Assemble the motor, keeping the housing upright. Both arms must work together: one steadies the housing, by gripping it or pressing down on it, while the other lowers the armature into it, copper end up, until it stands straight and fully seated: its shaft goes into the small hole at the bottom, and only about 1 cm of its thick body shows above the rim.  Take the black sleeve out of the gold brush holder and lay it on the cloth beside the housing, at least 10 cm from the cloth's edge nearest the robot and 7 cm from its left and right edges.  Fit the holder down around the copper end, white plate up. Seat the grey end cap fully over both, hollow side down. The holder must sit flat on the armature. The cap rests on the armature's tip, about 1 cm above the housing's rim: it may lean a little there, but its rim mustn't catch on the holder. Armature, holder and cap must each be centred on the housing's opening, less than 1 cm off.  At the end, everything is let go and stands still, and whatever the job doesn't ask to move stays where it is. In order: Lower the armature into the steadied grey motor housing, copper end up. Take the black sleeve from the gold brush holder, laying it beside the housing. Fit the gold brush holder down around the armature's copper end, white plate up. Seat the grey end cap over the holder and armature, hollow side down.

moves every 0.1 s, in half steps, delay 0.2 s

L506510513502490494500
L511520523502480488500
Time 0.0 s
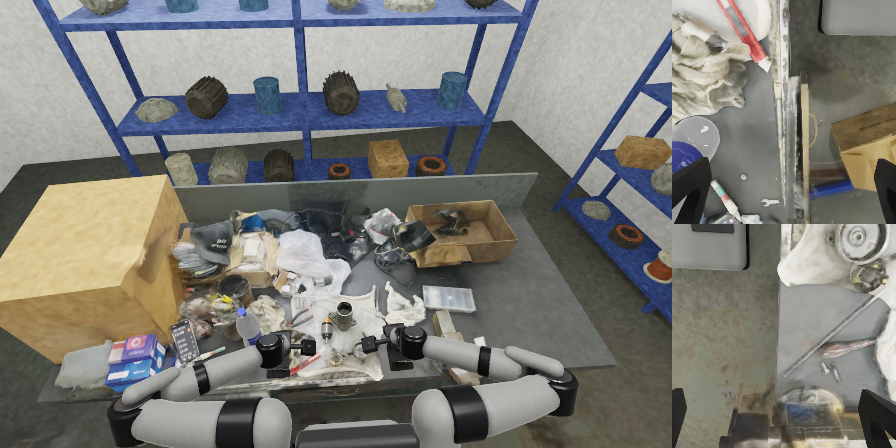C547 R544764351499600501492499600089e604678302 L457765347500600502507502400089e405680291

L517538540506464479495
L523552549506452472495
L527562550504450472493e506580525
L531564543502450471500e510582520
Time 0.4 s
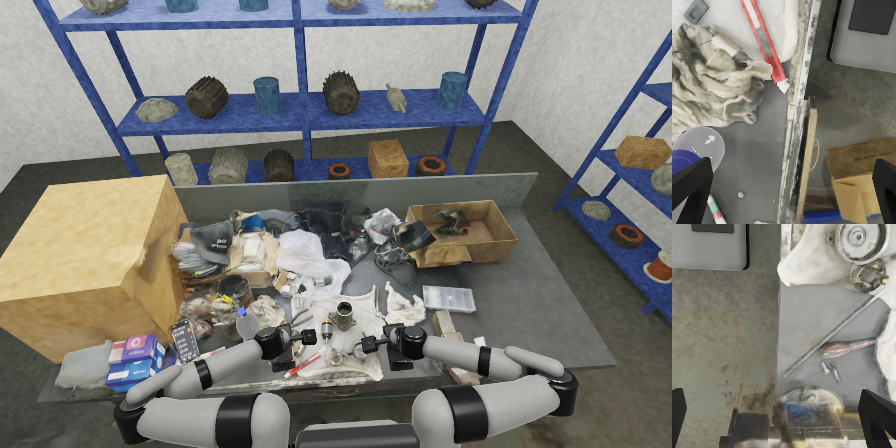C547 R544764351499600501492499600089e604678302 L461770358514598511534505406083e405690294

L530556553506450470494
L530552558507452469500
L530564547503452469494
L534562548505450468500
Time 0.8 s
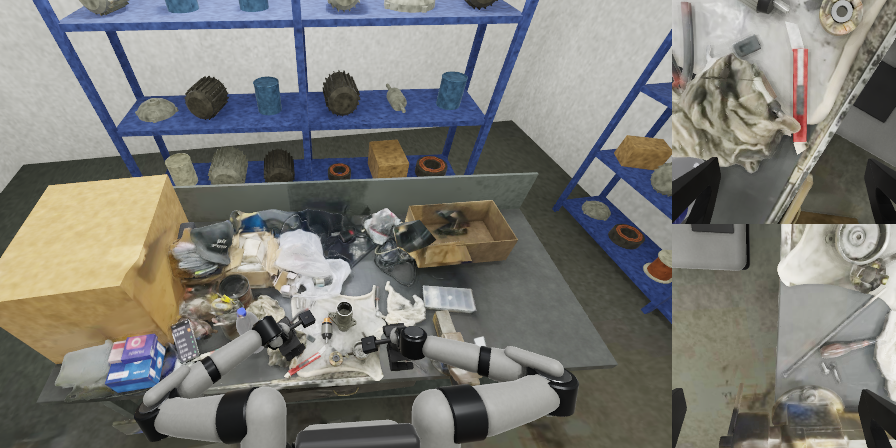C547 R544764351499600501492499600089e604678302 L466779370529593524564500424076e408708296

L536556553507450469494
L535558551505450468500
L534558553505450468494
L534556555505450468500
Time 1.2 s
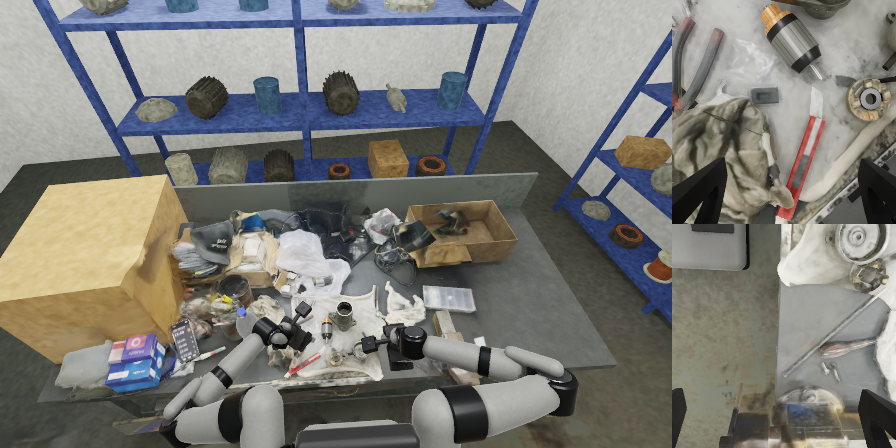C547 R544764351499600501492499600089e604678302 L471787381536585539584489446069e414724295

L537556551505450468494
L538554548507450469500e590594479
L544556533507450469500e600592466
L547560517508450467500
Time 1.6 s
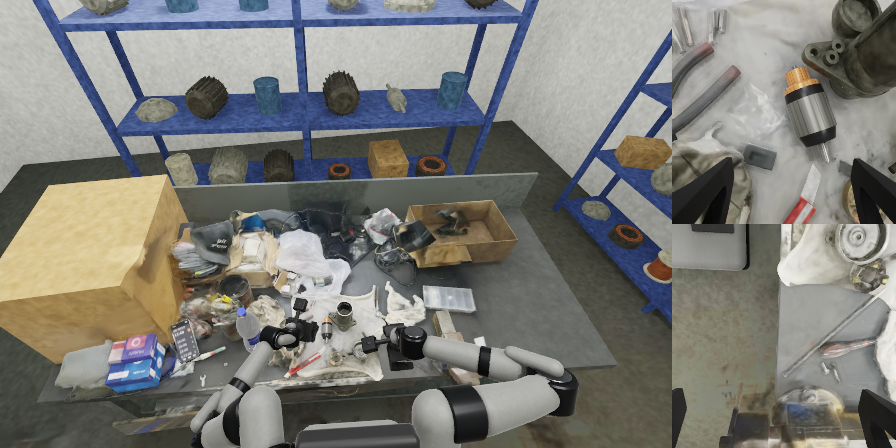C547 R544764351499600501492499600089e604678302 L477796395535572560593470481062e429743291

L544556501503462474500
L532546494500472481500
L511522500501484492500e550526480
L504510499499494497500e533518486
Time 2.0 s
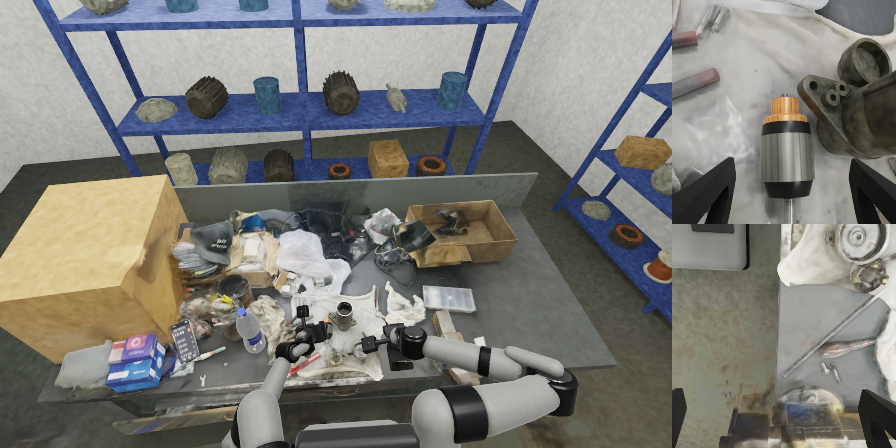C547 R544764351499600501492499600089e604678302 L484805396531564570590455501062e442753287

L506504496
L511504493
L508504495
L508506495
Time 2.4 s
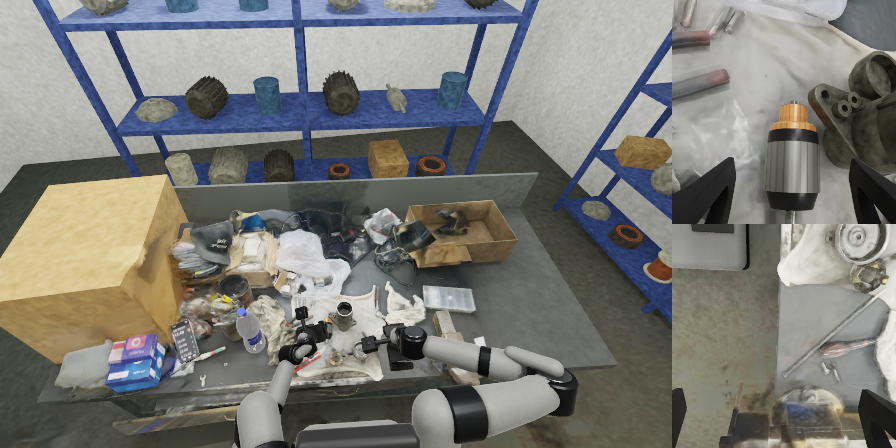C547 R544764351499600501492499600089e604678302 L482805397528564572589455504062e446756285

L508504495
L508504495
L508504495
L508504495
L508504495
L506504496
L505502498
L503502499
L503502499
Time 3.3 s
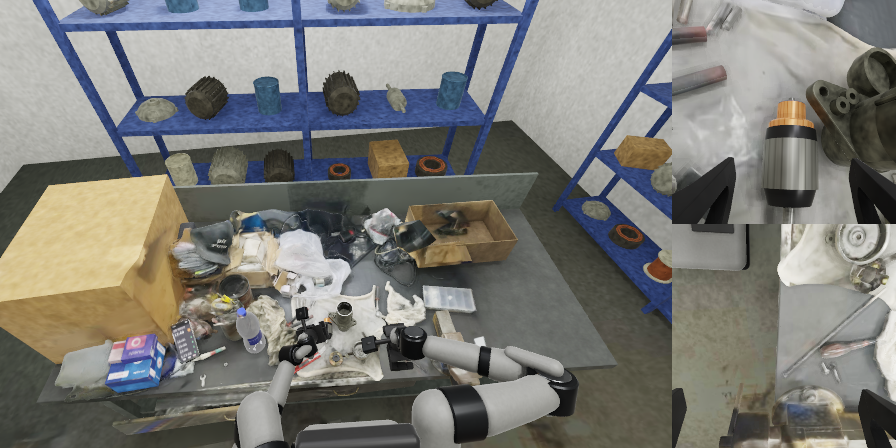C547 R544764351499600501492499600089e604678302 L483805397529564571589455504062e446756285

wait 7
L508518503
L514538507500504500500
L517544506
L511534506e533510503
L507512511e535512498
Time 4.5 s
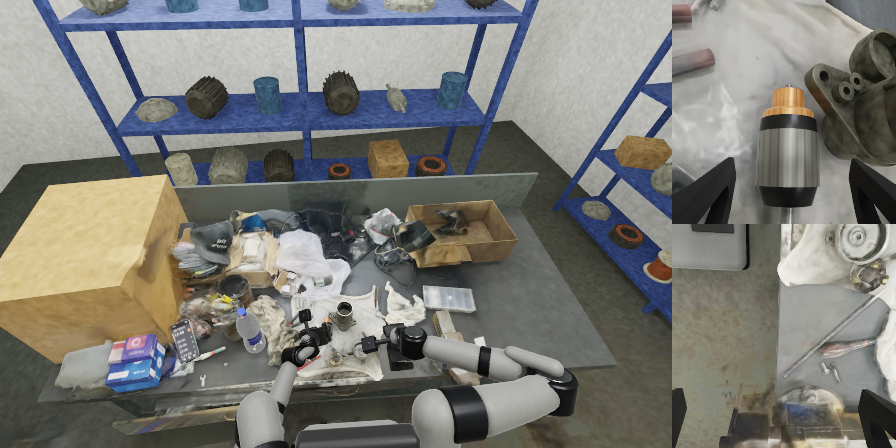C547 R544764351499600501492499600089e604678302 L486813396531565569589455502062e449756286

L506512506
L507524498
L503526497
L499510502e524508494
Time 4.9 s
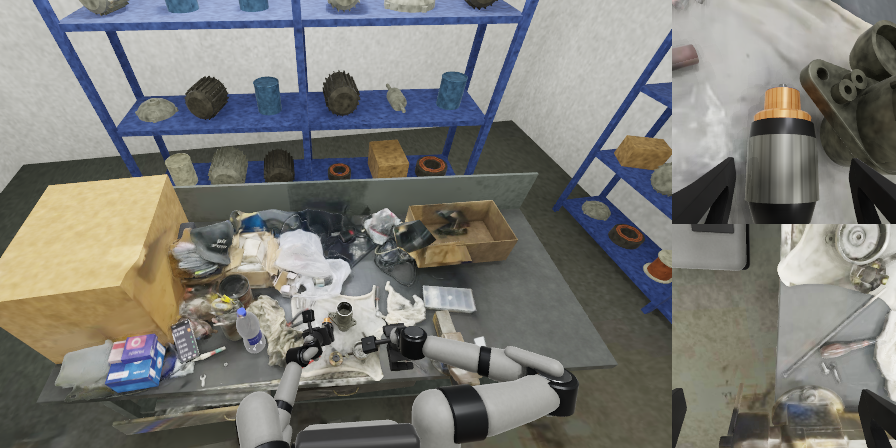C547 R544764351499600501492499600089e604678302 L488815398532564570589455501062e454757287

L501506503e526508492
L502508501
L504510501
L500512500
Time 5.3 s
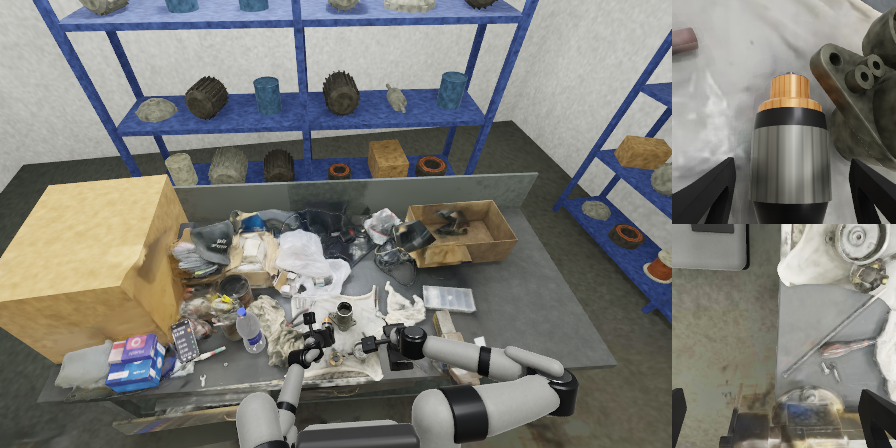C547 R544764351499600501492499600089e604678302 L490817398532564570589454501062e457758287

L499512502
L499508504e523504495
L497506503502500501469e521506495
L497500501501498498469
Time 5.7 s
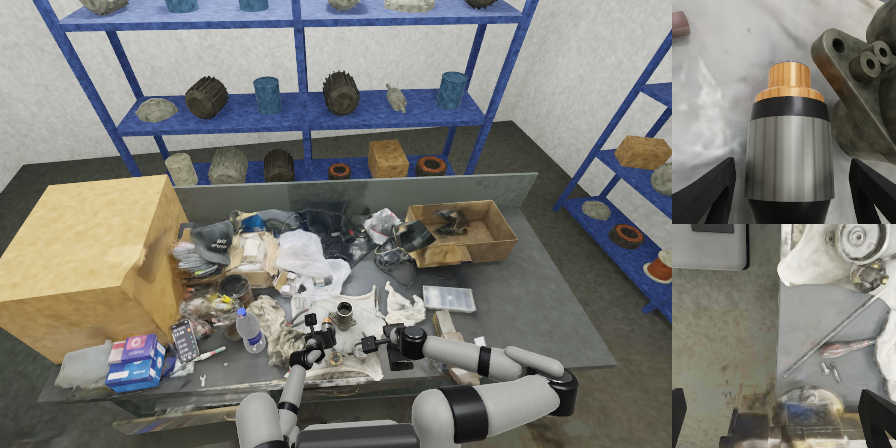C547 R544764351499600501492499600089e604678302 L490820398531564570589455501062e458758287

L498500499500498500482
L498500499500500500487
L496498501500500500487
L496498501500500500487
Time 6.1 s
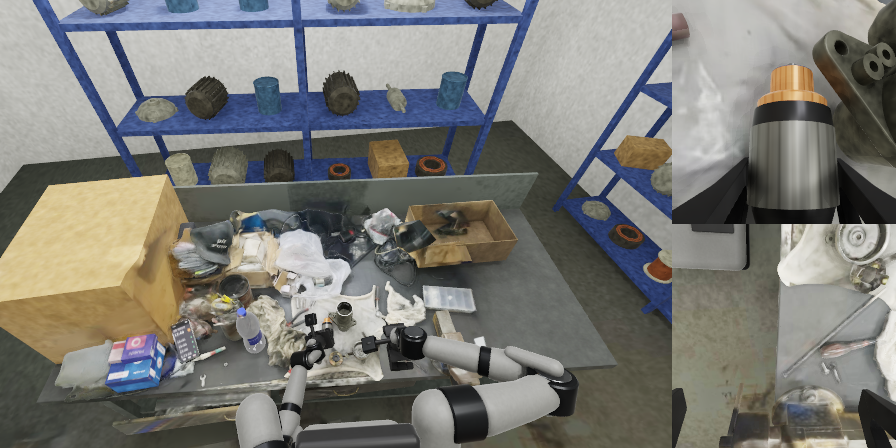C547 R544764351499600501492499600089e604678302 L490820398531564570589455501044e460759286

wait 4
L493486502504502501490
L489476502505504504490
R487502512496500505500 L480452501512510507490
R473502527492498510500 L478430503523514508490
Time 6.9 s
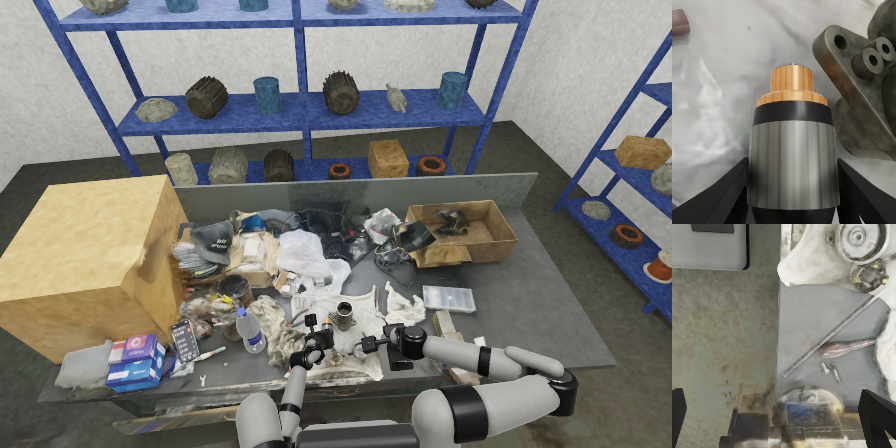C547 R544764351499600501492499600089e604679303 L489820396532565569590456500044e458759284

R450506546486496521488e479514541 L491424501533520510490e461502460
R434508553482496527488e473524552 L502434494538524512490e462500459
R429502568484496528485 L507446486540526512490
R425500567482494527492 L508446484540526512490
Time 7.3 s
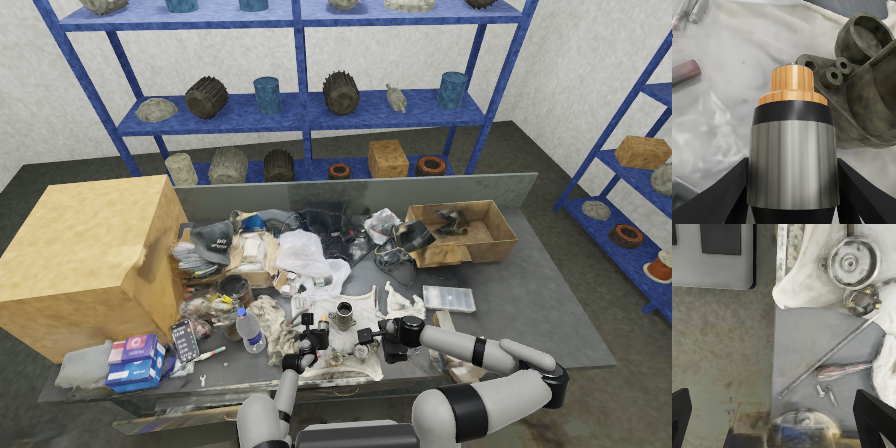C547 R534765362484598492490506599075e600684310 L487808394539553576591465477044e450759277

R425512554477496528487 L501444485543524509490
R423512553479496529492 L505438485545524505490
R424508558479494529487 L503444480544526503490
R425508556479494529492 L504448476542526502490
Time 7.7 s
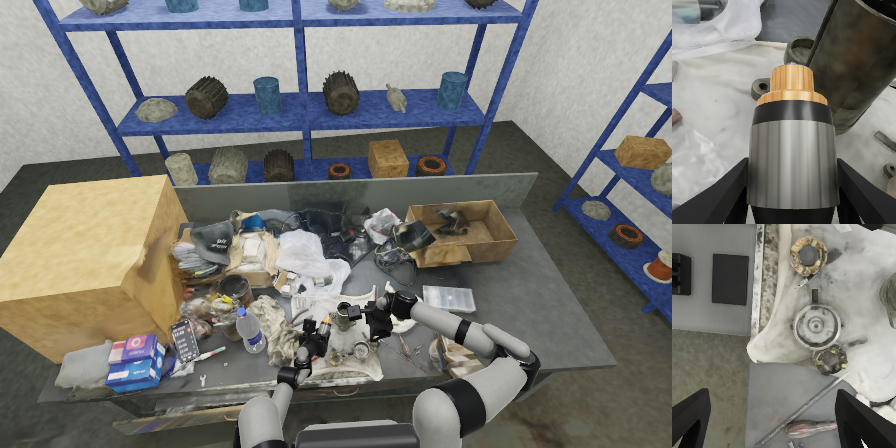C547 R523765374469593482487515598059e593691319 L488801390548537579587479456044e443758271

R423510553479496529488 L502448475542526500490
R422510551479494529493 L495450477543524498490
R429522526483494524494 L495452477543524498490
R438534501486496521500 L496454475541524498490
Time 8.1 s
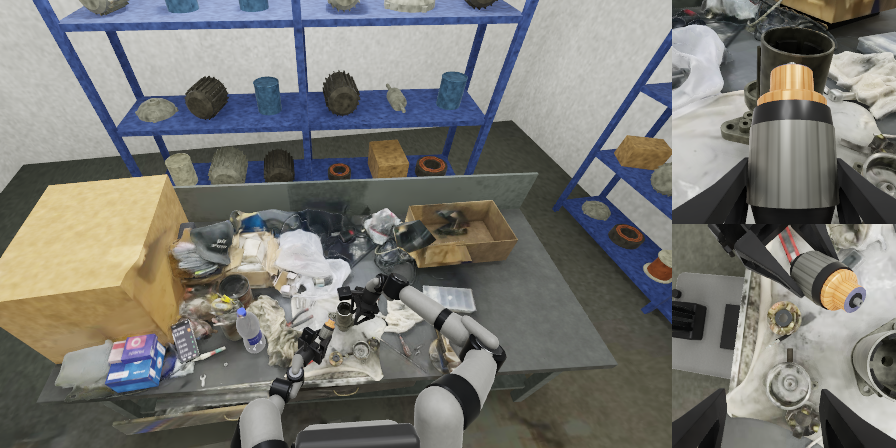C547 R509767386452582468480525595043e582702327 L490792383564515575577494436044e438756266

R456534486491496514500 L499458480535518498490
R476534485493498508500 L495464490528512499490
R488514493 L496474499517506500490
R498504499e497494503 L495480507509502499490
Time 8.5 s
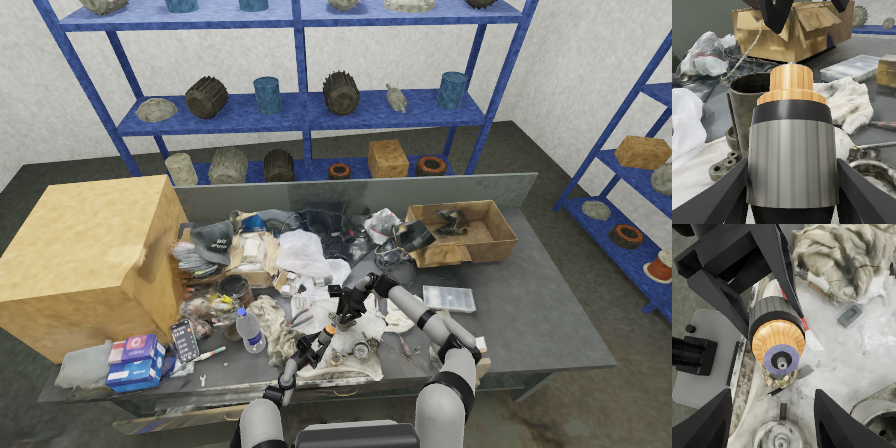C547 R500773385445574461475530592042e575709331 L490788377575500566566508425044e437755265

R499500502e499490504 L494478511507498498490
R501498504 L494478511507498498490
L494478511507498498490
L494478511507498498490
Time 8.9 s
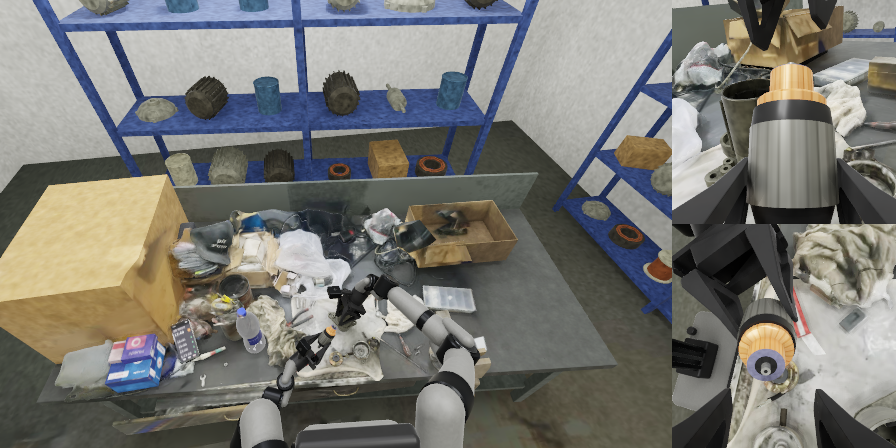C547 R500773386445574462475529592042e574709331 L490788377575500566565509425044e437755266

L494478511507498498490
L494478511507498498490
L495482509505498498490
L498488506
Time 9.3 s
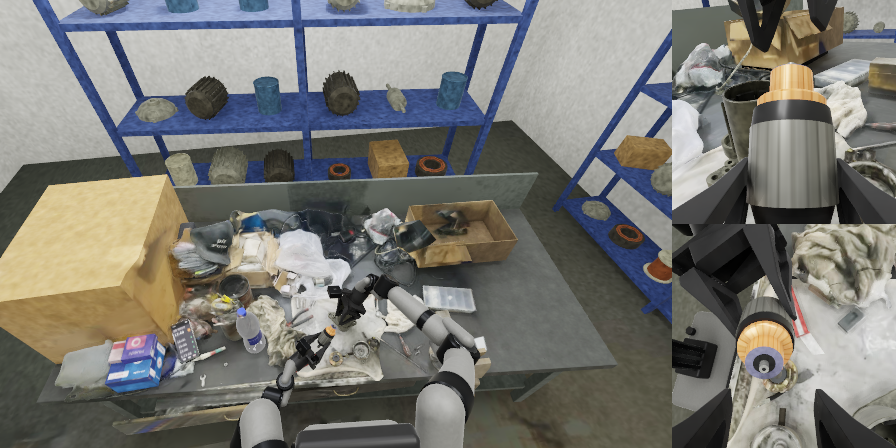C547 R500773386445574462475529592042e574709331 L490787377575498566566510425044e437755266

L499492502
L499494502
L501494503
L499494502
L501494503
L499494502
L499494502
L501494503
L499494502
L501494503
R487504489498498499500 L501494503
R473510480 L499494502
R468514478 L501494503
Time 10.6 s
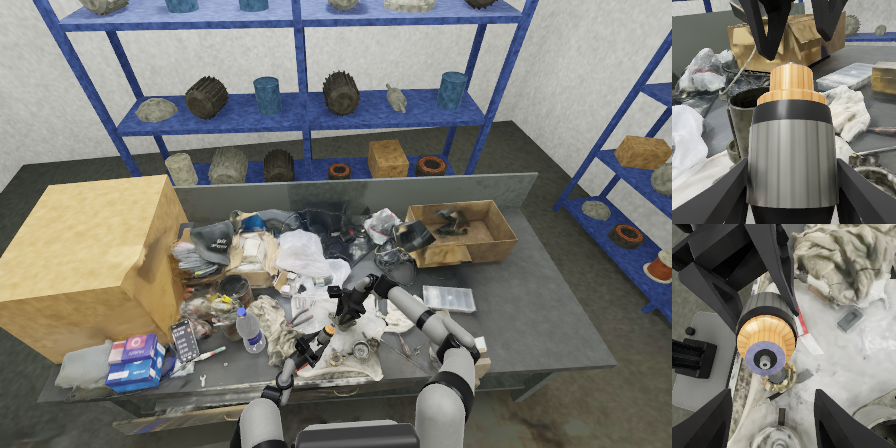C547 R500773385445574462475529592042e574709331 L489786378575498566566510425044e437755266

R471516481498498499500 L501494503
R477522481 L501494503
R479526482 L499494502
R491518490 L499494502
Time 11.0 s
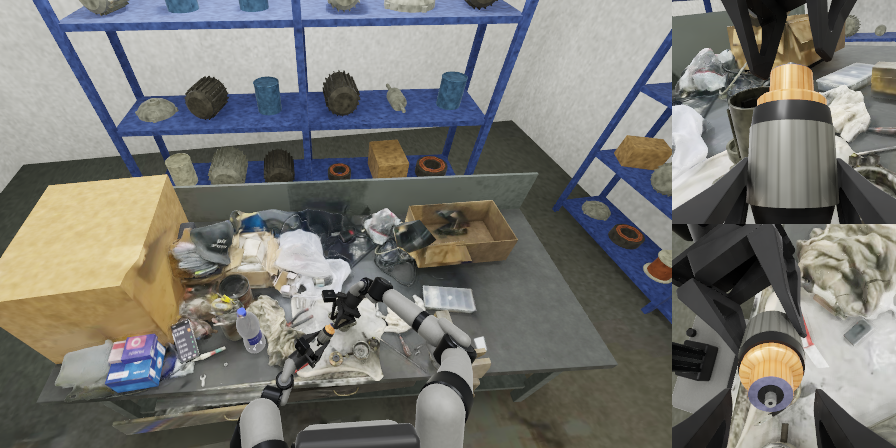C547 R493776382445574460473530592042e572711331 L489786378575498566566510425044e437755266

R499510497 L501494503
R504504501501502498460 L501494503
R502504501501502498460 L501494503
R502504501500500500473 L501494503
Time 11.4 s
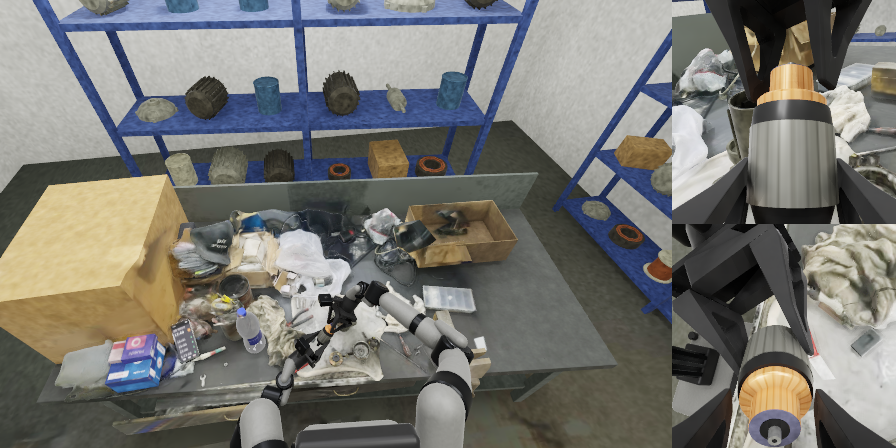C547 R492778381445573460474530592025e571712331 L489786378575498566566510425044e437755266

R500502500498500499477 L499496502
R501502498498500499477 L499496502
R503504499499500497477 L499496502
R503504499 L501496503503500499540
R503504499 L501496503503500499540
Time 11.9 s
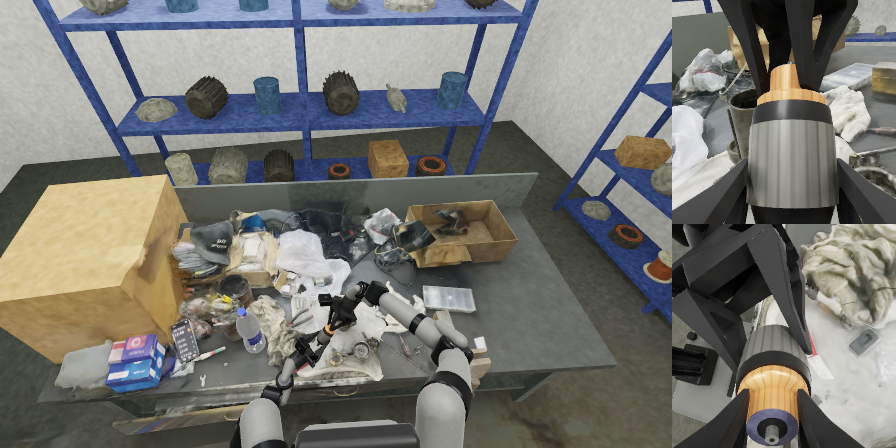C547 R492778381445573460474530592024e571712331 L489786378575498566566510425044e437755266

L500506500497500501537
R496494499 L497524490493500502517
R495488507 L498528489492500504506
R495486507 L498532489492500504500
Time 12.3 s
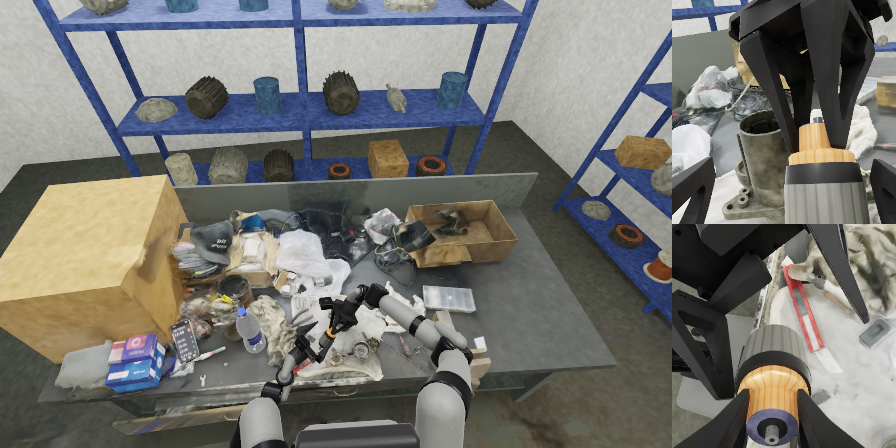C547 R494781379447574459474532591024e571712331 L490780380575493566566513426088e437755267

R496488505 L498530489492500504500
R494490504 L497530490490500503500
R501470509503500497490 L497530490490500503500
R508450513507500492490 L498530489492500504500
R519416524514498484490 L498532489492500504500
R525396530516496478490 L498532489492500504500
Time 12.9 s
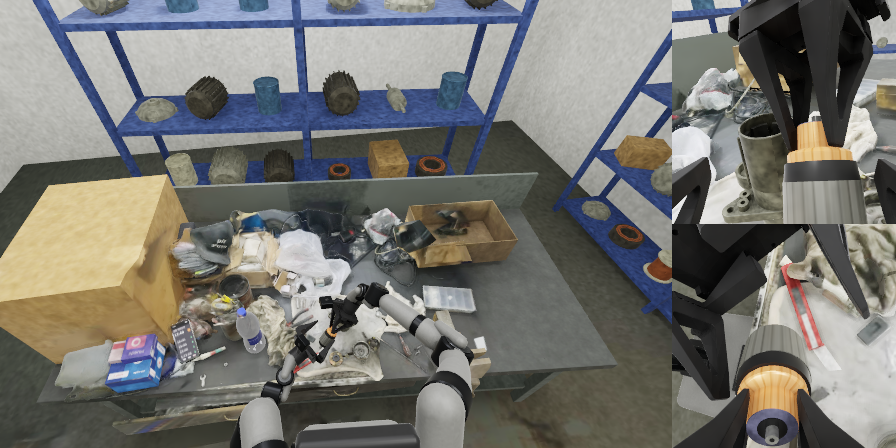C547 R496776381450578462477530592024e572707332 L490780380575492566566513426089e437755267

R526406546520496469490 L501542503488502504500
R526426558524496462490 L507552515485506507500
R520458562525496460490 L514566537480512510500
R517474564525498460490e439440521 L524570551478516509500
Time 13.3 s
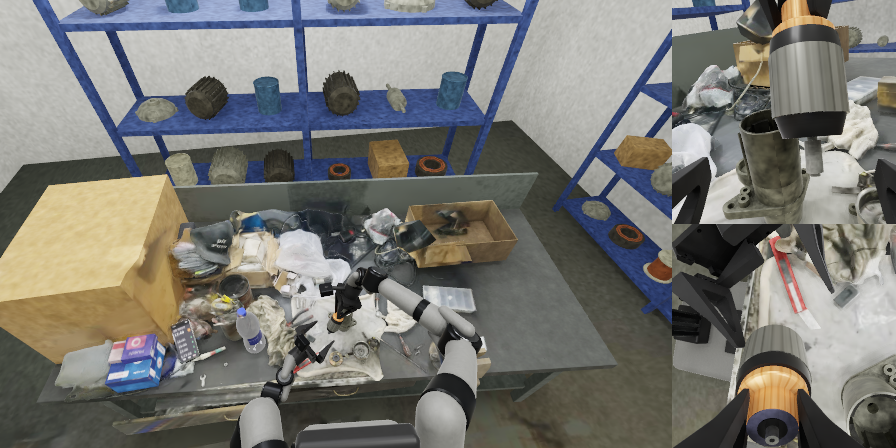C547 R501761390470592473481522596024e569695335 L490784383576496565565511425089e438755273

R513482564525498460490e429446519 L524574558475518510500
R510478572527498461490 L527572556475518510500
R504478561522498470490 L522560544480514510500
R502482541517498476490 L518550532483510507500
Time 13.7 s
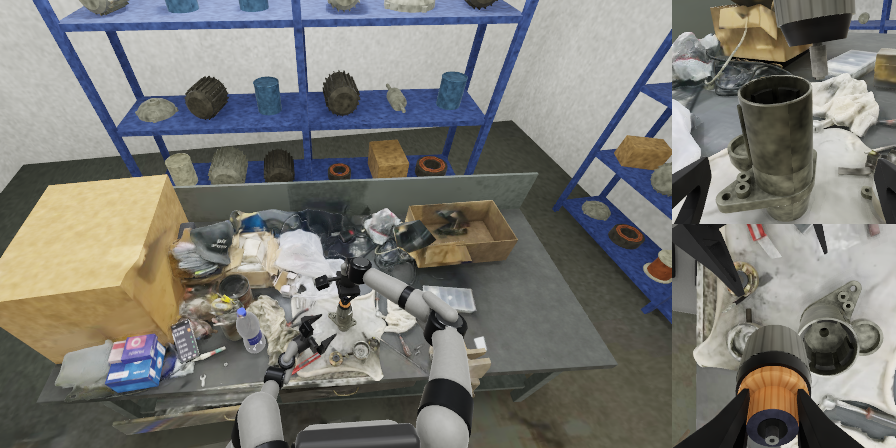C547 R506760401494599486484513598024e560687337 L493793394582507557557505418089e442754285

R500490517507500486490 L509538510488506504500
R499492508502500494490 L500532494490502503500
R502492505 L497530486490502503500
R504492506 L495534483490502503500
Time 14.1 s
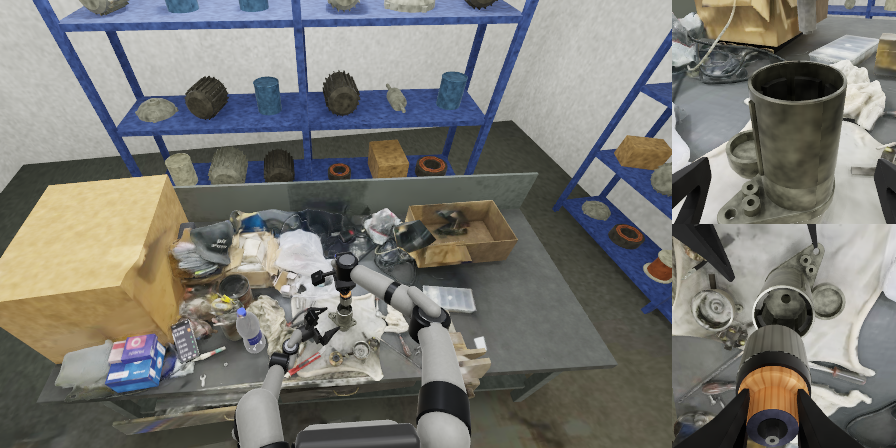C547 R505759406504600492484508598024e553685339 L496795401584510553553503415089e446752295

R502492505 L495532483492502504500
R502492505 L495534483490500503500
R502492505 L496534482490500503500
R501494503 L495532483490502503500
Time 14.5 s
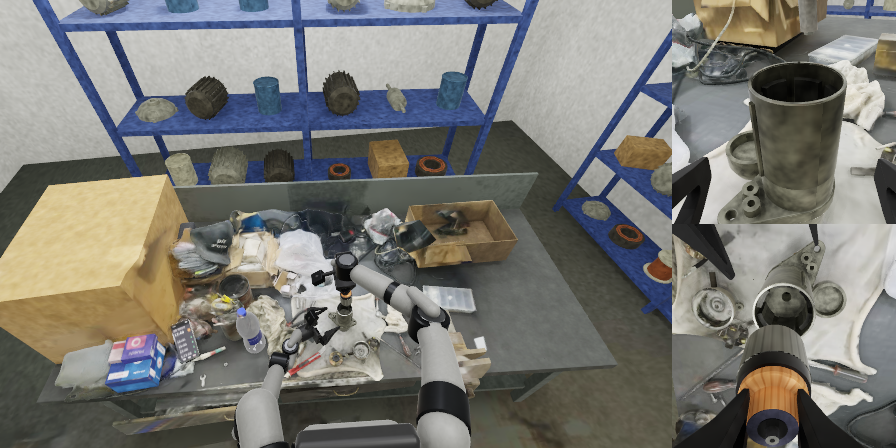C547 R506759406505600492484508598024e552685339 L496795400584510553553503415089e446752295

L497532484492502504500
L497532484492502504500
L495536483490500503500
L495534483490500503500
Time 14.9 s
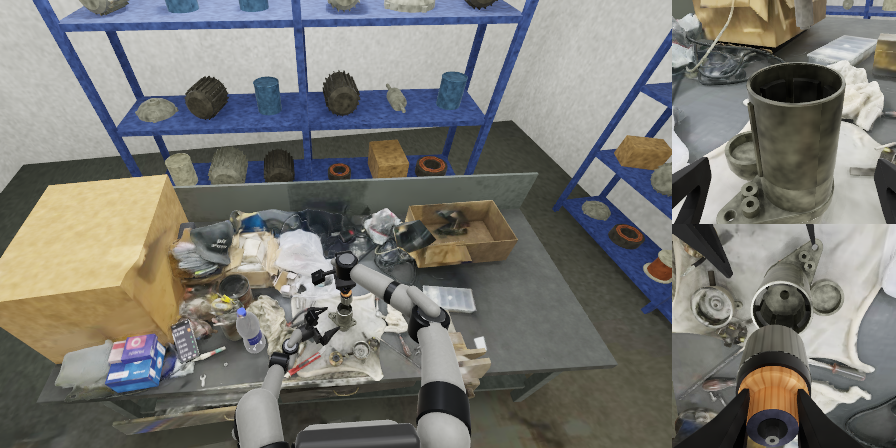C547 R506759407505600493484508598024e552684339 L496795400584510553553503415089e446752295

L495534483490500503500
L495532483490500503500
R497506501 L511540493490500505500
R496512501 L529550502488502504500
R497518501 L536552507488500504500
R496522499 L533536510492500504500
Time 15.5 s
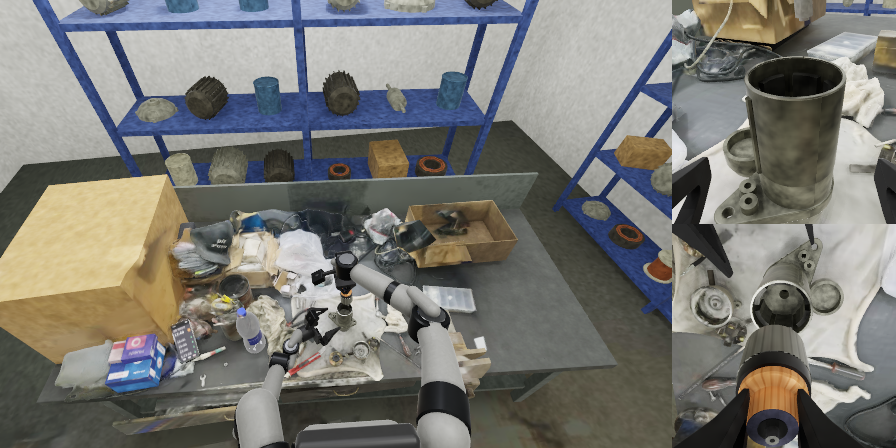C547 R506759407505600493484508598024e552685339 L500800401584513552552501415089e448751298

R497516501 L516528504495500502500
R499514504 L511530500493500502500
R499512504e492496499 L515534495490500503500
R497514503e492496499 L519532494490500503500
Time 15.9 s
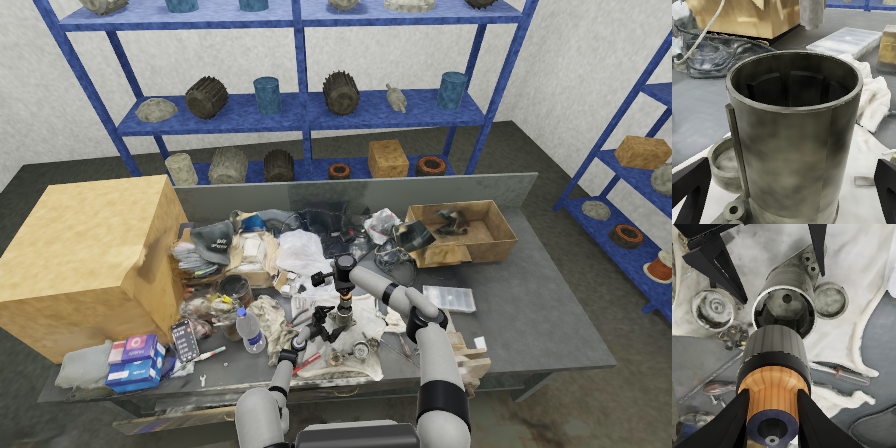C547 R506762406505600492485508598024e551686339 L504800405584513552553501415089e453750303

R496508501 L511528493493500502500
R495506502 L505530493492500504500
R496508501 L503532491492500504500
R497510501 L508532490492500504500
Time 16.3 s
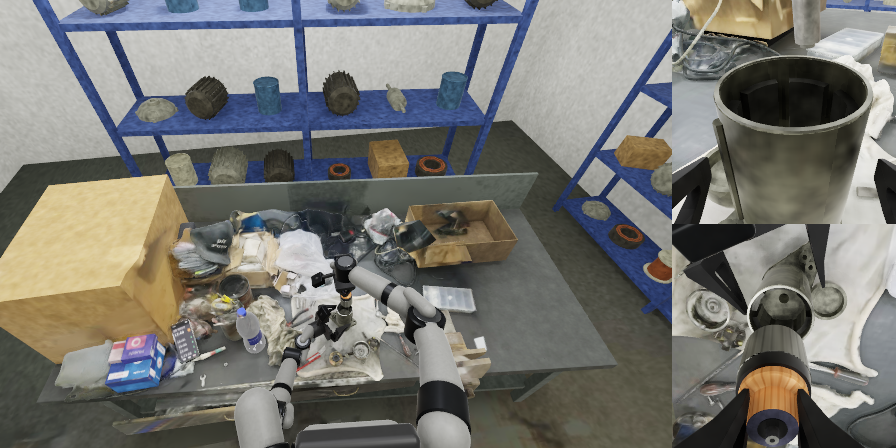C547 R506763407506600493484508598024e550686339 L506800406584513552552501415089e456749305

R498512499 L508532490493500502500
R496512499 L505532491493500502500
R496512499 L507530492492502504500
R498510499 L509526488492502504500
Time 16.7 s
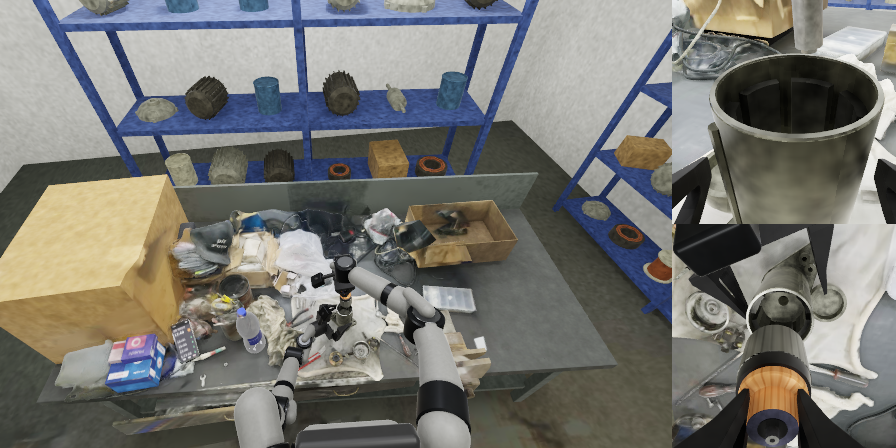C547 R505764407506600493485508598024e550686339 L508801407584513553553501415089e458748307

R498508499 L504524484493502502467
R499508502 L500528483491502501467
R499506502 L498530482490500503480
R500506500 L495532483490500503494
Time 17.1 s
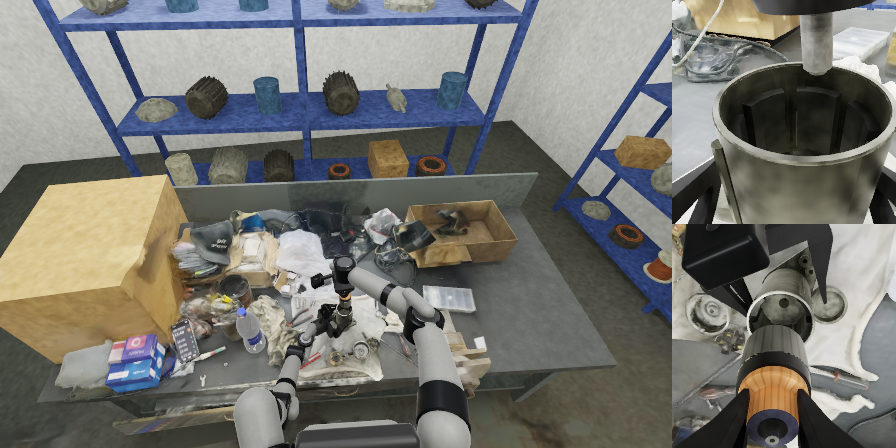C547 R505764406506600492485508598024e550686339 L509801408585513552552502415063e458747309

R498506499 L497528486493500502494
R499506502 L495532483493500502493
R497506501 L495532483490500503490
R500506500 L495532483490500503490
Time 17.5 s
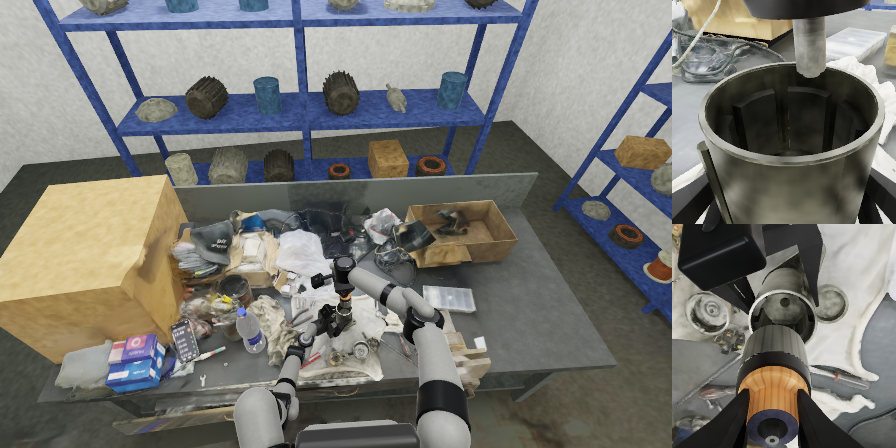C547 R505764406506600492485508598024e550687339 L509801408585513552552502415063e458747309

R498504499 L497530484490500503504
R500504500 L497530484493500502500
R500504500 L497530484493500502500
R498506499 L495532483490500503490
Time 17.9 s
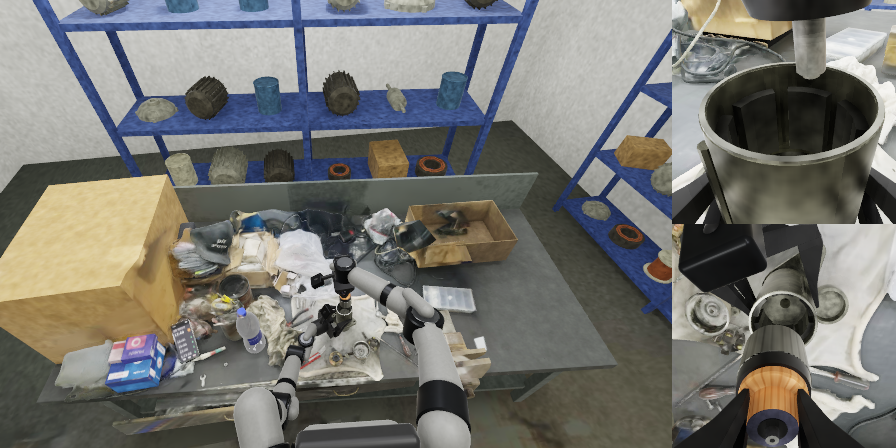C547 R505764406506600492485508598024e549687339 L509801408585513552552502415063e459747309

R497506501 L495532483490500503490
R497504501 L497530486490500503504
R500506500 L497530484490500503500
R500504500 L495530483492500504500
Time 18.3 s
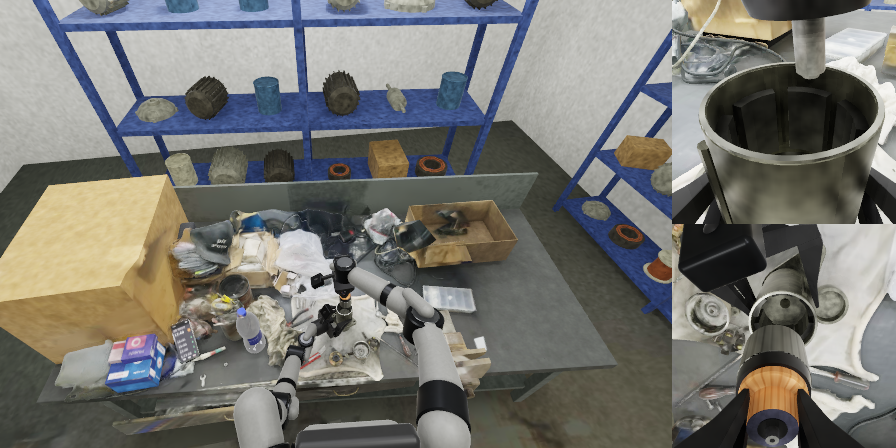C547 R505764406506600492485508598024e549687339 L509801408585513552552501415063e459747309

R500506500 L495530483493500502490
R500506500 L495530485493500502490
R499504502 L495532483490500503504
R500506500 L495532483490500503500
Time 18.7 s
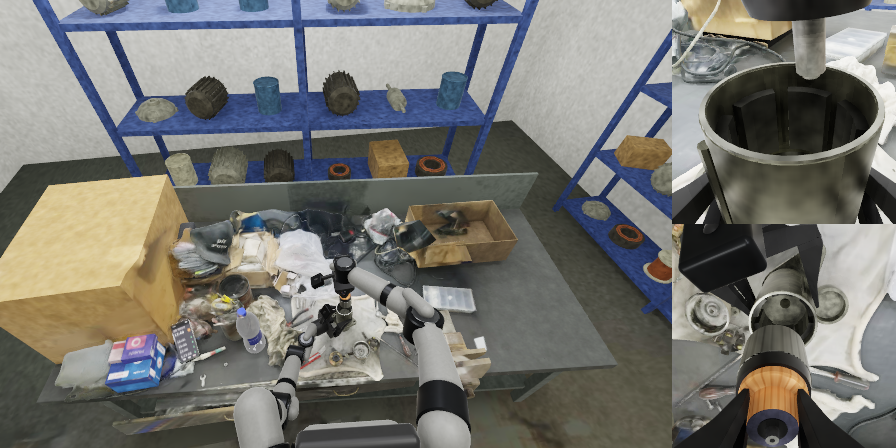C547 R505764406506600492485508598024e549687339 L509801408585512552552502415063e459747309

R500506500 L497532484490500503500
R500506500e496494499 L497530484492500504490
R500504500 L498532482492500504490
R499502502 L495530483492500504504
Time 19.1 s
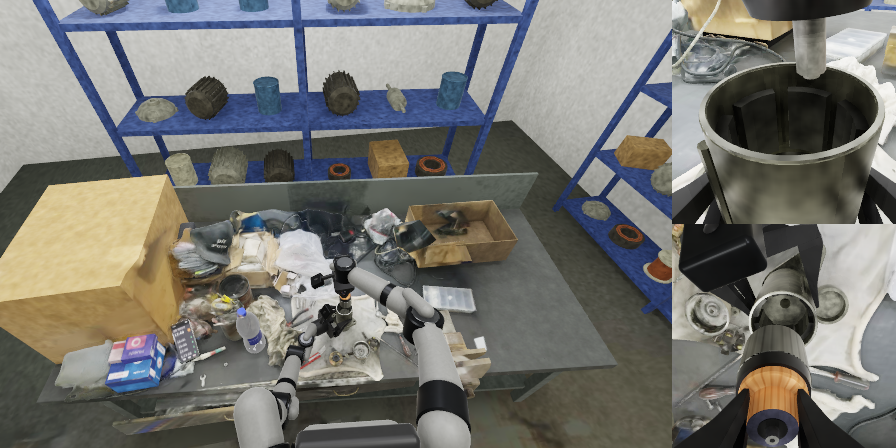C547 R505765407505600493485508598024e549686339 L509801408585513552552501415063e459747309

R497500503 L495530485490500503500
L495530485493500502500
L495530483493500502490
L495532483490500503490
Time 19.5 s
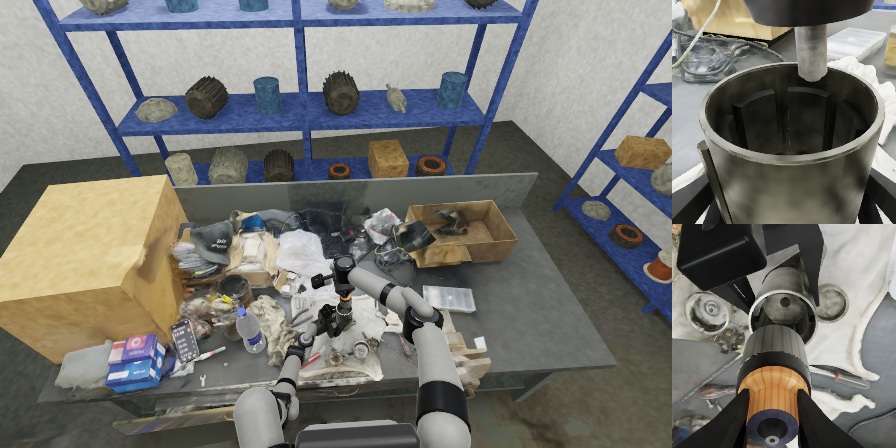C547 R505765406506600493485508598024e549686339 L509801408585512552552502415063e459747309

L497532484490500503504
L497530484490500503500
L497530484492500504500
L495530483492500504490
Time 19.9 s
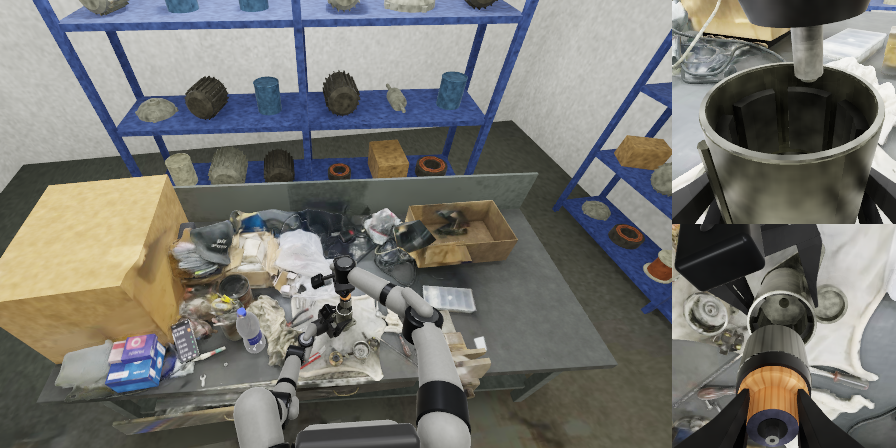C547 R505765407506600493485508598024e549686339 L509801408585513552552501415063e459747309

L495530485492500504490
L495530485492500504504
R499512504 L495532483490500503500
R496522505497500501490 L497532484490500503500
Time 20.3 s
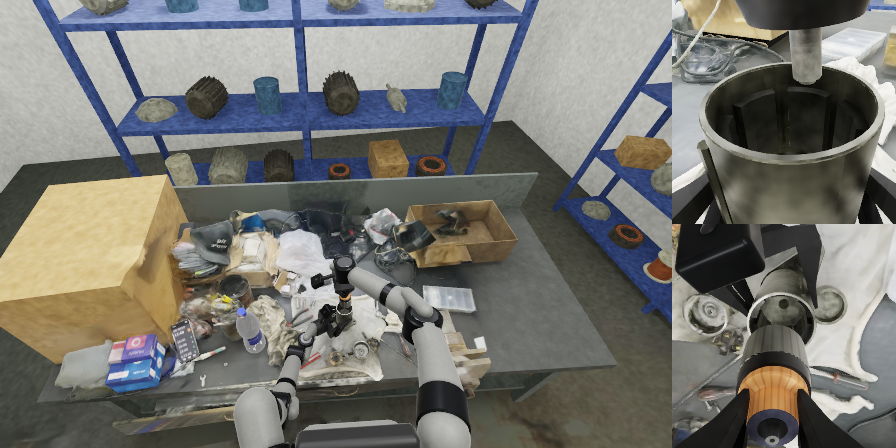C547 R505765407505600493485508598024e548686339 L509801408585513552552501415063e459747309

R495524502 L495530483493500502500
R498522499 L495530483493500502490
R498518499 L495532483490500503490
R499516502 L495532483490500503504
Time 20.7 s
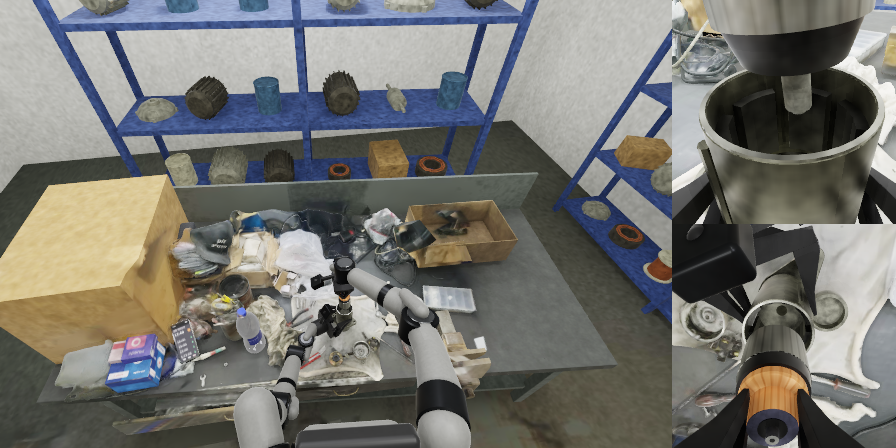C547 R504768407504600491485509598024e547688339 L509801408585512552552502415063e459747309

R501512503 L495532483490500503500
R502510501 L495530483492500504500
R502512501 L495530483492500504490
R500514500 L495530485492500504490
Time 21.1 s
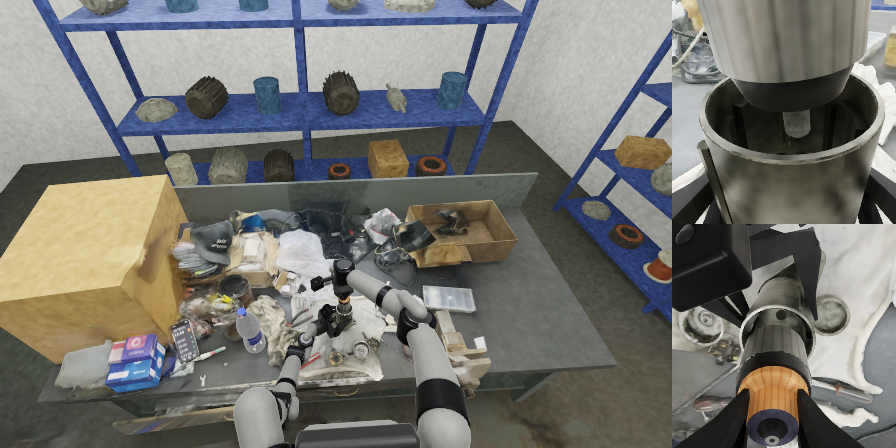C547 R504771407504600491485509598024e546689339 L509801408585513552552501415063e459747309

R500514500 L495530485490500503504
R500508500 L497530484491500501500
R499504502 L495530483490500503500
L495532483492500504500
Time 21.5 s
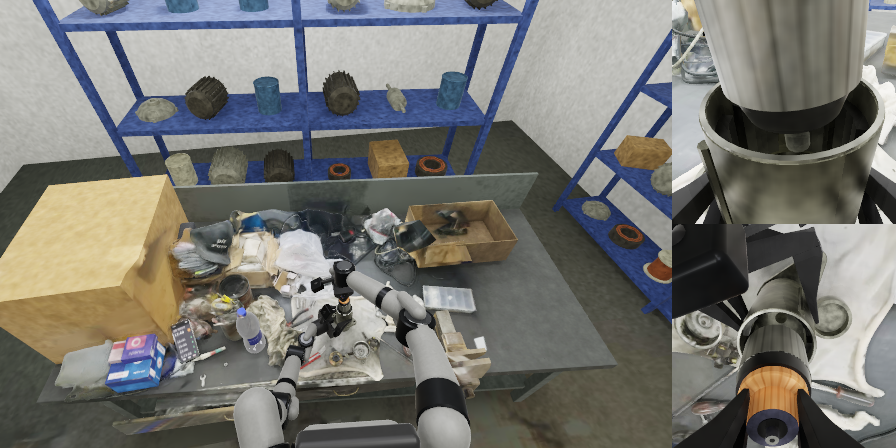C547 R504773407504600491485509598024e545690339 L509801408585513552552501415063e459747309

L495530483493500502500
L497532484491500501490
L495532485490500503490
L495532483490500503504
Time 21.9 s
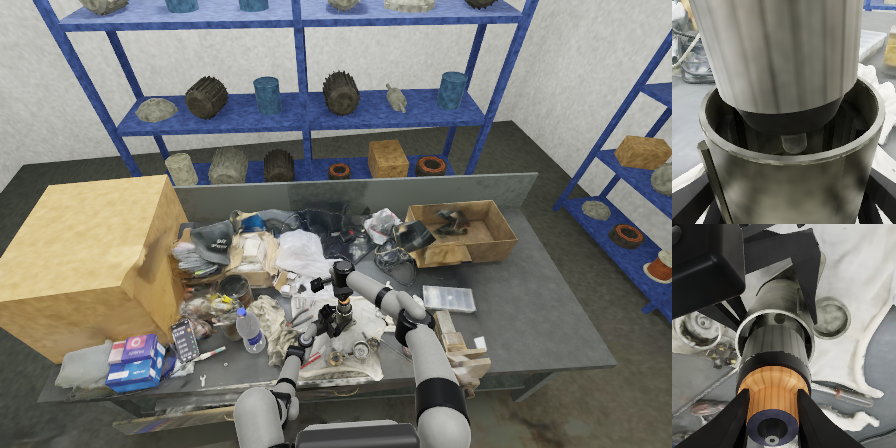C547 R504773407504600491485509598024e545690339 L509801408585512552552501415063e459747309

L495530483492500504500
L497530484492500504500
L497530486492500504500
L497530486492500504500
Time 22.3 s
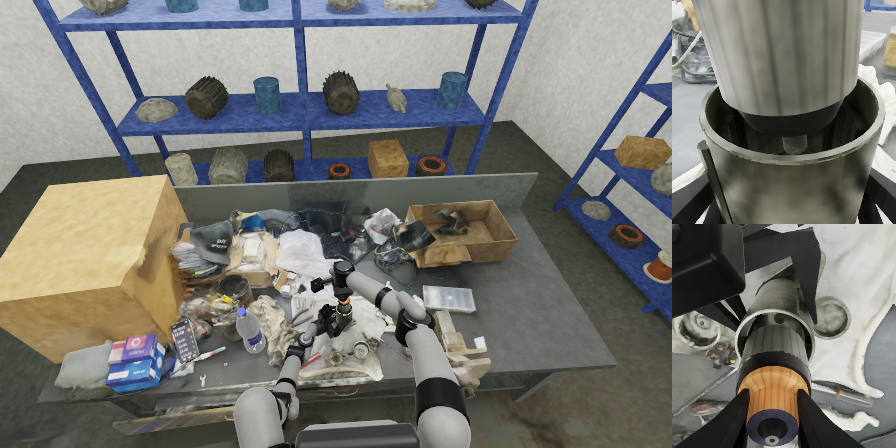C547 R504773407505600492485509598024e545691339 L509801408585513552552501415063e459747309

L497530484490500503500
L495532483490500503500
L497530484492500504500
L495530483492500504500
L495532483490500503490
R503502497 L495530485492500504504
R506504494 L495530483493500502500
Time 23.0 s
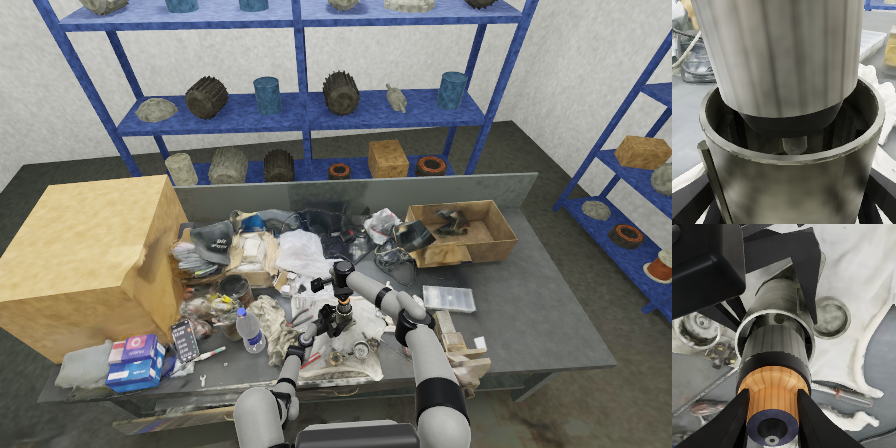C547 R504773407505600492485509598024e546691339 L509801408585513552552501415063e459747309

R506508494 L497530484493500502500
R508510495 L495532483490500503490
R503512497 L495532483490500503490
R498512499 L497530484490500503504
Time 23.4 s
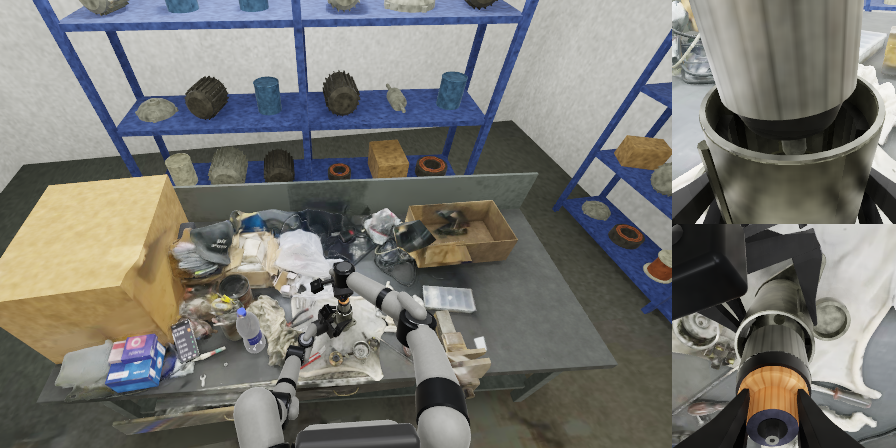C547 R505773407505600492483508598024e546691339 L509801408585512552552502415063e459747309

R496512505 L495530483492500504500
R493508508 L495530485492500504500
R494510506 L495530485493500502500
R494510504 L497532484490500503500
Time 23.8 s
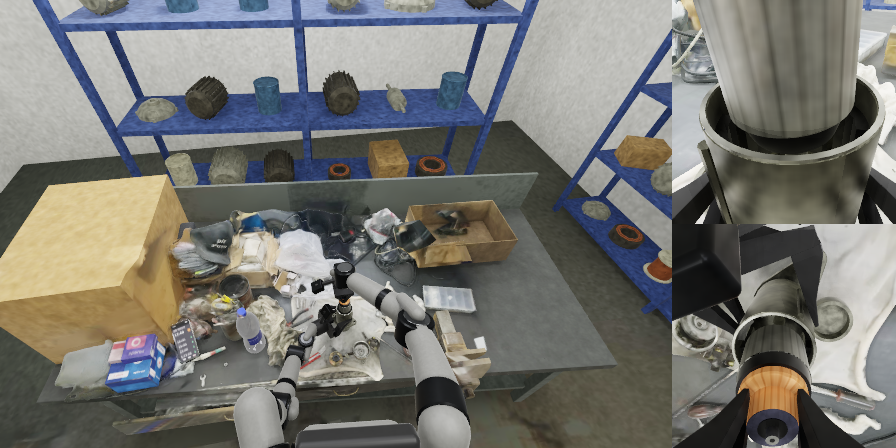C547 R504776408504600491485509598024e544692339 L509801408585513552552501415063e458747309

R499512502504500501490 L495532483490500503500
R501512498509500505490 L495530483492500504500
R503516497511500506490 L495530483492500504490
R506518496508500507490 L495530483492500504504
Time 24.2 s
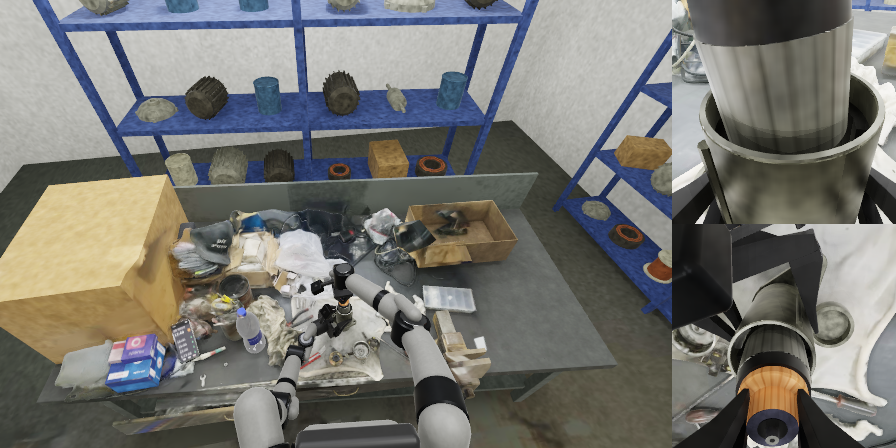C547 R504778407504600493484508598024e545694339 L509801408585513552552501415063e459747309

R505512498505500504490 L495528485492500504500
R503512497 L495530485492500504500
R503512497504502501490 L495530485492500504500
R503514497 L497530484492500504490
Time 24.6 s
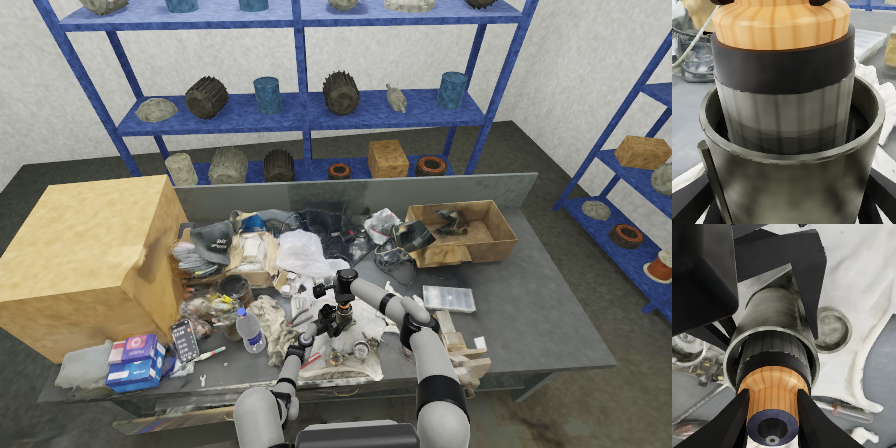C547 R505781407500600496484504599024e549695339 L509801408584513552552501415063e458747309

R501510498 L498532482492500504504
R501510498 L495532483493500502500
R503512499 L495530485492500504500
R503514499 L495532483490500503490
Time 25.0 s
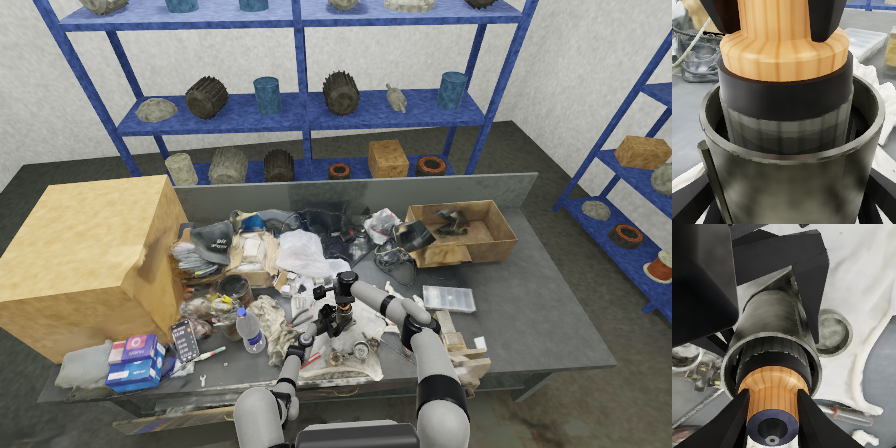C547 R505782407500600498484502599024e550696339 L509801408584512552552501415063e458747309

R501510498 L495530485490500503490
R498504499 L495530483492500504504
L495532483490500503500
L495530485490500503500
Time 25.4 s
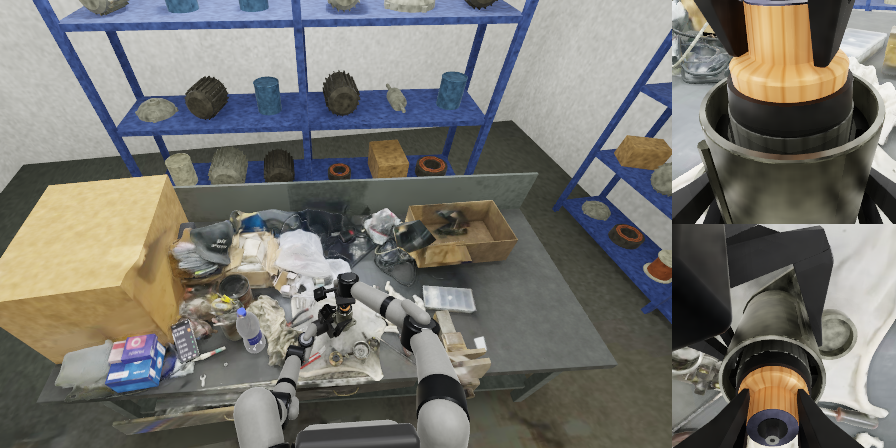C547 R505784406500600498485502599024e549697339 L509801408584513552552502415063e458747309

L495530483490500503500
L495530483493500502500
L495530483493500502500
L495532483490500503500
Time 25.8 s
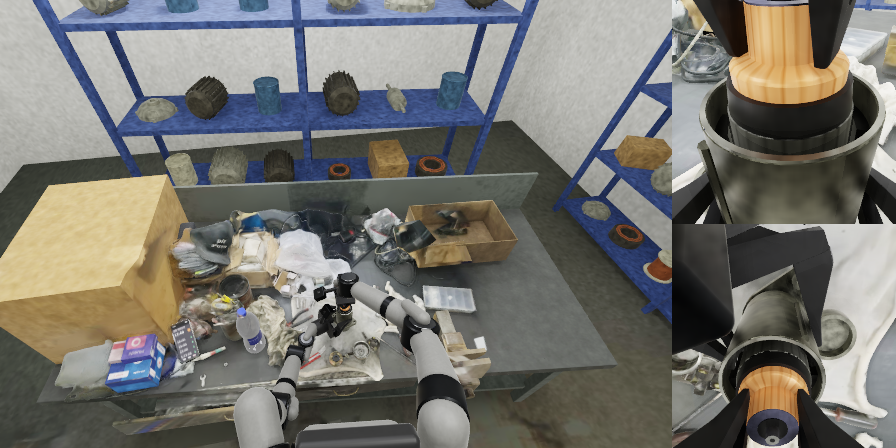C547 R505784406500600498485502599024e549697339 L509801408584513552552501415063e458747309

L495532483490500503500
L497530484492500504500
L497530484492500504500
L495532483492500504500
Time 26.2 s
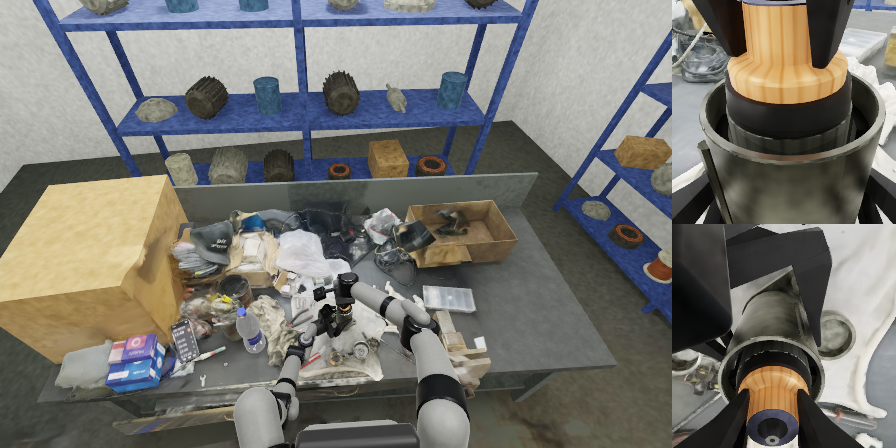C547 R505784407500600498485502599024e549697339 L509801408584513552552501415063e458747309

L497530484493500502500
L495530483490500503500
L495532483490500503500
L495530485492500504500
L498532482492500504500
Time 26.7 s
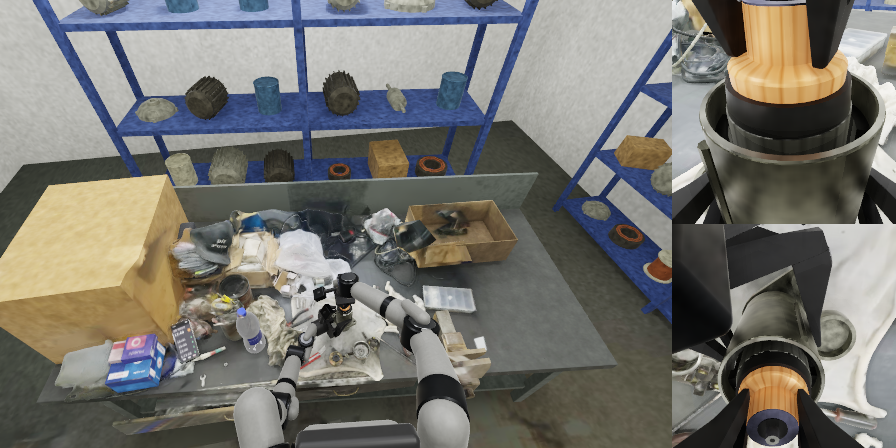C547 R505784407500600498485502599024e549697339 L509801408584513552552501415063e458747309

L495532483492500504500
R502500501500500500527 L495532483492500504528
R500500500500500500527 L497530484492500504528
R500502500500500500524 L495532483492500504519
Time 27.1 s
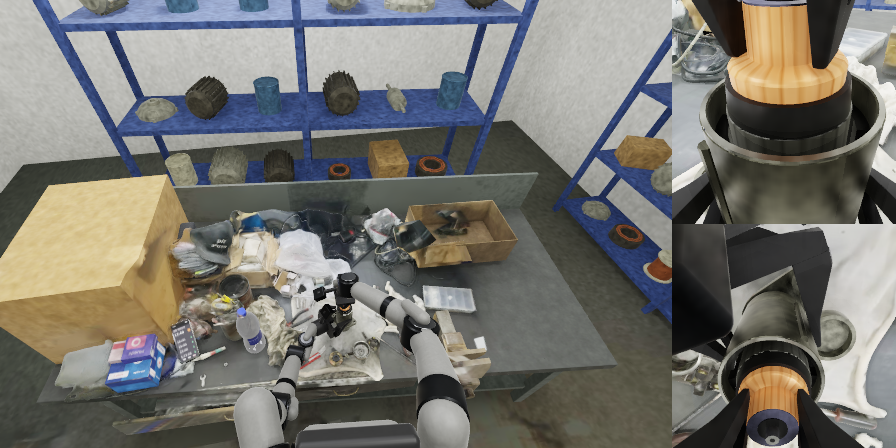C547 R505784407500600498485502599025e549697339 L509801408584513552552501415071e458747309

R501502496498500499506 L495530483493500502500
R503500497 L497530484493500502500
R505500498 L497534484490500503500
R503502497 L500530483490502503500
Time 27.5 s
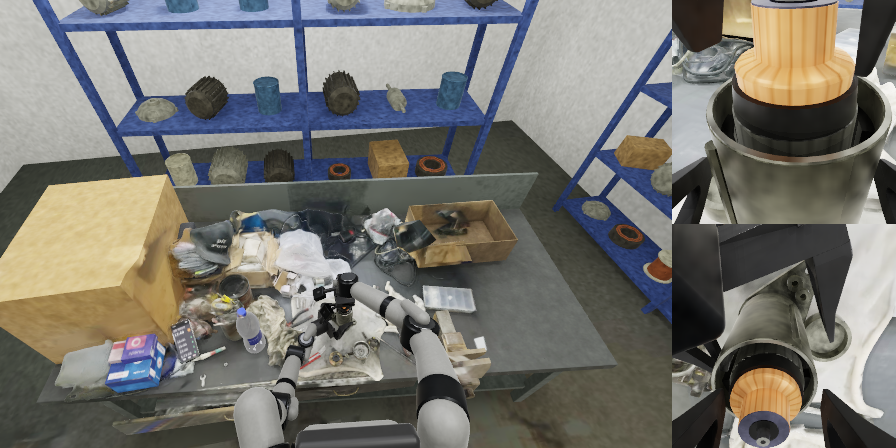C547 R505784407499600499484501599049e549697339 L509801408584513553553501415089e458747308

R503492497 L479524471490502503500
R503484497 L456518457492502504500
R503468497 L414516433490500509500
R503456497 L388528411484500514500
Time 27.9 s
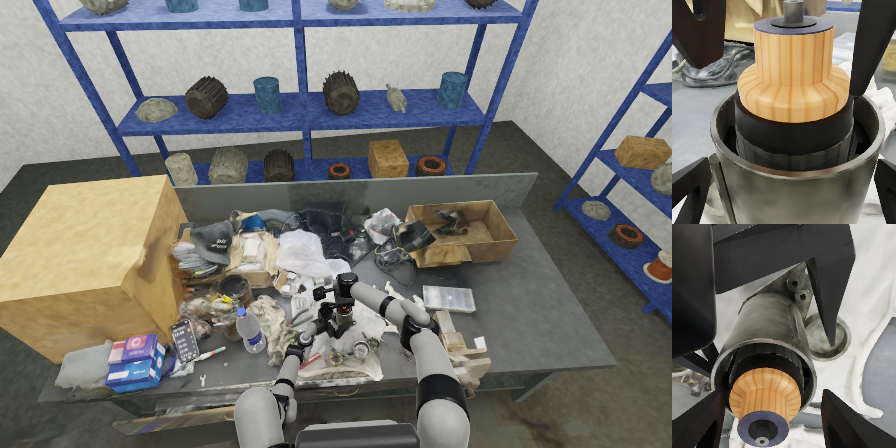C547 R504783407499600500484500599049e550696339 L507796407585510551551503414089e452748303

R505450485 L386530387479506529488
R506450472 L392532376472508541488
R499476438496500499509 L401524369470512549482
R496500411496502499509 L394524370469512551489
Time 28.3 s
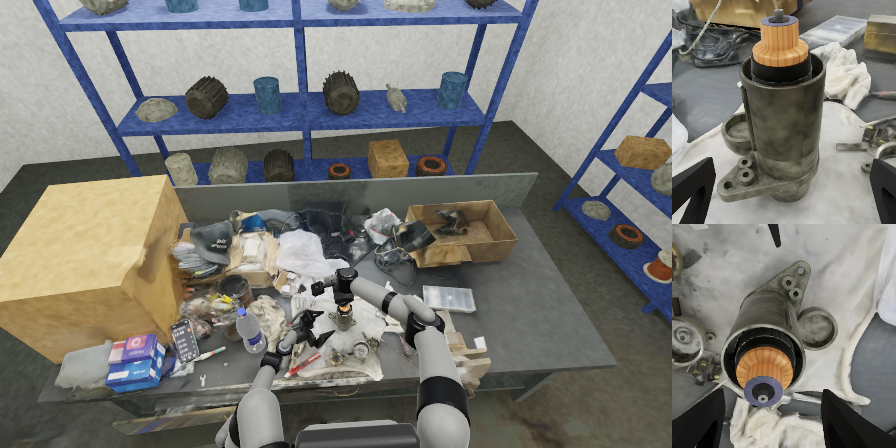C547 R503773406499600500484499599049e553692338 L489793390584526547548503412077e430745287

R491522395498502499512 L392524370471512551482
R493526395498502499508 L391522372471510551489
R495558402496500499509 L406524394476508544489e426368486
R495588409496500499505 L423522419481506536495e453388502
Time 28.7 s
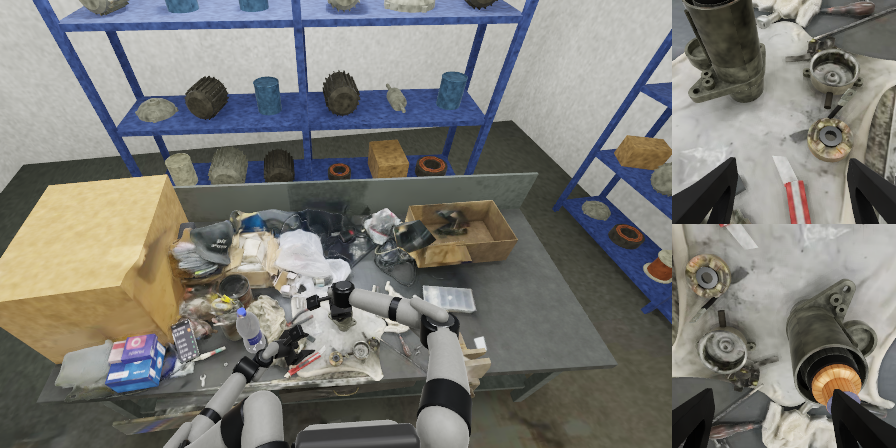C547 R500774388499600502484498599064e560692336 L472791367575557533539503408053e408727276

R497624427 L449522452486500521500
R494640440 L470518478491498512500
R498628465 L481522489494498506500
R496612471 L485522488494498506500
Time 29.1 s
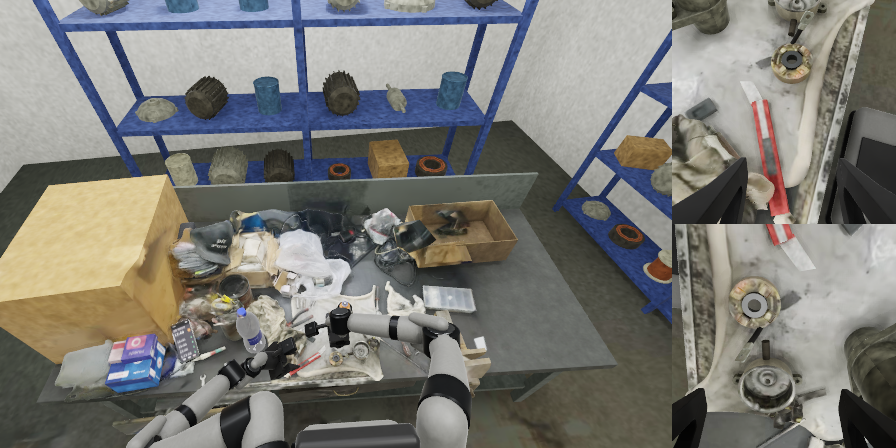C547 R499799374500600501485499599068e561704334 L464791358568568527535502406048e400711275

R495576483 L485522488494498504500
R497552490 L485522488494498504500
R498526495 L485522488494498504500
R499510497 L483522488494496506500
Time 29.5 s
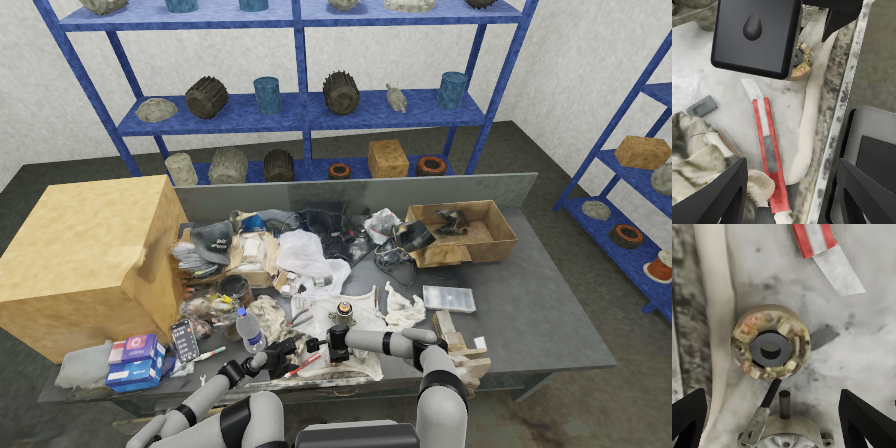C547 R499813372500600500485500599068e558714332 L464791358568568527535502406048e400711275

L483522488494496506500
L485522488494498504500
R503502497 L484522490494498504500
R503502497 L483522488494498504500
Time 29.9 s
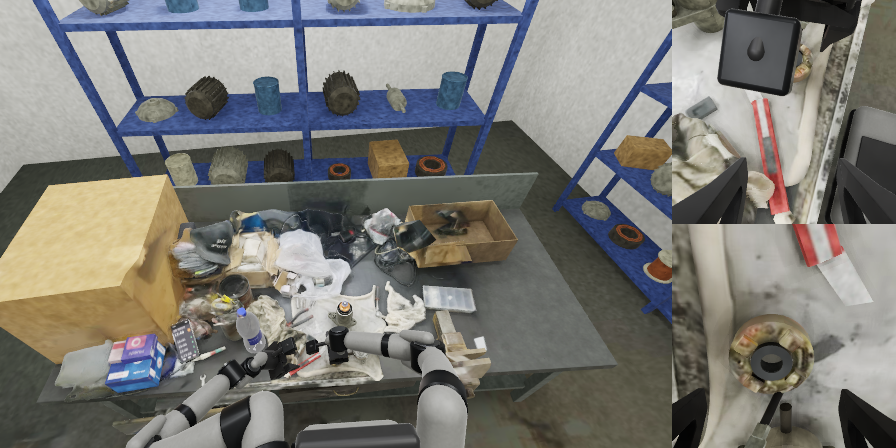C547 R499813372500600500485500599068e557715332 L465791358568568527535502406048e400711275

R503502497 L483524489494498506500
L481524489494498506500
L483522489494498504500
L481524487494498506500
L481524487494496506500
L481524487494498506500
L483524488494498506500
R497518497 L483524488494498504500
R497530497 L481524487494498506500
R498528495 L481524487494496506500
R494520498 L481524487494498506500
R495518502 L483524488494498504500
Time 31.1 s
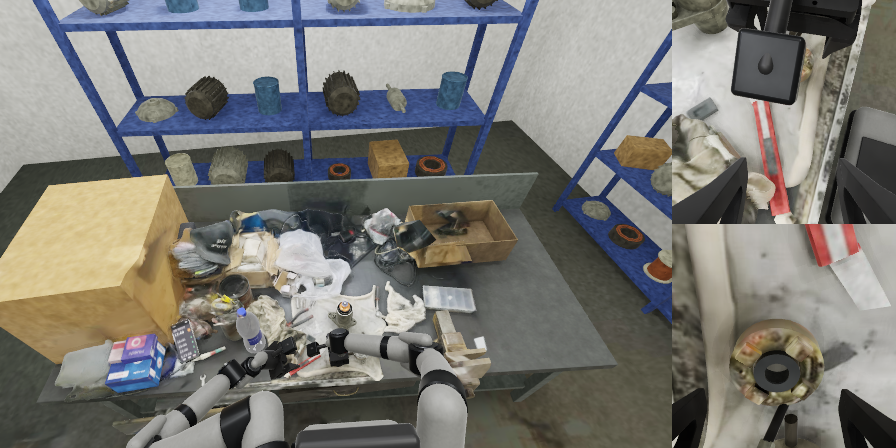C547 R499818370501600498484502599068e556717331 L465790359568568527535502406048e400711275

R497520503 L483524488494498504500
R498512506 L481524487494496506500
R496508505 L481524487494496506500
R497506508 L481524487494498506500
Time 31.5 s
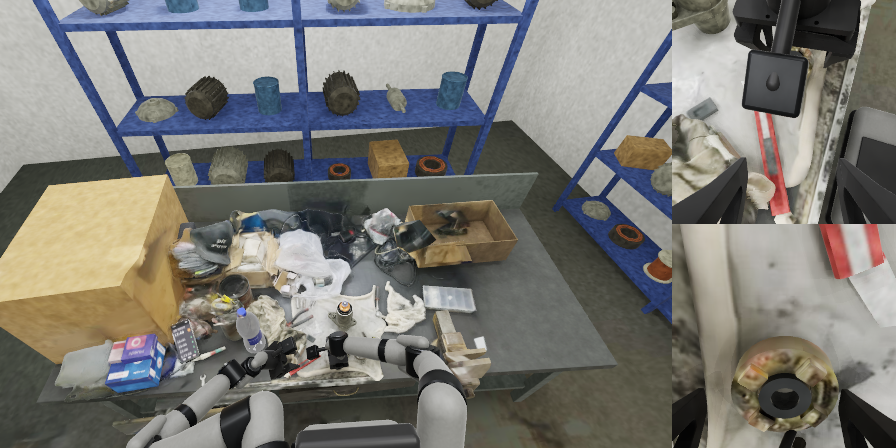C547 R499822370501600498484502599068e554720331 L465790359568568527535502406048e400711275

R498510506 L483522489494498504500
R498510506 L483522488494498504500
R498510506 L481524487494498506500
R498506506 L481524489494498506500
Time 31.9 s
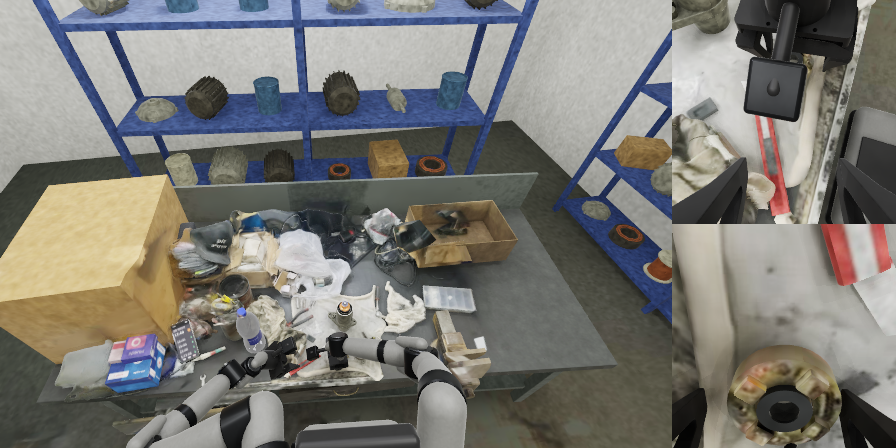C547 R499824370501600498484502599068e553721330 L465790359568568527535502406048e400711275

R498502506504502501476 L483524488494498506500
R497500508504502501476 L483524488494498504500
R500500506502502501487 L483524488494498504500
R501500503500500500495 L481524487494496506500
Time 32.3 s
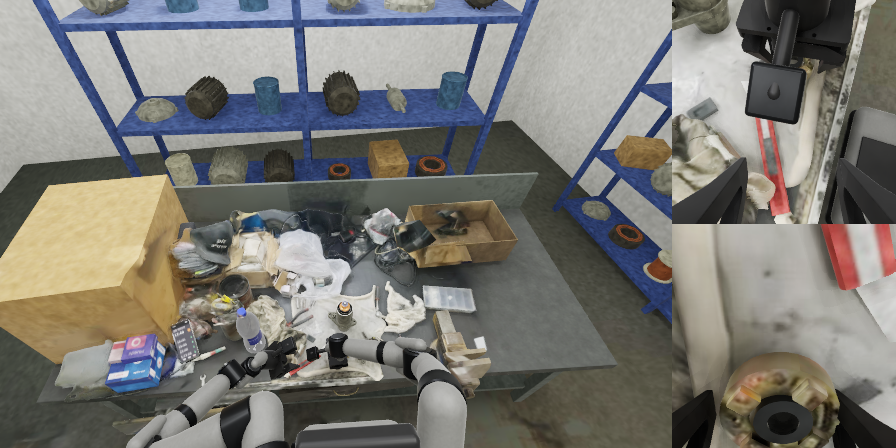C547 R498824370500600499484501599050e553721330 L465790359568568527535502406048e400711275

R499500502500500500494 L481524487494496506500
R501500504502500501494 L481524487494498506500
R499498504502500501504 L483522488494498504500
L483522488494498504500
L483524488494498506500
L483524489494498506500
L483522488494498504500
L483524488494498504500
L481524487494498506500
L481524487494496506500
L481524487494496506500
L483522488494498504500
L483522488494498504500
L481524487494498506500
L481524489494498506500
L483524488494498506500
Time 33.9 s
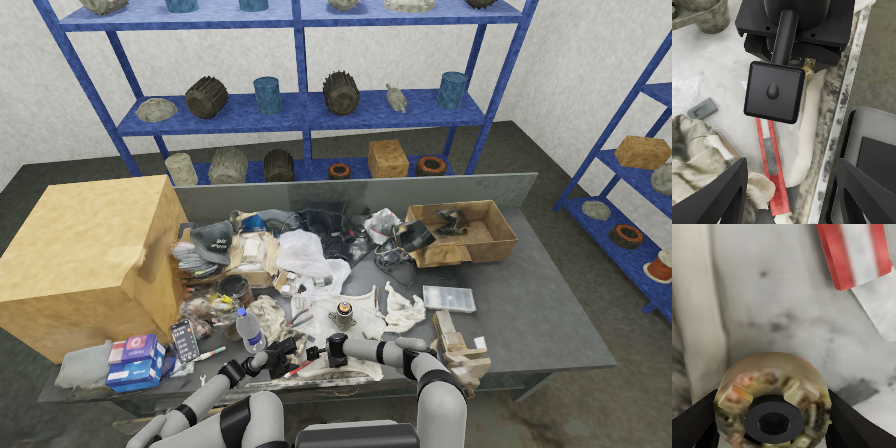C547 R498824371500600500484500599050e553721330 L465790359568568527535502406048e400711275

L483524488494498504500
R501498498 L481524487494498504500
R501494498 L481524487494498506500
R499486497 L481524489494496506500
R500478500 L481524487494496506500
R504470501 L483522488494498504500
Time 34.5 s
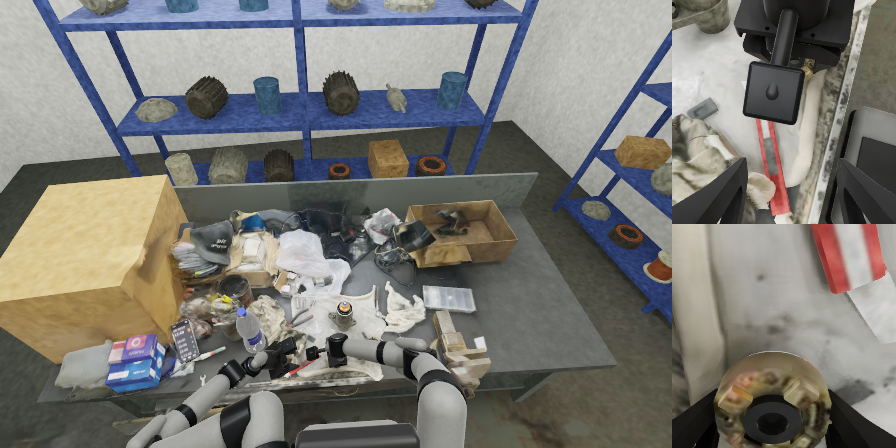C547 R497823371499600501483499599050e553720330 L465790359568568527535502406048e400711275

R507466498 L483522488494498504500
R507442498501500504500 L483524488494498506500
R510424497502496511500 L483524489494498506500
R519430505509490527500 L483522488494498504500
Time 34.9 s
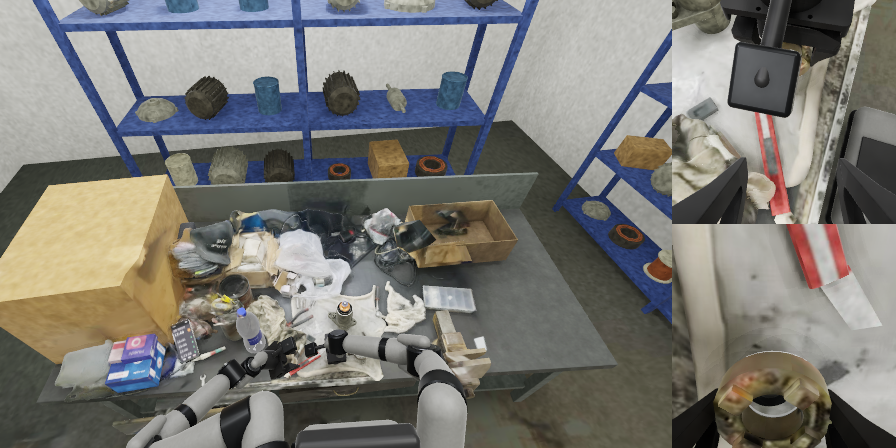C547 R496815371496600501483499599050e559717331 L465790359568568527535502406048e400711275

R528444510516486540500 L481524487494498506500
R537460505514486543500 L481524487494498506500
R537466503514486543500 L483522488494498504500
R526466499515484546500 L483524488494498504500
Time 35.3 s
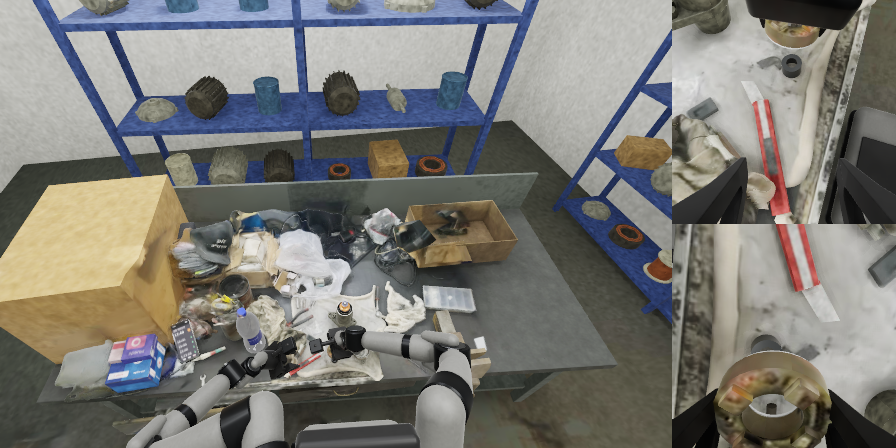C547 R498802371471596508474484595050e575711327 L465790359568568527535502406048e400711275

R524466498515484546500 L481524487494496506500
R525466501515484546500 L492532493494496506500
R525466501516484544500 L505538498494498506500
R527470501514484543500 L528550504494498504500
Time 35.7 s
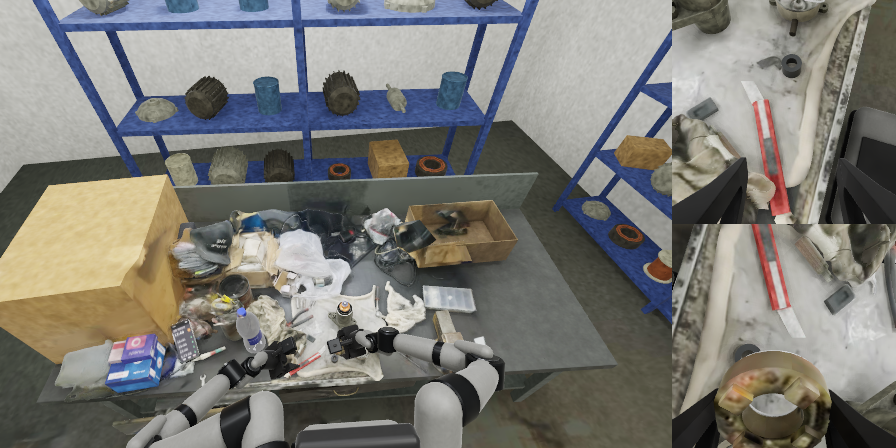C547 R501794371439578511471464589050e588709319 L465791359568568527535502407048e401714275

R525470501513484545500 L538560507494498504500
R523468500515484546500 L547562511493498502500
R520470497515484546500 L549560511492498504500
R518470496515482546500 L546558514494498504500
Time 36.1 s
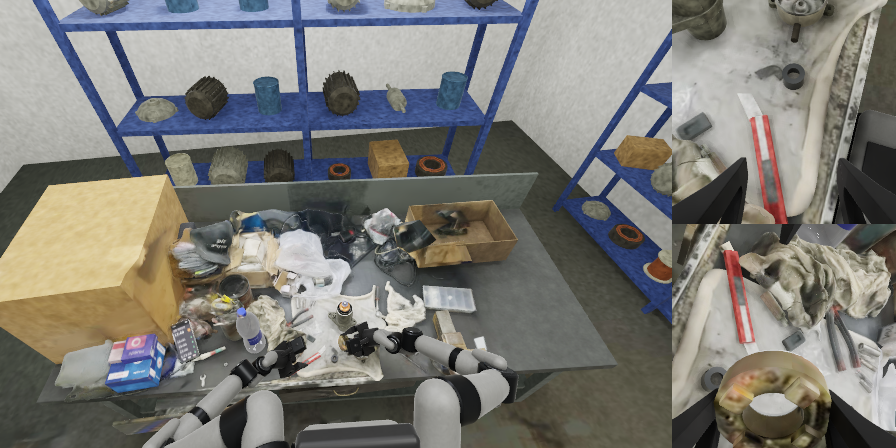C547 R506784372413549509476443579050e592713314 L476799363567569527536502407048e408726277

R513468498515482546500 L548558513495498502500
R506464496515482548500 L545562512492498504500
R506464496514482550500 L547562511492498504500
R502474494509486539500 L538552507494498504500
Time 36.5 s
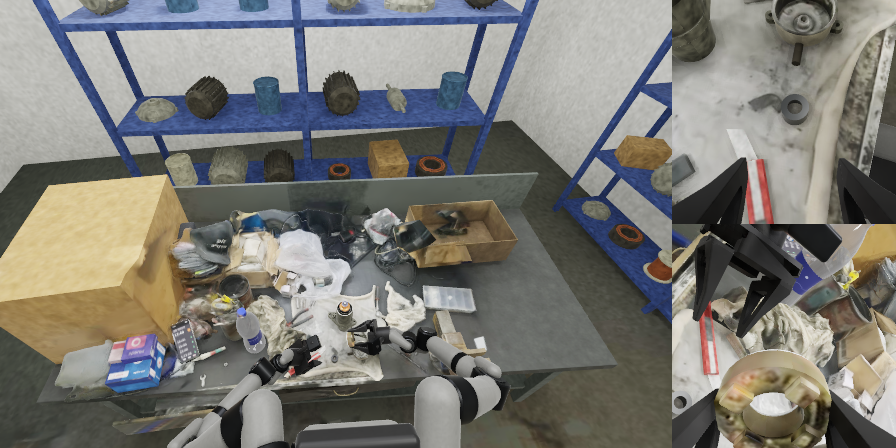C547 R510777372402522502486429569050e588721315 L486806367567568528536503407048e415735280

R496482494507488528500 L525546501494498504500
R492490493503490514500 L505536493494498506500
R492500499 L491530488492498505500
R496496501e499506496 L484528486494498506500
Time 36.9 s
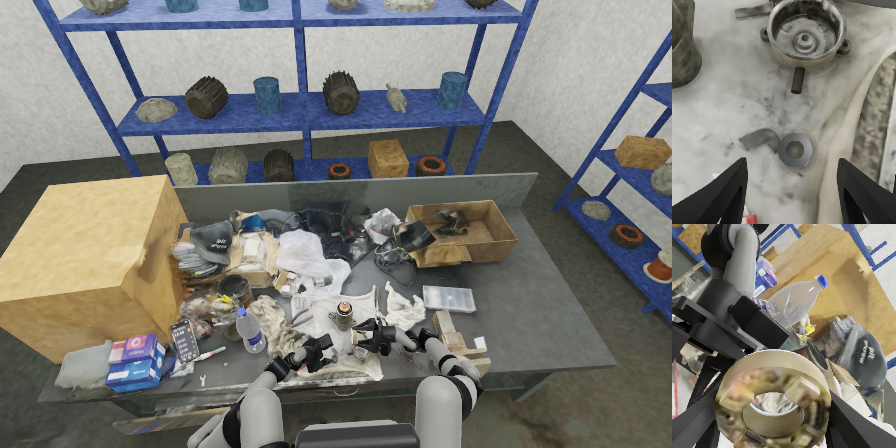C547 R511773372400500496497424565050e578729318 L494810370568568528536503407048e422741283

Re505506493 L484528486494498506500
L485528484492498505500
L485528484492498505500
L485528484494498506500
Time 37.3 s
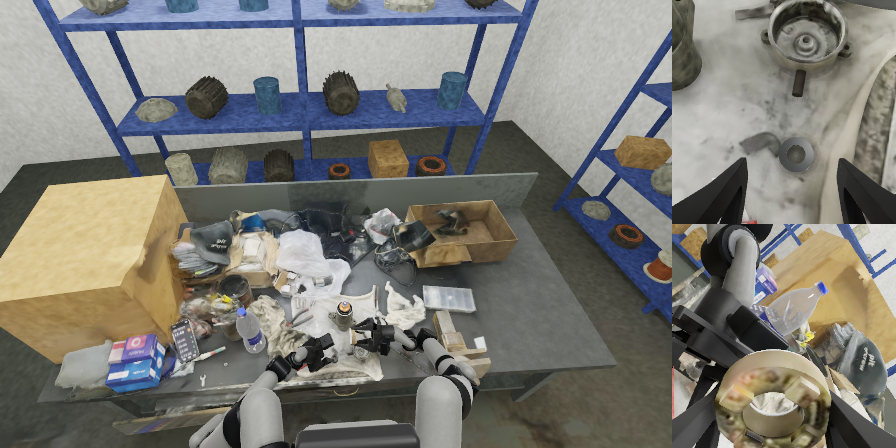C547 R510773372400500494496424564050e577730319 L494809370568568528536503407048e422742284

L485528484494498506500
L485528484494498506500
L485528484492498505500
L485528484492498505500
L485528484494498506500
L485528484494498506500
L478550477494498504500
L473570473494498504500
L474568472492498505500
L492554482492498505500
L506544494494498504500
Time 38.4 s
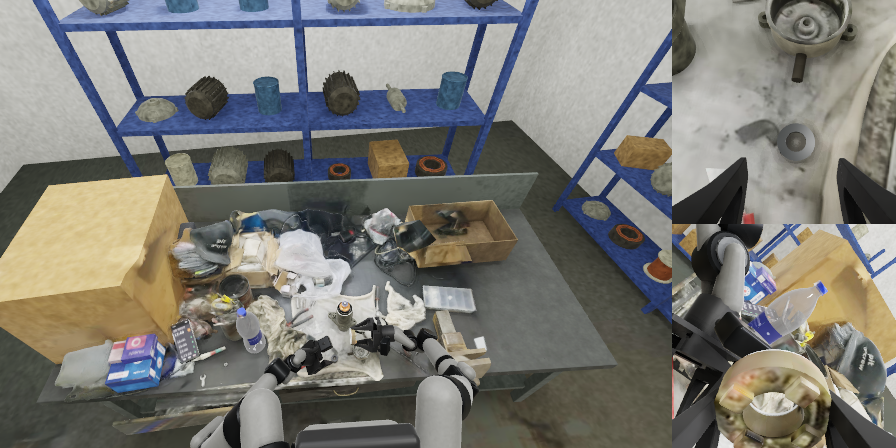C547 R510773372400500494496424564050e577730319 L492817369567569528536502407048e424743284

L506538494494498504500
L504538489494500504500
L502540488494500504500
L500540487494500504500
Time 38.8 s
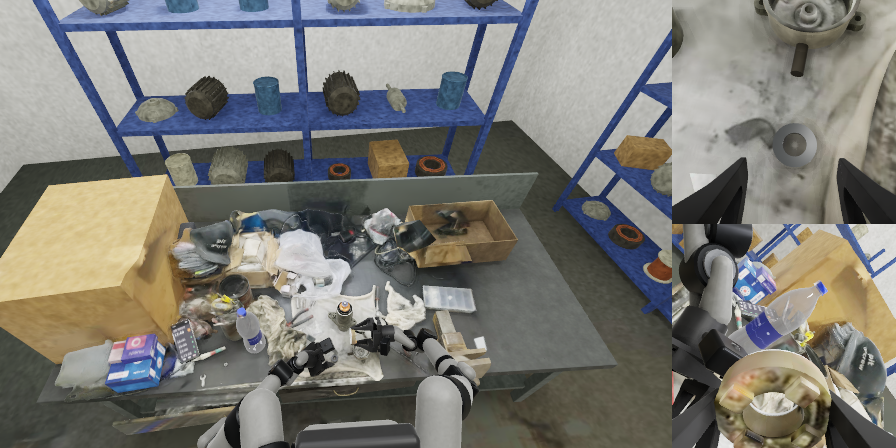C547 R510773372400500494496424564050e577730319 L494819371567568528537502407048e427745284

L499532485494500504500
L497530484494500506500
L495532485494500506500
L495536483492498505500
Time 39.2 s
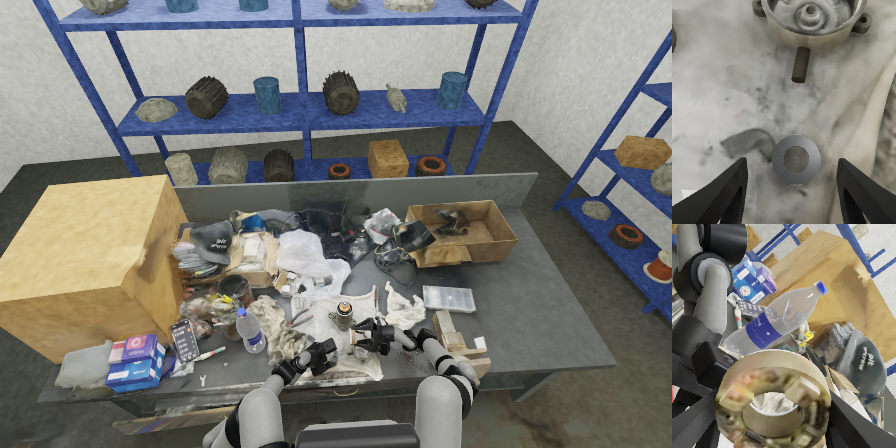C547 R510773372400500494496424564050e577730319 L497821372568568528536503407048e429746286

L493538483492498505500
L497536484494500504500
L495534483494500504500
L492528482494500506466
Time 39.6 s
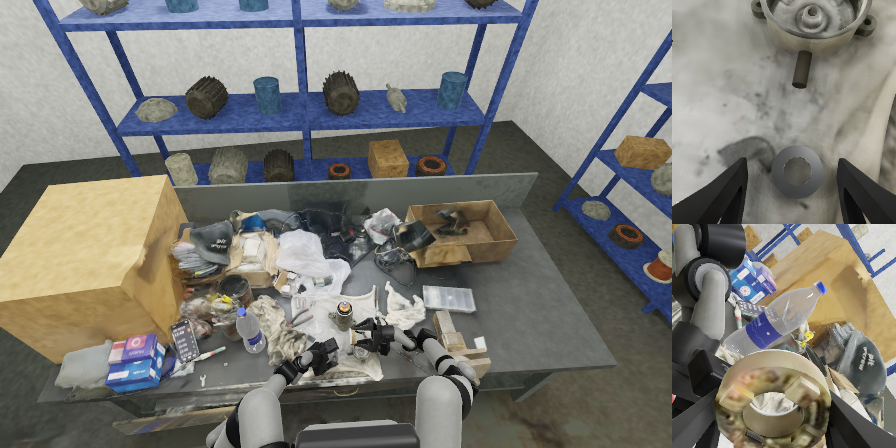C547 R510773372400500494496424564050e577730319 L498822372567568528537502407048e431747286

L490526481494500506466
L488526481494500506479
L488526481494500504492
L488526481494498504492
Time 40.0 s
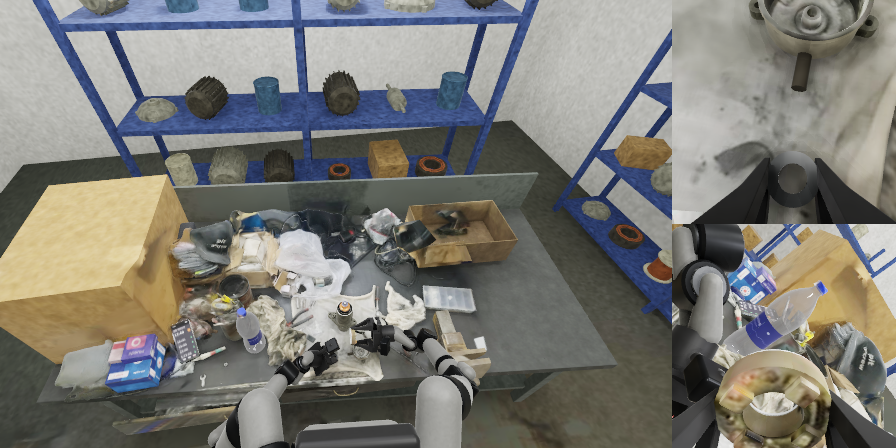C547 R510773372400500494496424564050e577730319 L498823372567568528536502407023e431747287

L488526481494498506492
L488526481492500505490
L487526483494500504490
L488526481494498504490
L488528481492498505490
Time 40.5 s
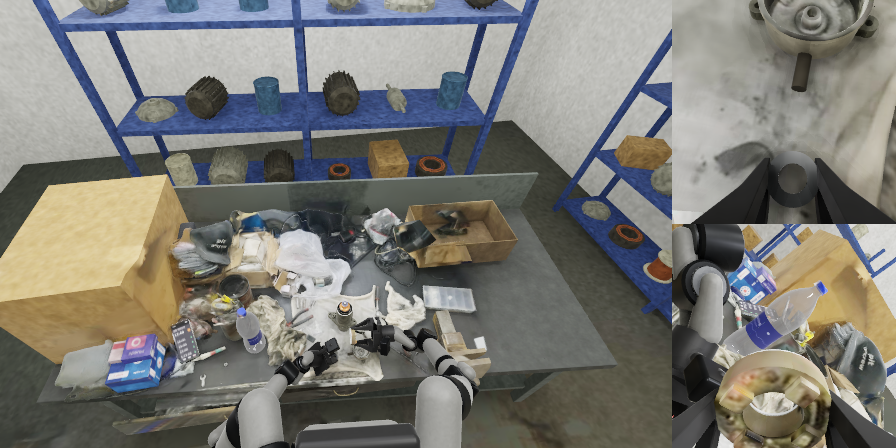C547 R510773372400500494496424564050e577730319 L498823372568568528536502407023e431747287

L488526481492500505490
L487526483494500504490
L488526481494498504490
L487528478492498505490
L486528480492500505490
L485526482494500506490
L488526481494498506490
L488526481494498506490
L488526479492500504490
L484496492492496504490
L477468505492492505490
L463478544493484508490
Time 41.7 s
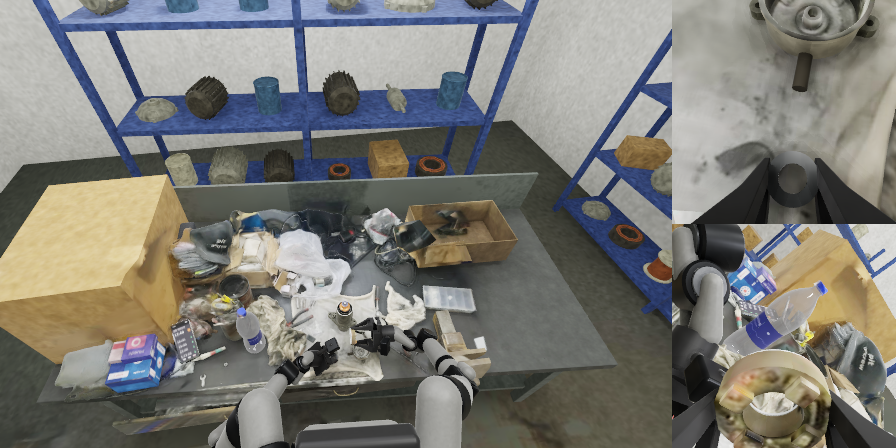C547 R510773372400500494496424564050e577730319 L499821372568568528537501407023e431747288

L446510574492476510490
L439530586490472509490
L452526585490474505490
L468544552492482504490
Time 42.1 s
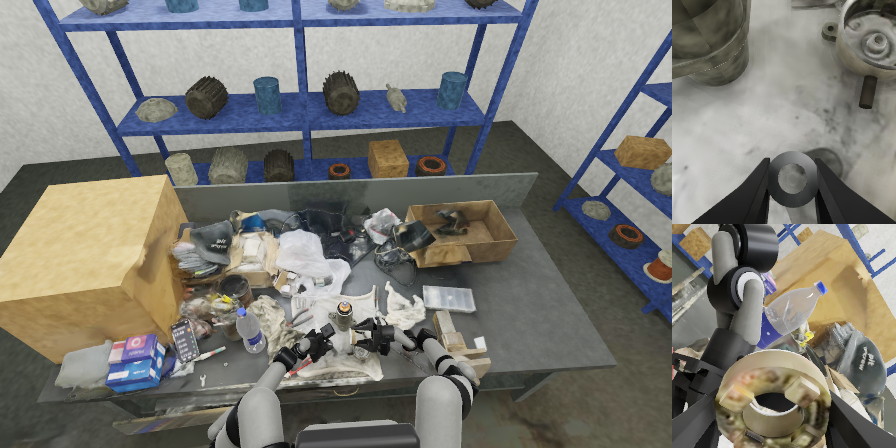C547 R510773372400500494496424564050e577730319 L490816390561570537551501414023e434746294

L479564518492490504490
L490566488490496503490
L491556478490498503490
L491534484494500504522
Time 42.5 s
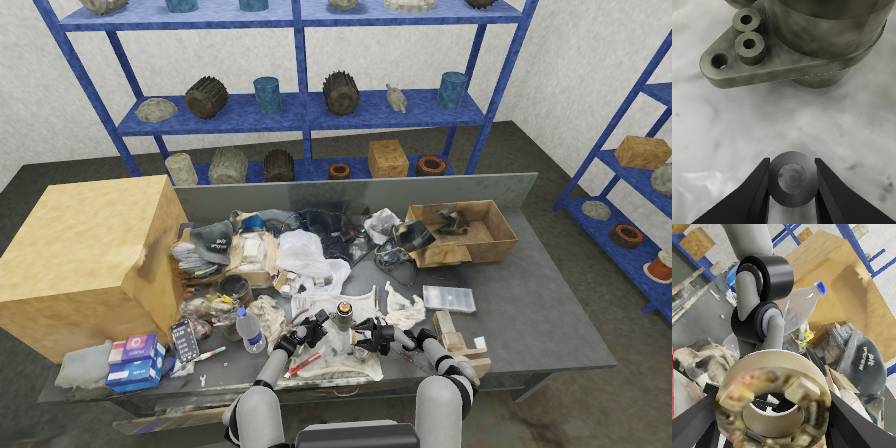C547 R510773372400500494496424564050e577730319 L488822397558571540557500418023e439746300

L489528483494498504522
L488528481492498504516
L486528480492498504500
L485526482492498504500
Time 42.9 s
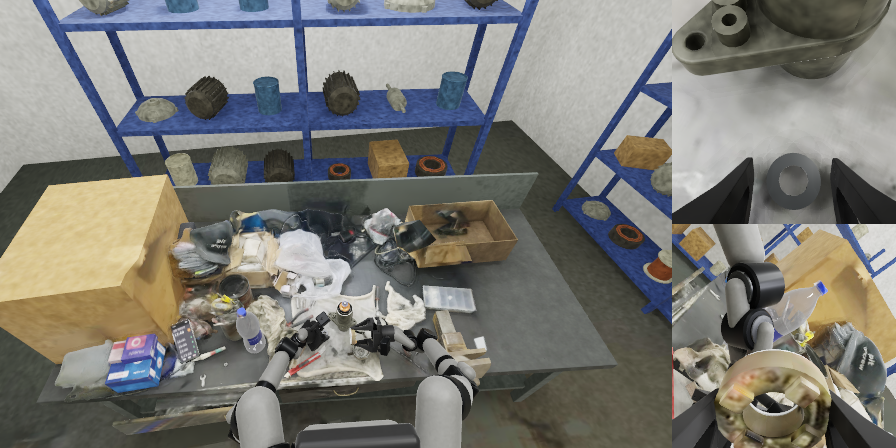C547 R510773372400500494496424564050e577730319 L488823397558571540556500417043e441747300

L486528480492498504500
L486528480492498504500
L486528480492498504500
L486528480492498504500
L486528480492498505500
L488520485494500504500
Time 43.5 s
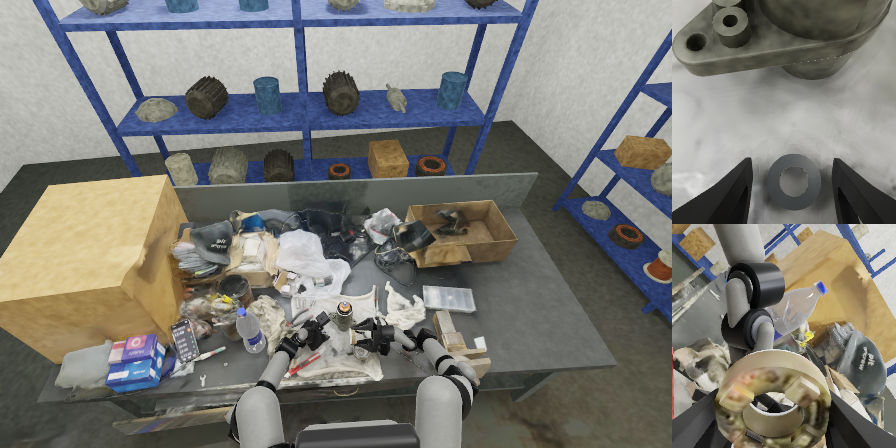C547 R510773372400500494496424564050e577730319 L488823397558571540556500417043e441747300

L492516487
L491516488
L493516489
L494516487
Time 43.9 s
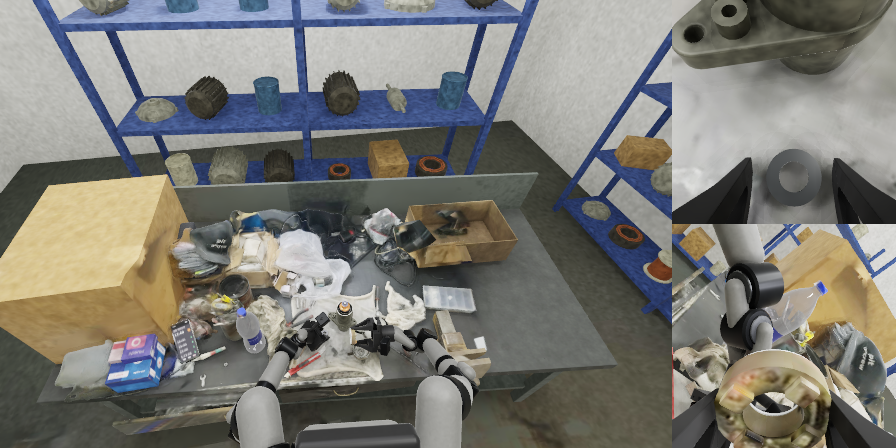C547 R510773372400500494496424564050e577730319 L488823397558571540556500417043e441746300

L491516488
L491516488
L494516487
L492516487
L491516488
L493516489
L486498484
L480482480
L477450468489500494500
L479430458484500486500
L488434451474500472509
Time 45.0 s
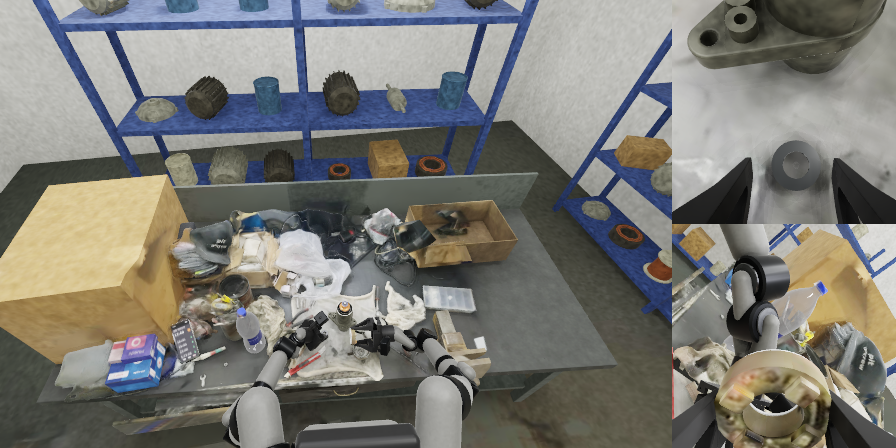C547 R510773372400500494496424564050e577730319 L486817395559571539557497418043e436745298

L495448449466500464509
L502456448463500461511
L510450448466502460507
L509448452466502458510
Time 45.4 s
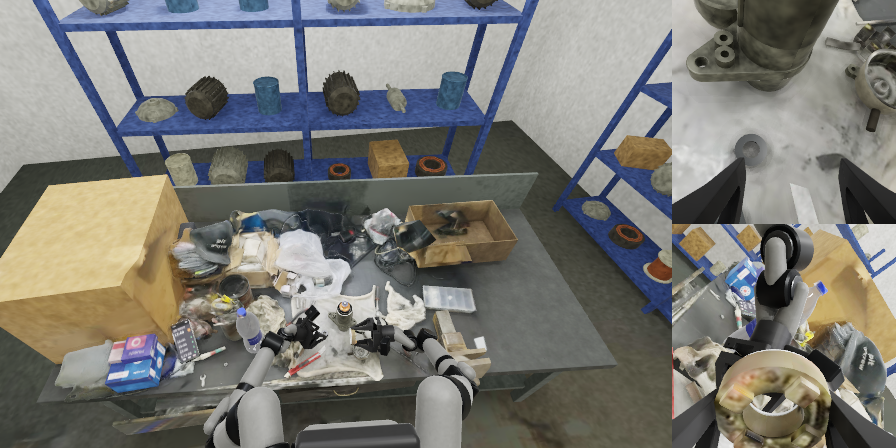C547 R510773372400500494496424564050e577730319 L487802387576560526552468421053e429743293

L509450450464500459507
L509450450464500459509
L511448451464502457507
L511450453464502457509
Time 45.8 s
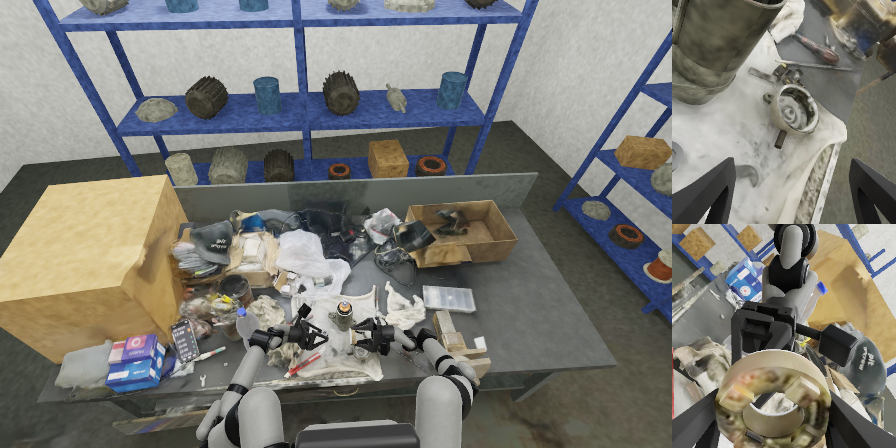C547 R510773372400500494496424564050e577730319 L489789379591538514537437432064e426742291

L514448454466502460507
L537454462469500463507
L554460473470500466500
L559476485479502475500
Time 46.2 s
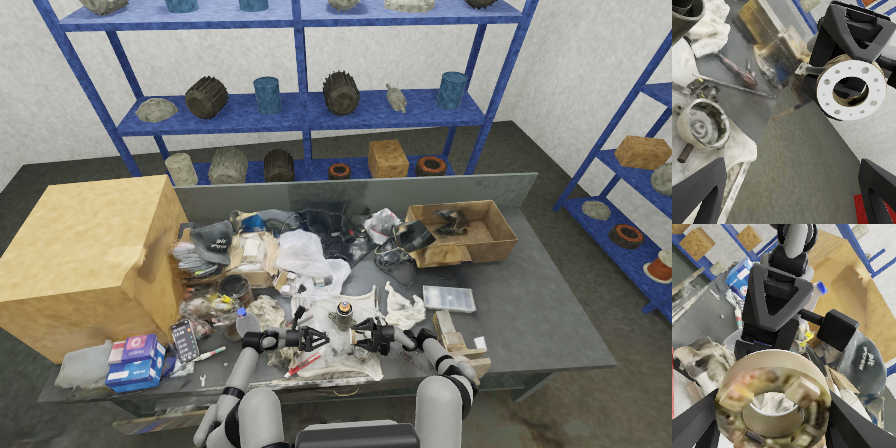C547 R510773372400500494496424564050e577730319 L493778372599513508515416448074e427744290

L549490494488502487500
L525506496492500497500
L508508495
L500510494
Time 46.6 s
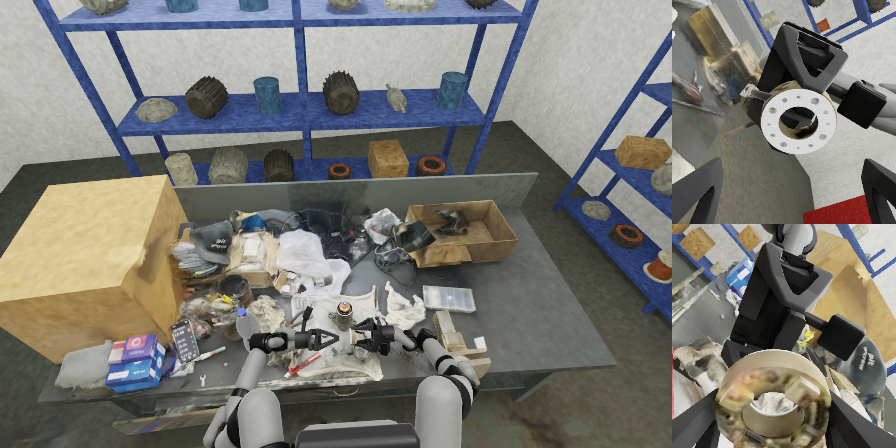C547 R510773372400500494496424564050e577730319 L502773371600500506503411455075e431747290

L500510494
L500510494
L500510494
L499508496
L501506496
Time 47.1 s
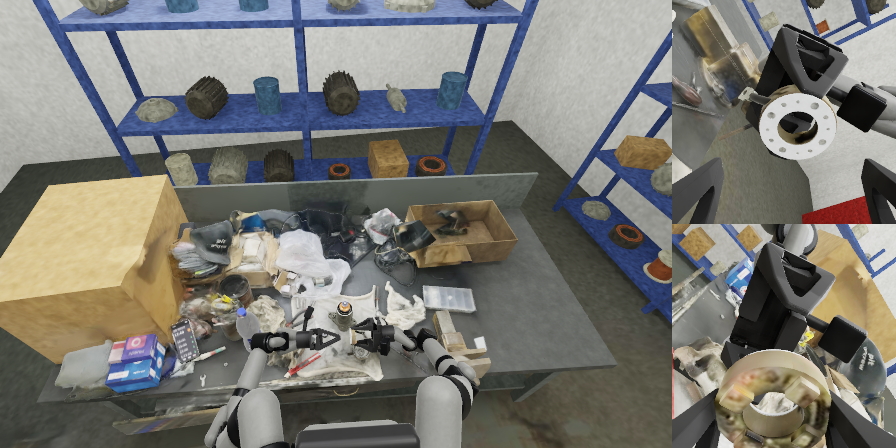C547 R510773372400500494496424564050e577730319 L502773371600501507504410456075e431747290

L501504498
L501504498
L501504498
L501504498
L499504497
L499504497
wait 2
L518496502
L534492506500502500500
L534484506
L528488506
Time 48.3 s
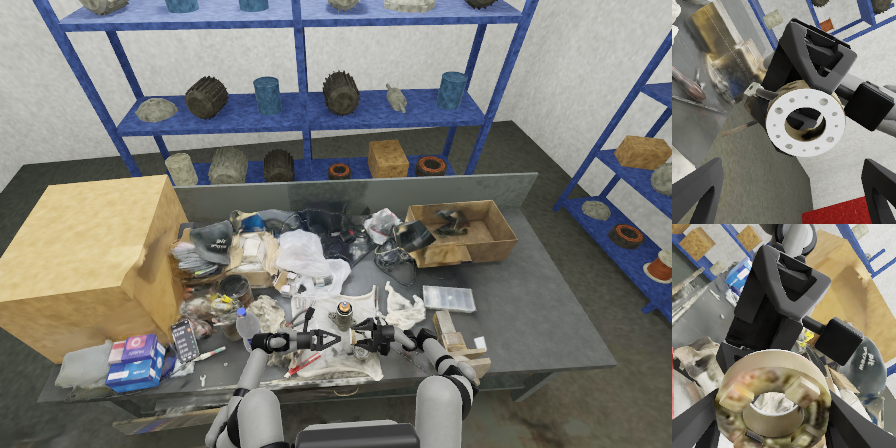C547 R510773372400500494496424564050e577730319 L504774370600502506504410457075e432747290

L523494508
L523492506
L518494504
L511498504
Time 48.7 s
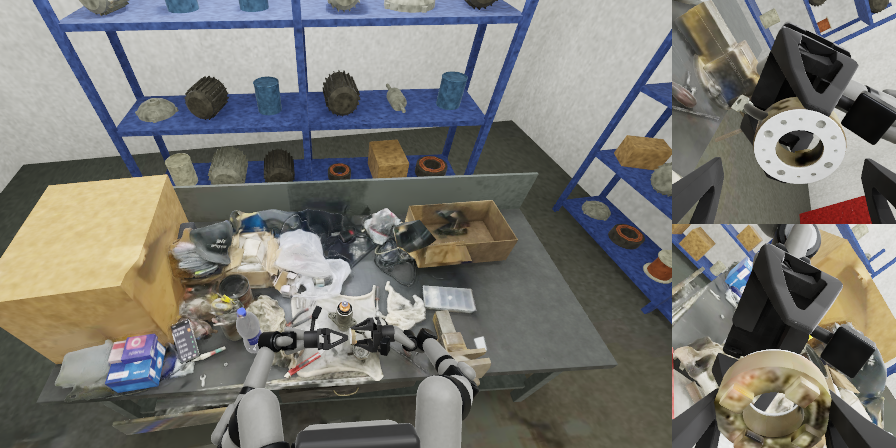C547 R510773372400500494496424564050e577730319 L510773371600501506504410457075e435748291

L512498502
L514496503
L514496503
L514498503
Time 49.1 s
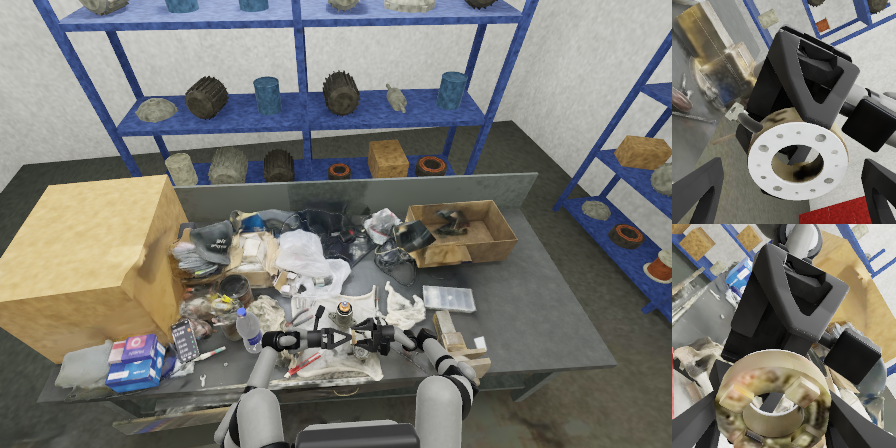C547 R510773372400500494496424564050e577730319 L512773371600501506504410457075e436749292

L514498503
L508500503
L504498501500502500469
L499500502500502500469
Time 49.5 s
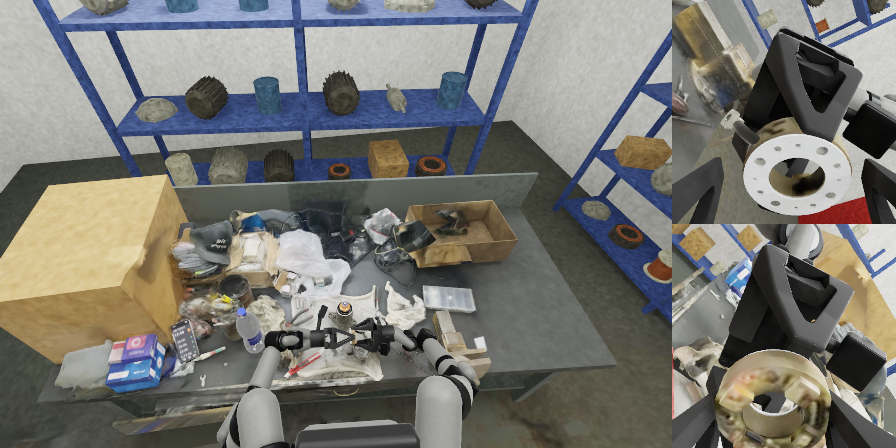C547 R510773372400500494496424564050e577730319 L514773371600501506503410457075e437749292

L501498503500500500481
L499498502500500500494
L499498502502500501494
L499498502502500501494
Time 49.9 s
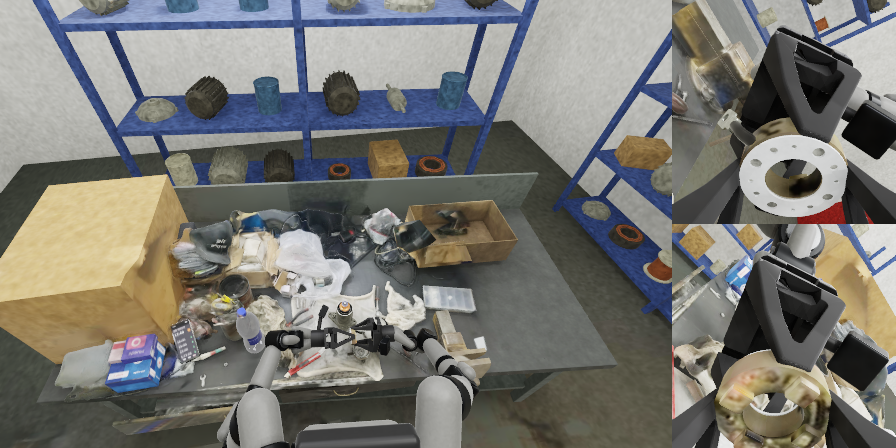C547 R510773372400501494496424565050e577730318 L514773371600501505503409458051e437749293

L499498502500500500504
L499498502
L499498502
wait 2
R498500499502500501530
R498500499500500500530
R499504502498502499521
R501504503
R501504503
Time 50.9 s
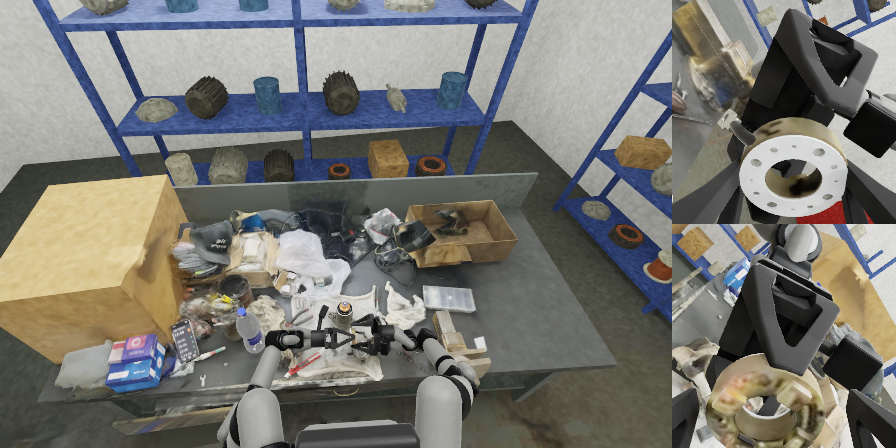C547 R510772372400500494497423564079e577731318 L514773371600501505503409458051e437749293

R501506503
R501506504
R523506506499504491500
R544506507498504487500
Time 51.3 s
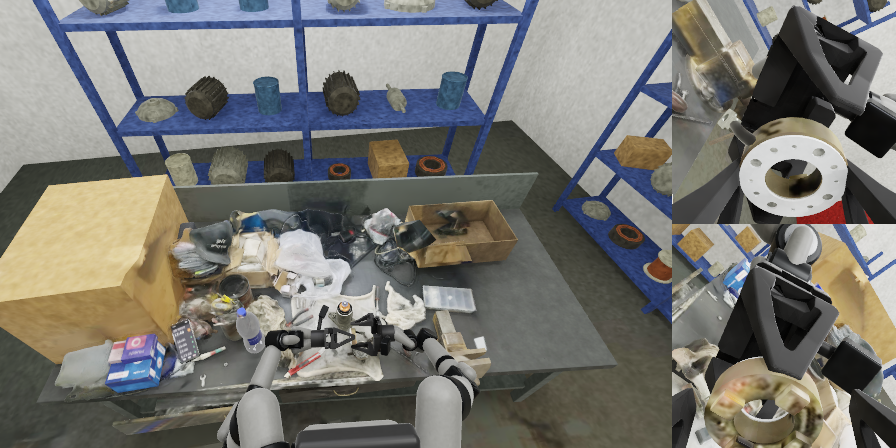C547 R510772371400500494496423564079e579729318 L514773371600501505503409458051e437749293

R576512513497508473510 L492494505507502511500
R591512518496510463510 L483488511510506520500
R567520520496512452507 L472476518519512535500
R533528520497514448500 L464474523524516545500
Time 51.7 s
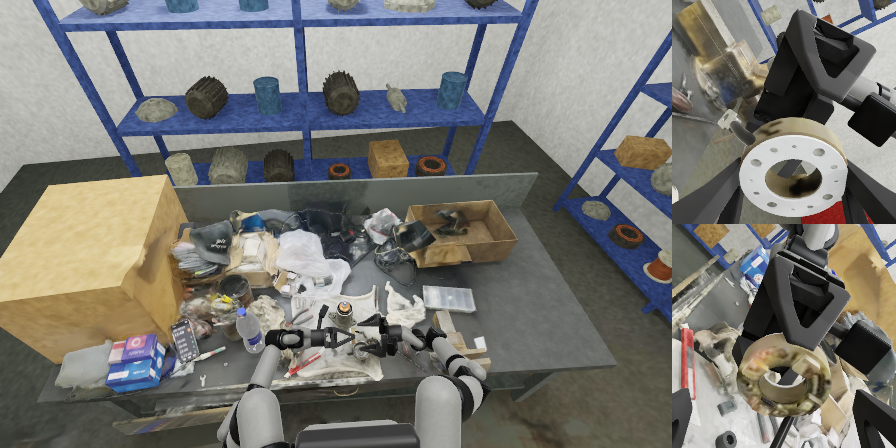C547 R521774371401515495485426565088e585724316 L513772372600507504508411455051e436747295

R504530512497512450500e545440480 L469476527525516549500
R500536511497510448500 L473484533524516551500
R503540510496510446500 L486490533524516551500
R504536512496510446500 L489490536525516549500
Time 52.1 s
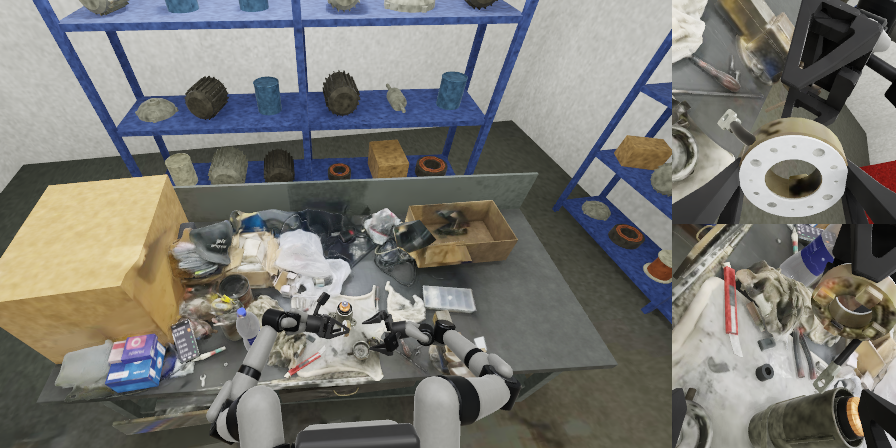C547 R523780374412548502467436570089e595711313 L507769377592539497530426440051e430737304

R502534513497510448500 L488492540525514549500
R499534515497510448500 L490492541523514549500
R498534512496508447500 L491488542523514549500
R498532512497508448500 L493488542525516549500
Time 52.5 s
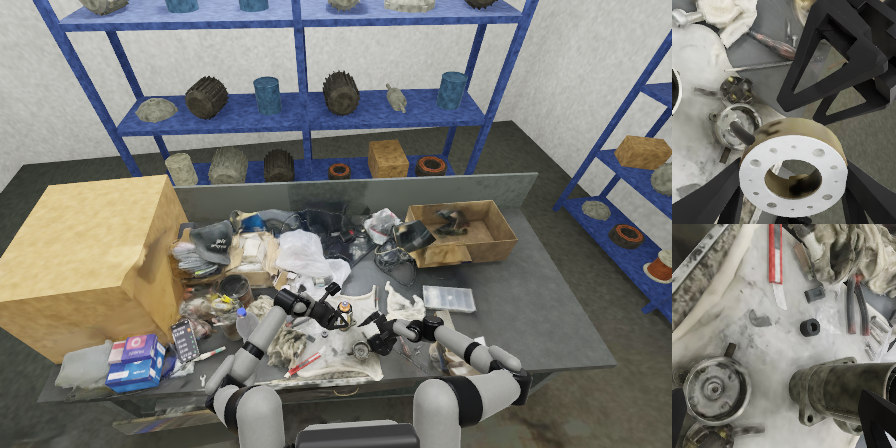C547 R523788376435576505452454575089e596703314 L505769384572569496544450426051e431725315

R489528513499508449500 L493488542525516549500
R490530511497508448500 L493486542525514547500
R488532510497508450500 L491484543525514547500
R487532512497508450500 L491488542525516549500
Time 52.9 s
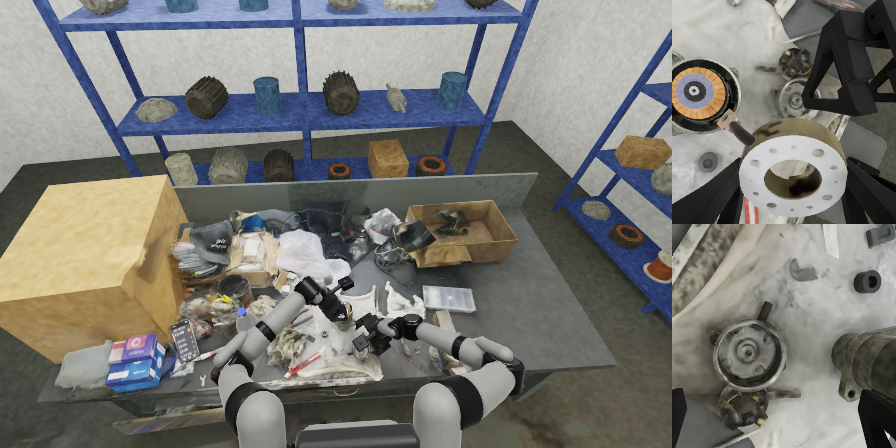C547 R523796377467594505444476579089e591702319 L504768391544590503548479415051e436712324

R492548510497508456500 L500506542521514542500
R498562512499508461500 L507520541519510535500
R502556507499506474500 L507528528512506521500
R499544497497502486500 L512526513505504508500e529496508
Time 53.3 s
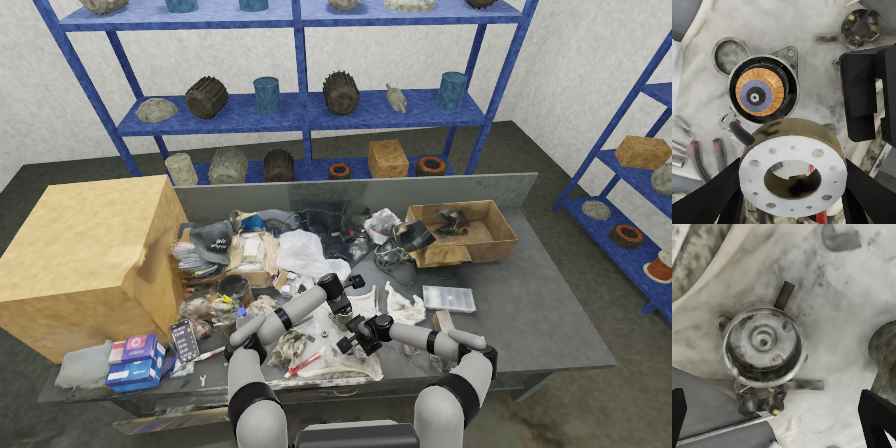C547 R521806379499600504444496582089e580706326 L503771400514598515542508409051e446703330

R503522499498502493500 L506514506
R508510501 L501502504
R510506502
R512506502
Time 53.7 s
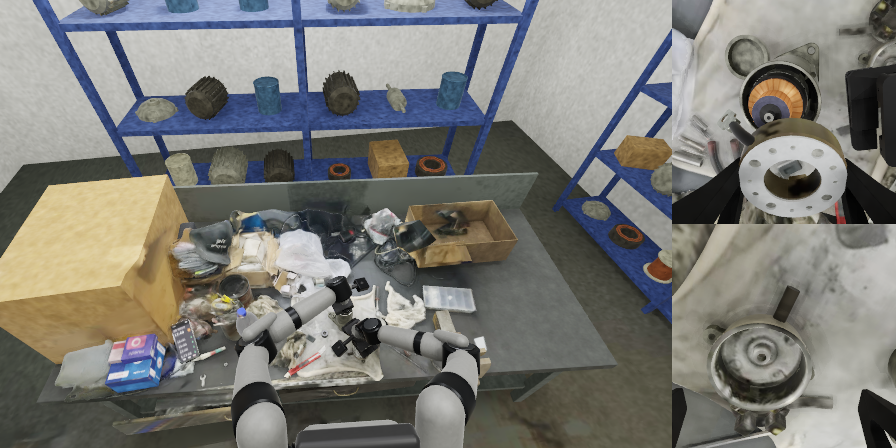C547 R519809379502600503443499582089e575709328 L504774401512598516541510409051e450703332

R513504500
R510504502
R510504502
R510504502
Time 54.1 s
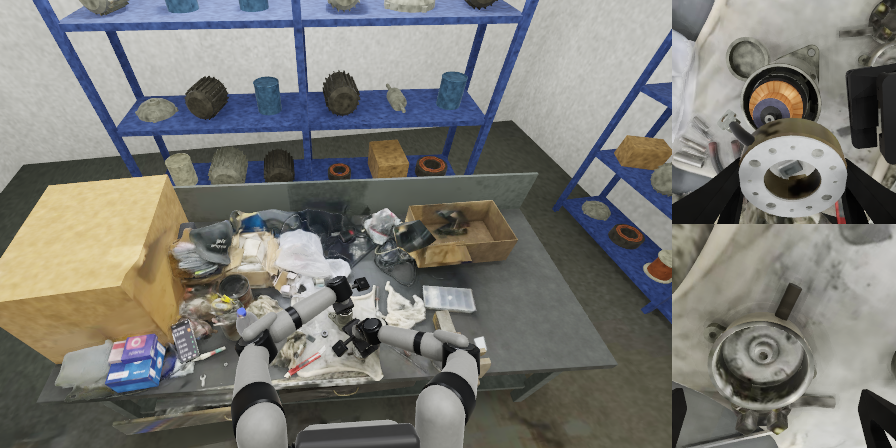C547 R520810379503600503444499583089e575709328 L504774401512598516541510409051e450703332

R510502502
R510504502
R506502500
R508502501
R506502500
R506502500
R506502500
R506502500
R504502499
R504502499
R504502499
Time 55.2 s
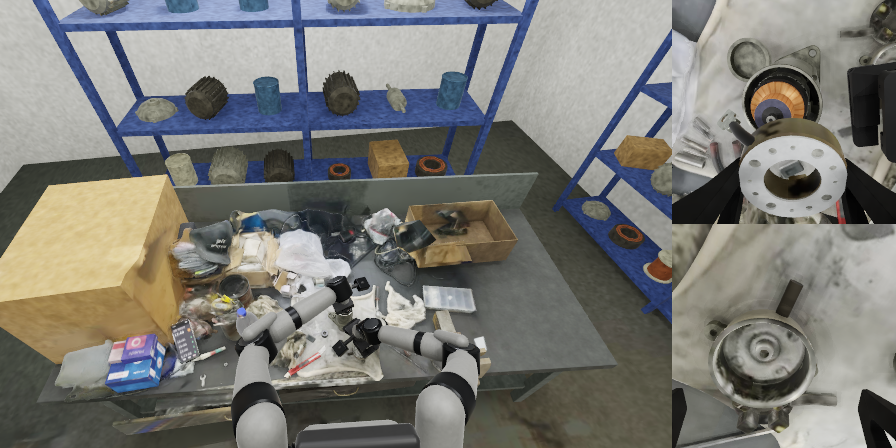C547 R521810379503600503444499583089e575709328 L504774401512598516541510409051e450703332

R504502499
R504502499
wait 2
R506520496 L501510509
R509536493 L501518520501500498500
R505544491 L507520517
R494538498 L516518510
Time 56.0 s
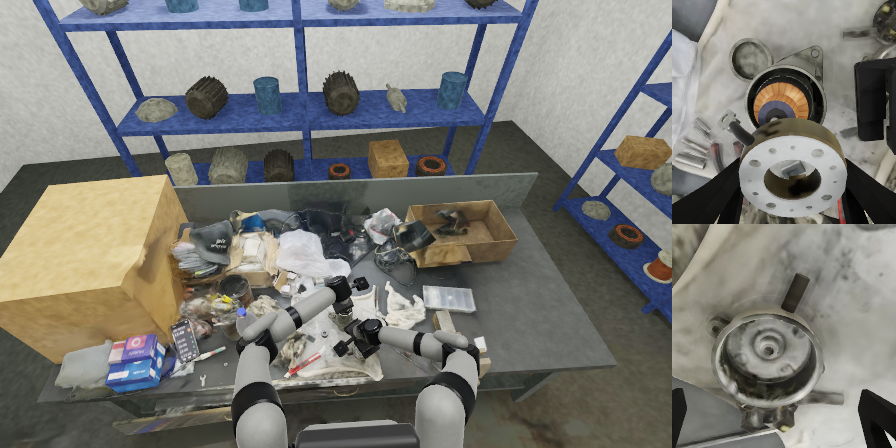C547 R524815378506600502446501584089e574712327 L503776404511598518541512409051e451703332

R489532502 L516518504
R489530502 L513516500
R490516505 L506510500
R489502507 L508506501
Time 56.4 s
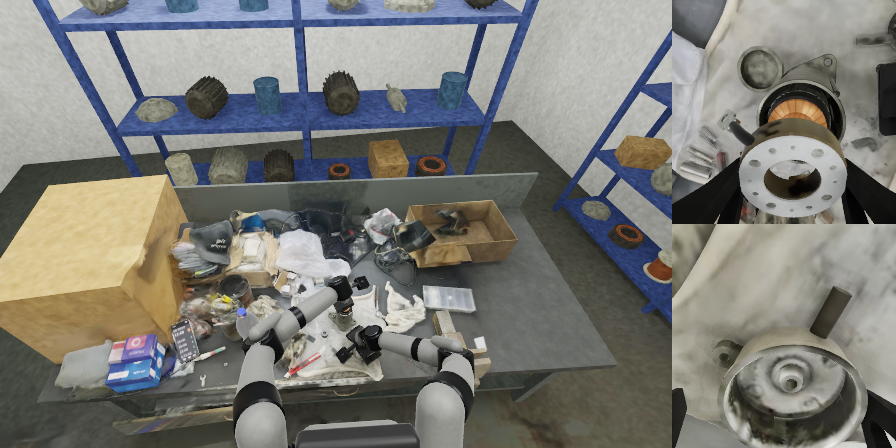C547 R524822376507600501445503583089e573715327 L504779405512598518541512409051e454704332

R490496509 L508510501
R490496509503498503470 L508512501
R493496508503498503470 L506514502
R494496506501500504482 L503518499
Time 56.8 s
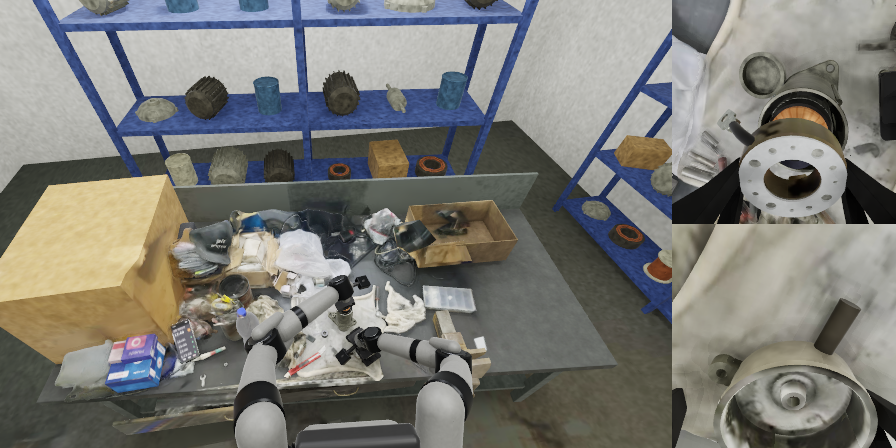C547 R524822376506600501445502583077e572716327 L506779407512597519541512409051e455704333

R494496506501500503493 L504512499
R493496508501500503493 L502508494492502504500
R494496506501500503493 L502504490485502507500
R494496506 L502500490486502510500
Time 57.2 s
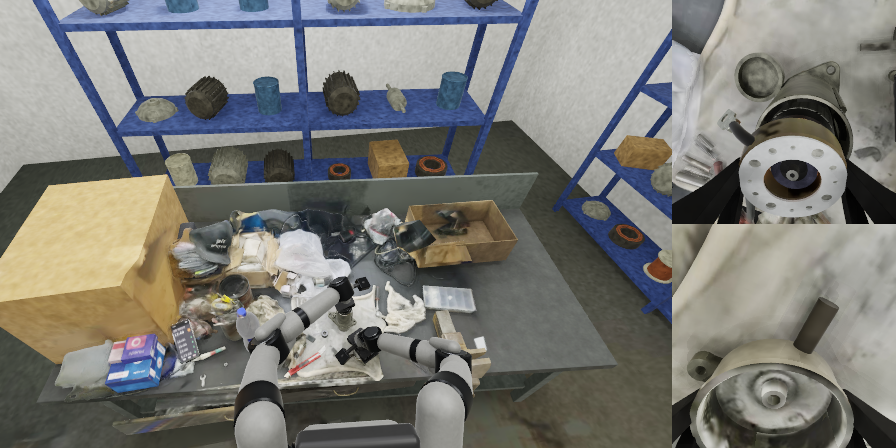C547 R524822377506600501444502583066e572716327 L505782406511598516541510409051e458704333

R494496504 L504502495486500510500
R494496504 L504506495481500510500
R494496504 L507506498486500510500
R494496504 L509506499492502505500
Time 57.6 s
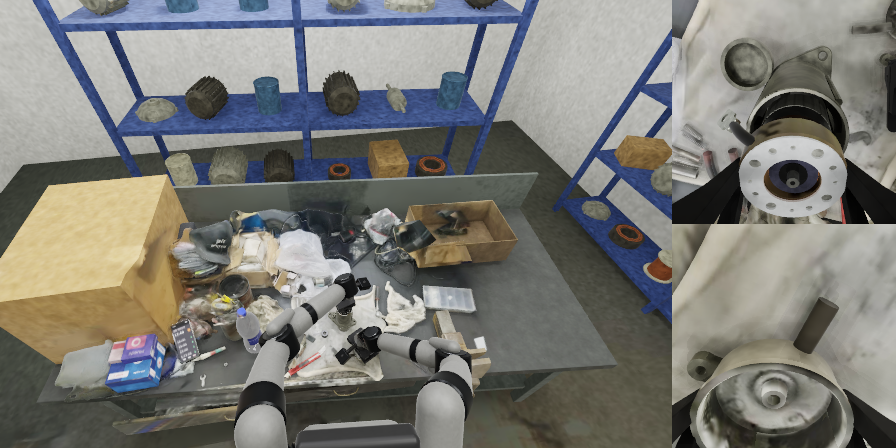C547 R524822377506600501444502583066e572716327 L505783406503600504540502409051e467700335

R494496504 L510504497
R494496504 L504504495
R496496505 L502504494
R497498503 L500504494
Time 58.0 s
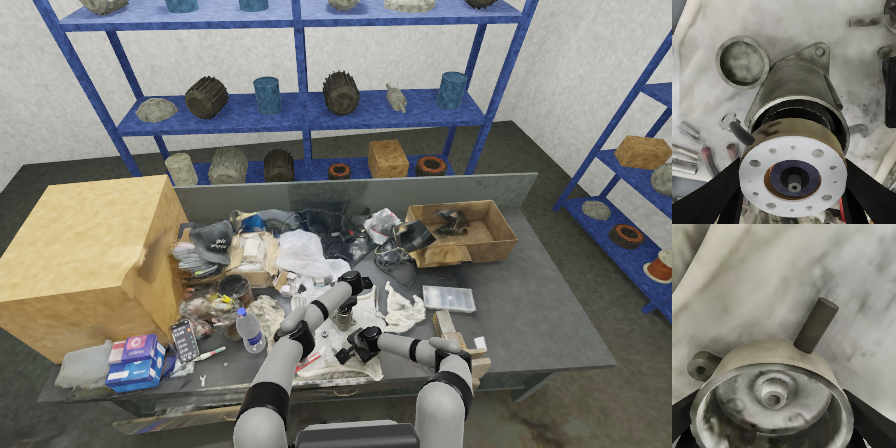C547 R523822377505600502444502583066e572716327 L506783406501600502539502408051e473698335

R497498503 L500504494
R497498503 L502504494
R497498503 L502502494
R497498503 L502504494
R497498501 L502504494
R497500501 L502504494
L502504494
L502504494
L499504496
L499504496
L499504496498500499525
L499504496498500499525
L502502494498500499517
L502502494
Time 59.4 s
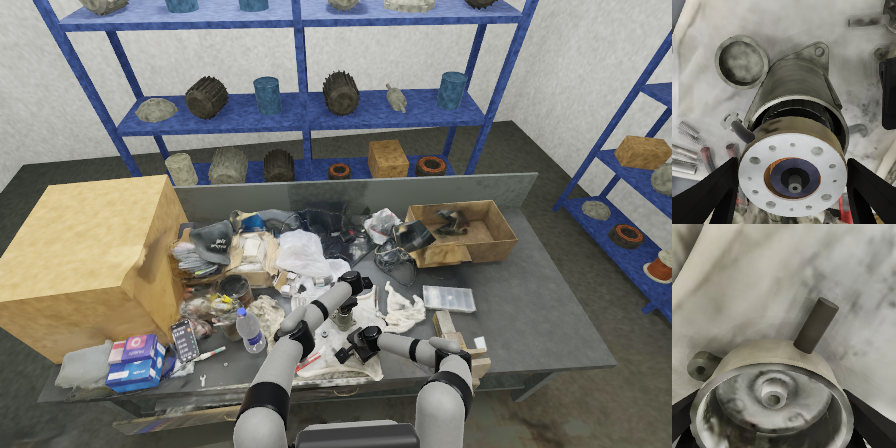C547 R523822377505600502444501583067e572716327 L506783406501600502539502408072e473698335

L501502496
L501502496
L501502496
R500484500 L501484496498498499507
R500468500 L502468494498500499507
R497436497501498509490 L493444485498500487514
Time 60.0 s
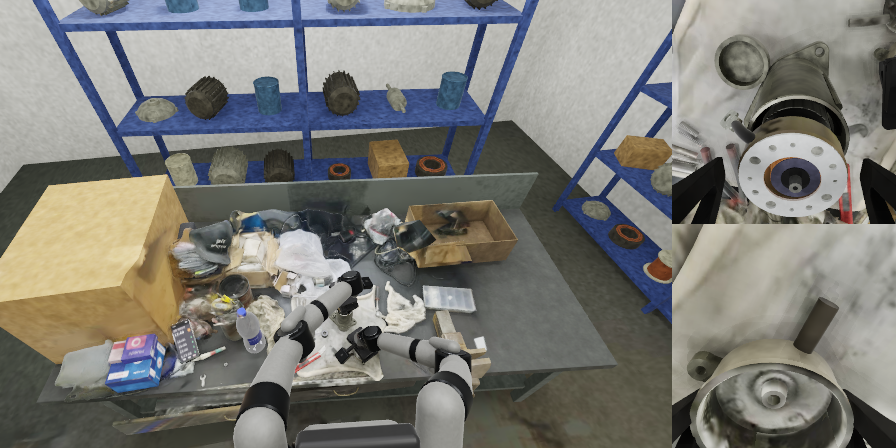C547 R523822377505600502444501583067e573715327 L506783406502600502539501408076e470698335

R504414499502500513490 L483430477499498474511
R506424496501498532490 L451454470501494462506
R499440496502494547490 L433486461501492451500
R502456490502494554490 L432508448497494448500
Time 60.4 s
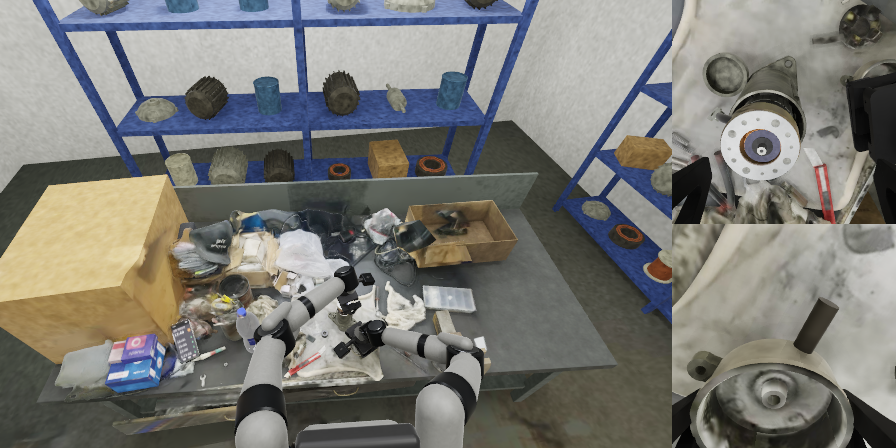C547 R519807377490599504442491581066e580709325 L507770402521598502538494407089e454698332

R502464484500494553490 L436516443496494447500
R493464483499494555490 L456510446498494446500
R491462484499494555490 L463508449499496444500
R494462487499496555490 L472516443498496446500
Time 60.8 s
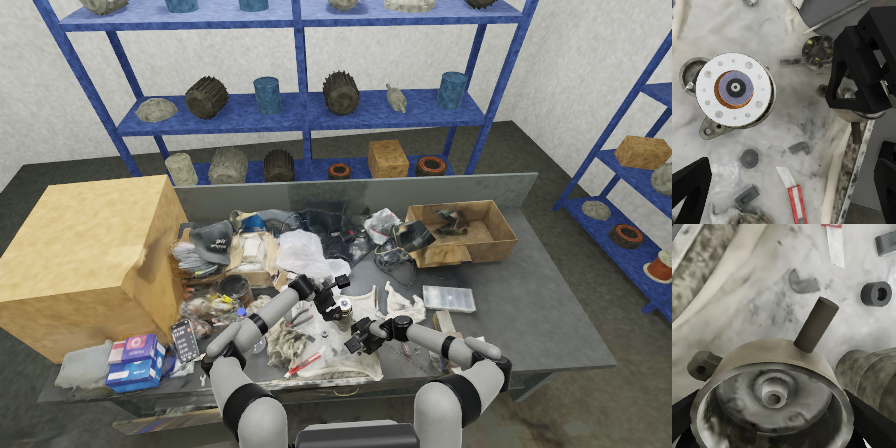C547 R516795376447585504447464577066e591707318 L497768392561579504533478408089e426707318

R495464485499496555490 L477520441496496446500
R494464487499494555490 L490520439495498443500
R490464486501494556490 L496520439495500443500
R485464488501494558490 L499520438496500446500
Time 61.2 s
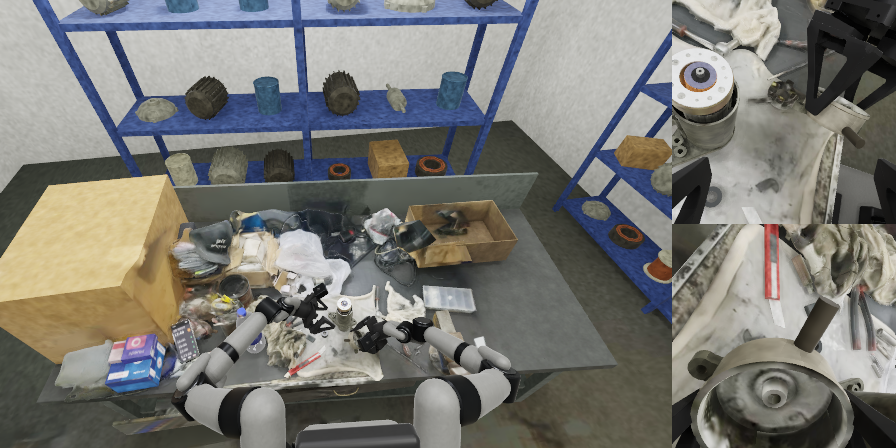C547 R515787375421562501459446574066e593712315 L494769384585553506526468409089e416715305

R478460484500492559490 L500518441497500444500
R479460486499492557490 L516516450496500446500
R479458488501492558490 L534518459495498449500
R478466490500494547490 L551506476498500465500
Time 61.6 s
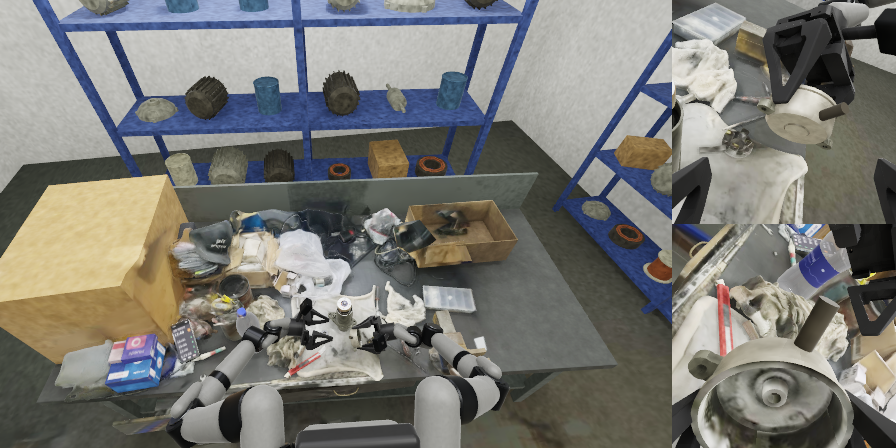C547 R513777373402521497484432571066e586723315 L495772373599513506511460409089e415727295

R479476488499494533490 L550498490499502480500
R486488491500496517490 L527494501501502492500
R496496501e490512498 L511496500
L501500496
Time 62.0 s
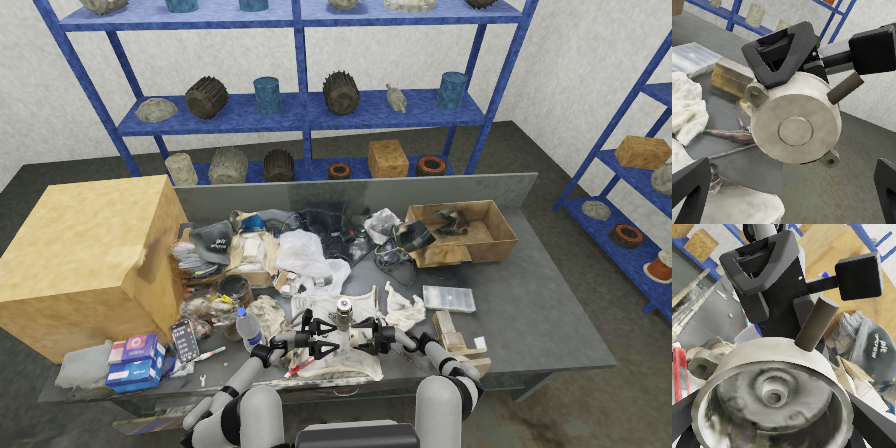C547 R510773372400500495497430571066e579730317 L502772372600500507506458410089e419734292

R499502497 L501502496
R499504496 L501500496
L501500496
L501500496
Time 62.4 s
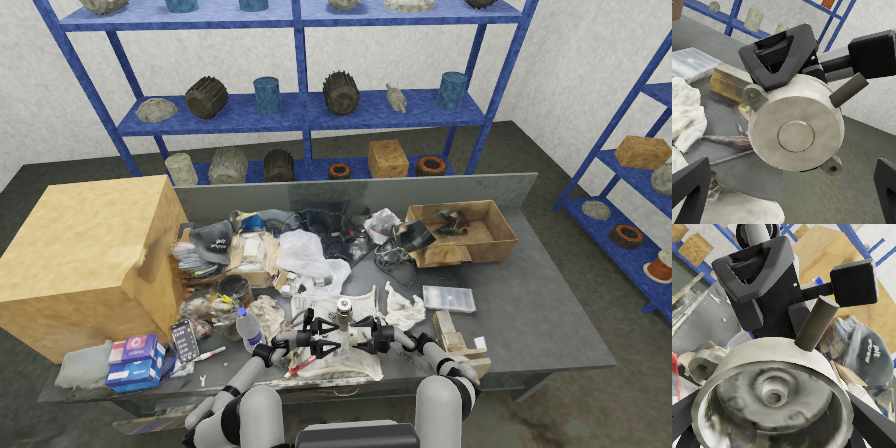C547 R510773372400500495497429570066e578731317 L502772372600500507506458410089e419734293

L501500496
L501500496
L501500496
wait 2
L520500499499500502500
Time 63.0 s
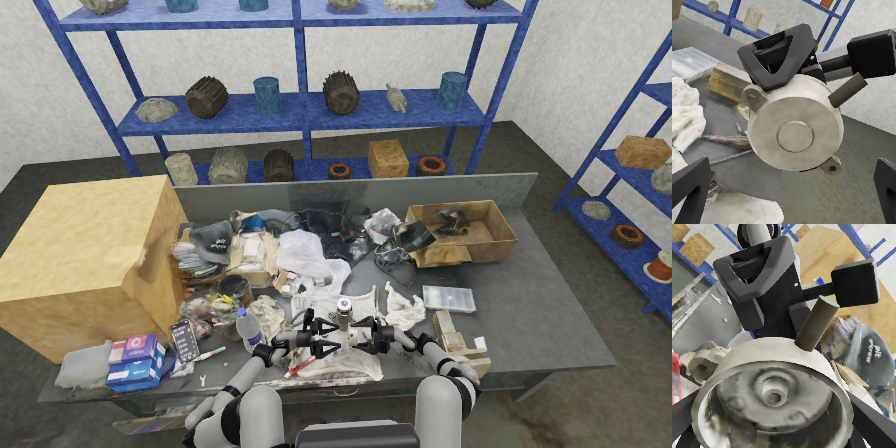C547 R510773372400500495496429570066e578731317 L502772371600500506506458410089e419734293

L534498500501502504500
L533494501
L528492504
L524498504
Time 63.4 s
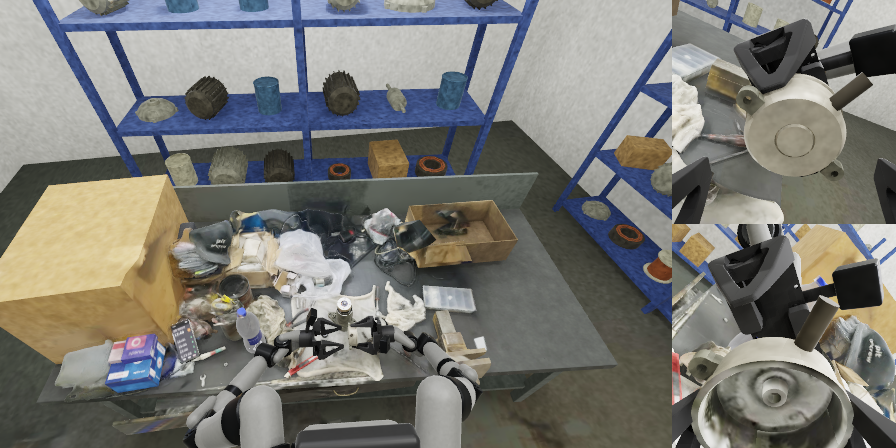C547 R510773372400500495496429571066e578731317 L506772371600501505505459409089e420735294

L527500501
L518500502
L514500503
L514500503
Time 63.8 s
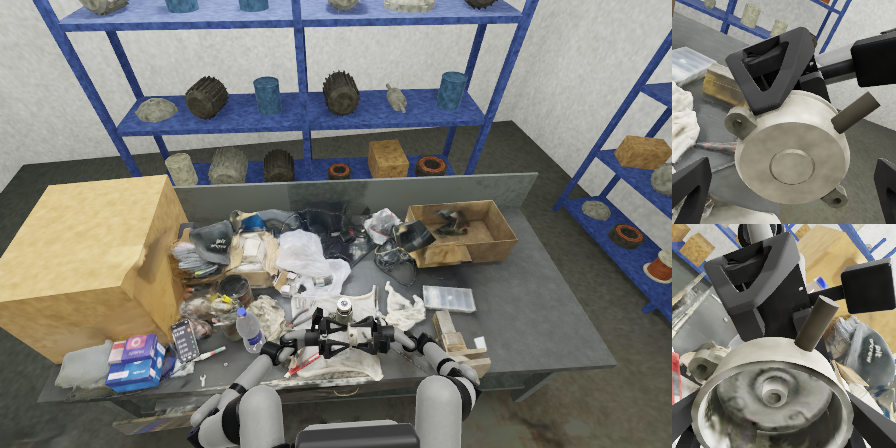C547 R510773372400500495496429571066e578731317 L510772371600501505505459409089e422736295

L516502502
L515502501
L514500503
L512502502
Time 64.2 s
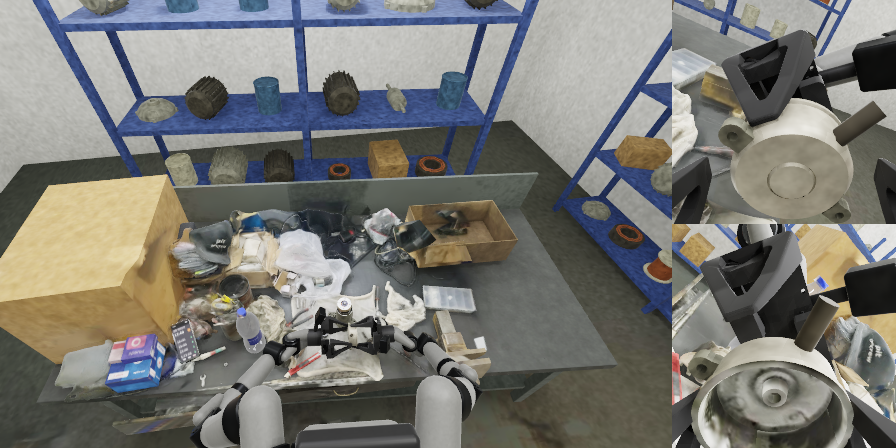C547 R510773372400500495496429571066e578731317 L512772371600501505505459409089e423736295

L509502503499498502471
L506502502497498501471
L501502503497498501483
hold
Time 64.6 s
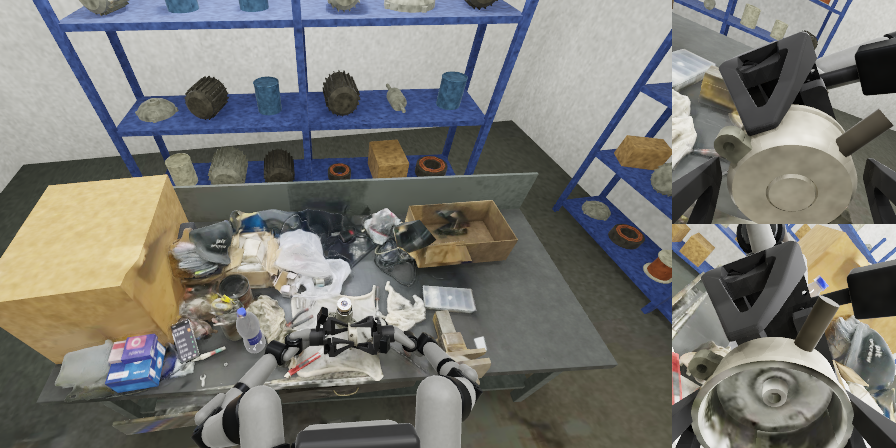C547 R510773372400500495496429571066e578731317 L513772372600502505505459409065e423737295

hold
hold
L502502501499498502506
hold
hold
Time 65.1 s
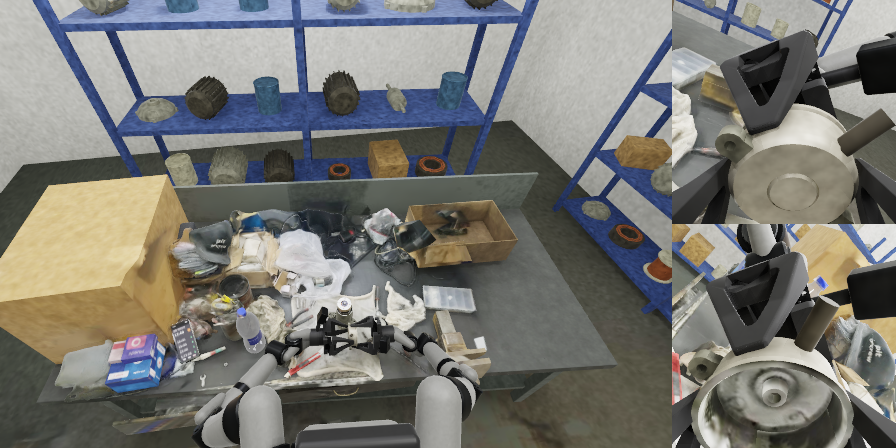C547 R510773372400500495496429571066e578731317 L513772372600502505506458409065e423736295

hold
hold
R500500500500500500524
R500500500500498500524
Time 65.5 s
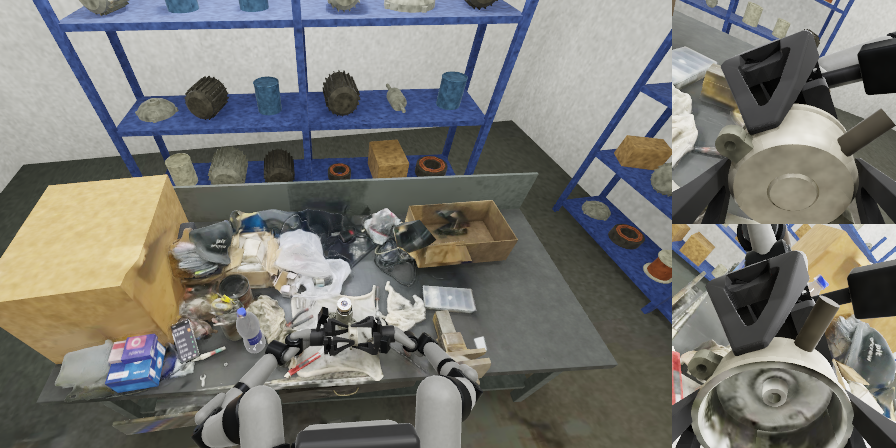C547 R510773372400500495496429571066e578730317 L513772372600502506506458409065e423736295

R500500500500500500518
hold
hold
R503506499
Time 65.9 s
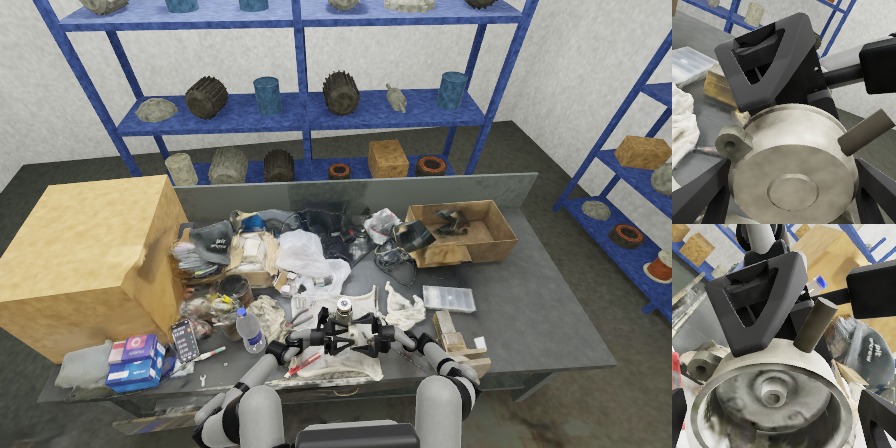C547 R510772372400499494497429570089e578730317 L513772372600503506507458409065e423736295

R502506501
R523504502494502498500
R544504503489506494500
R577504500477516487500e570458470 L492494505500502513500
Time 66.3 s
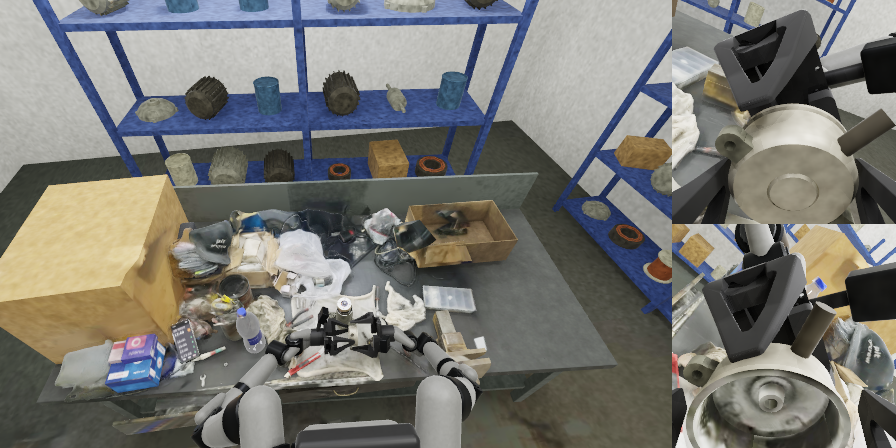C547 R512773372400500496497431572089e582728315 L513772372600503506507458409065e423735296

R598500499467526484500 L481488510500502523500
R601502492461530479500 L465478526502502541500
R591504488456532476500 L458476534501500556500
R568492495466528481500 L465478538502502560500
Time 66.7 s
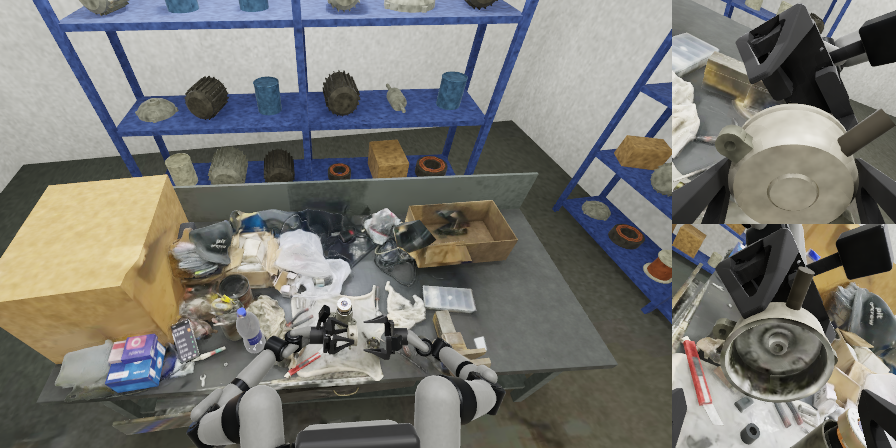C547 R526775370401510508502448585089e592719311 L511771373598517504511458410065e420730298

R553490500477522487500 L474480542502502558500
R529496502489512494500 L484486543502502558500
R510498502 L495482545502504558500
R501498504 L498480548503504556500
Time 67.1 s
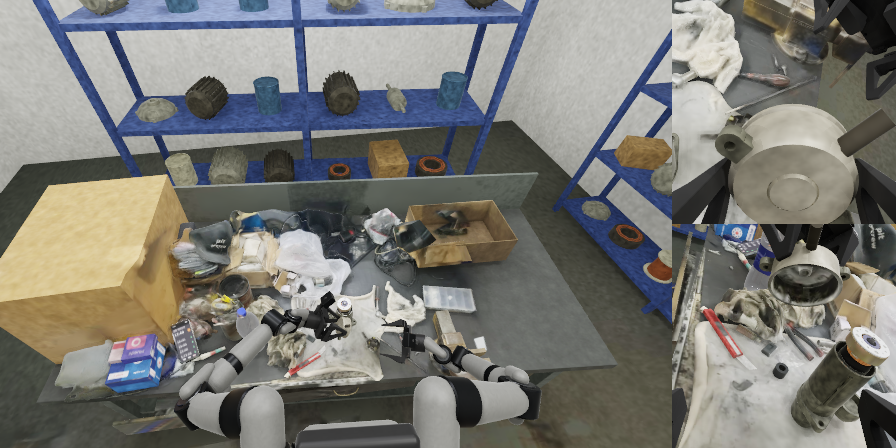C547 R537774369404522519510464593089e601707305 L505769380579561502528467410065e420714310

L492484550505502557500
L495486549503502556500
L498484548502502558500
L498478546501504558500
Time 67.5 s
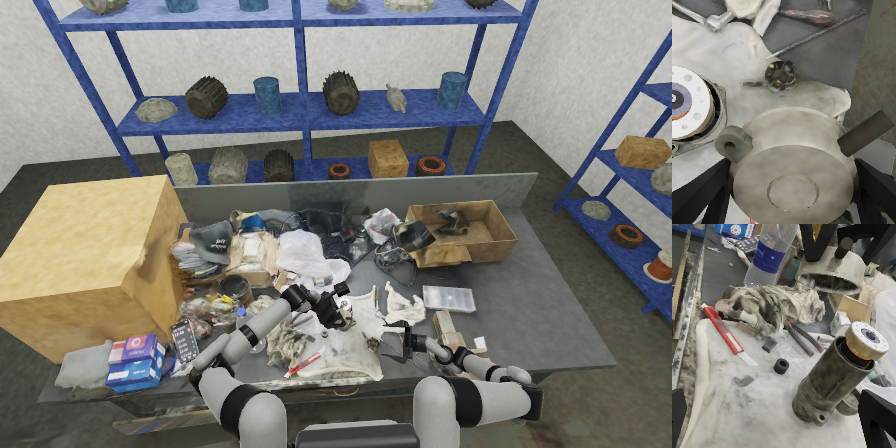C547 R537774369404522519511464593089e602706305 L502768388553585501536479409065e429704321

L502478543501506556500
L505490544503504552500
L510504544501504549500
L517514530500502530500
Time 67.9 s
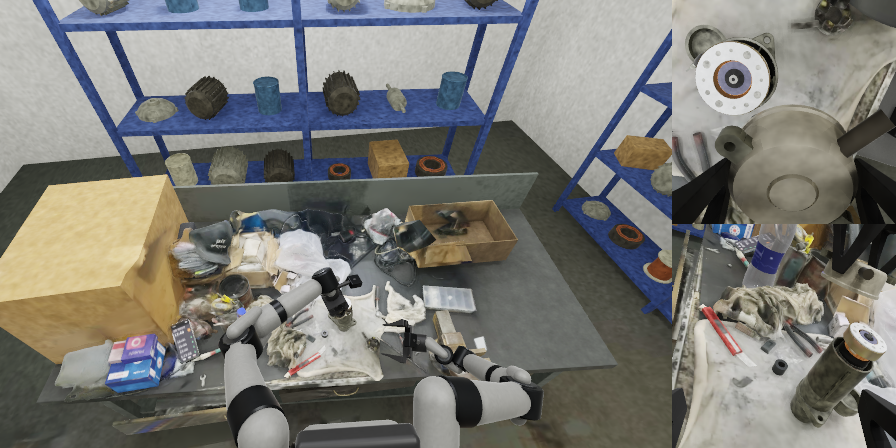C547 R536773369404522520511464593089e602706305 L500767397511599501540497408065e449693332

L522518516500502513500
L511512506
L497506503
hold
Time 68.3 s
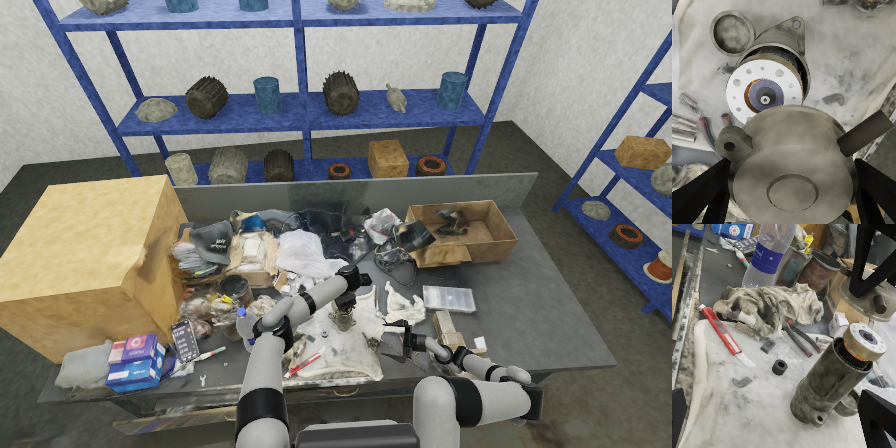C547 R536773369404522520511464593089e602706305 L503769401501600501539501408065e462690335

L496502501
L496504501
L496502501
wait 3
L496504499
hold
hold
L510506514
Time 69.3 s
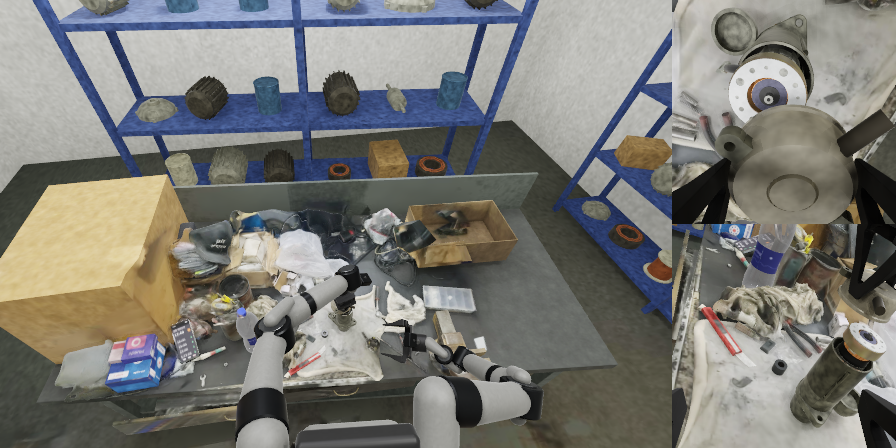C547 R536773369404522520511464593089e602706305 L503770401500600501540501408065e464690335

L516510525501500498500
L525508520
L527508514
L519510513501500496500
L514512509
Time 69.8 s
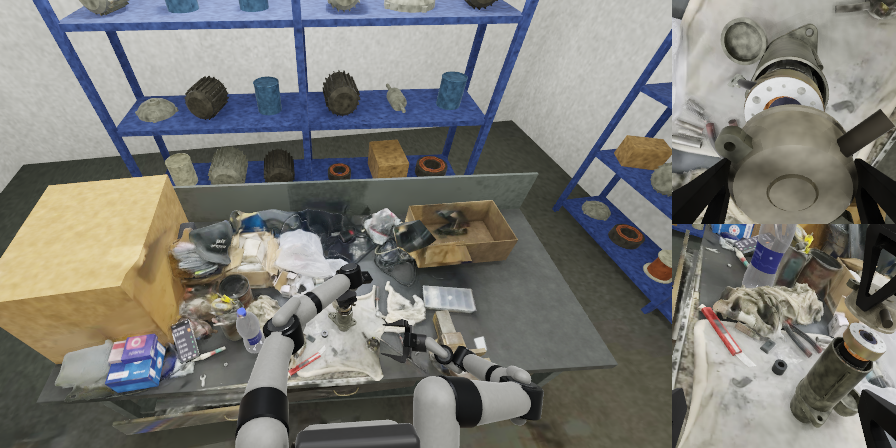C547 R536773369404522520511464593089e602706305 L505772405501600501539501408065e469691335

L510510508
L507508505
L508508503
L504510501
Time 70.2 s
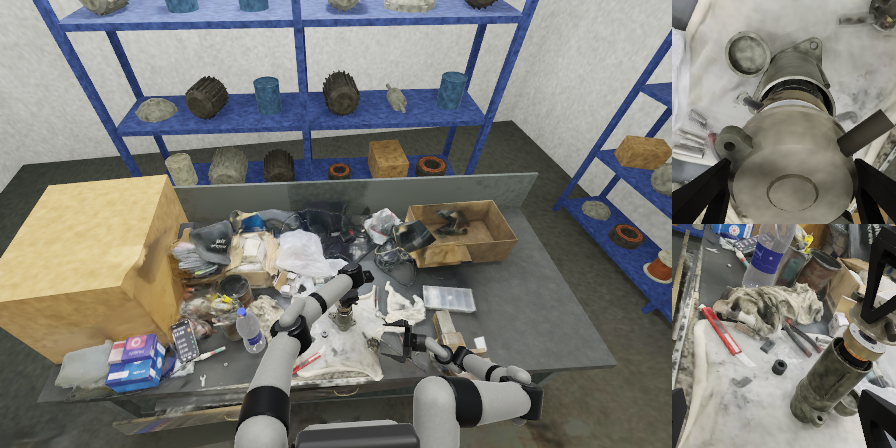C547 R536773369404522520511464593089e602706305 L506774406502600501540501408065e472692335

L501512503
L501508503
L503502503
L503498503
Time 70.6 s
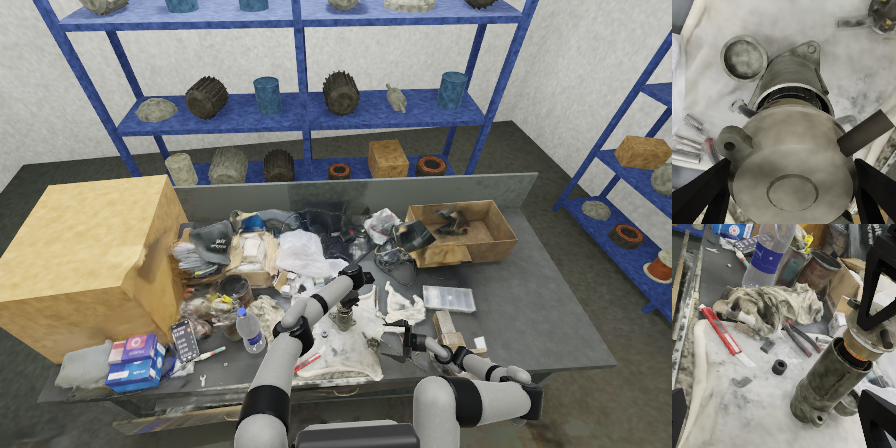C547 R536773369404522520511464593089e602706305 L507776406502600501540500408065e473693335

L503498503
L501498503
L501498504
L502498505
L501498503
L501498503
L501498503
L501498503
L501498503
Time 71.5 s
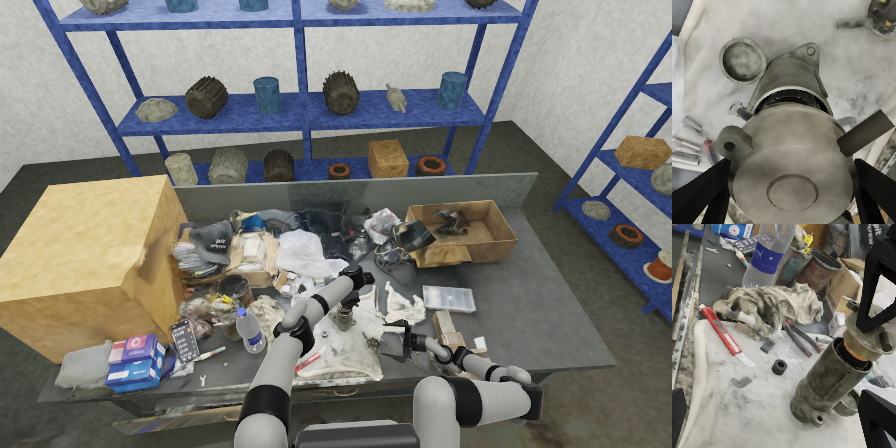C547 R536773369404522520511464593089e602706305 L507776406502600501539500408065e473693335

L501498503
hold
hold
hold
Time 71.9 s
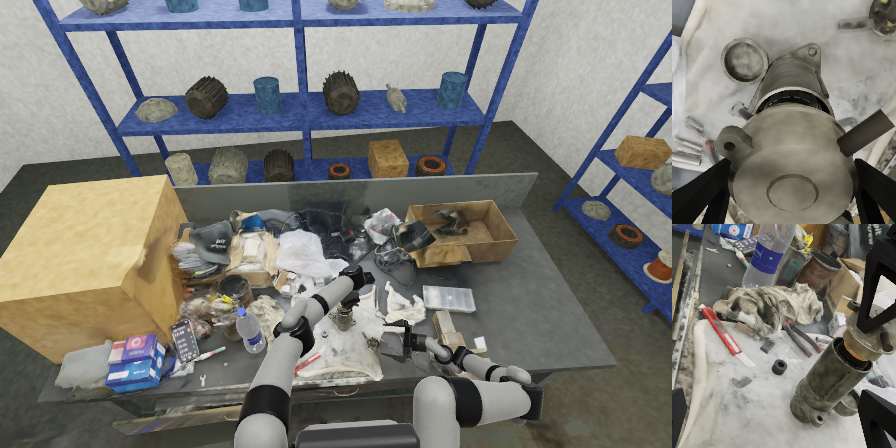C547 R536773369404522520511464593089e602706305 L507776406502600502539501408065e473693335

hold
L499502502
L497506503
L495512502
L497516501
L503516499
L504514499
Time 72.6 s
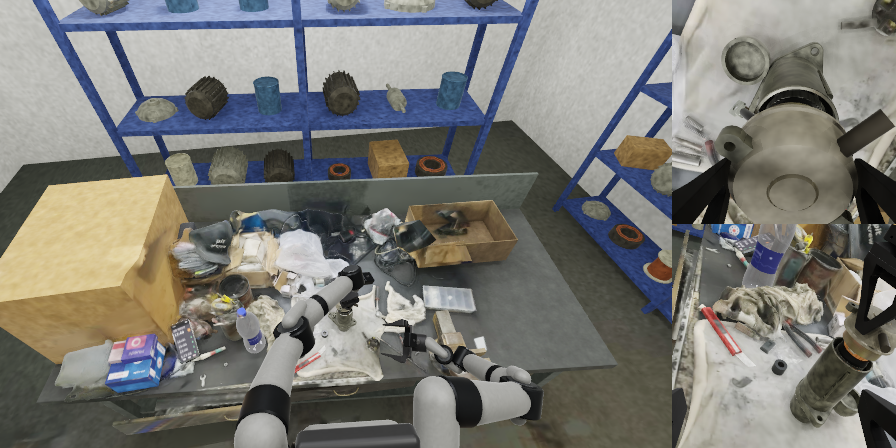C547 R536773369404522520511464593089e602706305 L506778406502600501540500408065e474694335

L502514501
L500510500
L500510500
L502510501
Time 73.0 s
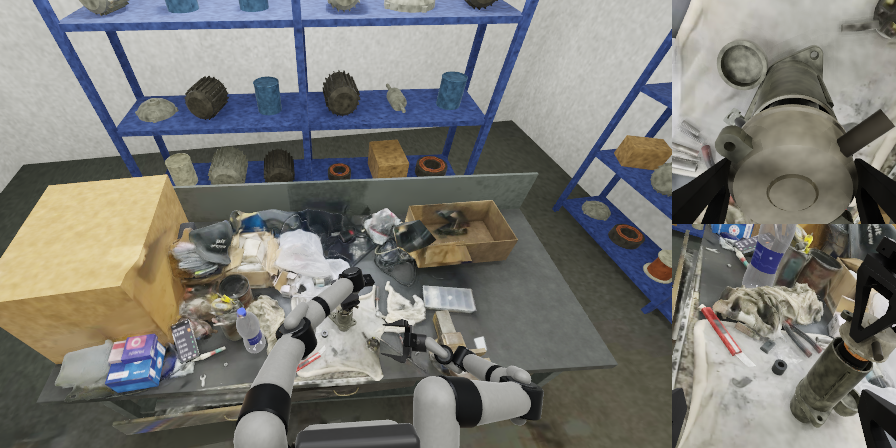C547 R536773369404522520511464593089e602706305 L507780406502600501540500408065e475695335

L499510502
L500506500
hold
hold
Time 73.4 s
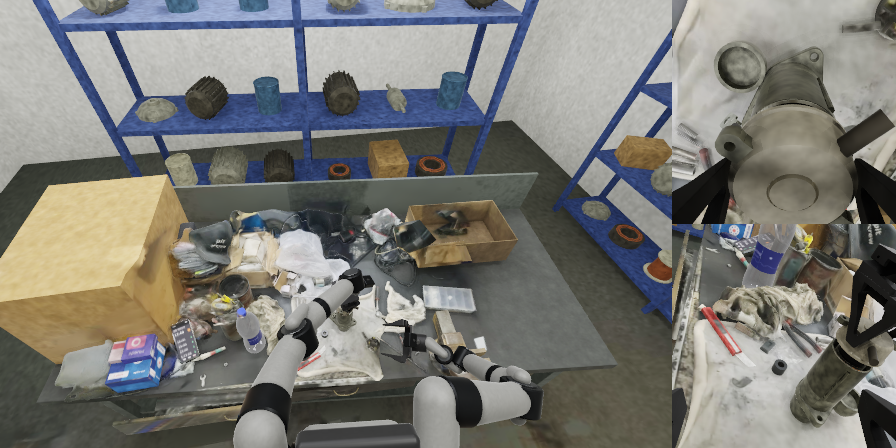C547 R536773369404522520511464593089e602706305 L507782406502600501540500408065e475696335

hold
L497500501500500500526
L499500502500500500526
L500500500500500500517
hold
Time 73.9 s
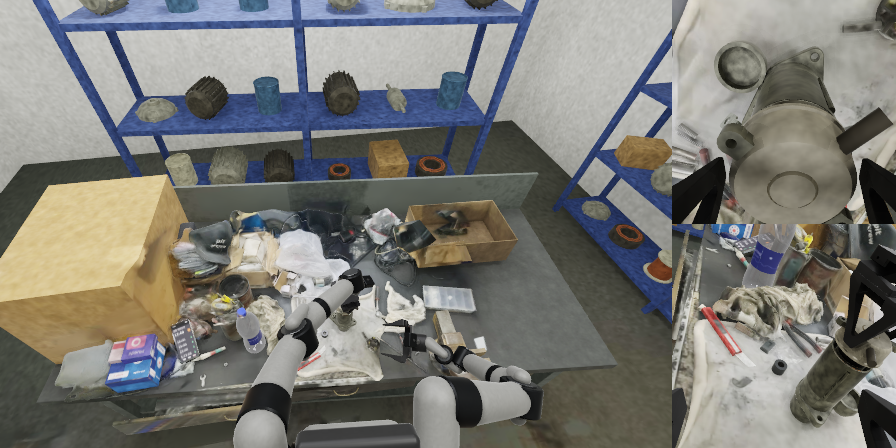C547 R536773369404522520511464593089e602706305 L507782406502600501540500408087e475696335

hold
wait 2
L500480500
L500458500
L492442497
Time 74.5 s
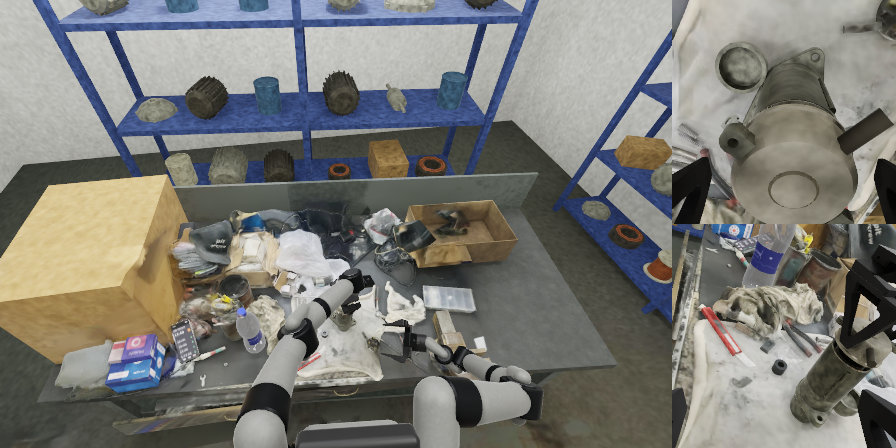C547 R536773369404522520511464593089e602706305 L508781406503600501539500408089e474695335

L486438493
L477438481
L468436476
L473462486
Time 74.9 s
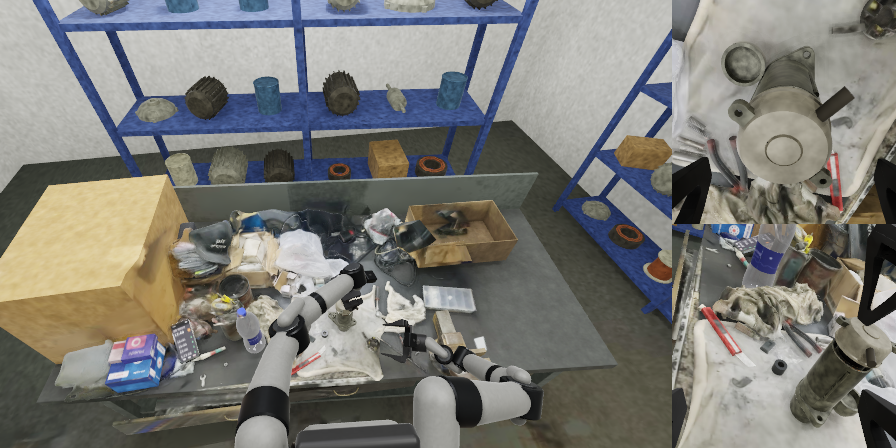C547 R536773369404522520511464593089e602706305 L508769404503600502539501408089e469690335

L480488497
L491504497
L495504496
L497502497
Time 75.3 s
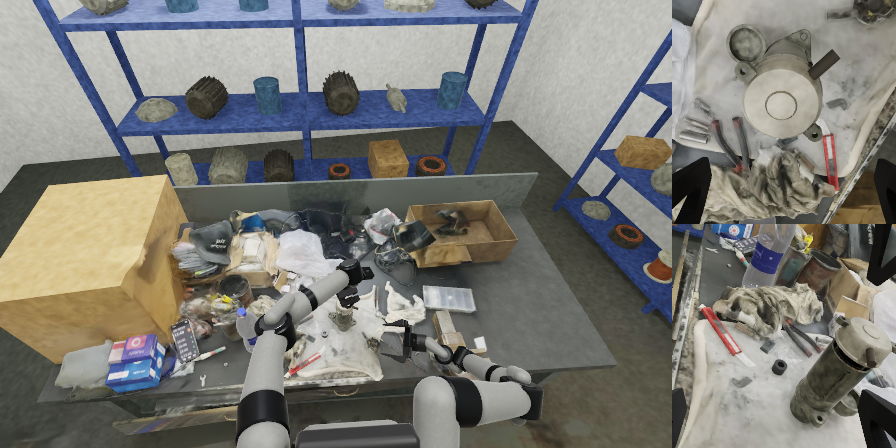C547 R536773369404522520511464593089e602706305 L505763403503600503539501408089e463687335

L497504497
L497504497
L497504497
L495504496
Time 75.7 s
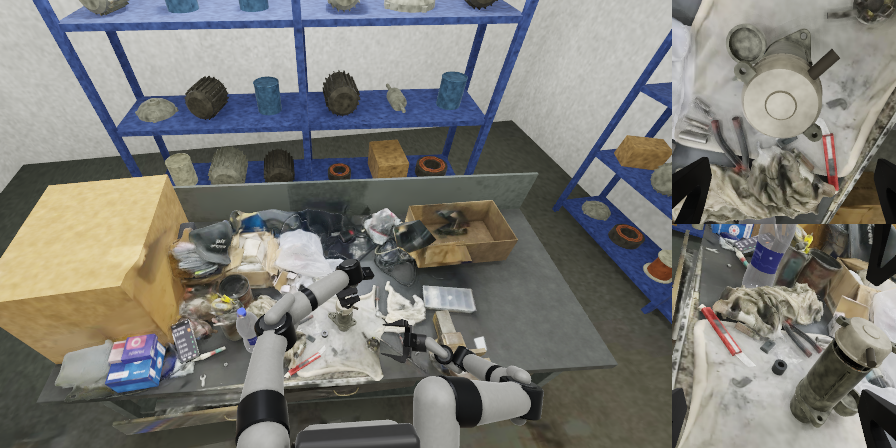C547 R536773369404522520511464593089e602706305 L505763403503600503539501408089e463687335

L495504496
L497502497
L497502497
L497502497
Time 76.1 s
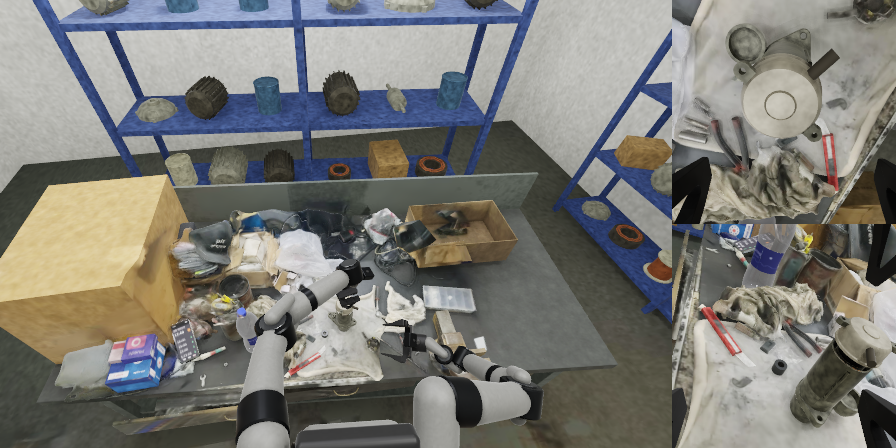C547 R536773369404522520511464593089e602706305 L505763403503600503539501408089e463687335

L497502497
L497502497
hold
hold
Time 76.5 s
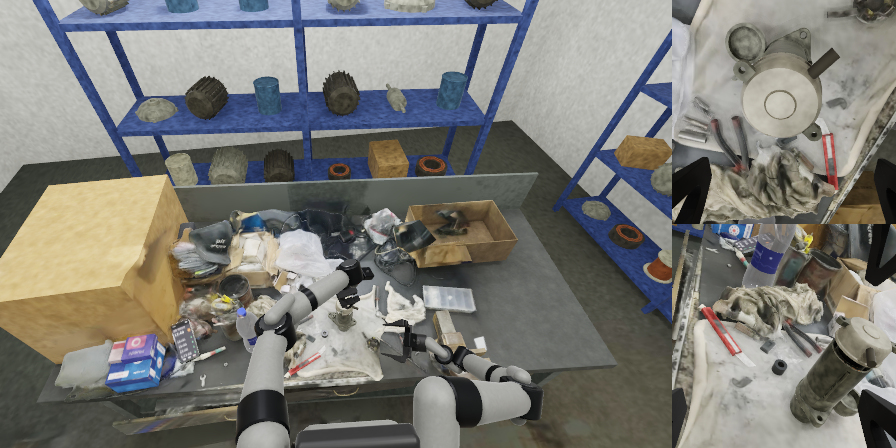C547 R536773369404522520511464593089e602706305 L505764403503600503539501408089e463687335

done
